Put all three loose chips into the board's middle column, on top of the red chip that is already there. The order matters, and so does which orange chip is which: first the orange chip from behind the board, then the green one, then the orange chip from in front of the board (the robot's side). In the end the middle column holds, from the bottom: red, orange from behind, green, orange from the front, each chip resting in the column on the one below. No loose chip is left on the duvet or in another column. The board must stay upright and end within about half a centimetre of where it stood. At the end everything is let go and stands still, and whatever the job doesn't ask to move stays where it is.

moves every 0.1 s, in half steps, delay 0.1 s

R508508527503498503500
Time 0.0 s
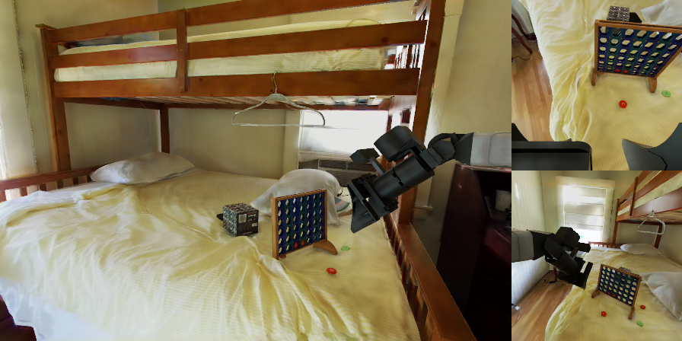C511 R566565395450570551572500570075

R514514556508496505500
R520524578512494508500
R514532561506492504500
R508550557503486501493
R505560560501484502493
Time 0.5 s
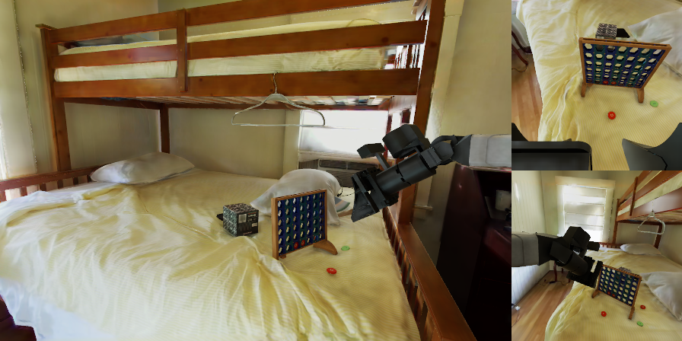C511 R570562407447561558573499568072

R513568574503484503500
R510566556500488500500
R506560556501486502495
R505556560503484503500
R510560573505484507500
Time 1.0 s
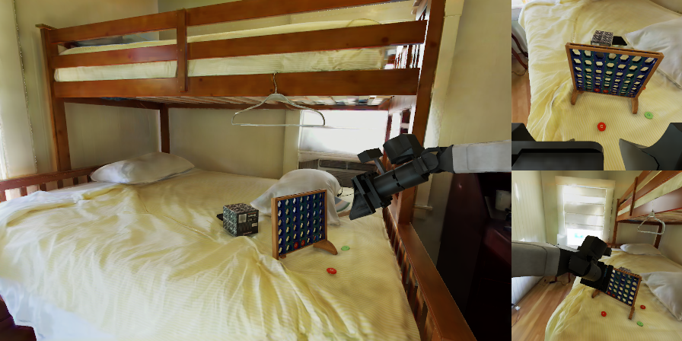C511 R573566420442556559571498571063

R513560557501488504500
R508558557503486503500
R507556559504486505500
R513560574505486507500
R513556559501490504500
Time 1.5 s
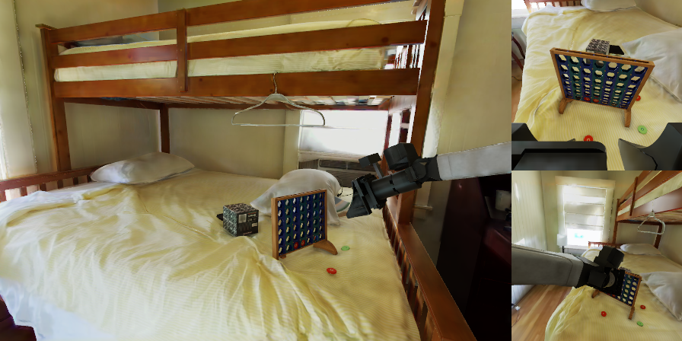C511 R576571433438550560568497573063

R510544562506488504494
R506528568512486508494
R510526586514486510500
R512530568509490507500
R512536566509490507495
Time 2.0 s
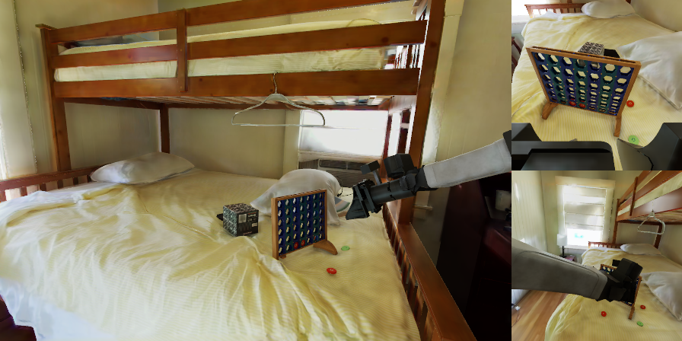C511 R580576447434544561567497575058

R508536567509488507500
R512538583512486508500
R514538567507490508500
R515540563507490508500
R513540565507488508500
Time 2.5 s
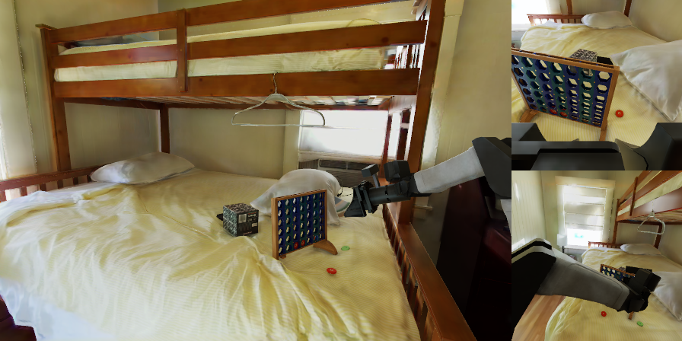C511 R583580461430537562565495576052

R515542580510488509500
R514544561507490506500
R517550558505490507494
R515550563505490507494
R516550579510490509500
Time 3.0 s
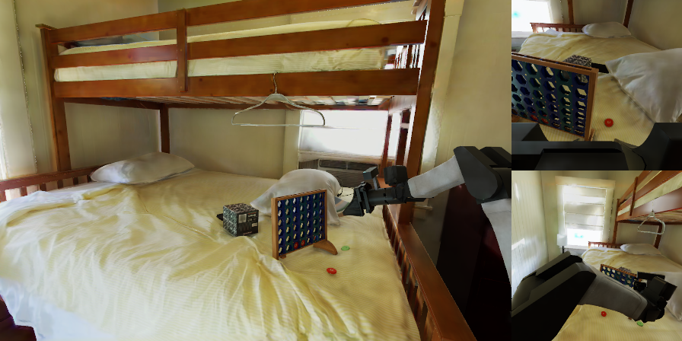C511 R586582474426529561562492578046

R517552558505492507500
R516562554500492506500
R511566558501490508500
R506564564501490508500
R498584558496492506500
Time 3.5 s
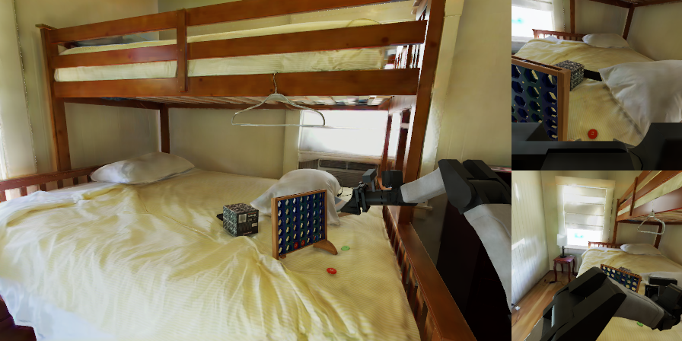C511 R589585491423519561559486579046

R492598554493494505500
R490590536491494503500
R474602522485496501500
R459610515482496498500
R464600511484498497500
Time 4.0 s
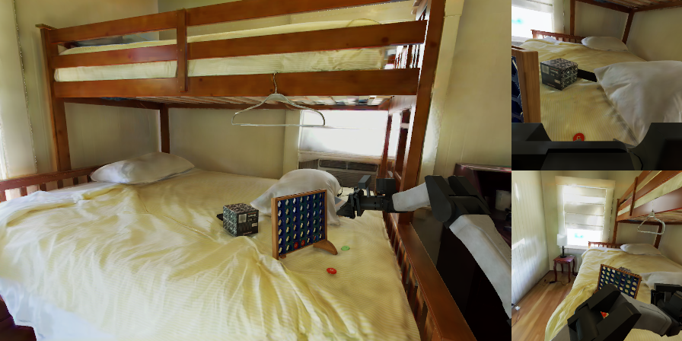C511 R589592500422516561559484580046

R453614505479498495500
R452624498476500494500
R458628503476502492500
R475620496476504492500
R483616494476504492500
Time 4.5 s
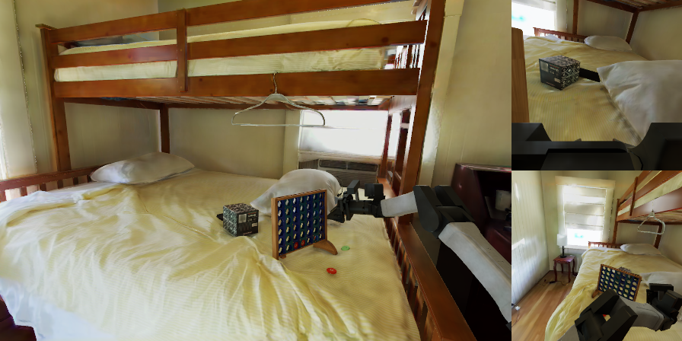C511 R580599503421517559557483581046

R486608492476504494500
R487604494479504495500
R486604490479502495500
R484604487479502495500
R484602487479500495500
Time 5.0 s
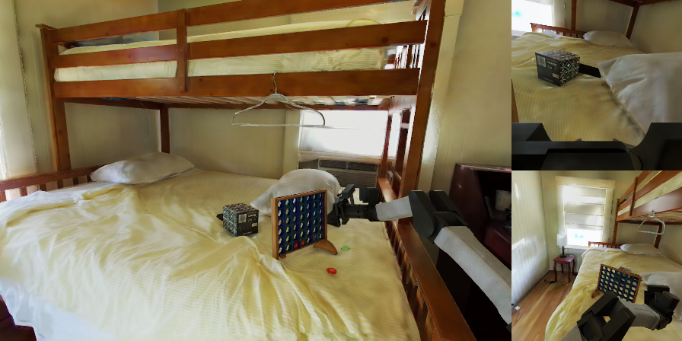C511 R577604504422519560557484580046

R485598488479502495500
R485596488482502496500
R489596487479502495500
R493592486480500497500
R494588485480500497500
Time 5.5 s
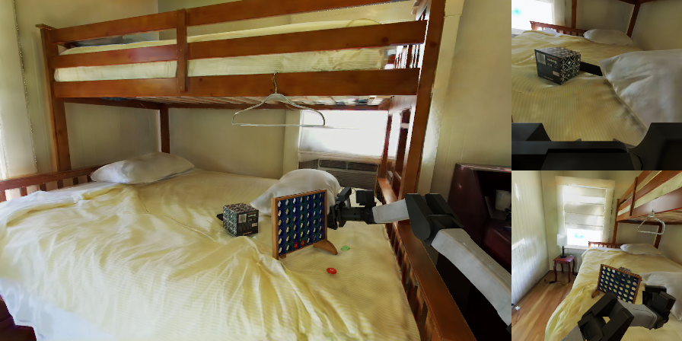C511 R574606505422519560557484580046

R498586484480502497500
R498584484480502497500
R498584484480502497500
R498580484482500496500
R499562485484500497500
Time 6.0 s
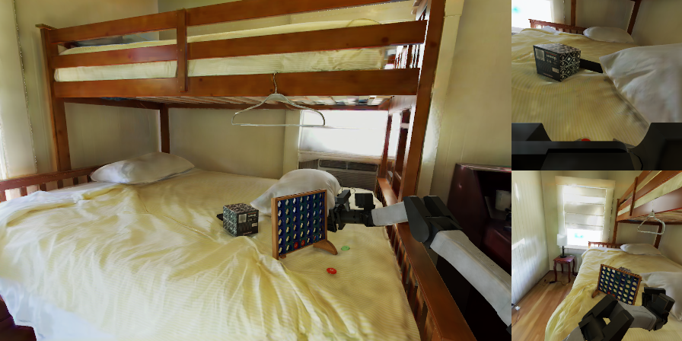C511 R574611505423522559558486580046

R498532490489500498500
hold
R499484503
R500480504
R500480504
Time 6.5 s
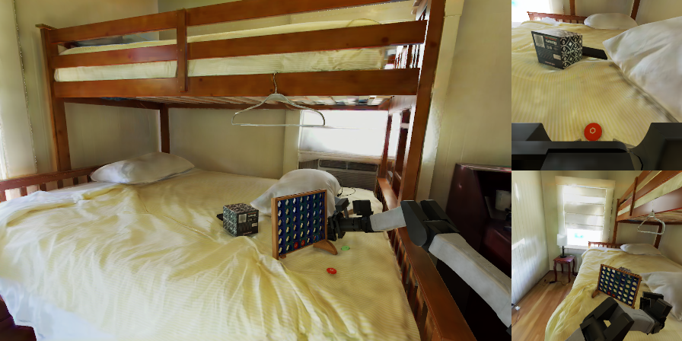C511 R574620502423528557558492581046

R500480504
R500482504
R500482504
R500482504
R500482504
R500482504
R500482504
R500484504
R501486504
R501488502
R501490502
R501490502
R501490502
R489496504
R476500509504500499500
R466506511503500497500
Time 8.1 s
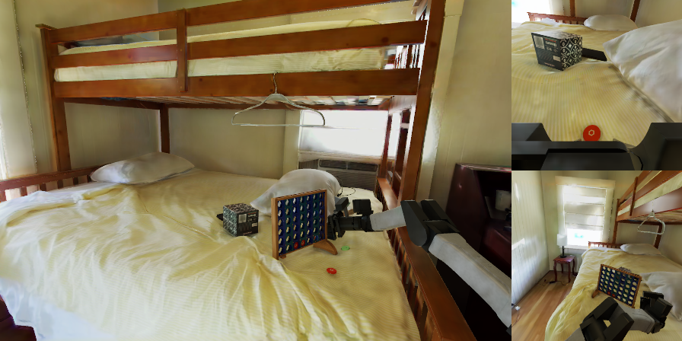C511 R574618503423526558558490581046

R460526506
R471558498490502495500
R488600490483502494500
R501634487476504494500
R507642485474504493500
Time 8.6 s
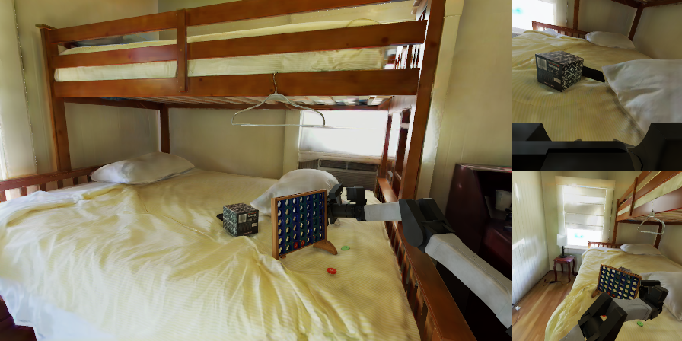C511 R566604507422519560557481580046

R508642482475502494500
R509626484477502496500
R508610486482502496500
R508606486484502497500
R508608488484502497500
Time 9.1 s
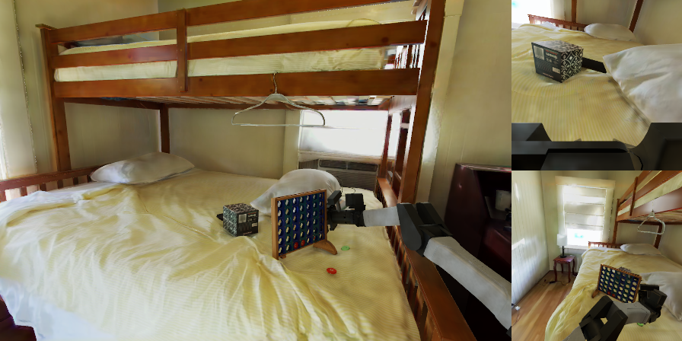C511 R566611506423523560557483580046

R508610486484500497500
R508608488484500497500
R506602487484500497500
R506592487486500497500
R506588487486500497500
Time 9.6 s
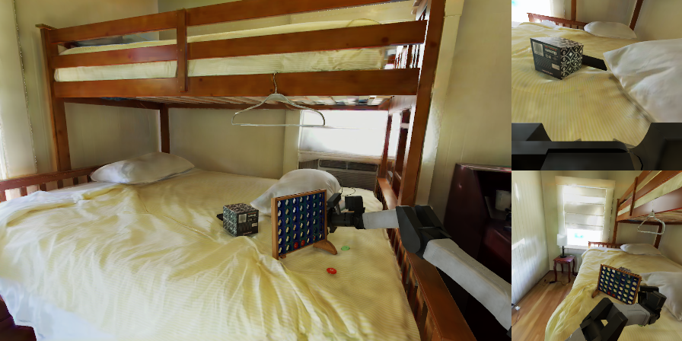C511 R566614506423523560557484580046

R508586486487500499500
R508588486485502499500
R505586485485500499500
R503572486487500499500
R503544490491500499500
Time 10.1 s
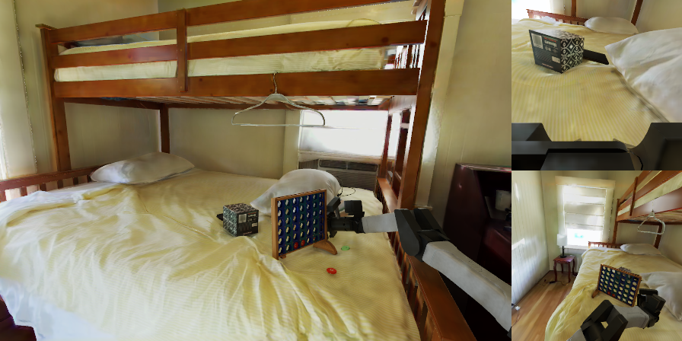C511 R567621505423526559557486581046

R502518493494502500500
R502518495494502500500
R502518495494502500500
R502518495494502500500
R502518495494502500500
R502518495
R502518495
R500518496
R500518496
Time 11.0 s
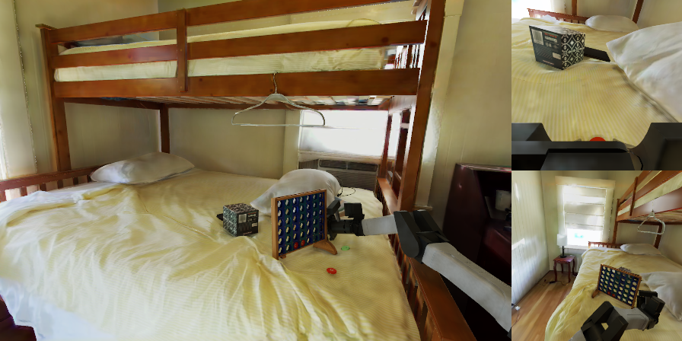C511 R567623505423526558557487581046

R502516495496500500460
R502516495496500500460
R499516492496498500467
R499516492496498500473
R500516494495500498473
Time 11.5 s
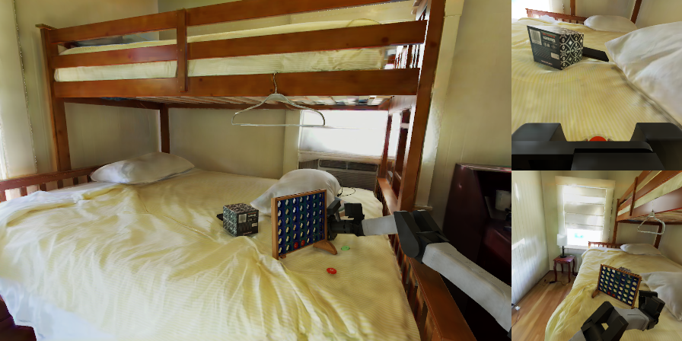C511 R567623505423526559558487581028

R500516494495500498473
R504504494
R509492495
R511480496
R509468497495498498490
R518454496495498498490
R526442497495498498490
R538428494495498498490
R549414495
R546414498
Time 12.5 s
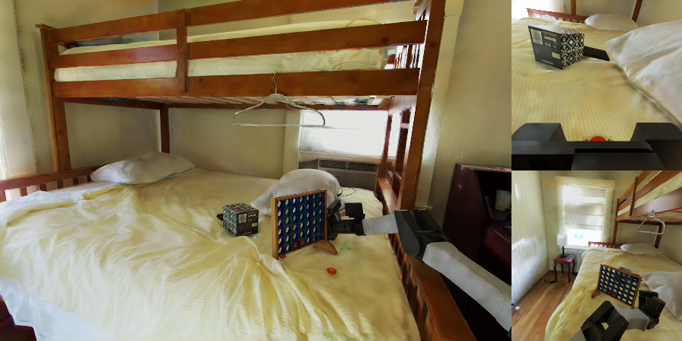C511 R568623504423527558557488581027

R538416505
R529416509506500500490
R523416511508500499490
R523416511508502499490
R523416511508502499490
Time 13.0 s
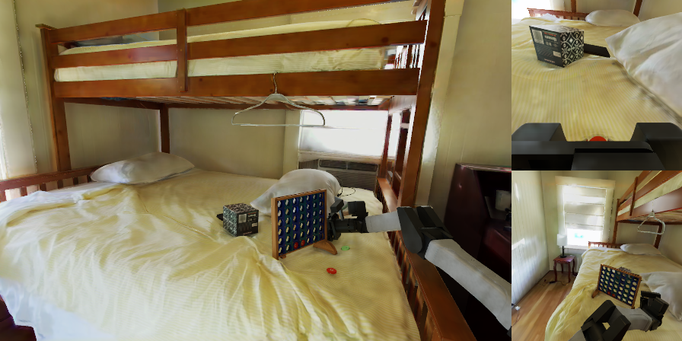C511 R570622503423530556557492582027

R519418512510500498490
R514418514515500499490
R508420516517500500490
R501422519520500501490
R491430516520498501490
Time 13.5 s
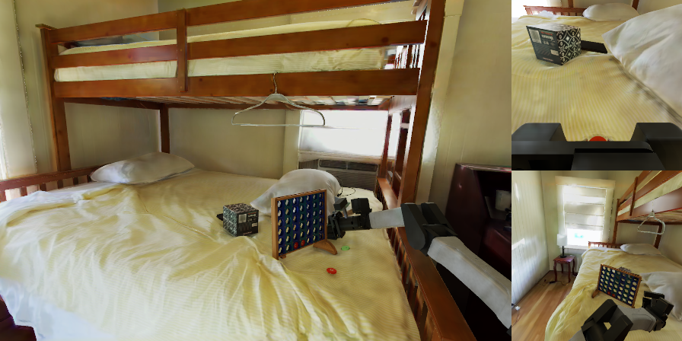C511 R575620503424533556558495581027

R485450512517496500490
R484472508513498500490
R488490507509498501490
R491498505
R491498505
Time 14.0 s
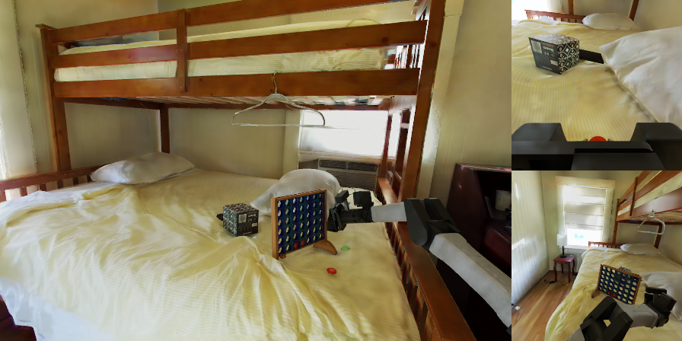C511 R575612505424529558558490581027

R492502503
R494506500
R496508500
R499510498
R502512499
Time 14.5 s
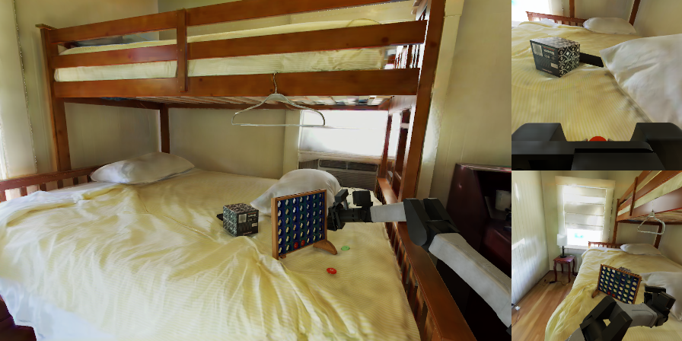C511 R574611505424527559558487581027

R502512499
R501512497
R501512497
R501512497
R520472491491496503490
R539432485485494506490
R551406464483490506490
R565388450481490507490
R566406424483492506490
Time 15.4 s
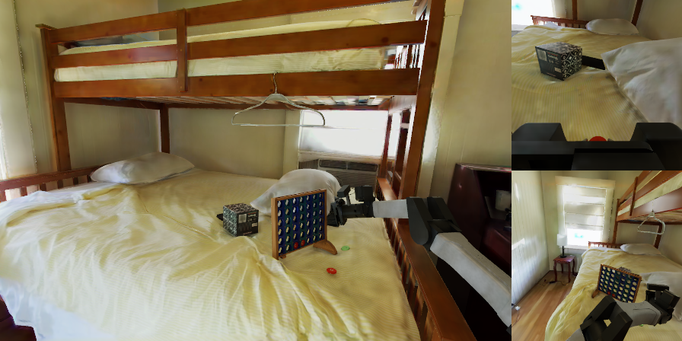C511 R577605504422528556556491583027

R553422408487494505490
R535444404492492503490
R526452414501492504490
R526456420507492502490
R529456417509494501490
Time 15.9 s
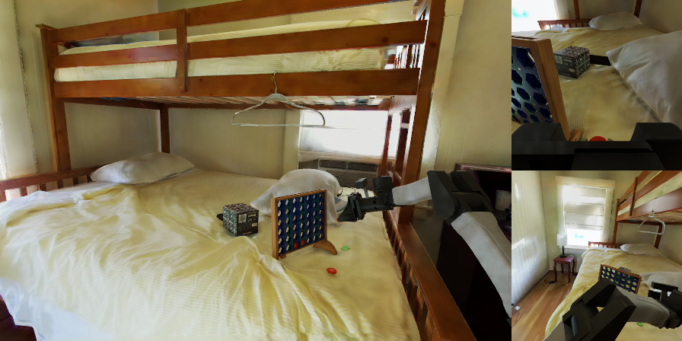C511 R587597487420532551555503584027

R539446420511496502490
R544440422514496503490
R542438423516496503490
R537442420515496501490
R533450415513494501490
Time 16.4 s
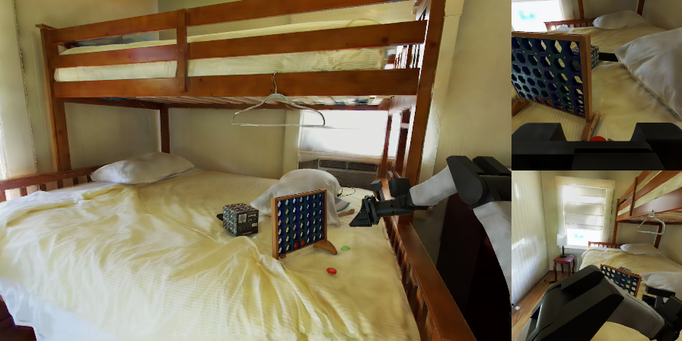C511 R593594471420532550554504584027

R532454414511494500490
R534458413509494501490
R536462412509494501490
R534466408507494502490
R533472405503494503490
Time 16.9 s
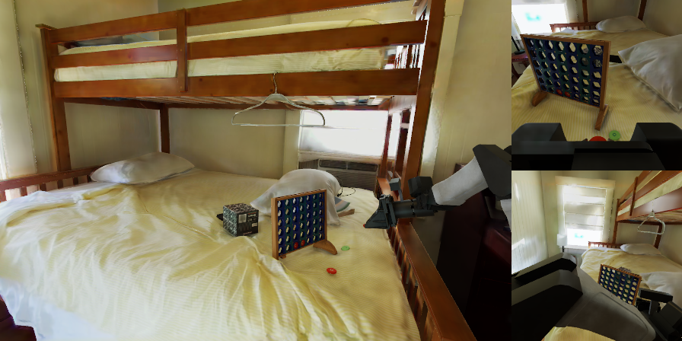C511 R600588455419531551554502584027

R532476401
R528480398499494503490
R531488393494494502490
R533496392492494503490
R529502400492494503490
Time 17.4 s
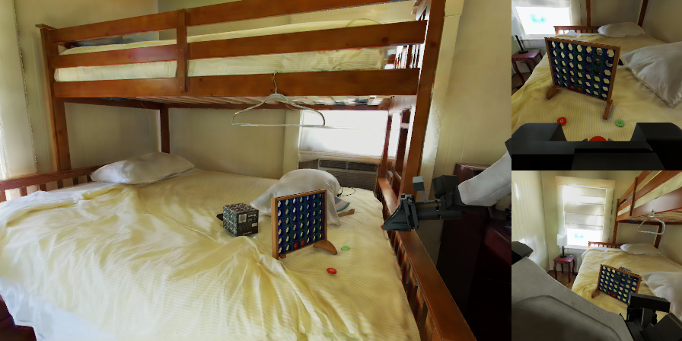C511 R608583439419529552554498584027

R536518408491494503490
R542530412491494505490
R533530428491494505490
R536538431489494506490
R533538439492492507490
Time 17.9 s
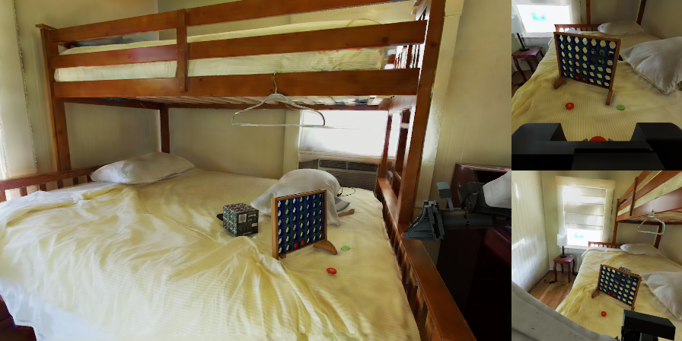C511 R618586429420529552554498584027

R532536448492492507490
R520540463492494507490
R501536474494494507490
R491526482496494508490
R490522485496496508490
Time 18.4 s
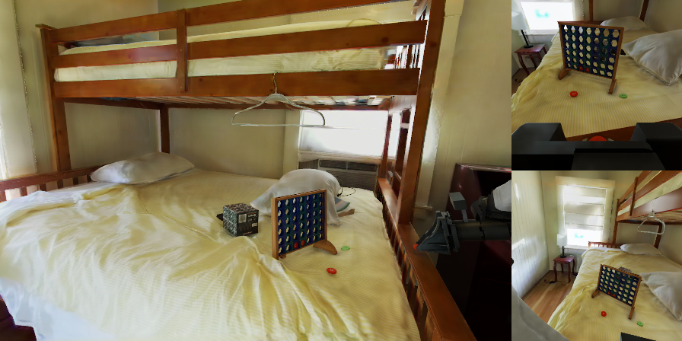C511 R624592424419530551553498585027

R489520483495498508490
R491518482494498507490
R492516484494498507517
R493512486494498507517
R493512486494498507517
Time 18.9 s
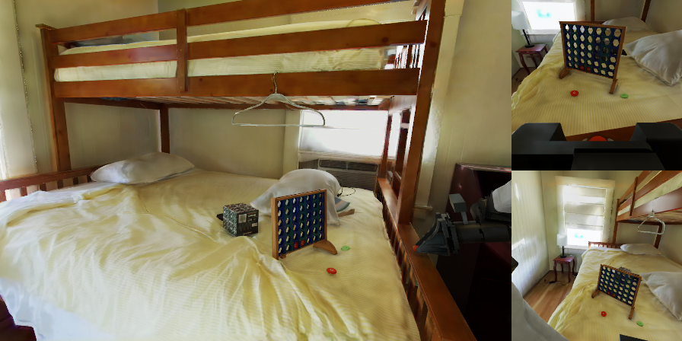C511 R623593424419530550552498586036

R493512486494498507500
R493512486494500507500
R493510486494500507500
R495504487493500505506
R500496496497500503506
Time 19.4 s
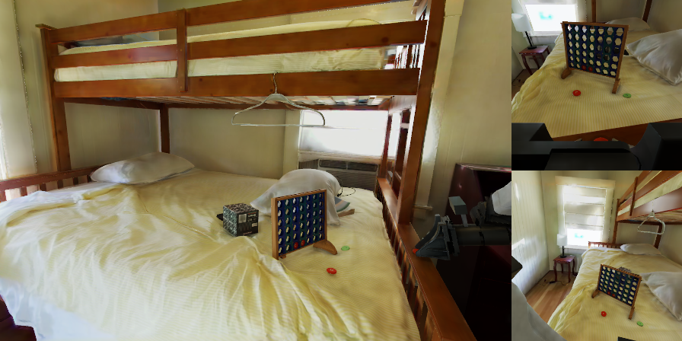C511 R622594422418529549551500586045

R502480499
R503464503
R506458504498500490500
R508454510499498479500
R509460512497494463500
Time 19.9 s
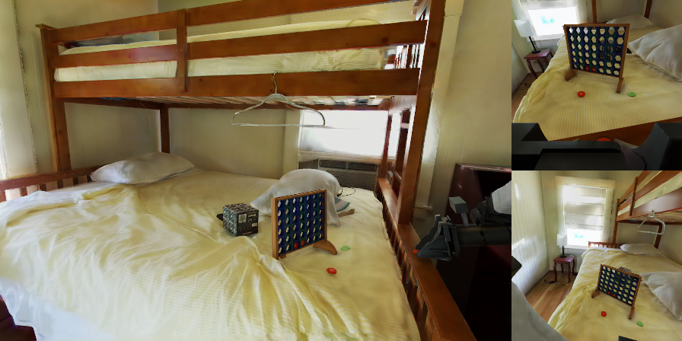C511 R622593421417529547551506586050

R509470507495492451500
R505478502492488443500
R510482498489488442500
R516482496489490440500
R518484498490490438500
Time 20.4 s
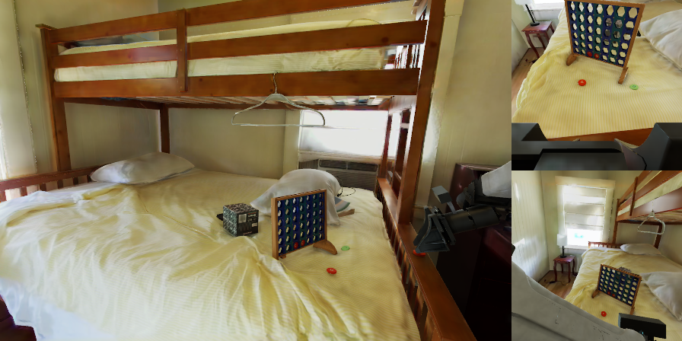C511 R621591422423551538544501590050

R520486497488490438500
R520484497490490438500
R525482499490492438500
R525486499488492438500
R527488498488492438500
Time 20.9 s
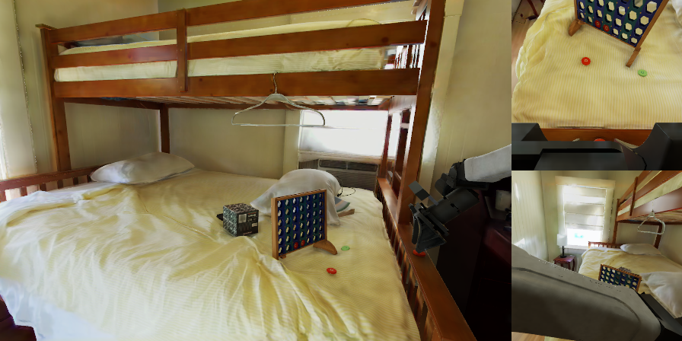C511 R621591421440576526535496594050

R528492500486492439500
R528496500483494438500
R529496498483494438500
R530492500484496440500
R530488500486496439500
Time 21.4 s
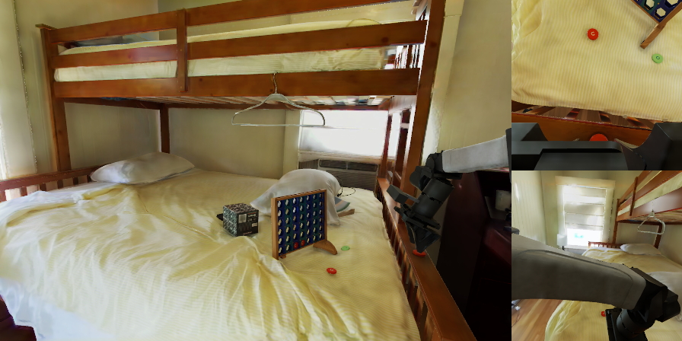C511 R621591421466593513523495597050

R530486502486498439500
R528484500489496440500
R526482501489496440500
R527480503490496440500
R525478506490496440500
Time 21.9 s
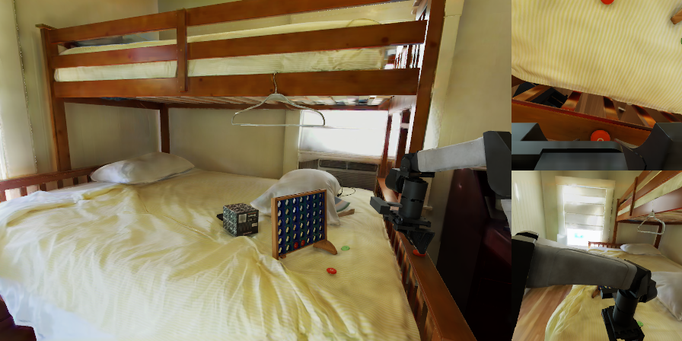C511 R622592420497600500513500599050

R525476506491496441500
R523474504496498455500
R521474505502502470500
R519472506506504481500
R512474510508504488500
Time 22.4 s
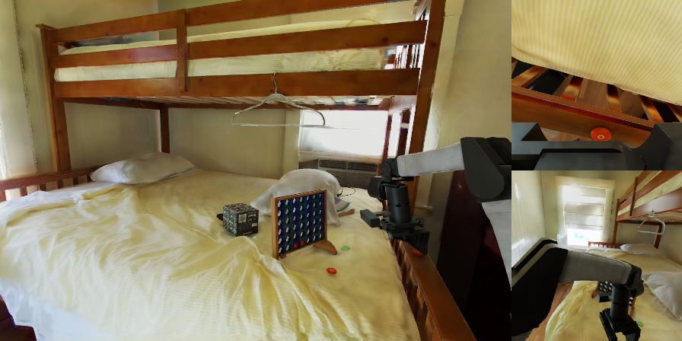C511 R624592420521597492509506599050

R507478514510504492500
R506480515510504492500
R503482514509502495500
R503490508505502496500
R499496503
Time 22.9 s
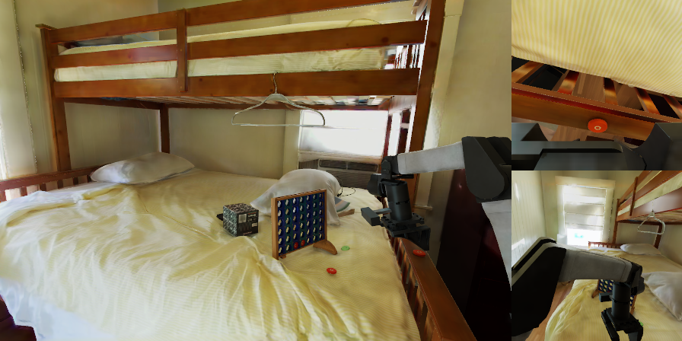C511 R626590421525597495510502599050

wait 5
R500512500
R497518499
R497524499
R497530499
R499536496498500501495
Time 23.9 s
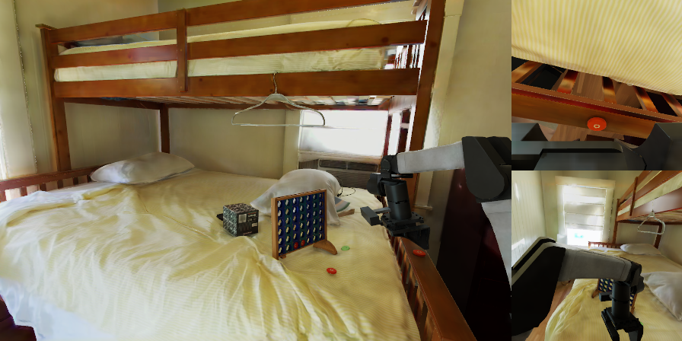C511 R625589421526596496511502599050

R497538499500500500495
R497540503
R496532508
R496526508
R498522507
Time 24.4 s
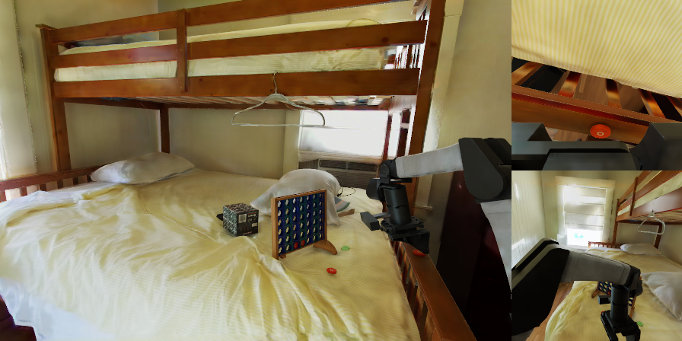C511 R625592420527596494511504599045

R498520505
R500520504
R500518504
R500514504
R498508505
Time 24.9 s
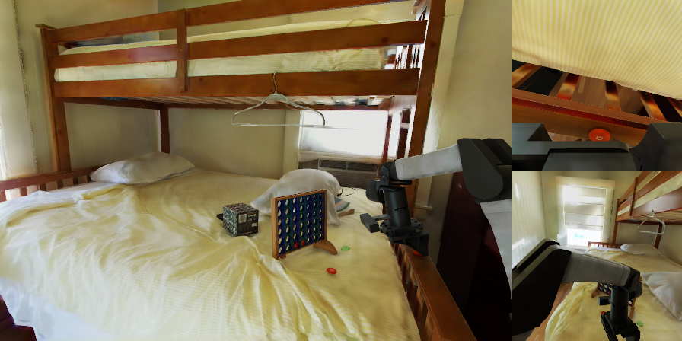C511 R625594420526596494511503599045

R499504503
hold
hold
hold
hold
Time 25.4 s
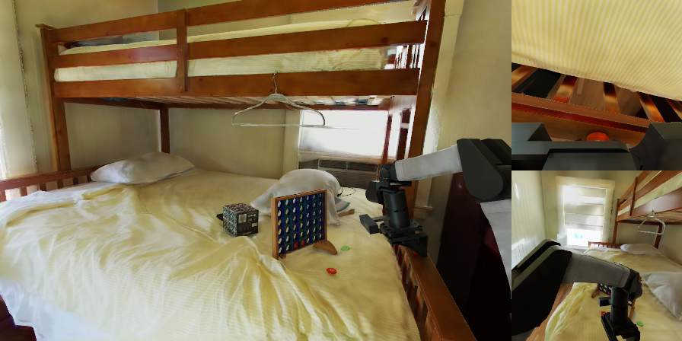C511 R625595421526596495511502599045

R500500500
R502502499
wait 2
R502502499500500500460
R500502500501500502460
R500486500501500502469
R500470500501500502473
R501454502501500502473
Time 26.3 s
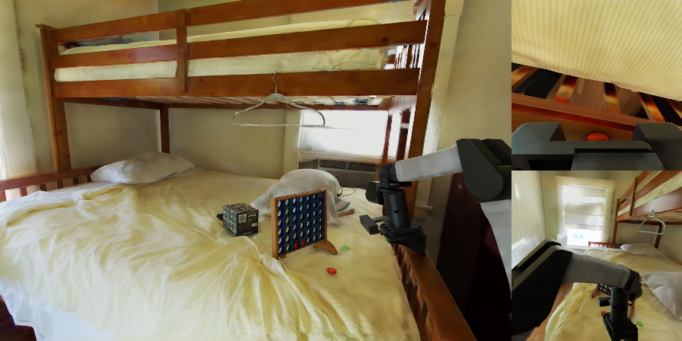C511 R625596421526596495511502599028

R499438503501498502473
R500444500
R502460493
R505474485
R503478486
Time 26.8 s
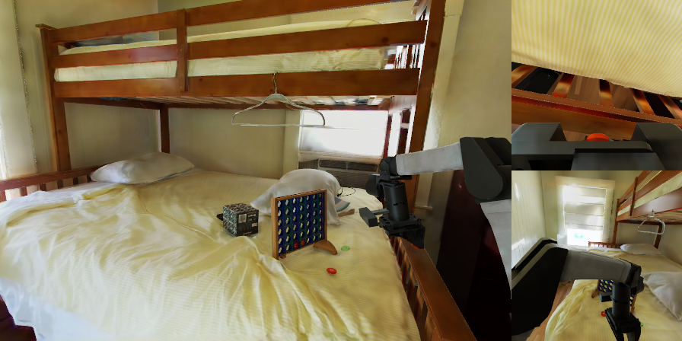C511 R625591423526597498511499599028

R503478490
R503478490
R502480493
R500484496
R499488498
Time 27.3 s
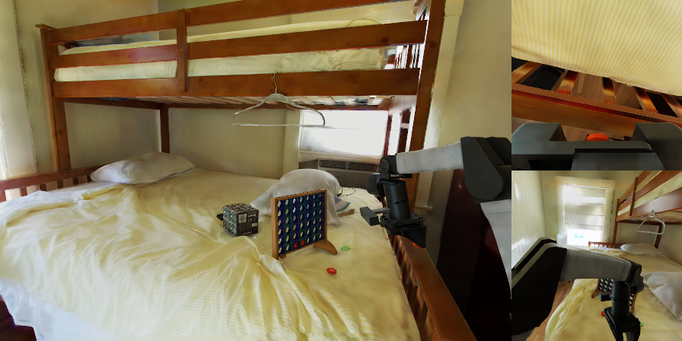C511 R625589421526596496511502599028

R498492501
R498494501
R499496503
R498496501
R498496501
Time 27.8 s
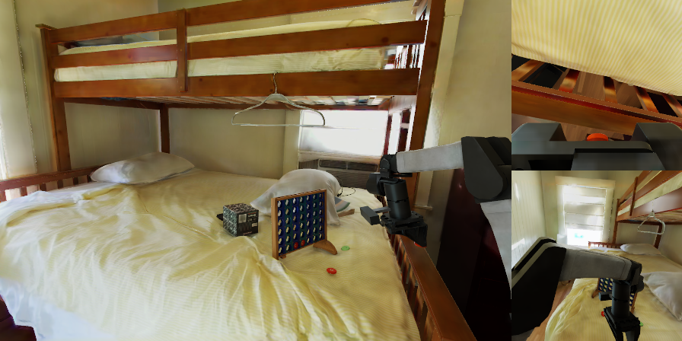C511 R625589421526596495510503599028

R498496501
R499496503
hold
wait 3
R478490510509508512490
R456478519516514526490
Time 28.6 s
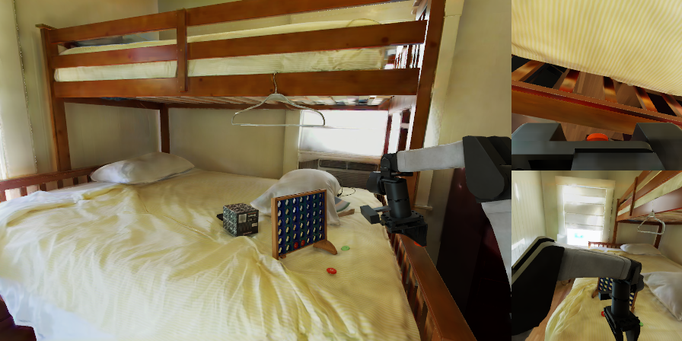C511 R625588421525597496510502599028

R439468525522520537490
R430464524523524540490
R426466519522526543490
R422470520521528546490
R417472524522528547490
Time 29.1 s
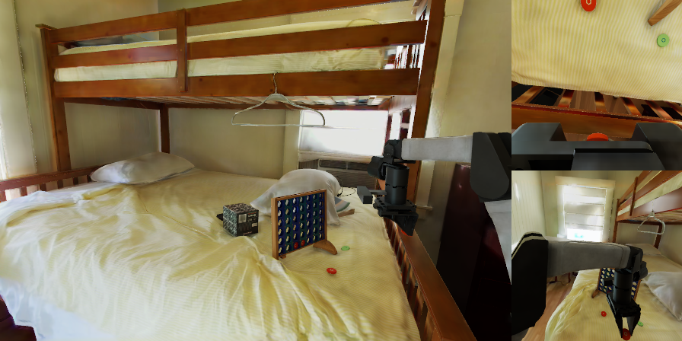C511 R615581425505600507520492598028

R416470533524528547490
R414468538528528547490
R413466541529528549490
R413462543529528549490
R415466542529528549490
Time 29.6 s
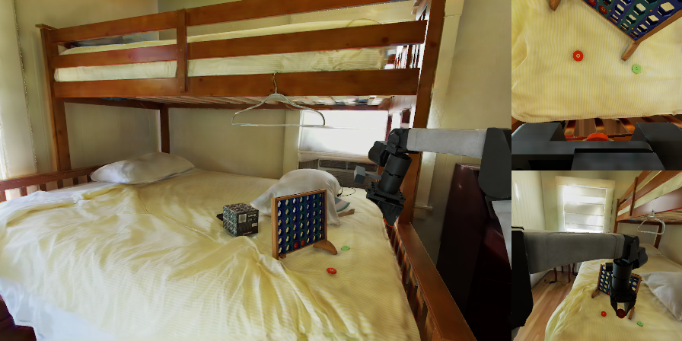C511 R602574429481596522537487592028

R415472540524528549490
R416478538522526549490
R415478540522526549490
R416478539522526549490
R415472542524528549490
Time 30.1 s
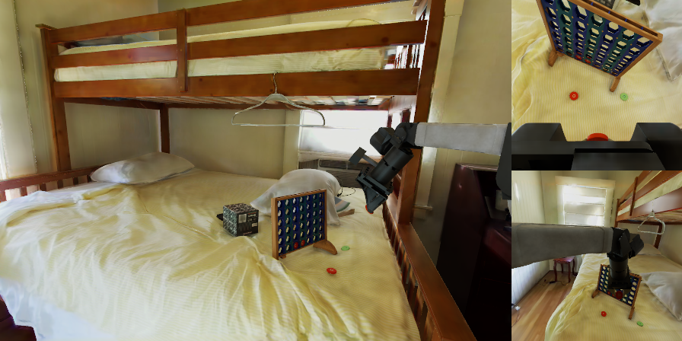C511 R589567434461582541554485583027

R416470544525528550490
R417466546525528550490
R419464547526528552490
R420462549526528552490
R421462546526528552490
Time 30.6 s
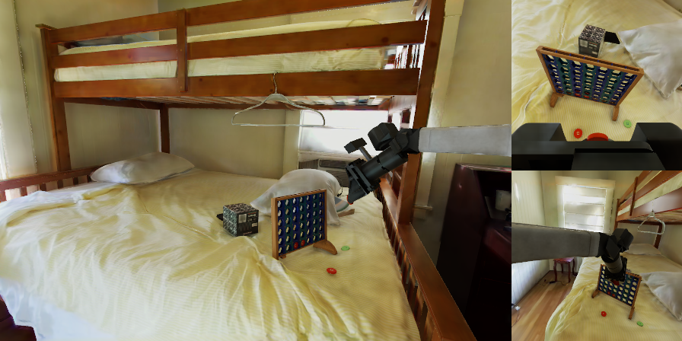C511 R575561439448563558569491572027

R424464549524526547490
R430468552522526543490
R437478555519524534490
R447496554513520523490
R455518551506516515490
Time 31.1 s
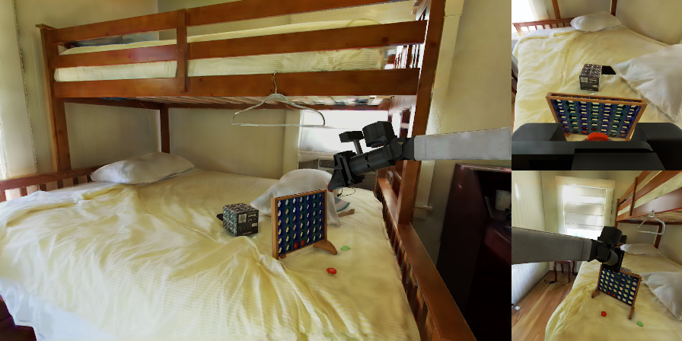C511 R561551444441539570576499565027

R471536543499514509490
R474544544495512504490
R477536541495510504490
R472530540497508503490
R473530538497508503490
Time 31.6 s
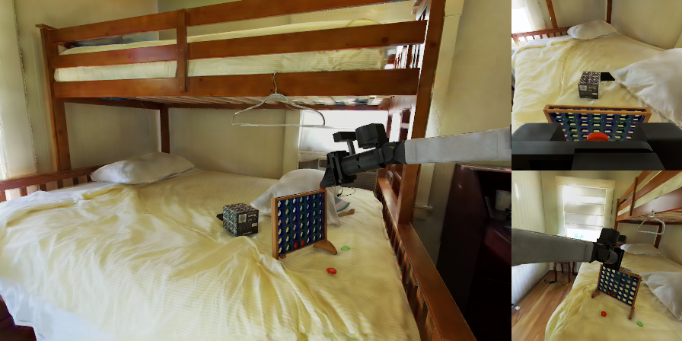C511 R556552448442536573578501562027

R475532535496508501490
R475534535496508501490
R475536535496506501490
R478538532496506501490
R483538528496506500490
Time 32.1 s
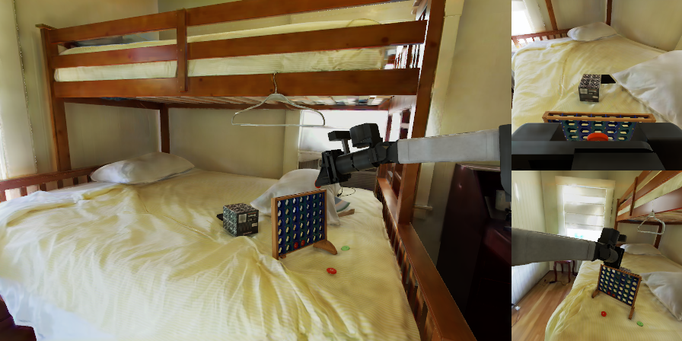C511 R553552450442535573579501562027

R487536524496506501490
R487532524496506501490
R489532523496506501490
R489534523496506501490
R492532518496506500490
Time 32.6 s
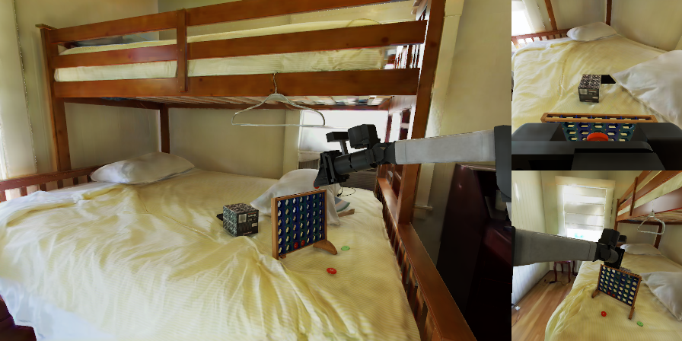C511 R552553452442535574579501561027

R493522511
R498506505
R499494503
R501490502
R501492502
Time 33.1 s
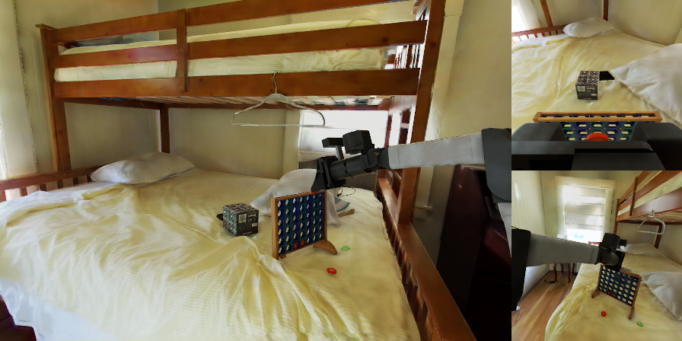C511 R551557454444537574580502559027

hold
hold
hold
hold
R487502517501500502490
R475500535
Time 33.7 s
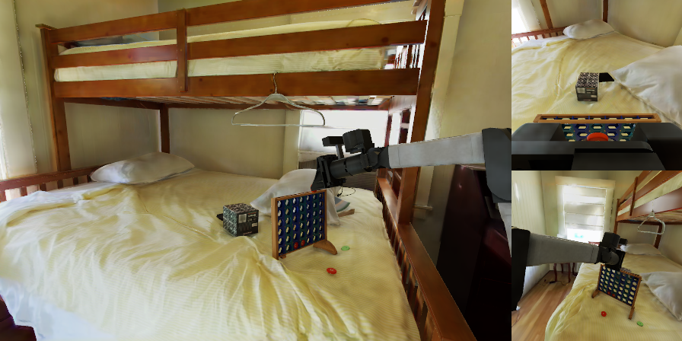C511 R551556454444536575580502559027

R465502549503500501490
R464512547
R471520532497500499490
R477520524
R483522517
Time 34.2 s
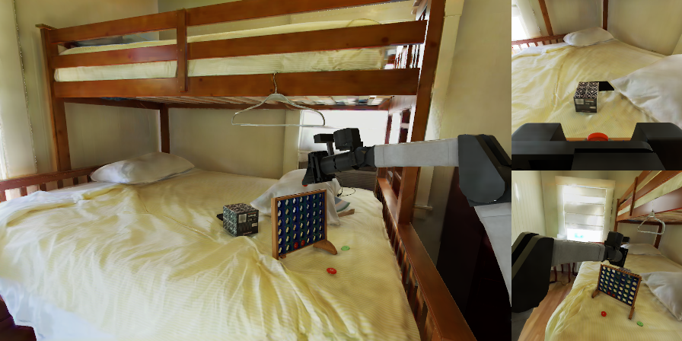C511 R545553463443531576580501559027

R485522516495500498490
R486528509494500496490
R489536506492500495490
R489540506492500495490
R491538505492500495490
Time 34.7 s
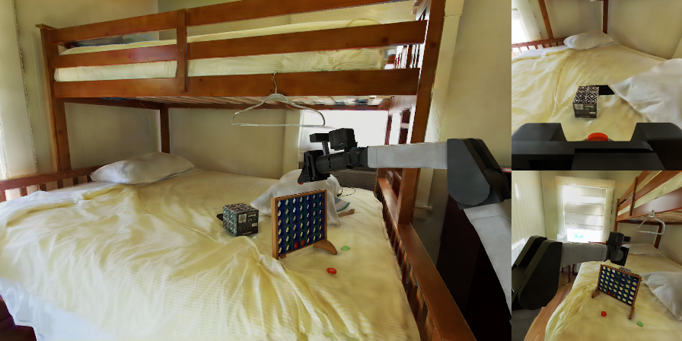C511 R542553467443529577580501559027

R496536500492500495490
R497530497492500496490
R498526494492500496490
R498526494492500496490
R498524494492500496490
R498524494492500496490
R502526493492500496490
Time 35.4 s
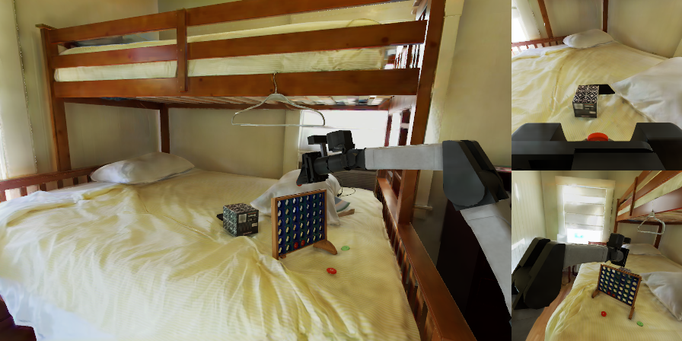C511 R541555468443530577580501559027

R505528490492500496490
R507526491494500496490
R507526491494500496490
R507526491494500496490
R505524492494500496490
R505524492494500496490
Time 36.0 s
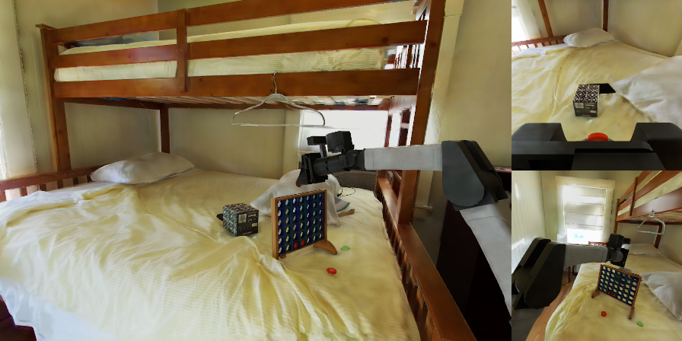C511 R541556468443530576580502559027

R505518492
R504508494
R503498497
R503492497
R503492497
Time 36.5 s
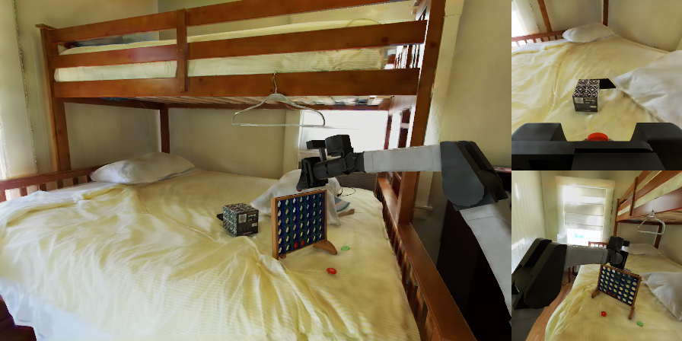C511 R541559467443533575580502559027

R503492497
R503492497
R501492497
R501490497
R502490499
R502490499
R502488499
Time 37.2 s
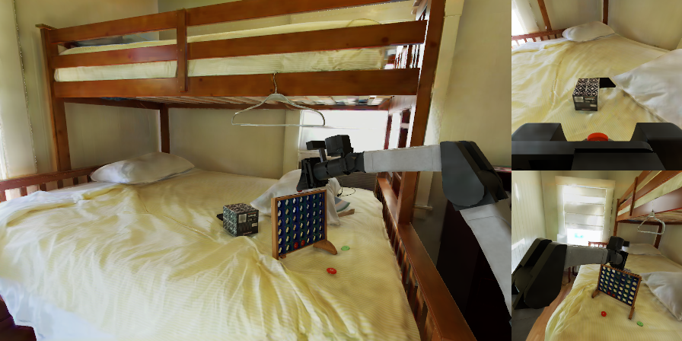C511 R541560467444534575580502559027

R500490500
R502490499
R500490500
R500490500
R500490500
R500490500
R500492500
R500494500
R500496500
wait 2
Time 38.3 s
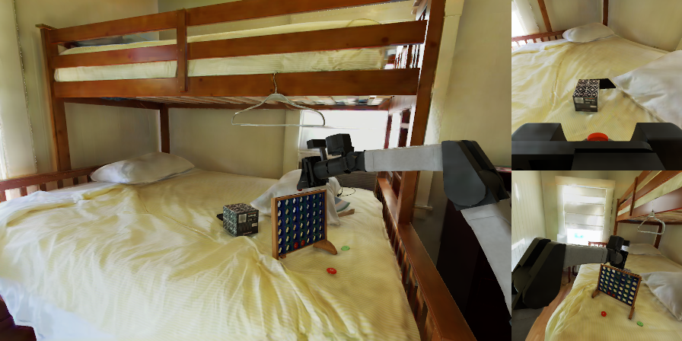C511 R541559467444533575580502559027

hold
R499500503
R498500505
R498500505
R498500505
R499498503
R502498499
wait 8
R500504500
R500506500
R500506500
R500506500
R497504499
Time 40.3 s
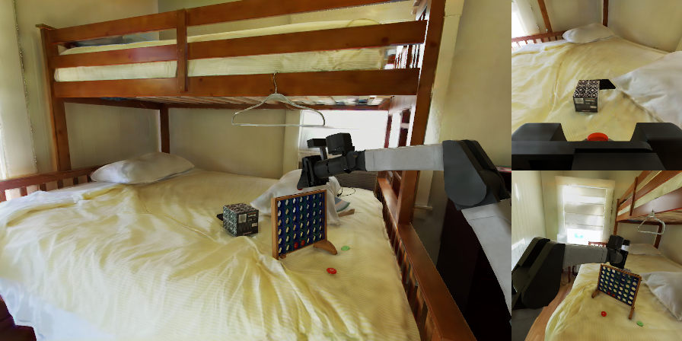C511 R541558466443533576580502559027

hold
hold
hold
R500502500
R499502503
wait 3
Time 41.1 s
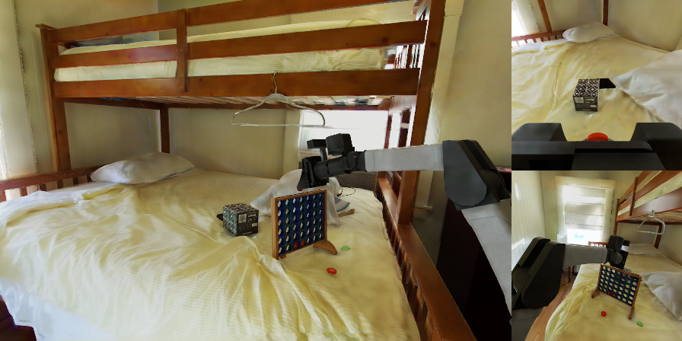C511 R541559466444534575580502559027

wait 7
R500502500
R501506497497500499490
R501508497
R502512495495500498490
R504514494495500498490
R504518492492500496490
R505520492492500496490
R505520490492500495490
R505520492492500495490
R505522490492500495490
R505520492492500496490
R505518492492500496490
R505518492492500496490
R504518492492500496490
R502512495
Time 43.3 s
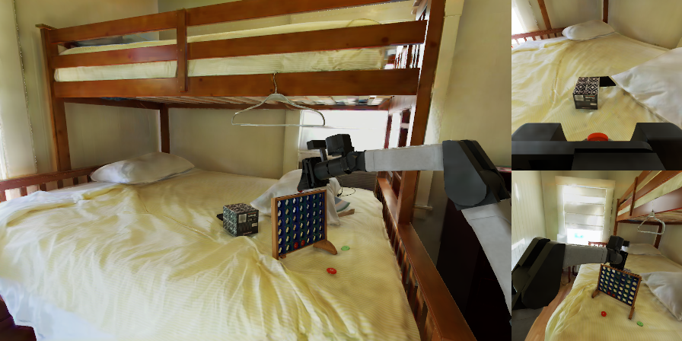C511 R542560466444536575581502559027

R501508497
R502504499
hold
hold
R498500501500500500514
R498500501500500500513
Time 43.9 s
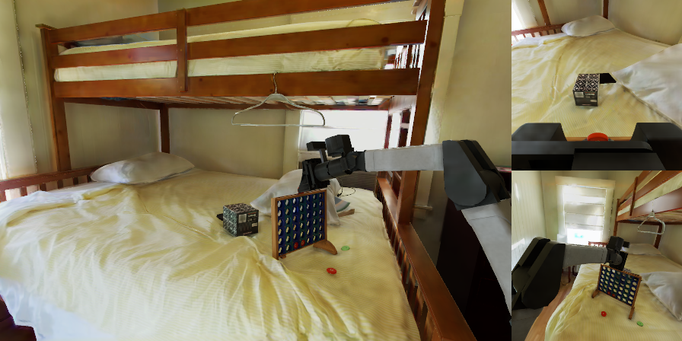C511 R542561465444538574581503559027

R498498501500500500517
hold
R499490503
R499484503
R504472500
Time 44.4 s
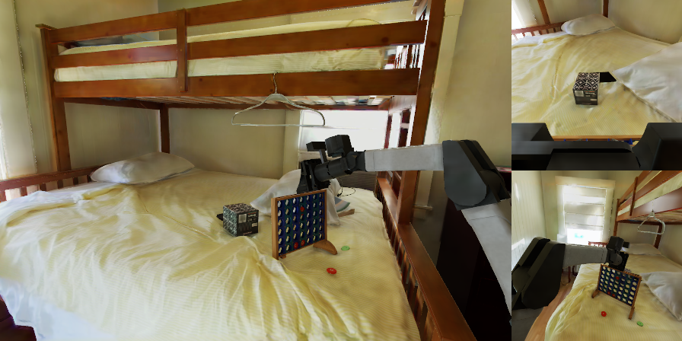C511 R542561465445539574581503559043

R508464497
R531466480
R552466462
R564466455
R578470458504496499500
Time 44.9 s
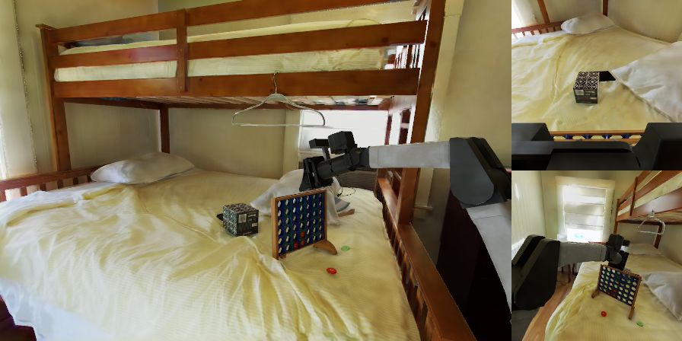C511 R546559462445540573581503559043

R582478468503490497500
R573498473502488495500
R570522487498482488500
R565542497493474481500
R560548501492470479500
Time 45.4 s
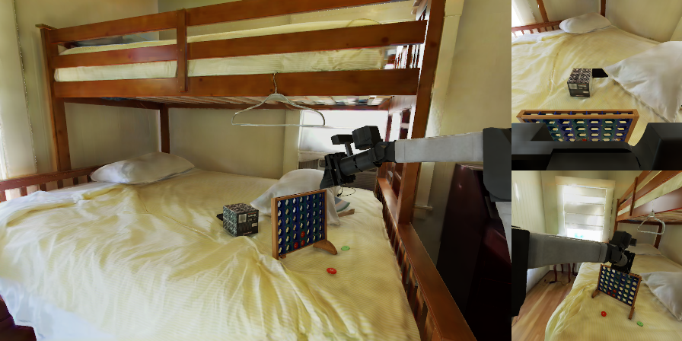C511 R562556458445541573580501560043

R562556507489468476500
R559562515489466476500
R553568521489466476500
R556582520484464474505
R559588516481464473505
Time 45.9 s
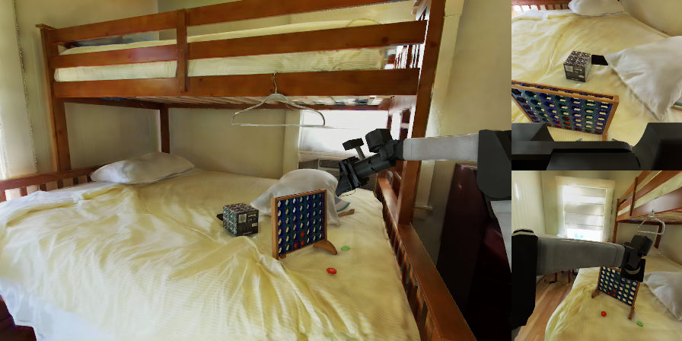C511 R576562462442551563571494571044

R559584515482464475500
R562584511484466474500
R562584511484464474500
R559582510483466477500
R557588511483466477500
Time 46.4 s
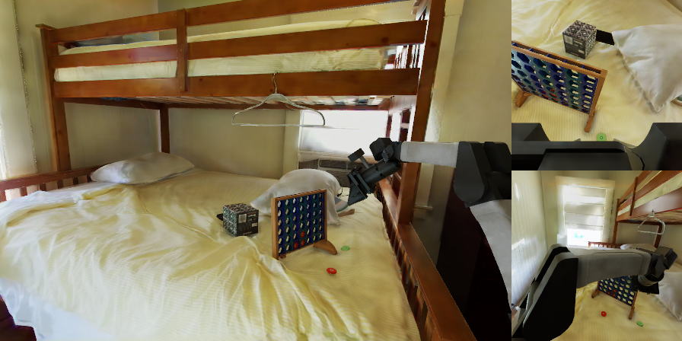C511 R589572468442565549557489582048

R557596509481468477500
R541586502483472483500
R532594499484474485500
R525600497484476485500
R510604505487480488500
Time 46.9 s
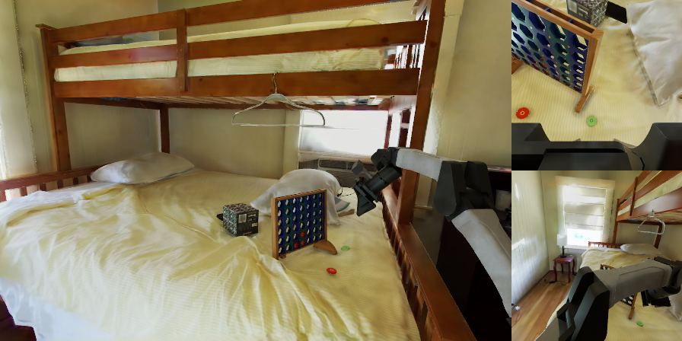C511 R598584472445575537543488590048

R501612508488484490500
R489612506489488493500
R482602509494492496500
R479592512499496496500
R479568518
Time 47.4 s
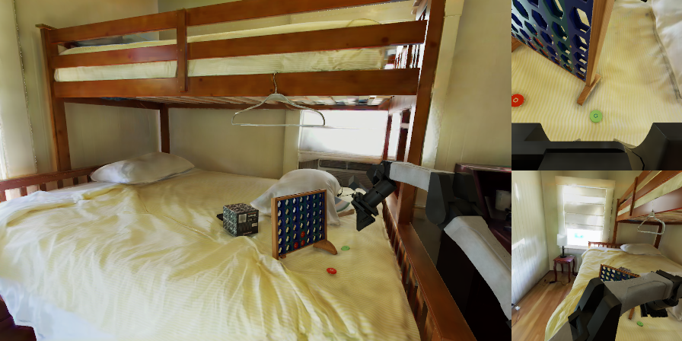C511 R599600471445580526536494593048

R476542528510496498500
R479528535515498499500
R484536532511500500500
R486542525508500499500
R487546517
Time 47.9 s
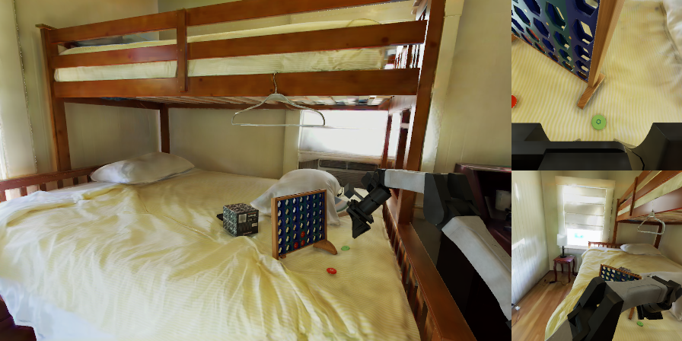C511 R595605472445579526534493594048

R487546516
R485542518
R484538519
R487536517
R490538514
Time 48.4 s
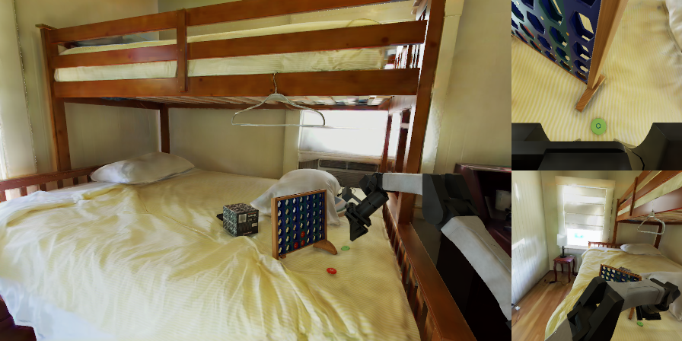C511 R594608473445579527534492594048

R493536511
R496536512
R495536510
R497536510
R496534508
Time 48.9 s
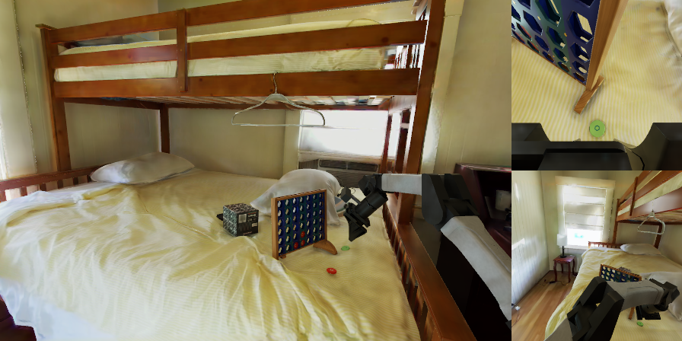C511 R593609474445579528534491593048

R498528505
R499520503
R500510500
hold
hold
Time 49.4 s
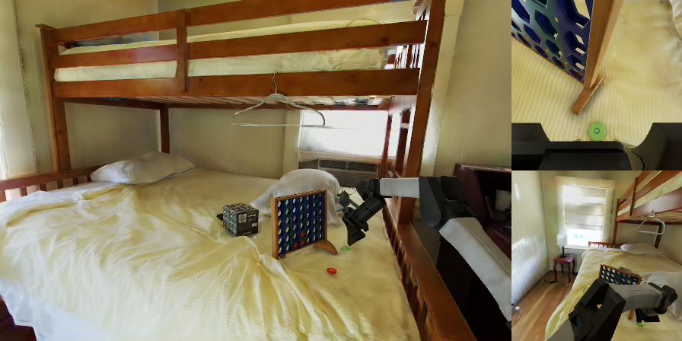C511 R593613474446579528534491593048

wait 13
R491510503501500497500
R483520506502500495500
R476532511504500492500
R473540512504500492500
R481540511502500495500
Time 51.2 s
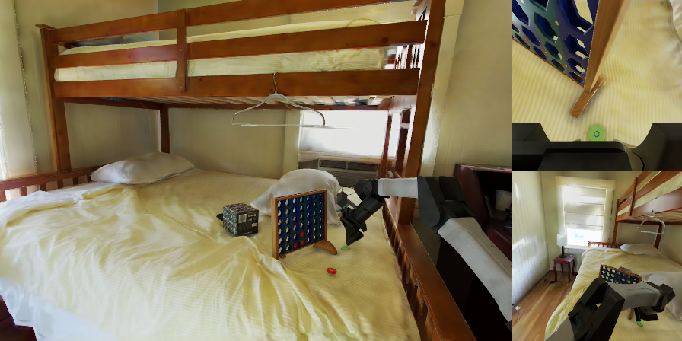C511 R590615475447580529533488594048

R493540509
R504534511503502497500
R506526511
R508526510
R508526510
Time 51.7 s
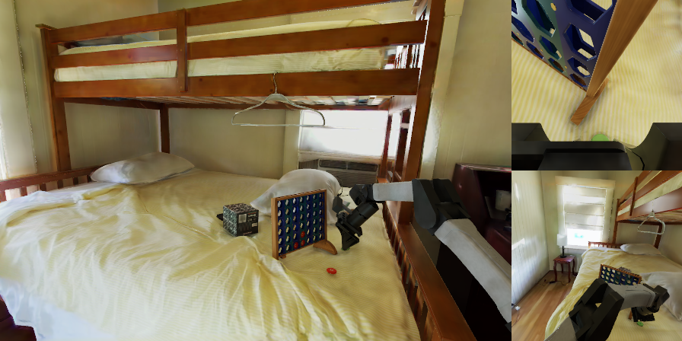C511 R589619475448581528533488594048

R508524510
R507526508
R510530509
R511530507
R510524509
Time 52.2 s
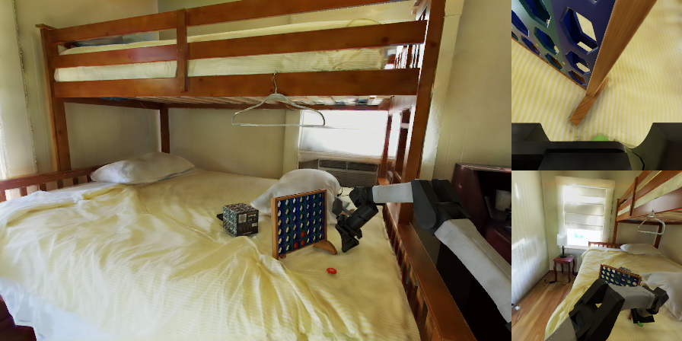C511 R589621475448581528533488594048

R510520509
R510516509
R510516509
R510516509
R511514507
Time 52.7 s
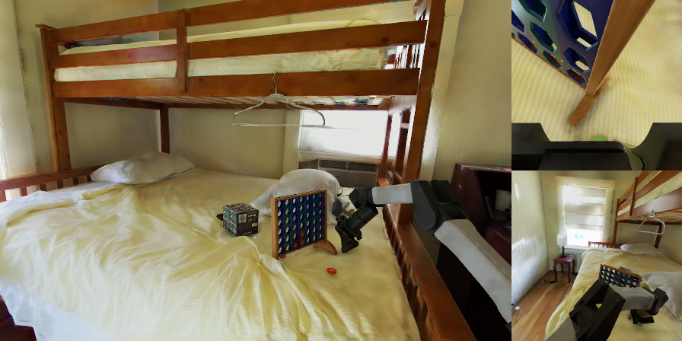C511 R588622475448581529533488594048

R510514505
R510514505
R508514504
R507514502
R504512500
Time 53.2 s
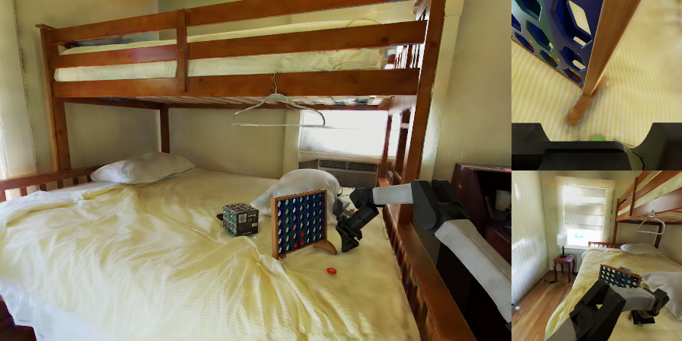C511 R589622476448580530533487593048

R504512499
R504512499
R504512499499500496460
R504512499499500496460
R504512492495500498466
R506512498499500496473
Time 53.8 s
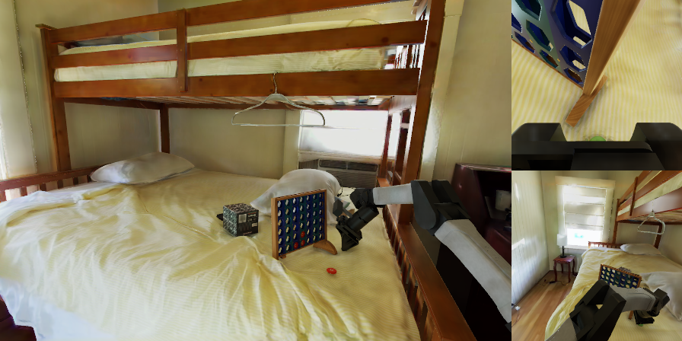C511 R589622476447580530533487593028

R506512498499500496473
R506512498499500496473
R504498499
R504484499
R501472497
R501458497
R501446497
R499432498
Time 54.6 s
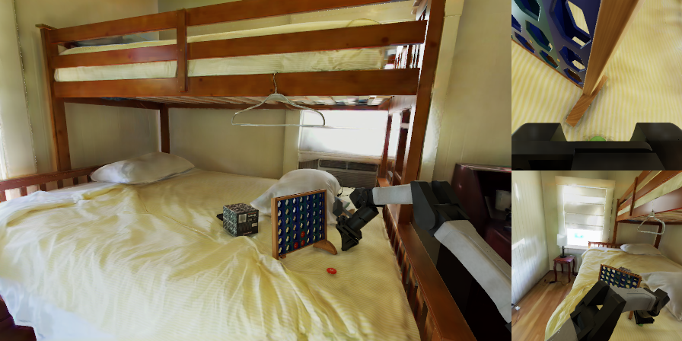C511 R589622476448580529533488594027

R499434498
R497438499
R495450491
R493454486
R491454488
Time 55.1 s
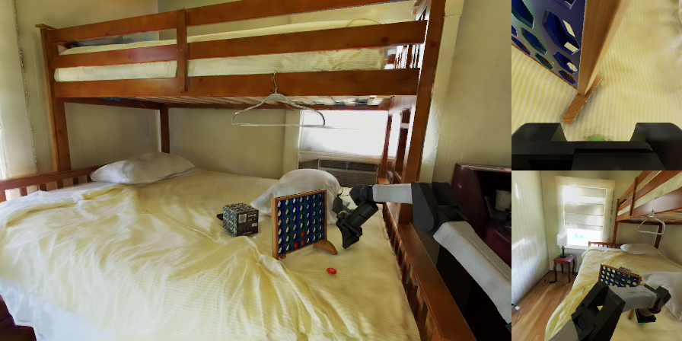C511 R590620477450581530534486593027

R491454488
R490456491
R490464491
R491468493
R490470497
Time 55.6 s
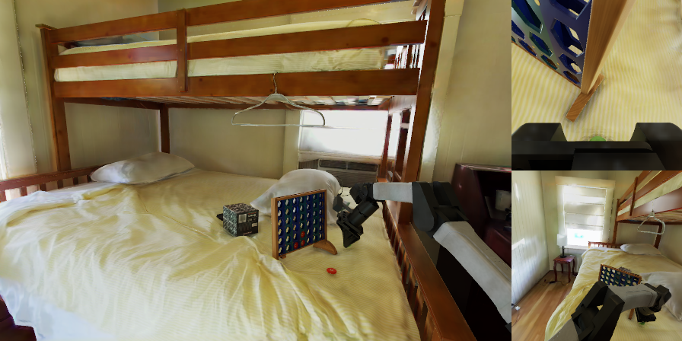C511 R590618476451582528534488593027

R491470503505498502490
R493470505506498504490
R494470507506500504490
R494474507505500502490
R496484506
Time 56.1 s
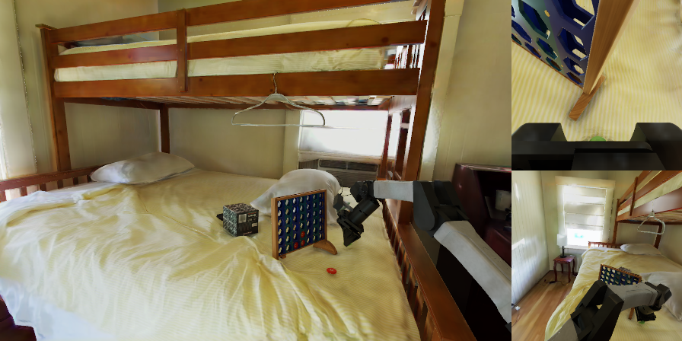C511 R590616476450582528534488593027

R499496503
R499506498
R500510496
R500510496
R500510496
R500510496
R500510496
R500510496
R500510496
R500510496
R520468491496498508490
R539428485497496514490
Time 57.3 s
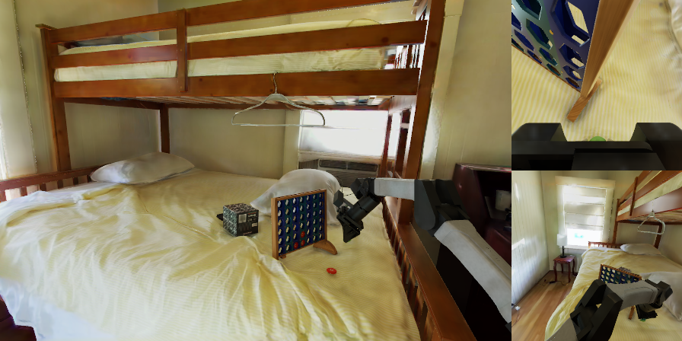C511 R590613476449581530534487593027

R550398469496494518490
R565378463501494521490
R559398440502494518490
R539424422502492516490
R520452416501490515490
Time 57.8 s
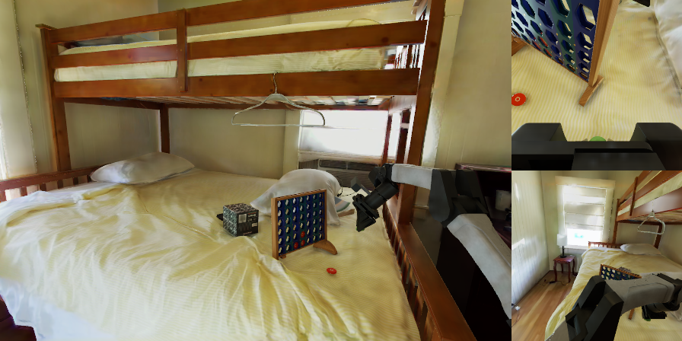C511 R600598468441577526535495594027

R512466436507490514490
R512472446512492515490
R519472448514494514490
R521474475517496511490
R521468477521496509490
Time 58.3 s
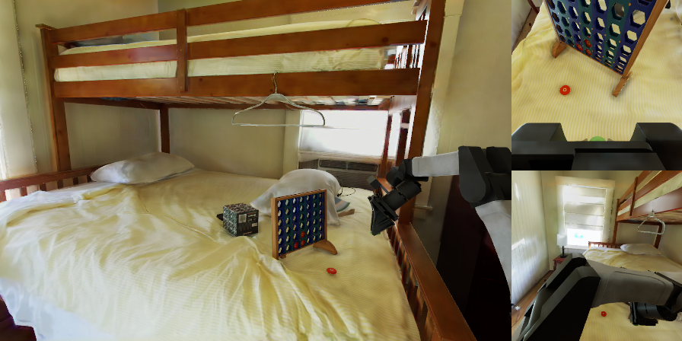C511 R602592447433573518531505595027

R521470471519494510490
R523472447515494512490
R520476467514496510490
R523478464514496508490
R526484454510494509490
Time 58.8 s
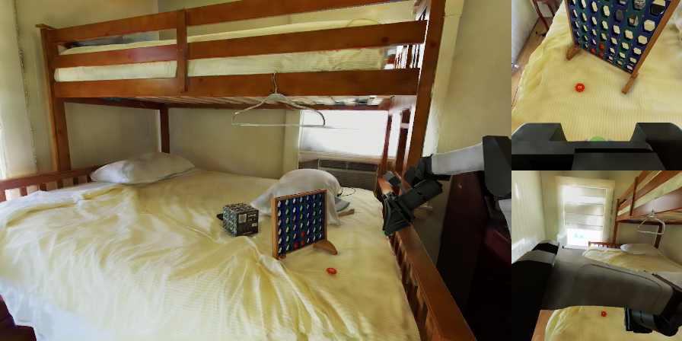C511 R606587437429567520530504595027

R528490443508494510490
R542500442505496509490
R553512442505496507490
R542516459504496505490
R548530467503494503490
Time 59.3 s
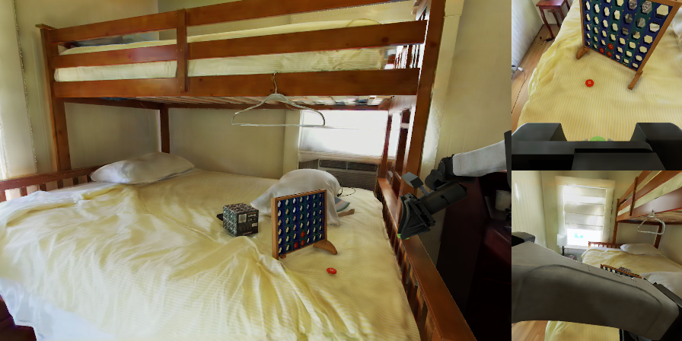C511 R613586426425563521530503595027

R550536475504494500490
R549536478504494500490
R535544485
R514548493
R503546497
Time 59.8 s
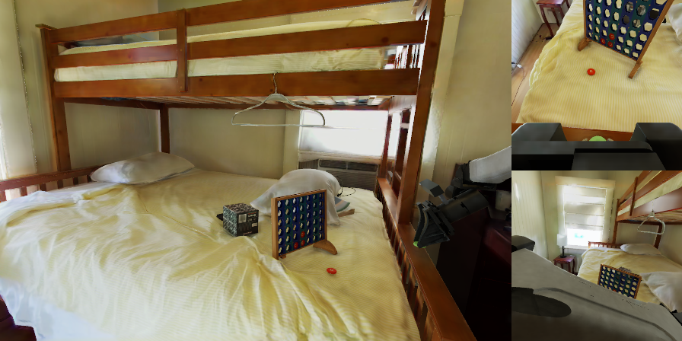C511 R622589422425562522529501596027

R503542503
R504534511
R505530513
R505530513502498499517
R506530515502498499517
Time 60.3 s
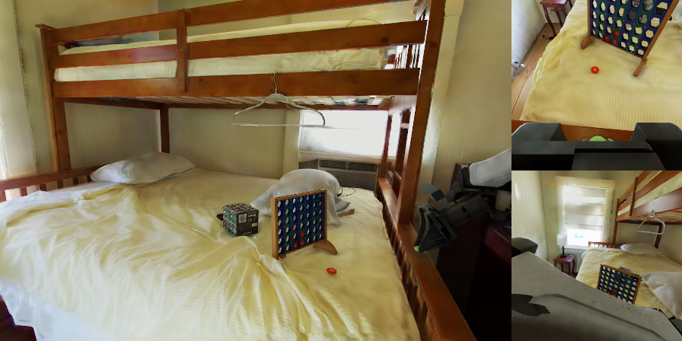C511 R622591420424562521528503596027

R506530515502498499517
R506528515
R505526513
R503518508
R502506506502500499506
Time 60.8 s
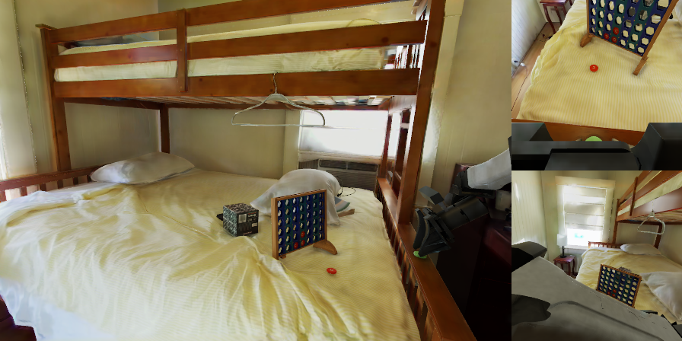C511 R622594421424562520528502596044

R501496502502500499506
R500480500
R500464500
R502460499497498491500
R502454499496498482500
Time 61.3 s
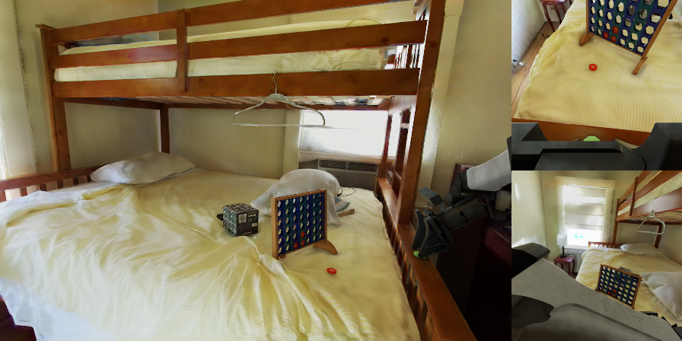C511 R622595422424562521527501596050

R504462494492496467500
R503474486486496456500
R506476483485498448500
R515474482486500444500
R522470483489502440500
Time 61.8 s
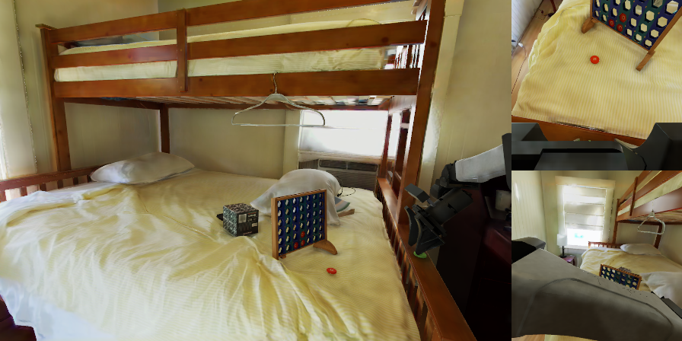C511 R620594423436575514521500598050

R526464484489502440500
R529462485490504440500
R531460484490504440500
R530466483490504438500
R529468481488504438500
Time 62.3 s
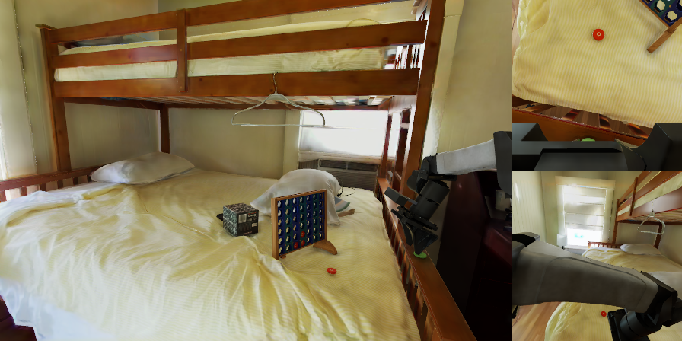C511 R621593423463593507515498599050

R529472481488504438500
R532478482485504437500
R534484481485504437500
R534484481485504437500
R534478481485504437500
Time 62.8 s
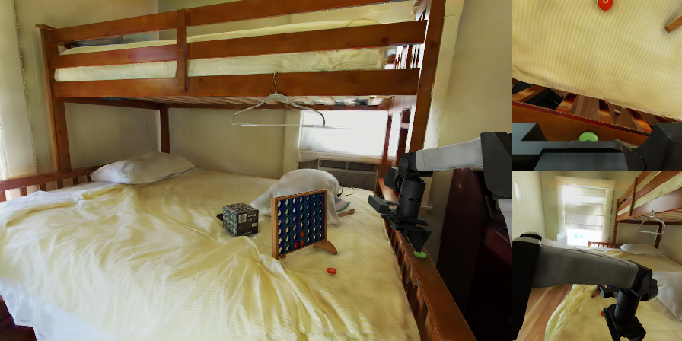C511 R621592423495600502510499600050

R532472484488504438500
R529470487491506452500
R527470486495506468500
R525470487497508480500
R519472489499506485500
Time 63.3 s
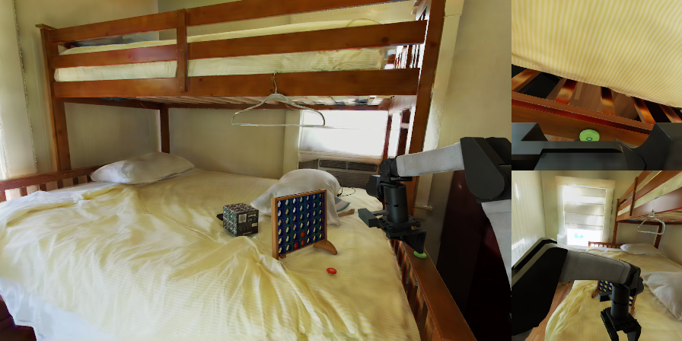C511 R623593422520598497507501600050

R515474490500506489500
R514474491499506492500
R510478492500504494500
R506484493
R504492494
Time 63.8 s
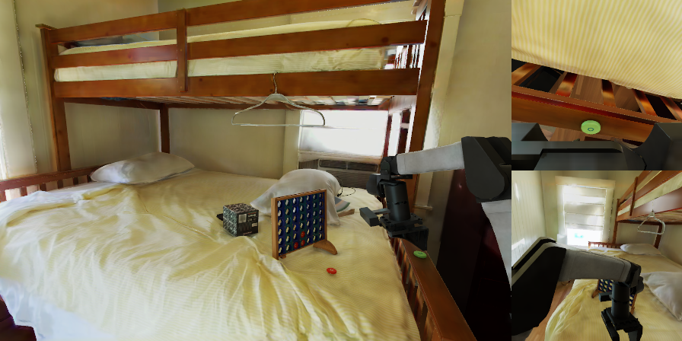C511 R625590422525597497509501600050

R503496497
hold
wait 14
R496506495
R495514493
R496520489
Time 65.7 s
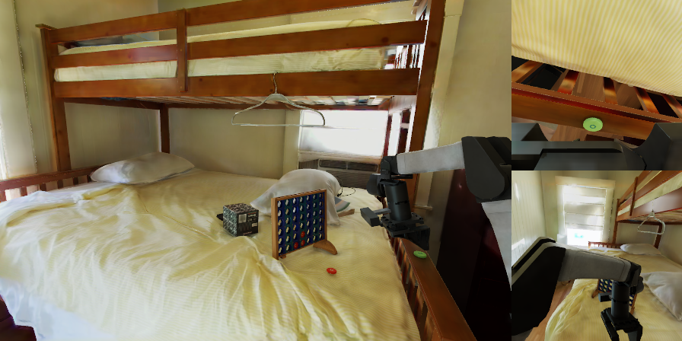C511 R625590421526596496510502599050

R495526491
R493528498501502502495
R492526503503502501495
R491528503
R492526503
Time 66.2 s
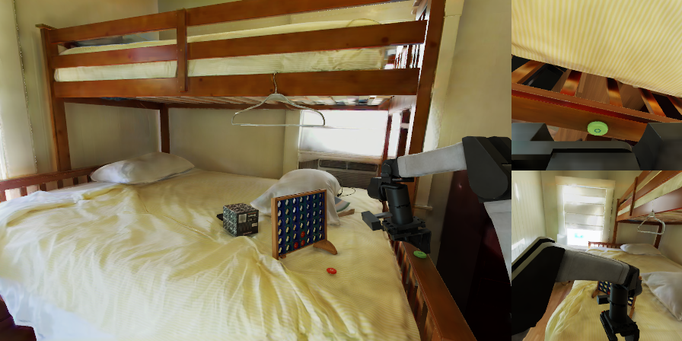C511 R626592419526596495510503599044

R492522503
R493516505
R492516503
R494516500
R494516500
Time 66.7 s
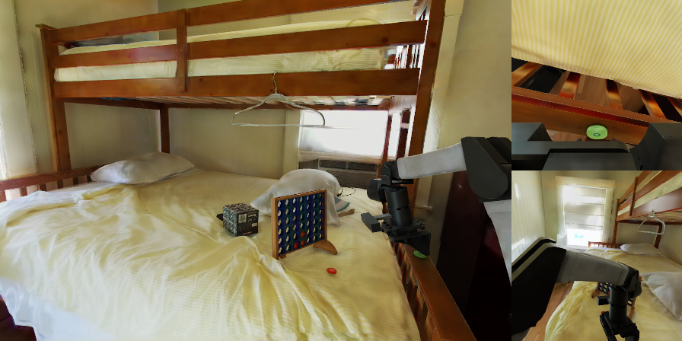C511 R626593419526596495510502599045

R494512500
R496508501
R498508501
R499506498
R499506498
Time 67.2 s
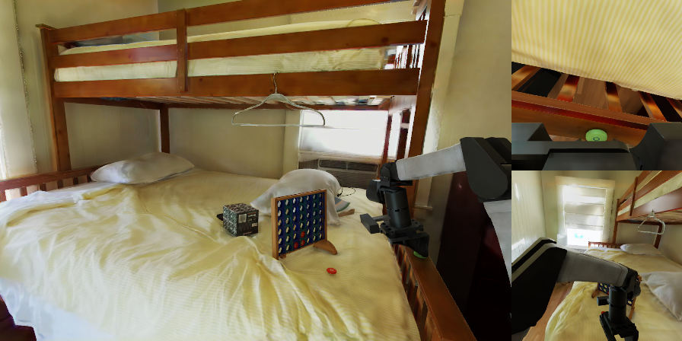C511 R625594419526596496511501599045

R499504498
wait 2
R502506499
R502510499
R502512499
R503512501
R503508501500498500460
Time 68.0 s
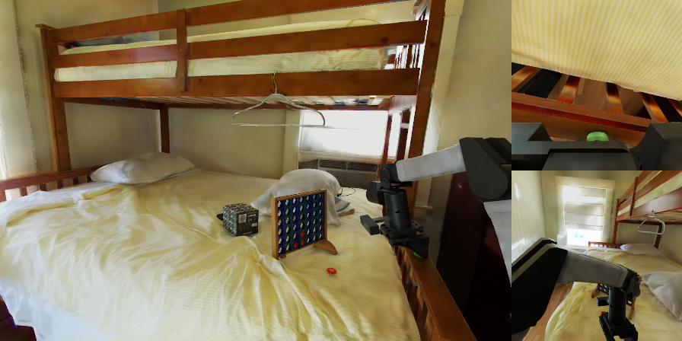C511 R625595419526597496511502599045

R501506502500498500460
R501488502500498500469
R501468502500500500473
R501452502500500500473
R500436504500498500473
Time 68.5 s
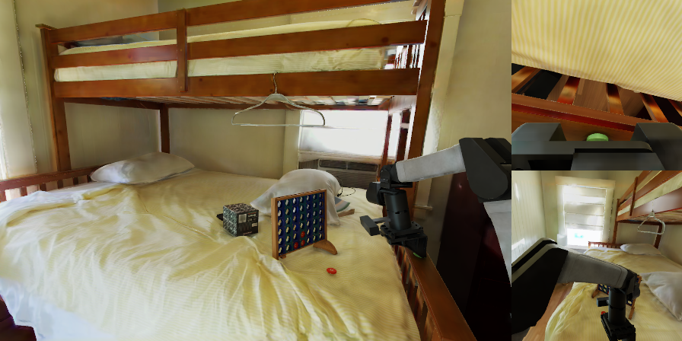C511 R625595419526597496511501599028

R502446499
R503462490
R505478485493498498490
R506480487493498498490
R503480490
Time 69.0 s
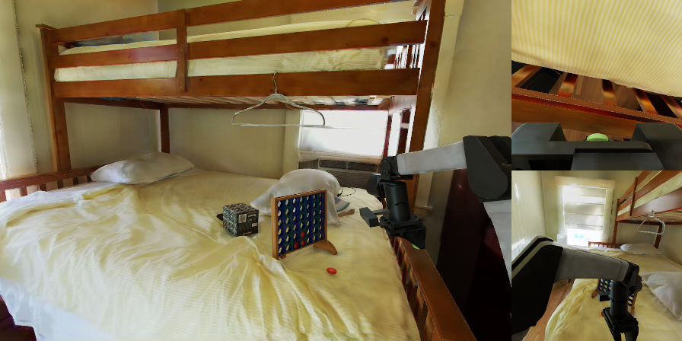C511 R624590421525597498511500599028

R504480492
R502484495
R503490497
R501494497
R502496499
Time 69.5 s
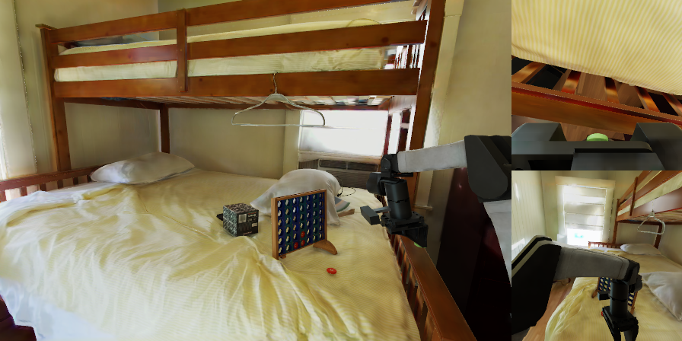C511 R625588420526597496511502599028

hold
hold
hold
hold
hold
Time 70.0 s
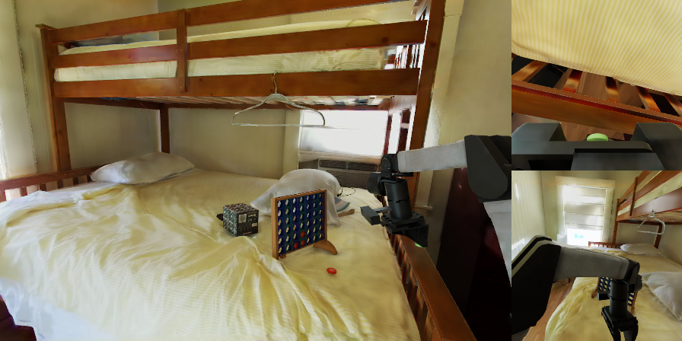C511 R625588419526596495510502599028

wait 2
R478488510509508514490
R456476520516514526490
R437466525522520537490
R430464524524524542490
R427466516522526543490
R423466516521528546490
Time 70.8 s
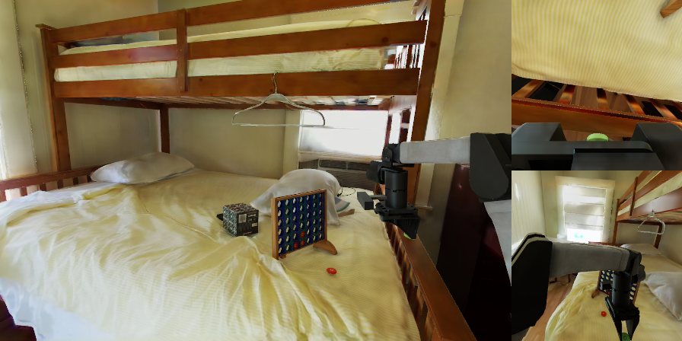C511 R617583424510599504517494598028

R419462523526528548490
R416462531529528549490
R415460536529528549490
R413456543531528550490
R412456545531528550490
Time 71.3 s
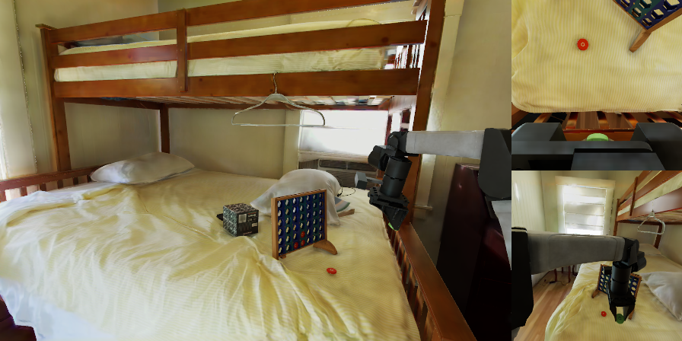C511 R605577426486598516534490594028

R412454545532528552490
R414454545531528550490
R415460540529528551490
R416466538525528550490
R416470539525528550490
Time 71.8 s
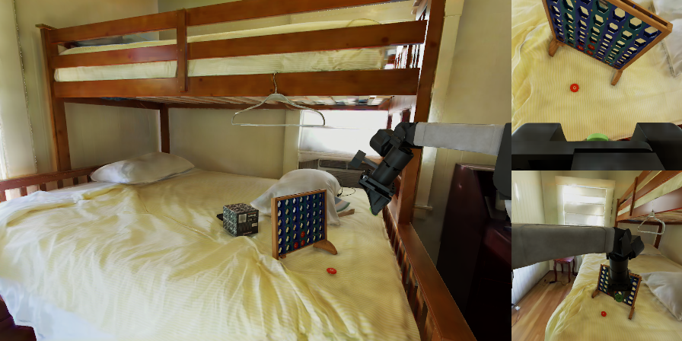C511 R591568432465586537551485585028

R415466542525528550490
R418462543526526552490
R418458543528526554490
R419454545528526554490
R418452543528528554490
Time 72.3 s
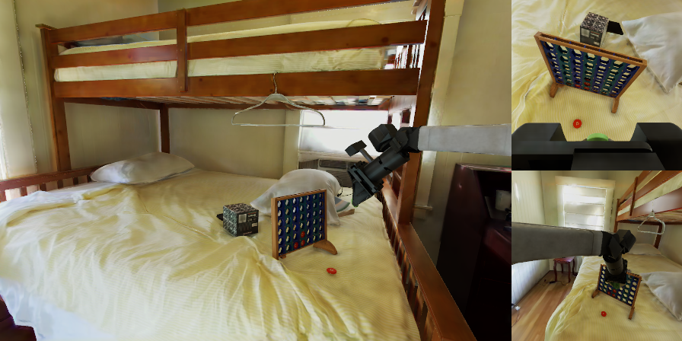C511 R578563437451568554566489574028

R419448545528528554490
R426454547527528550490
R431456549525526544490
R438468553521524535490
R446482550516520526490
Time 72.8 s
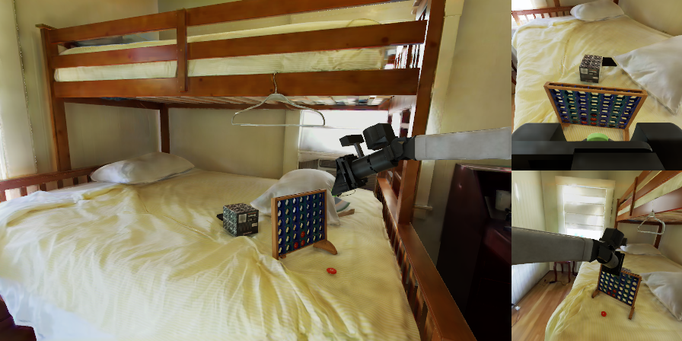C511 R563555443442545568575498566028

R456504548509516518490
R472522540502512510490
R477532541498510505490
R477526536498510505490
R473516536500508504490
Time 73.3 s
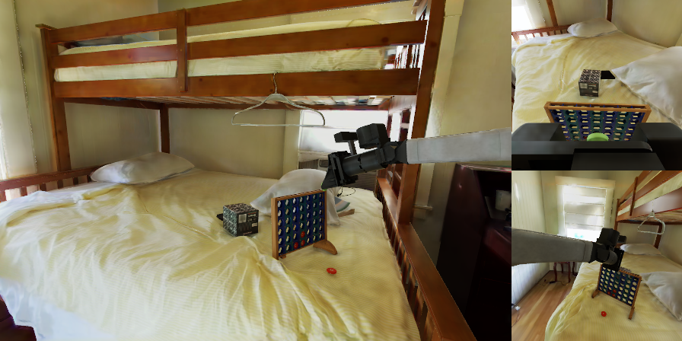C511 R557553447442537572578501562028

R472516534501508504490
R473518531500506504490
R477524530499506503490
R478526532499506503490
R479526529499506503490
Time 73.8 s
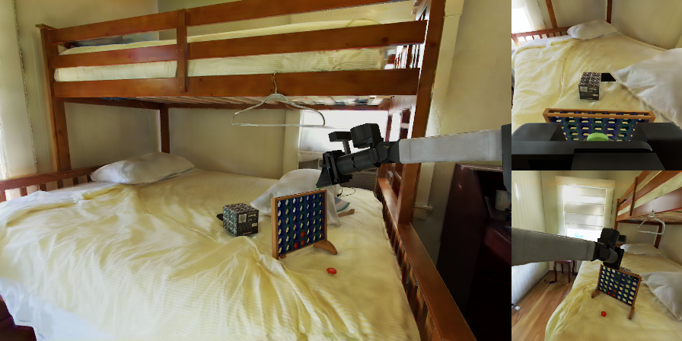C511 R554552449442536573579501562028

R484524525499506503490
R487522522499506503490
R489520521499506503490
R489520521500506504490
R488522519499506503490
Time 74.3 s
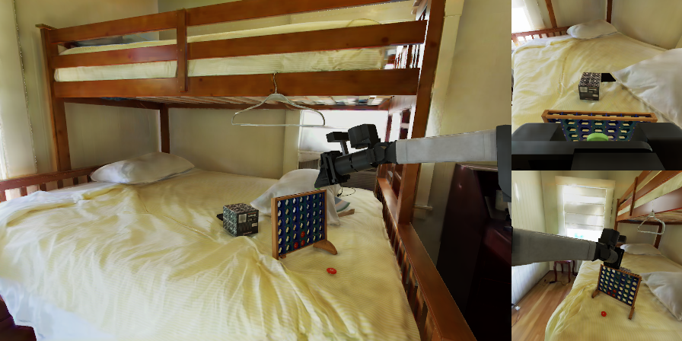C511 R553553451442536573579501562028

R491522516497506503490
R495516508
R498502505
R501494502
R500494500
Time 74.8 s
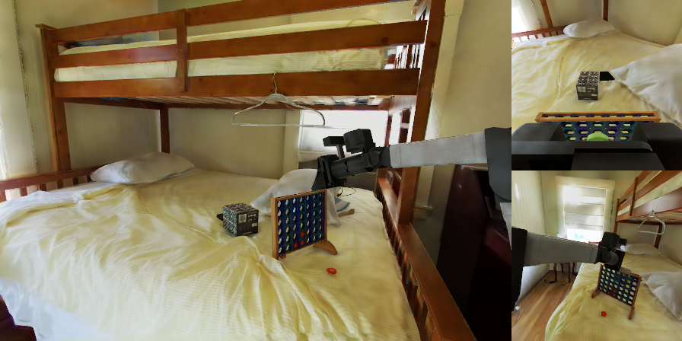C511 R551556453444537574580503559028

hold
hold
hold
R487500517
R475500535502500499490
R463504550504500500490
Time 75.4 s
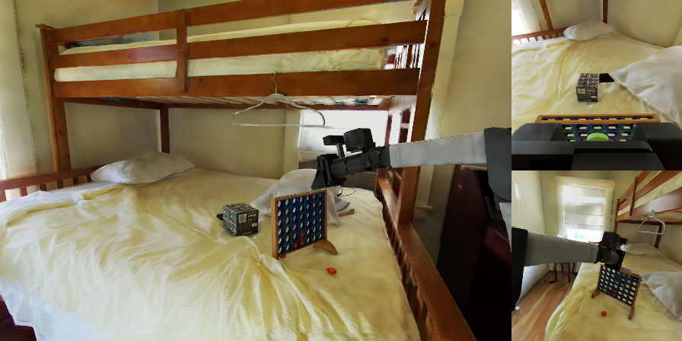C511 R550554455444535575581503559028

R464516547
R473522536
R479518531
R484512525
R484512521499500498490
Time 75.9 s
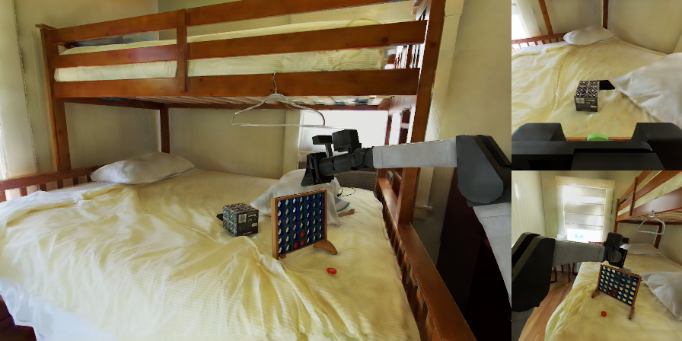C511 R544554463443531576581502559028

R488520515
R491532510494500496490
R492532512494500496490
R491530510494500496490
R494524507494500496490
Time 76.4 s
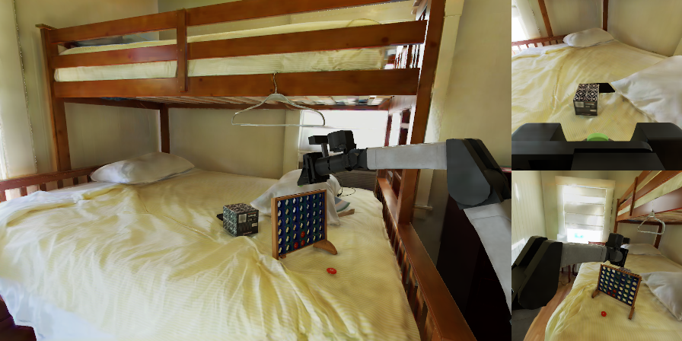C511 R541555467443530576581502559028

R496520501
R500518500
R500518500494500496490
R500520500494500496490
R501520497494500496490
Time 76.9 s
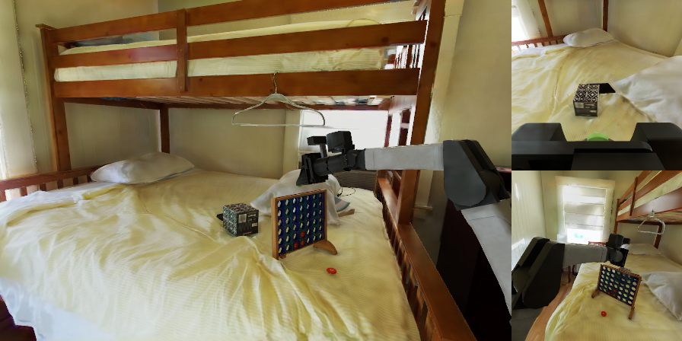C511 R541555467443530577581501559028

R504526494494500496490
R507528489494500496490
R507526489494500496490
R507526489494500496490
R505522492
R505520492
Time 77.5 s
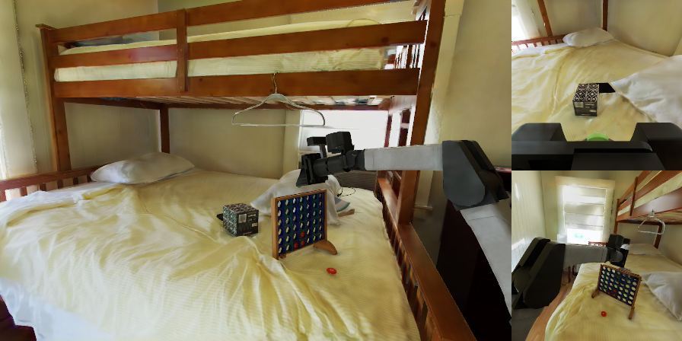C511 R541556467443530577581501559028

R505520490
R505516492
R504506494
R503492497
R501488497
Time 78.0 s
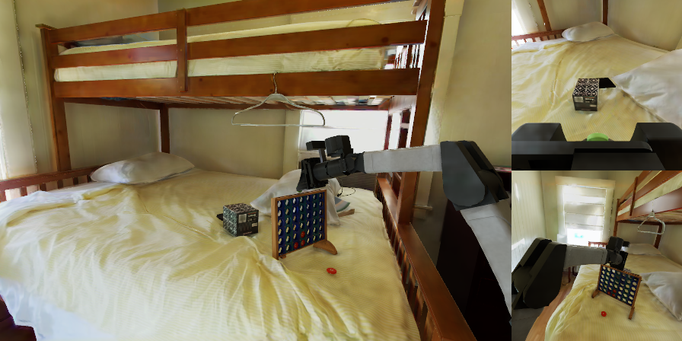C511 R541560467444534576581502559028

R501488497
R501488497
R501488497
R501488497
R501488497
R501490497
R501490497
R501490497
R501490497
R501492497
R501496497
hold
R500504500
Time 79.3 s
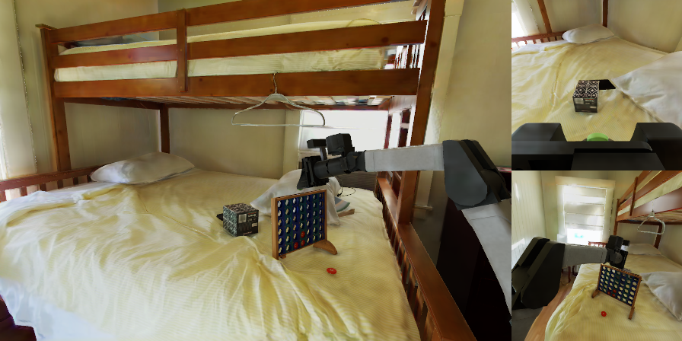C511 R541558466444533576581502559028

R500506500
R498504501
R498504501
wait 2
R501504502
R501502502
R500504504
R498502505
R498502505
R498502505
R498502505
R498502505
R498502505
R498502505
R498502505
R498502505
R498504505
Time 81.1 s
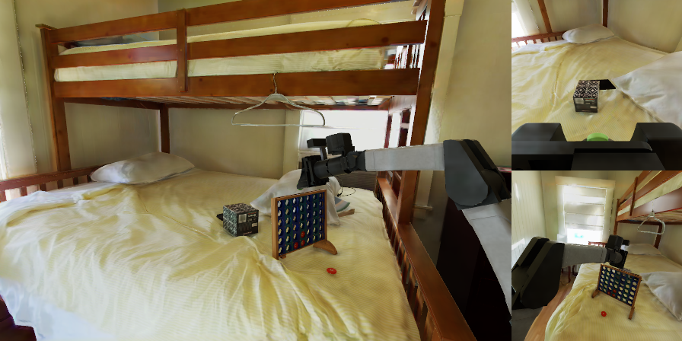C511 R541558466444533576581502559028

R500510504
R499514503
R499516503
R501516502
R501512502
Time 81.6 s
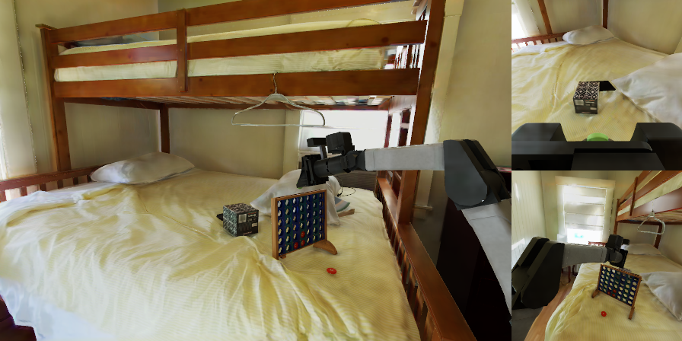C511 R541557466444532576581502559028

R500506500
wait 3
R499502503
R497502503
R497502503
hold
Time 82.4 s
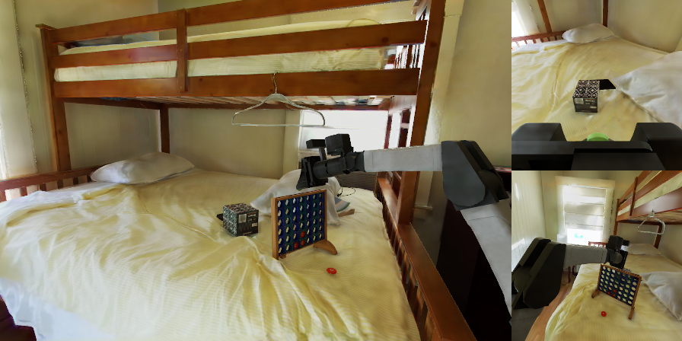C511 R541559467444533576581502559028

R502494499
R503490497
R503490497
R503490497
R503490497
R503490497
R503490497
R503490497
R503490497
R503490497
R502490495
R500492496
R503492497
R503488497
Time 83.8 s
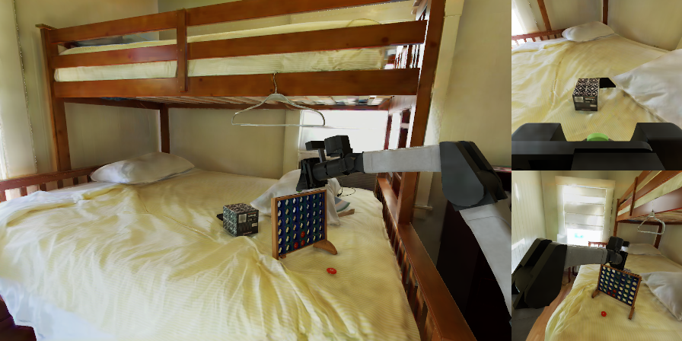C511 R541560467444534575581502559028

R501486497
R499486498
R499486498
R500492500
hold
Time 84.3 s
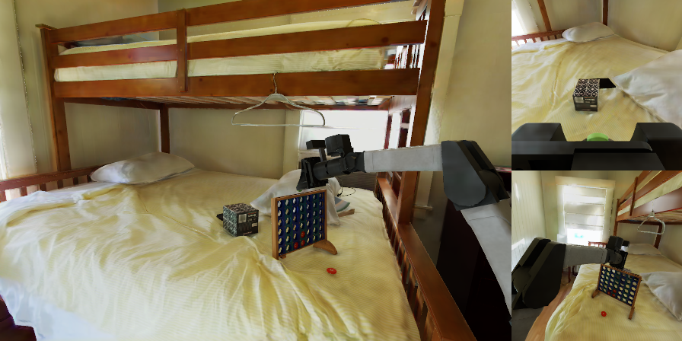C511 R541559466444533576581502559028

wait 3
R500504500
R501508497497500499490
R503510497
R502508495495500498490
R502510495495500498490
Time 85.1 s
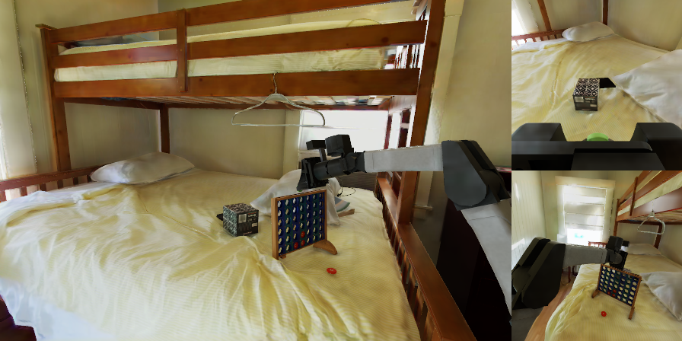C511 R541560466444534576581502559028

R504512492494500496490
R504514492492500496490
R505516492492500495490
R505516492492500496490
R504514492494500496490
R504512494494500496490
R504512494494500496490
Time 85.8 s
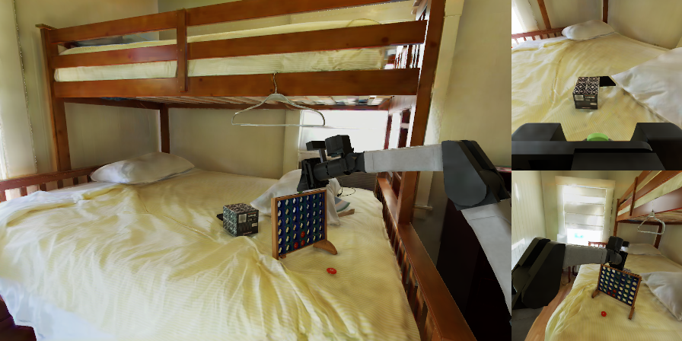C511 R541560466444535575581502559028

R504512494494500496490
R504510494495500498490
R502508495
R502508495
R502508495
R503508497
R503508497
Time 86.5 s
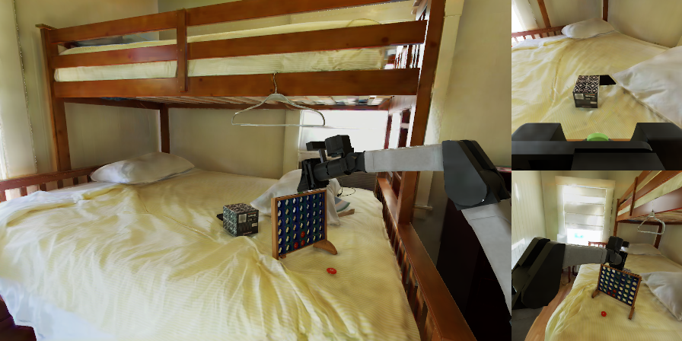C511 R542561465444537575581502559028

hold
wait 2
R498498501500500500514
R498498501500500500513
R501498502500500500517
R499494503
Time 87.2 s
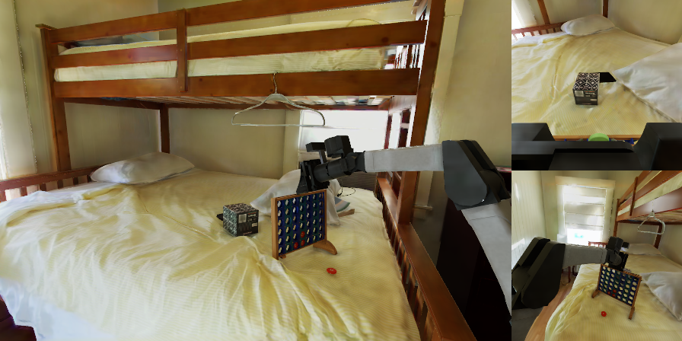C511 R542562465445539574581502559042

R499488503
R497482503
R502470499
R505458496501502502500
R520454473495508504500
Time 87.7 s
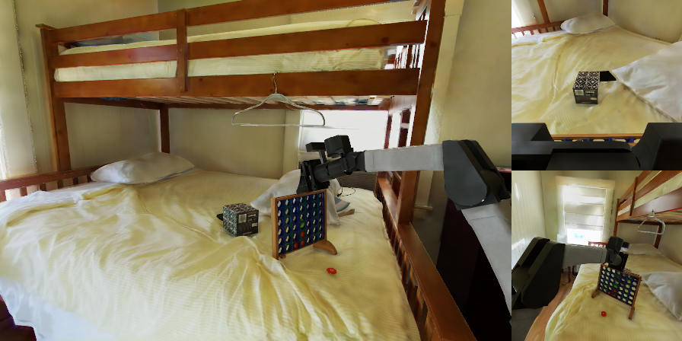C511 R542562464445540573581502559043

R536450453489512506500
R544450445488516509500
R551464436484520508500
R552490434477524508500
R547514442474522505500
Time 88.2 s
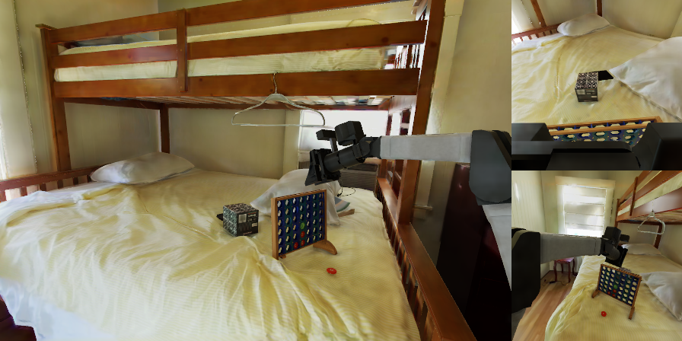C511 R549552455448541575584508554043

R543534450466526506500
R538540458462530508500
R532548467459534509500
R528550471457536510500
R524550478455538510500
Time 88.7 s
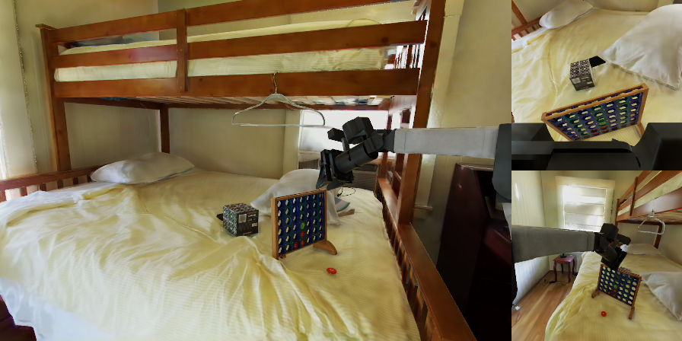C511 R556555445457553573590521537043

R520544484455540510500
R516540492457540511500
R514550497457540511500
R518572496452542509500
R520580497449542506500
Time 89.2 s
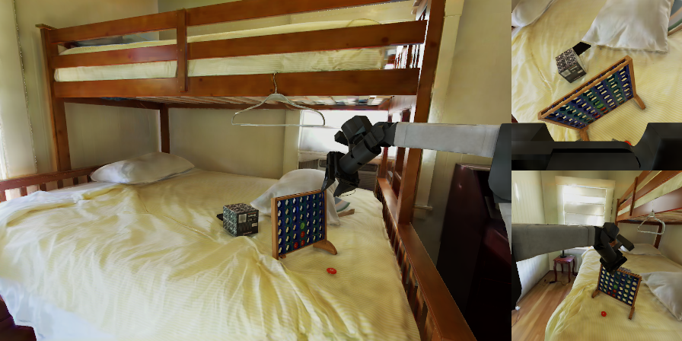C511 R559557440467567567593534512043

R518576498449542506500
R516568496452540507500
R517564494454540508500
R516564492452540509500
R514564491453540511505
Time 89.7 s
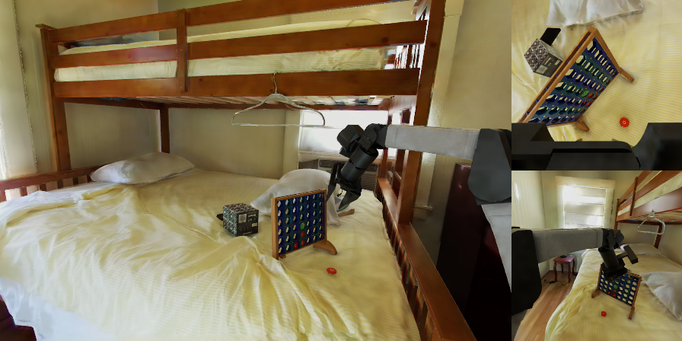C511 R562565437478582553591537481043

R510564492453540511505
R507566489451538512500
R504562488452538514500
R504562488452538514500
R506560487452538514500
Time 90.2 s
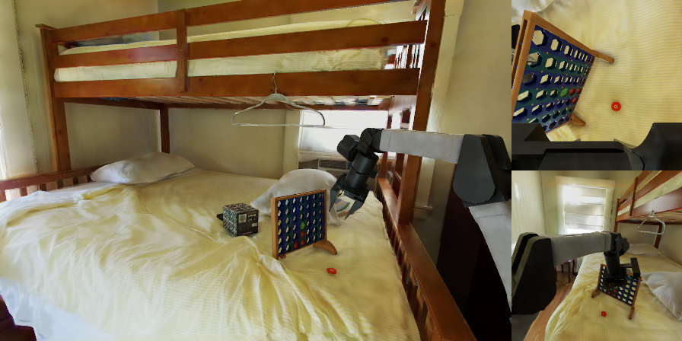C511 R566573434484592536581533452048

R503558490452538515500
R503558490452538515500
R500558489452538515500
R500558489452536515500
R496562495454536515500
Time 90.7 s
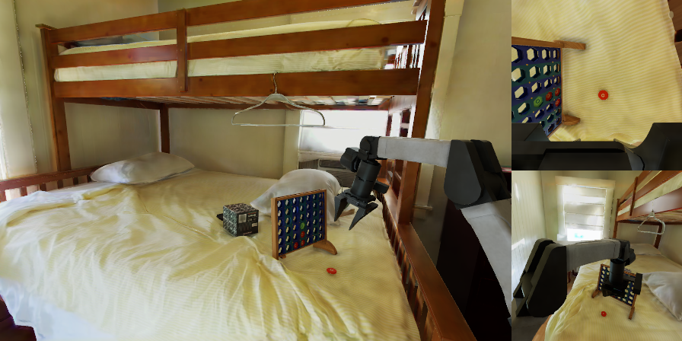C511 R569579430483597515565522428048

R495568498456536514500
R489586506458534513500
R485600510460532513500
R481618513461528510500
R482622520466526511500
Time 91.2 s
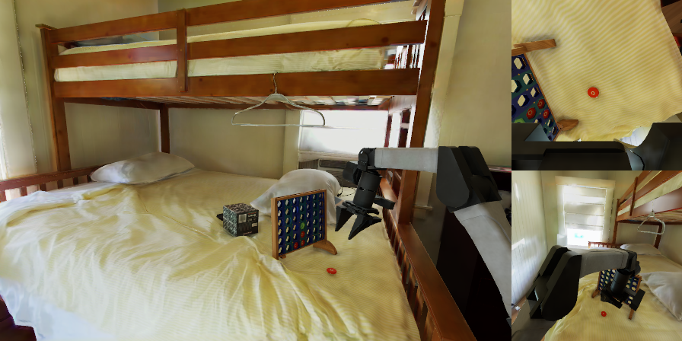C511 R569588429478598497549508413048

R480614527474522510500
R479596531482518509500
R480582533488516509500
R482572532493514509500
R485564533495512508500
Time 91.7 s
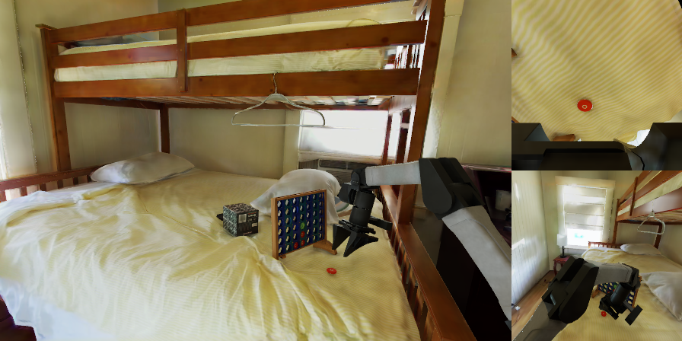C511 R567602429476596484539495408048

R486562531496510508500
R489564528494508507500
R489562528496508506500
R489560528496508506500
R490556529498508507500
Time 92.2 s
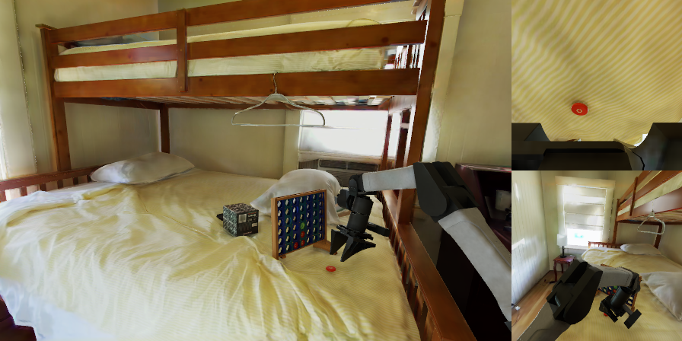C511 R566606430474595482536492407048

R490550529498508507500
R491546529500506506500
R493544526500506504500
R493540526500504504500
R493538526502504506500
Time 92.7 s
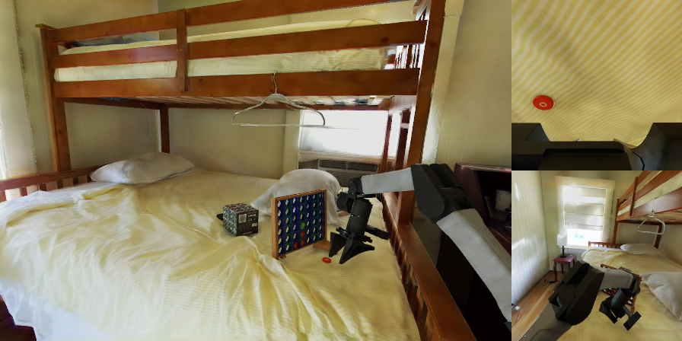C511 R566608430473594481535491407048

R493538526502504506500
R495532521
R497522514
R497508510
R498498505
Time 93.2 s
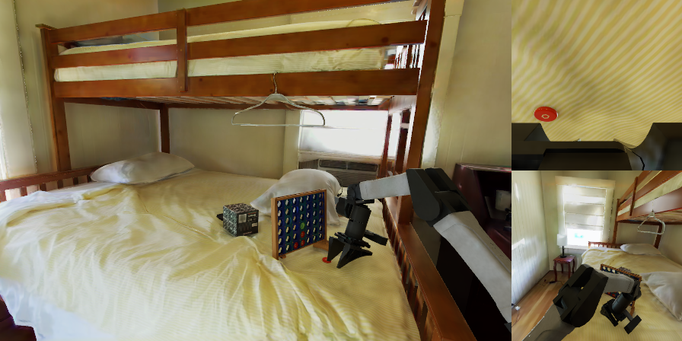C511 R565614433471594481533492406048

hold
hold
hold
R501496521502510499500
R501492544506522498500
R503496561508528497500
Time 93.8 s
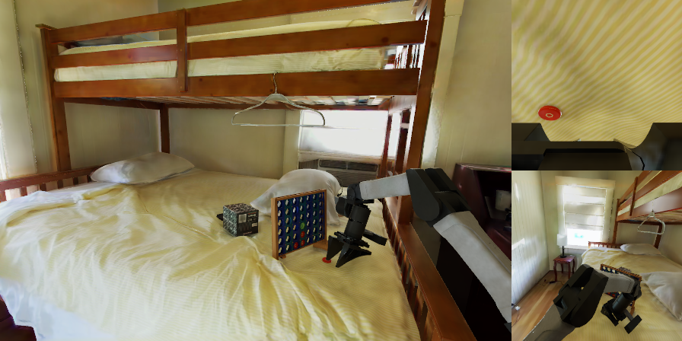C511 R565613435470594484531493405048

R506502564507530495500
R508510544502522495500
R507518536502518493500
R509520529500516494500
R509520531502514493500
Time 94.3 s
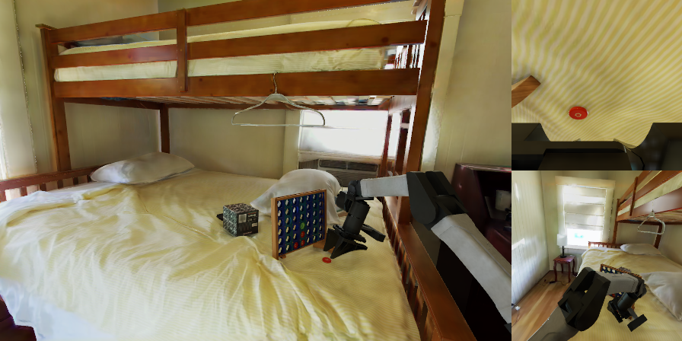C511 R564612445467594492517498402048

R510518522502510493500
R512516521502508493500
R509516520502508493500
R509516520501508491500
R511518517501508491500
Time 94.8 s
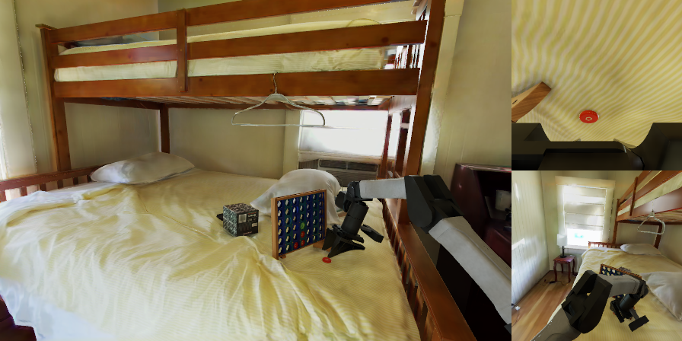C511 R564613450467594495511499401048

R513518517501506491500
R513518512499506492500
R512516508499504492500
R513514501497504492500
R512512498497502492500
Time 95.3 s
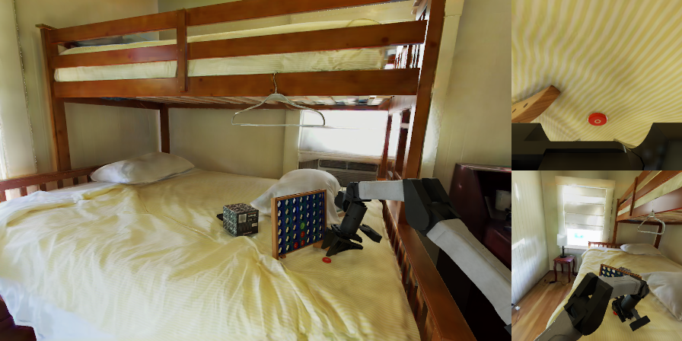C511 R564614453467594498508500400048

R511512496497502492500
R511512496497500492500
R511512496497500492500
R509510495498500494500
R506506493
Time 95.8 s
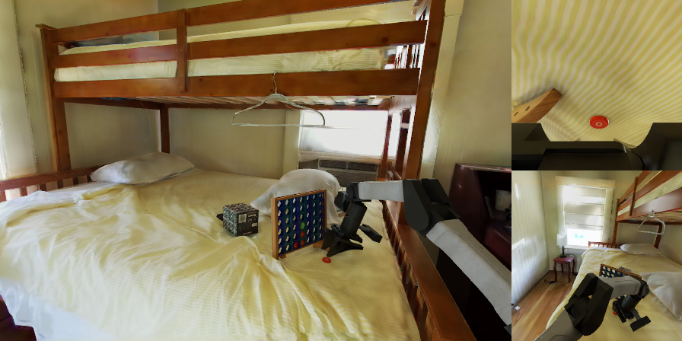C511 R565615453469595498508501400048

R504502492
R503502490
R501502491
R501502491
R501502491
R501502491
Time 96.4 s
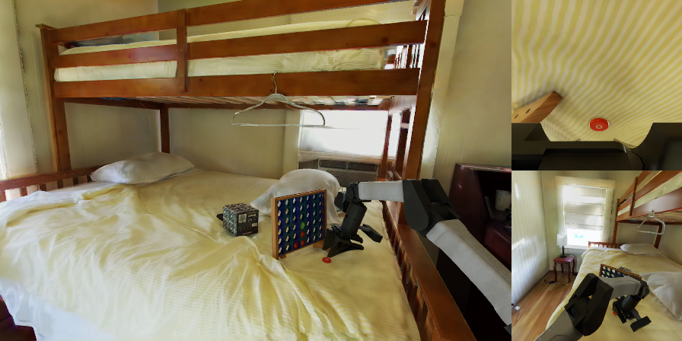C511 R565616453471596498508501400048

R500498494
R499494498
R499490503
R499490503
R497490503
R497490503
R499492503
R497492503
R497492503
R497492503
R497492503
R498500505
R496508506
R496512506
R496518508
R496524508
R496530508
R496534508
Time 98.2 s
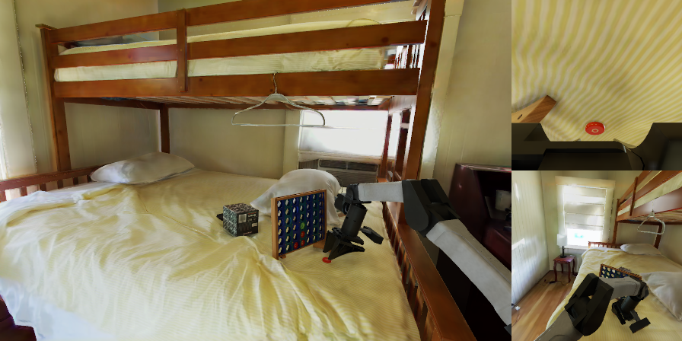C511 R566617452471596496508498400048

R495530508
R495526508
R495522510
R495524508
R496522508
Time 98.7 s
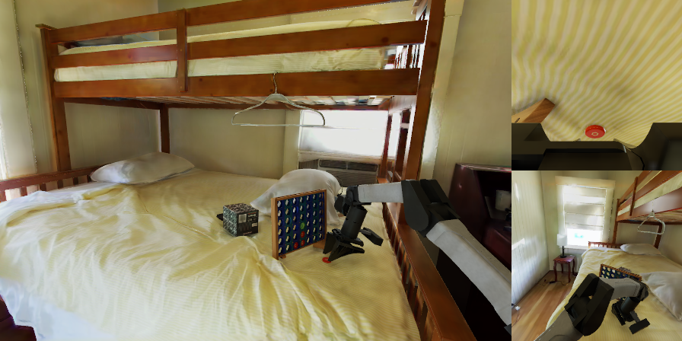C511 R566618452471596496508498400048

R495522508
R496522506
R497520503
R499522498
R500520494
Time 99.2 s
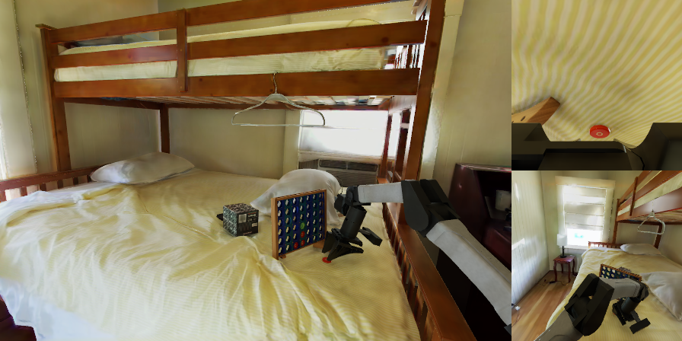C511 R565619454470596499508501400048

R500516494
R499510496
hold
R498494501
R498492501
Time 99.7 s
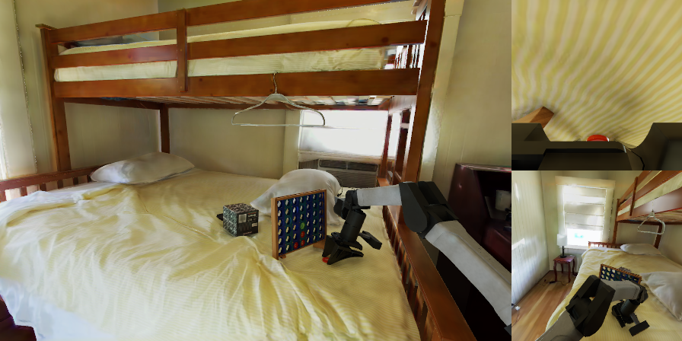C511 R566622453471596497508499400048

R498492501
R498492501
R498492501
R500492500
R501492502
R500492500
R498492501
R498492501
R501492502
R501494502
R500492500503500501460
R498492501503500501460
R499476498503500501466
R500460496503500501473
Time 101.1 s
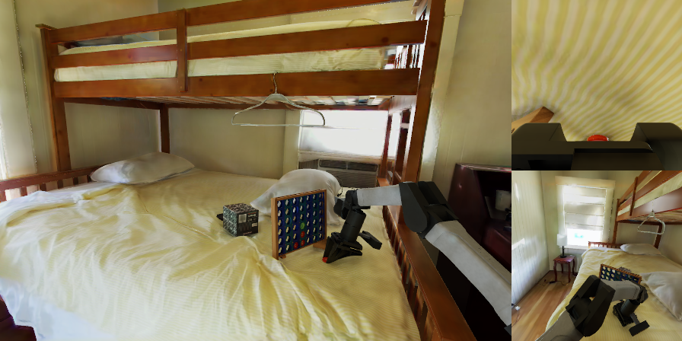C511 R566622453471596497508499400028

R504444492501500502473
R503428490503500501473
R502428493
R501432497
R499442503505500502490
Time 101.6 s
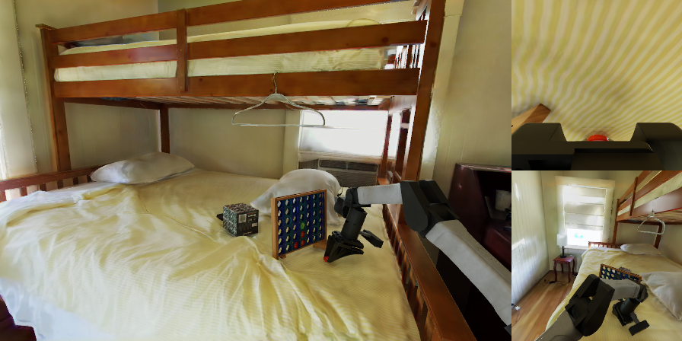C511 R566620451471596495508497400028

R499452503
R500458500
R501470497
R502474495
R501476497
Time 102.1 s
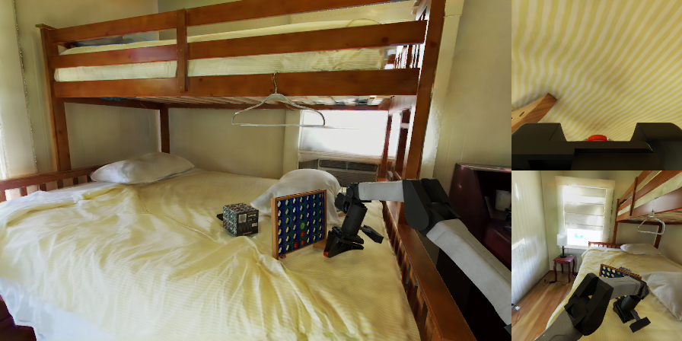C511 R566616452471596496508498400028

R501480502
R499488503
hold
R501504502
R501506502
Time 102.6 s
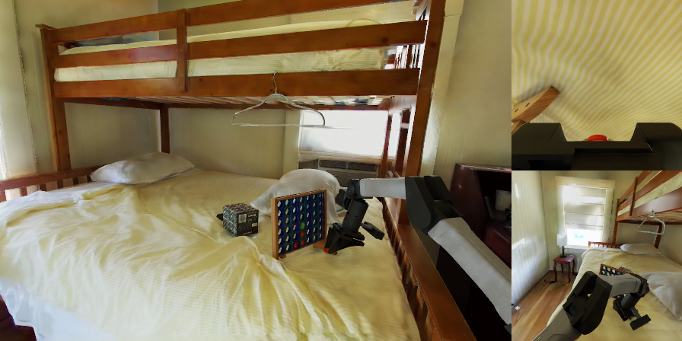C511 R566612452470595497508499400028

R501506502
R501506502
R501504502
R501504502
R501504502
R501506502
R500506500
R500506500
R500506500
R500506500
R500506500
R500506500
R505492496511490494490
R507478491522478490490
R512464485532468484490
R514444491542462482490
R511430500551460483490
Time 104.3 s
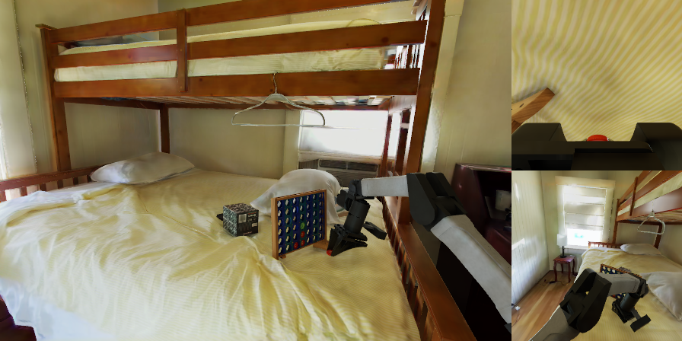C511 R568612448474597498515502401028

R506428504555458482490
R506438500553456481490
R508448499552456479490
R510454498549458478490
R510454498549458478490
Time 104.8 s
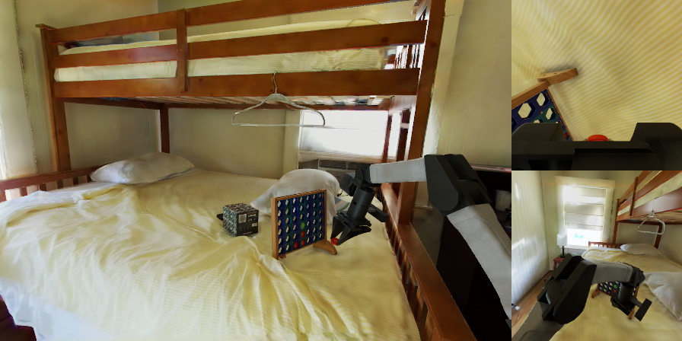C511 R570600446480596517539524411028

R509448501549458478490
R508444504551458477490
R506444504552458479490
R505444502550458479490
R503446503549458478490
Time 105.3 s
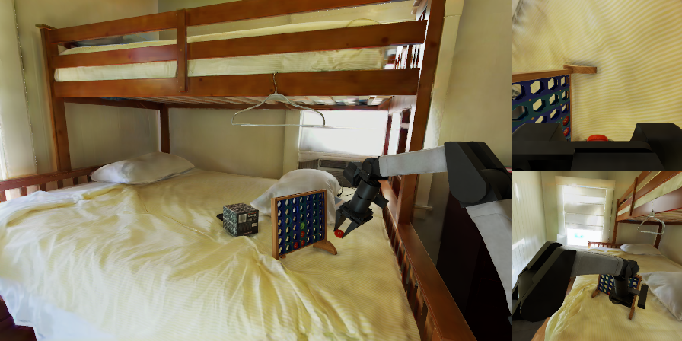C511 R571591443483592536562539431028

R502448506549458478490
R498448505549460478490
R498448505549460478490
R496446506549460478490
R495446508549460478490
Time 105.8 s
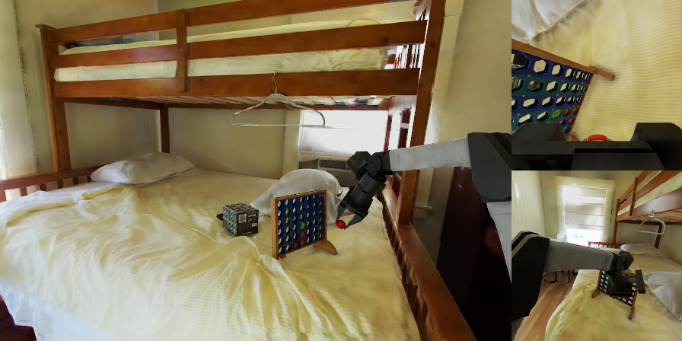C511 R571583442480583553580545459028

R493446509549460478490
R491446510547460478490
R488446509547460478490
R486446509547462478490
R483448506548460480490
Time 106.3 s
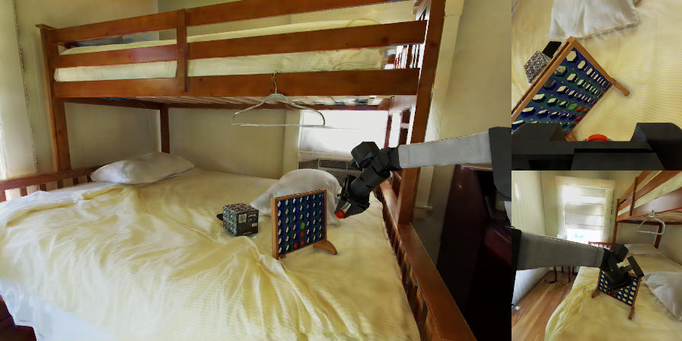C511 R570574443474571566590542491028

R481446507548460480490
R481446507548460480490
R477444506548458480490
R474444503546458481490
R471444502546456481490
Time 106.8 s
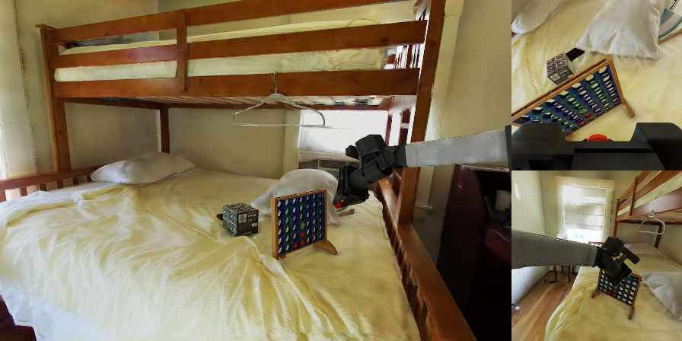C511 R568566445465557574593530521028

R473444502547456483490
R472446500547456483490
R468452501543460484490
R464454507541464485490
R454466513534472488490
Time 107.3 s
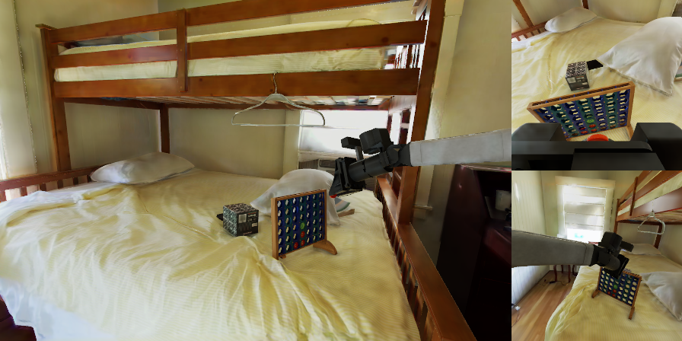C511 R564558446452544576587513547028

R449478519526478490490
R453484522519484495490
R455492529514490497490
R462504529510494498490
R465510526506496498490
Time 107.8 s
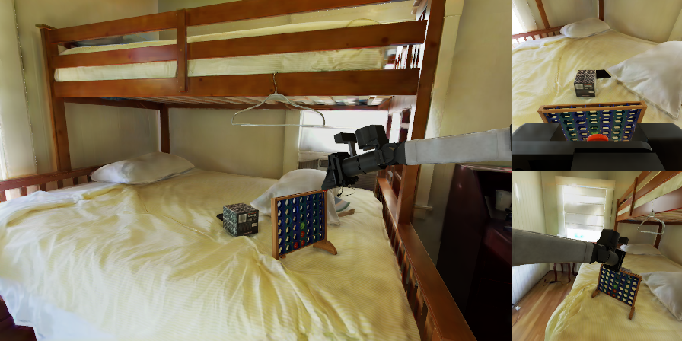C511 R558554448446537575582504557028

R468512523506496498490
R470508522506498498490
R472508521506498498490
R472508521
R475508520
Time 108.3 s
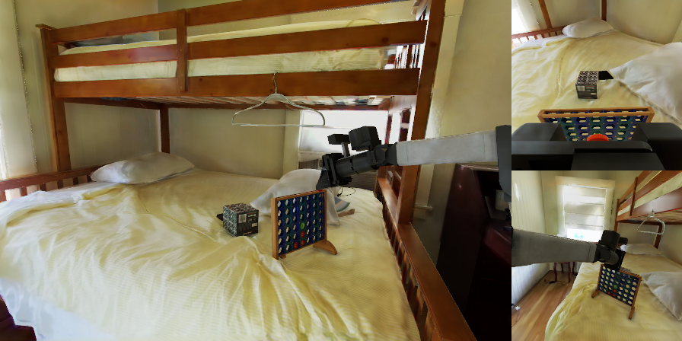C511 R554554451444537574581504559028

R480510516
R486508514
R488508513
R488508513
R488508513
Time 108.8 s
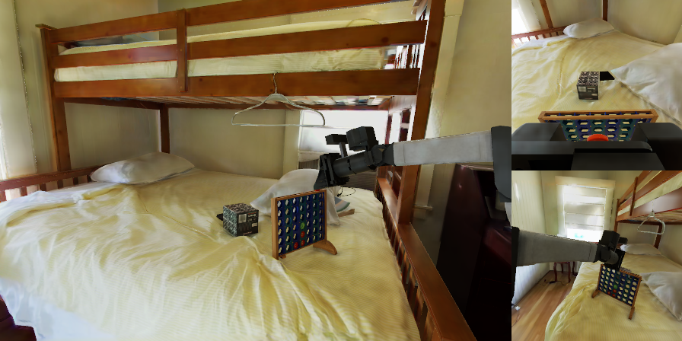C511 R552555451444537574581504559028

R489508510
R495504508
R500498504
R501494504
R501496502
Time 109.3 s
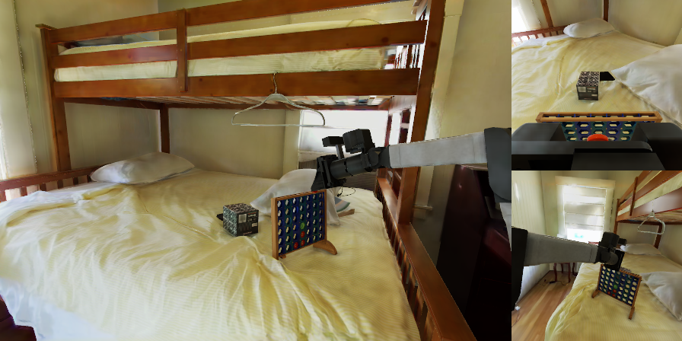C511 R551556453444536574580502559028

hold
hold
hold
R487500517
R473500538503500501490
R464504552
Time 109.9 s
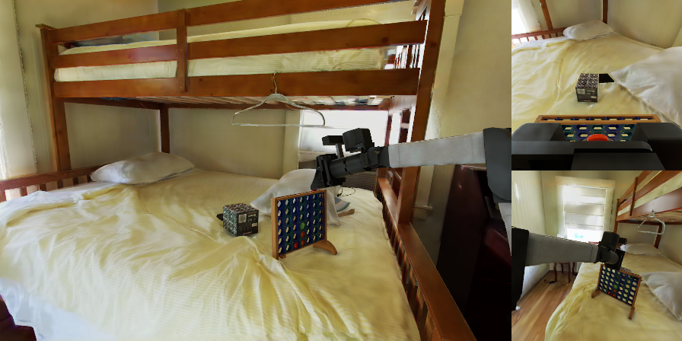C511 R550554455444535575581502559028

R464518547500500500490
R472520534
R479520525
R482512521
R485512518
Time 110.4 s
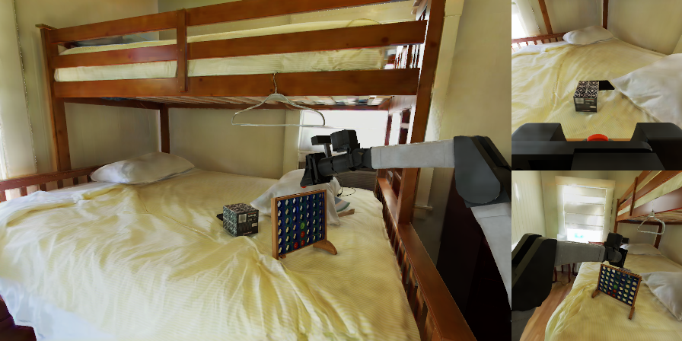C511 R543555464444531576581501559028

R488518513495500498490
R492530507492500496490
R493538505490500497490
R493540505490500495490
R496532501492500496490
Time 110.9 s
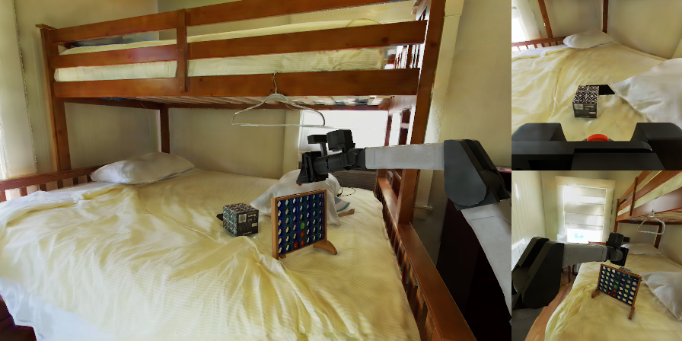C511 R541554468443529577581501559028

R497524499492500496490
R500520496493500498490
R500518496493500498490
R500520496493500498490
R500520496493500498490
R504522492493500498490
R505524490493500498490
R505524490493500498490
R505524490492500496490
R505524490492500496490
R505524490493500498490
R505524490493500498490
R505524490493500498490
R505518490
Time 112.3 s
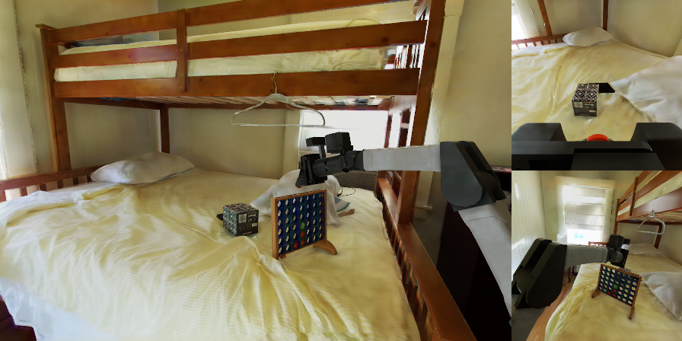C511 R540557468444531576581501559028

R504506492
R502496495
R500488496
R501484497
R501484497
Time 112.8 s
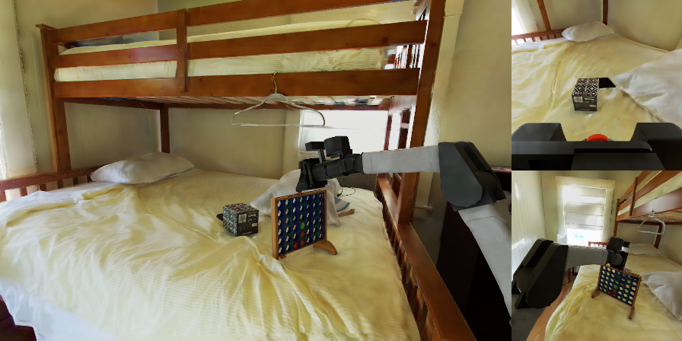C511 R541561467444534576581502559028

R501486497
R501486497
R501486497
R501486497
R501486497
R501488497
R502490499
R500496500
hold
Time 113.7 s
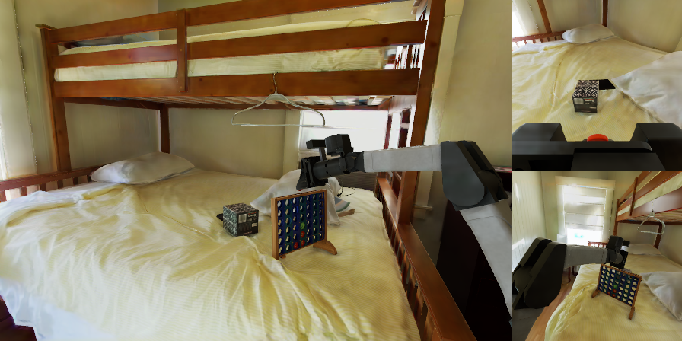C511 R541559467444533576581502559028

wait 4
R502508499499500498490
R501510497497500497490
R503514497496500495490
R502516495494500496490
R504518492493500494490
R504520492492498495490
R504520492492498495490
R505520492492500495490
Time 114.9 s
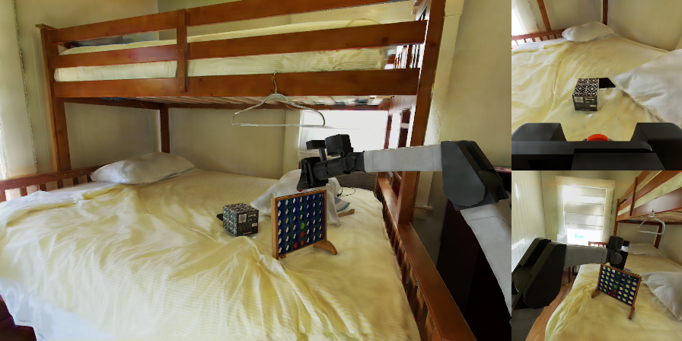C511 R541560466444534575581502559028

R504516494494500496490
R502514495496500495490
R503512497
R503512497
R502512495
R502512495
R502510495
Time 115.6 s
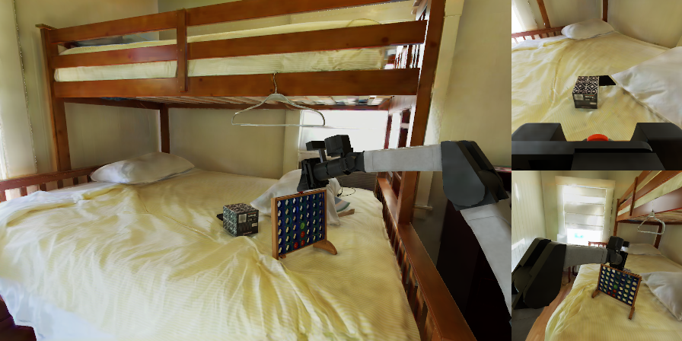C511 R541561466444536575581502559028

R500510496
R501510497
R501510497
R501510497
R501508497
R501508497
R501508497
R501508497
R501508497
R501508497
R501508497
R501508497
R501508497
R501508497
R501508497
R501508497
hold
R498494505
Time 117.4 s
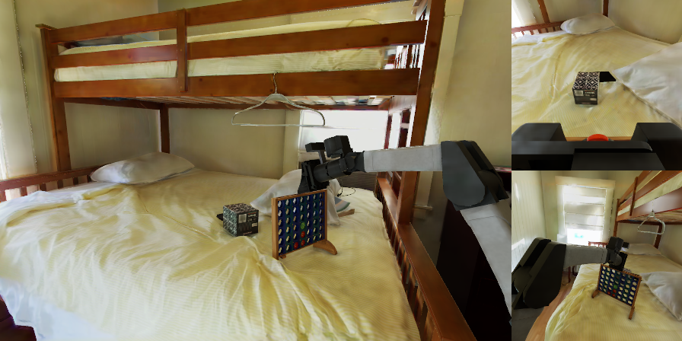C511 R542562465445539574581502559028

R498494505
R496490506
R496488508506500504490
R496488508506500504490
R496488508504500505490
R496488508506500504490
R496488508506500504490
R496488508506500504490
R496488508506500504490
R496488508
R496490508
R496490508
R496490508
R496490508
R498490507
R498490507
R498492505
R500492504
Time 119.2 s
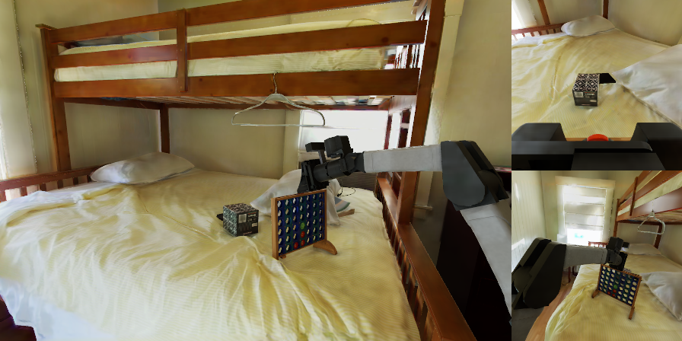C511 R542562465445537574581502559028

R499496503
hold
hold
hold
R500500500497500499490
R501502497
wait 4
R501502497497500499514
R501502497497500499513
R501502497497500499517
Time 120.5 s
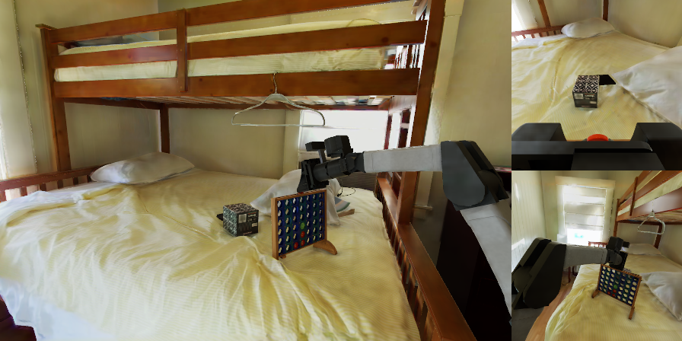C511 R541561466444536575581501559034

R501500497
R501494497
R502488499
R502476499
R503470497
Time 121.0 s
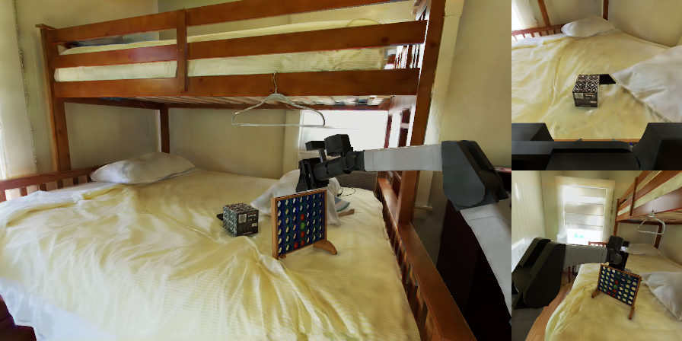C511 R542560466445537575581501559043

R515464477
R528462460
R543462437
R556450420
R552448427
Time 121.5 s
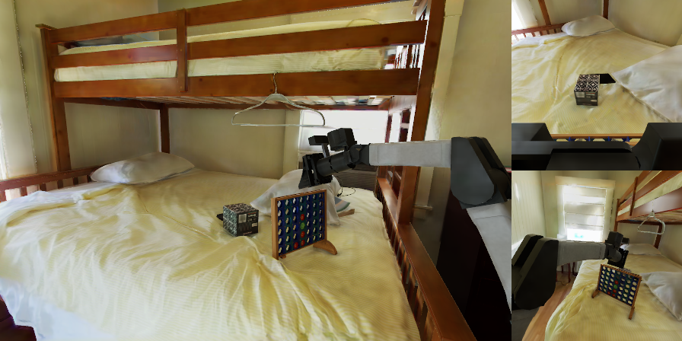C511 R544556461445539574581502559043

R554454433
R557472434
R557492434
R542496452
R536490459
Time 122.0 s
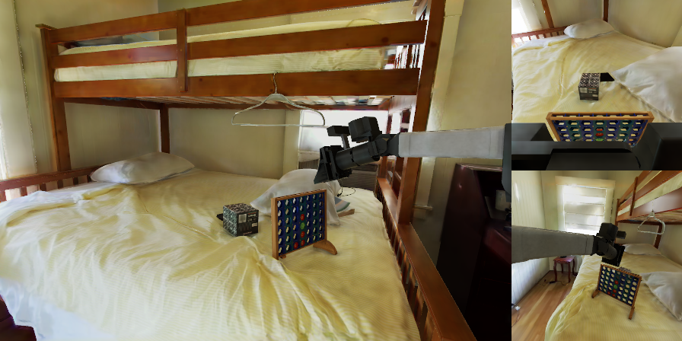C511 R554548448444538574580502559043

R533492462
R535498462
R534496464
R531498469
R526500473
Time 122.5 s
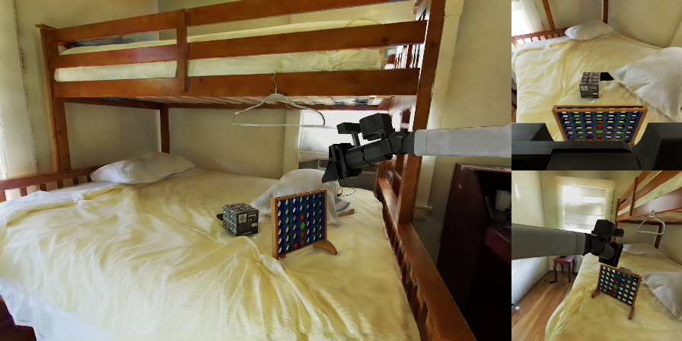C511 R558546442444537574580502559043

R524504474
R523506475
R524506474
R523506476
R521506482
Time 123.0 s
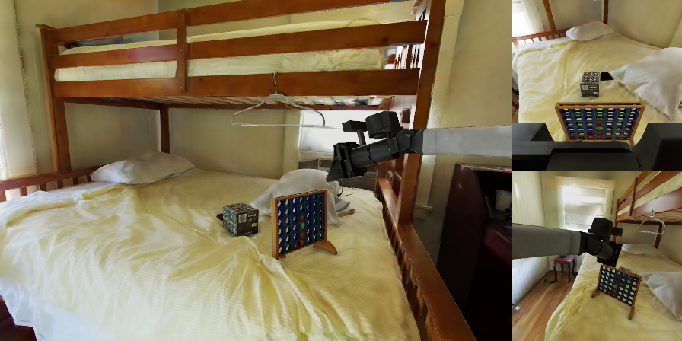C511 R560545439444536574580503559043

R518508485
R515510488
R515512488
R515512488
R515510488
R512506491
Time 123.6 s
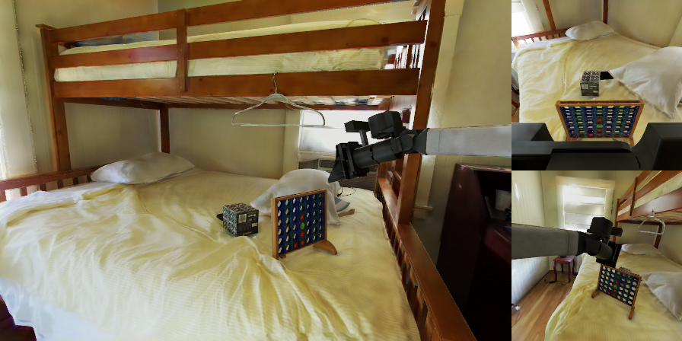C511 R561545437444537574580503559043

R507500495
hold
hold
hold
hold
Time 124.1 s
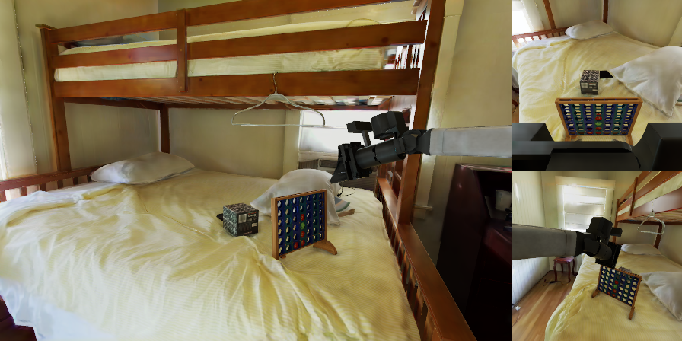C511 R562545436444537574580502560043

hold
hold
hold
hold
hold
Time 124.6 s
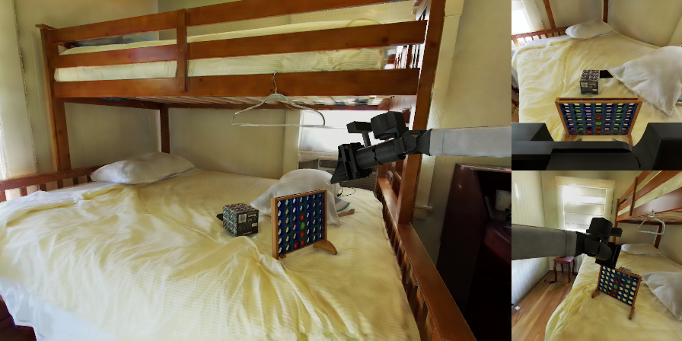C511 R563545436444537574580502560043

hold
hold
hold
hold
hold
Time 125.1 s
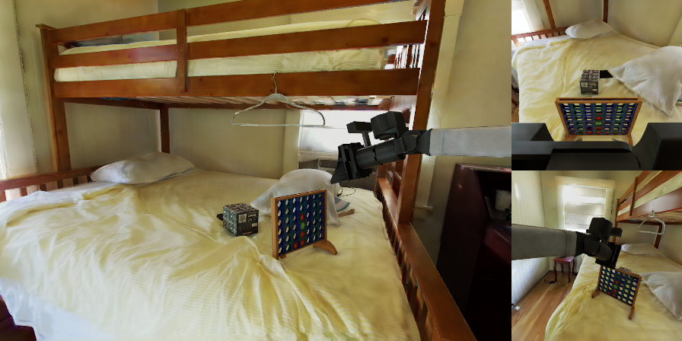C511 R563545436444537574580502560043

done
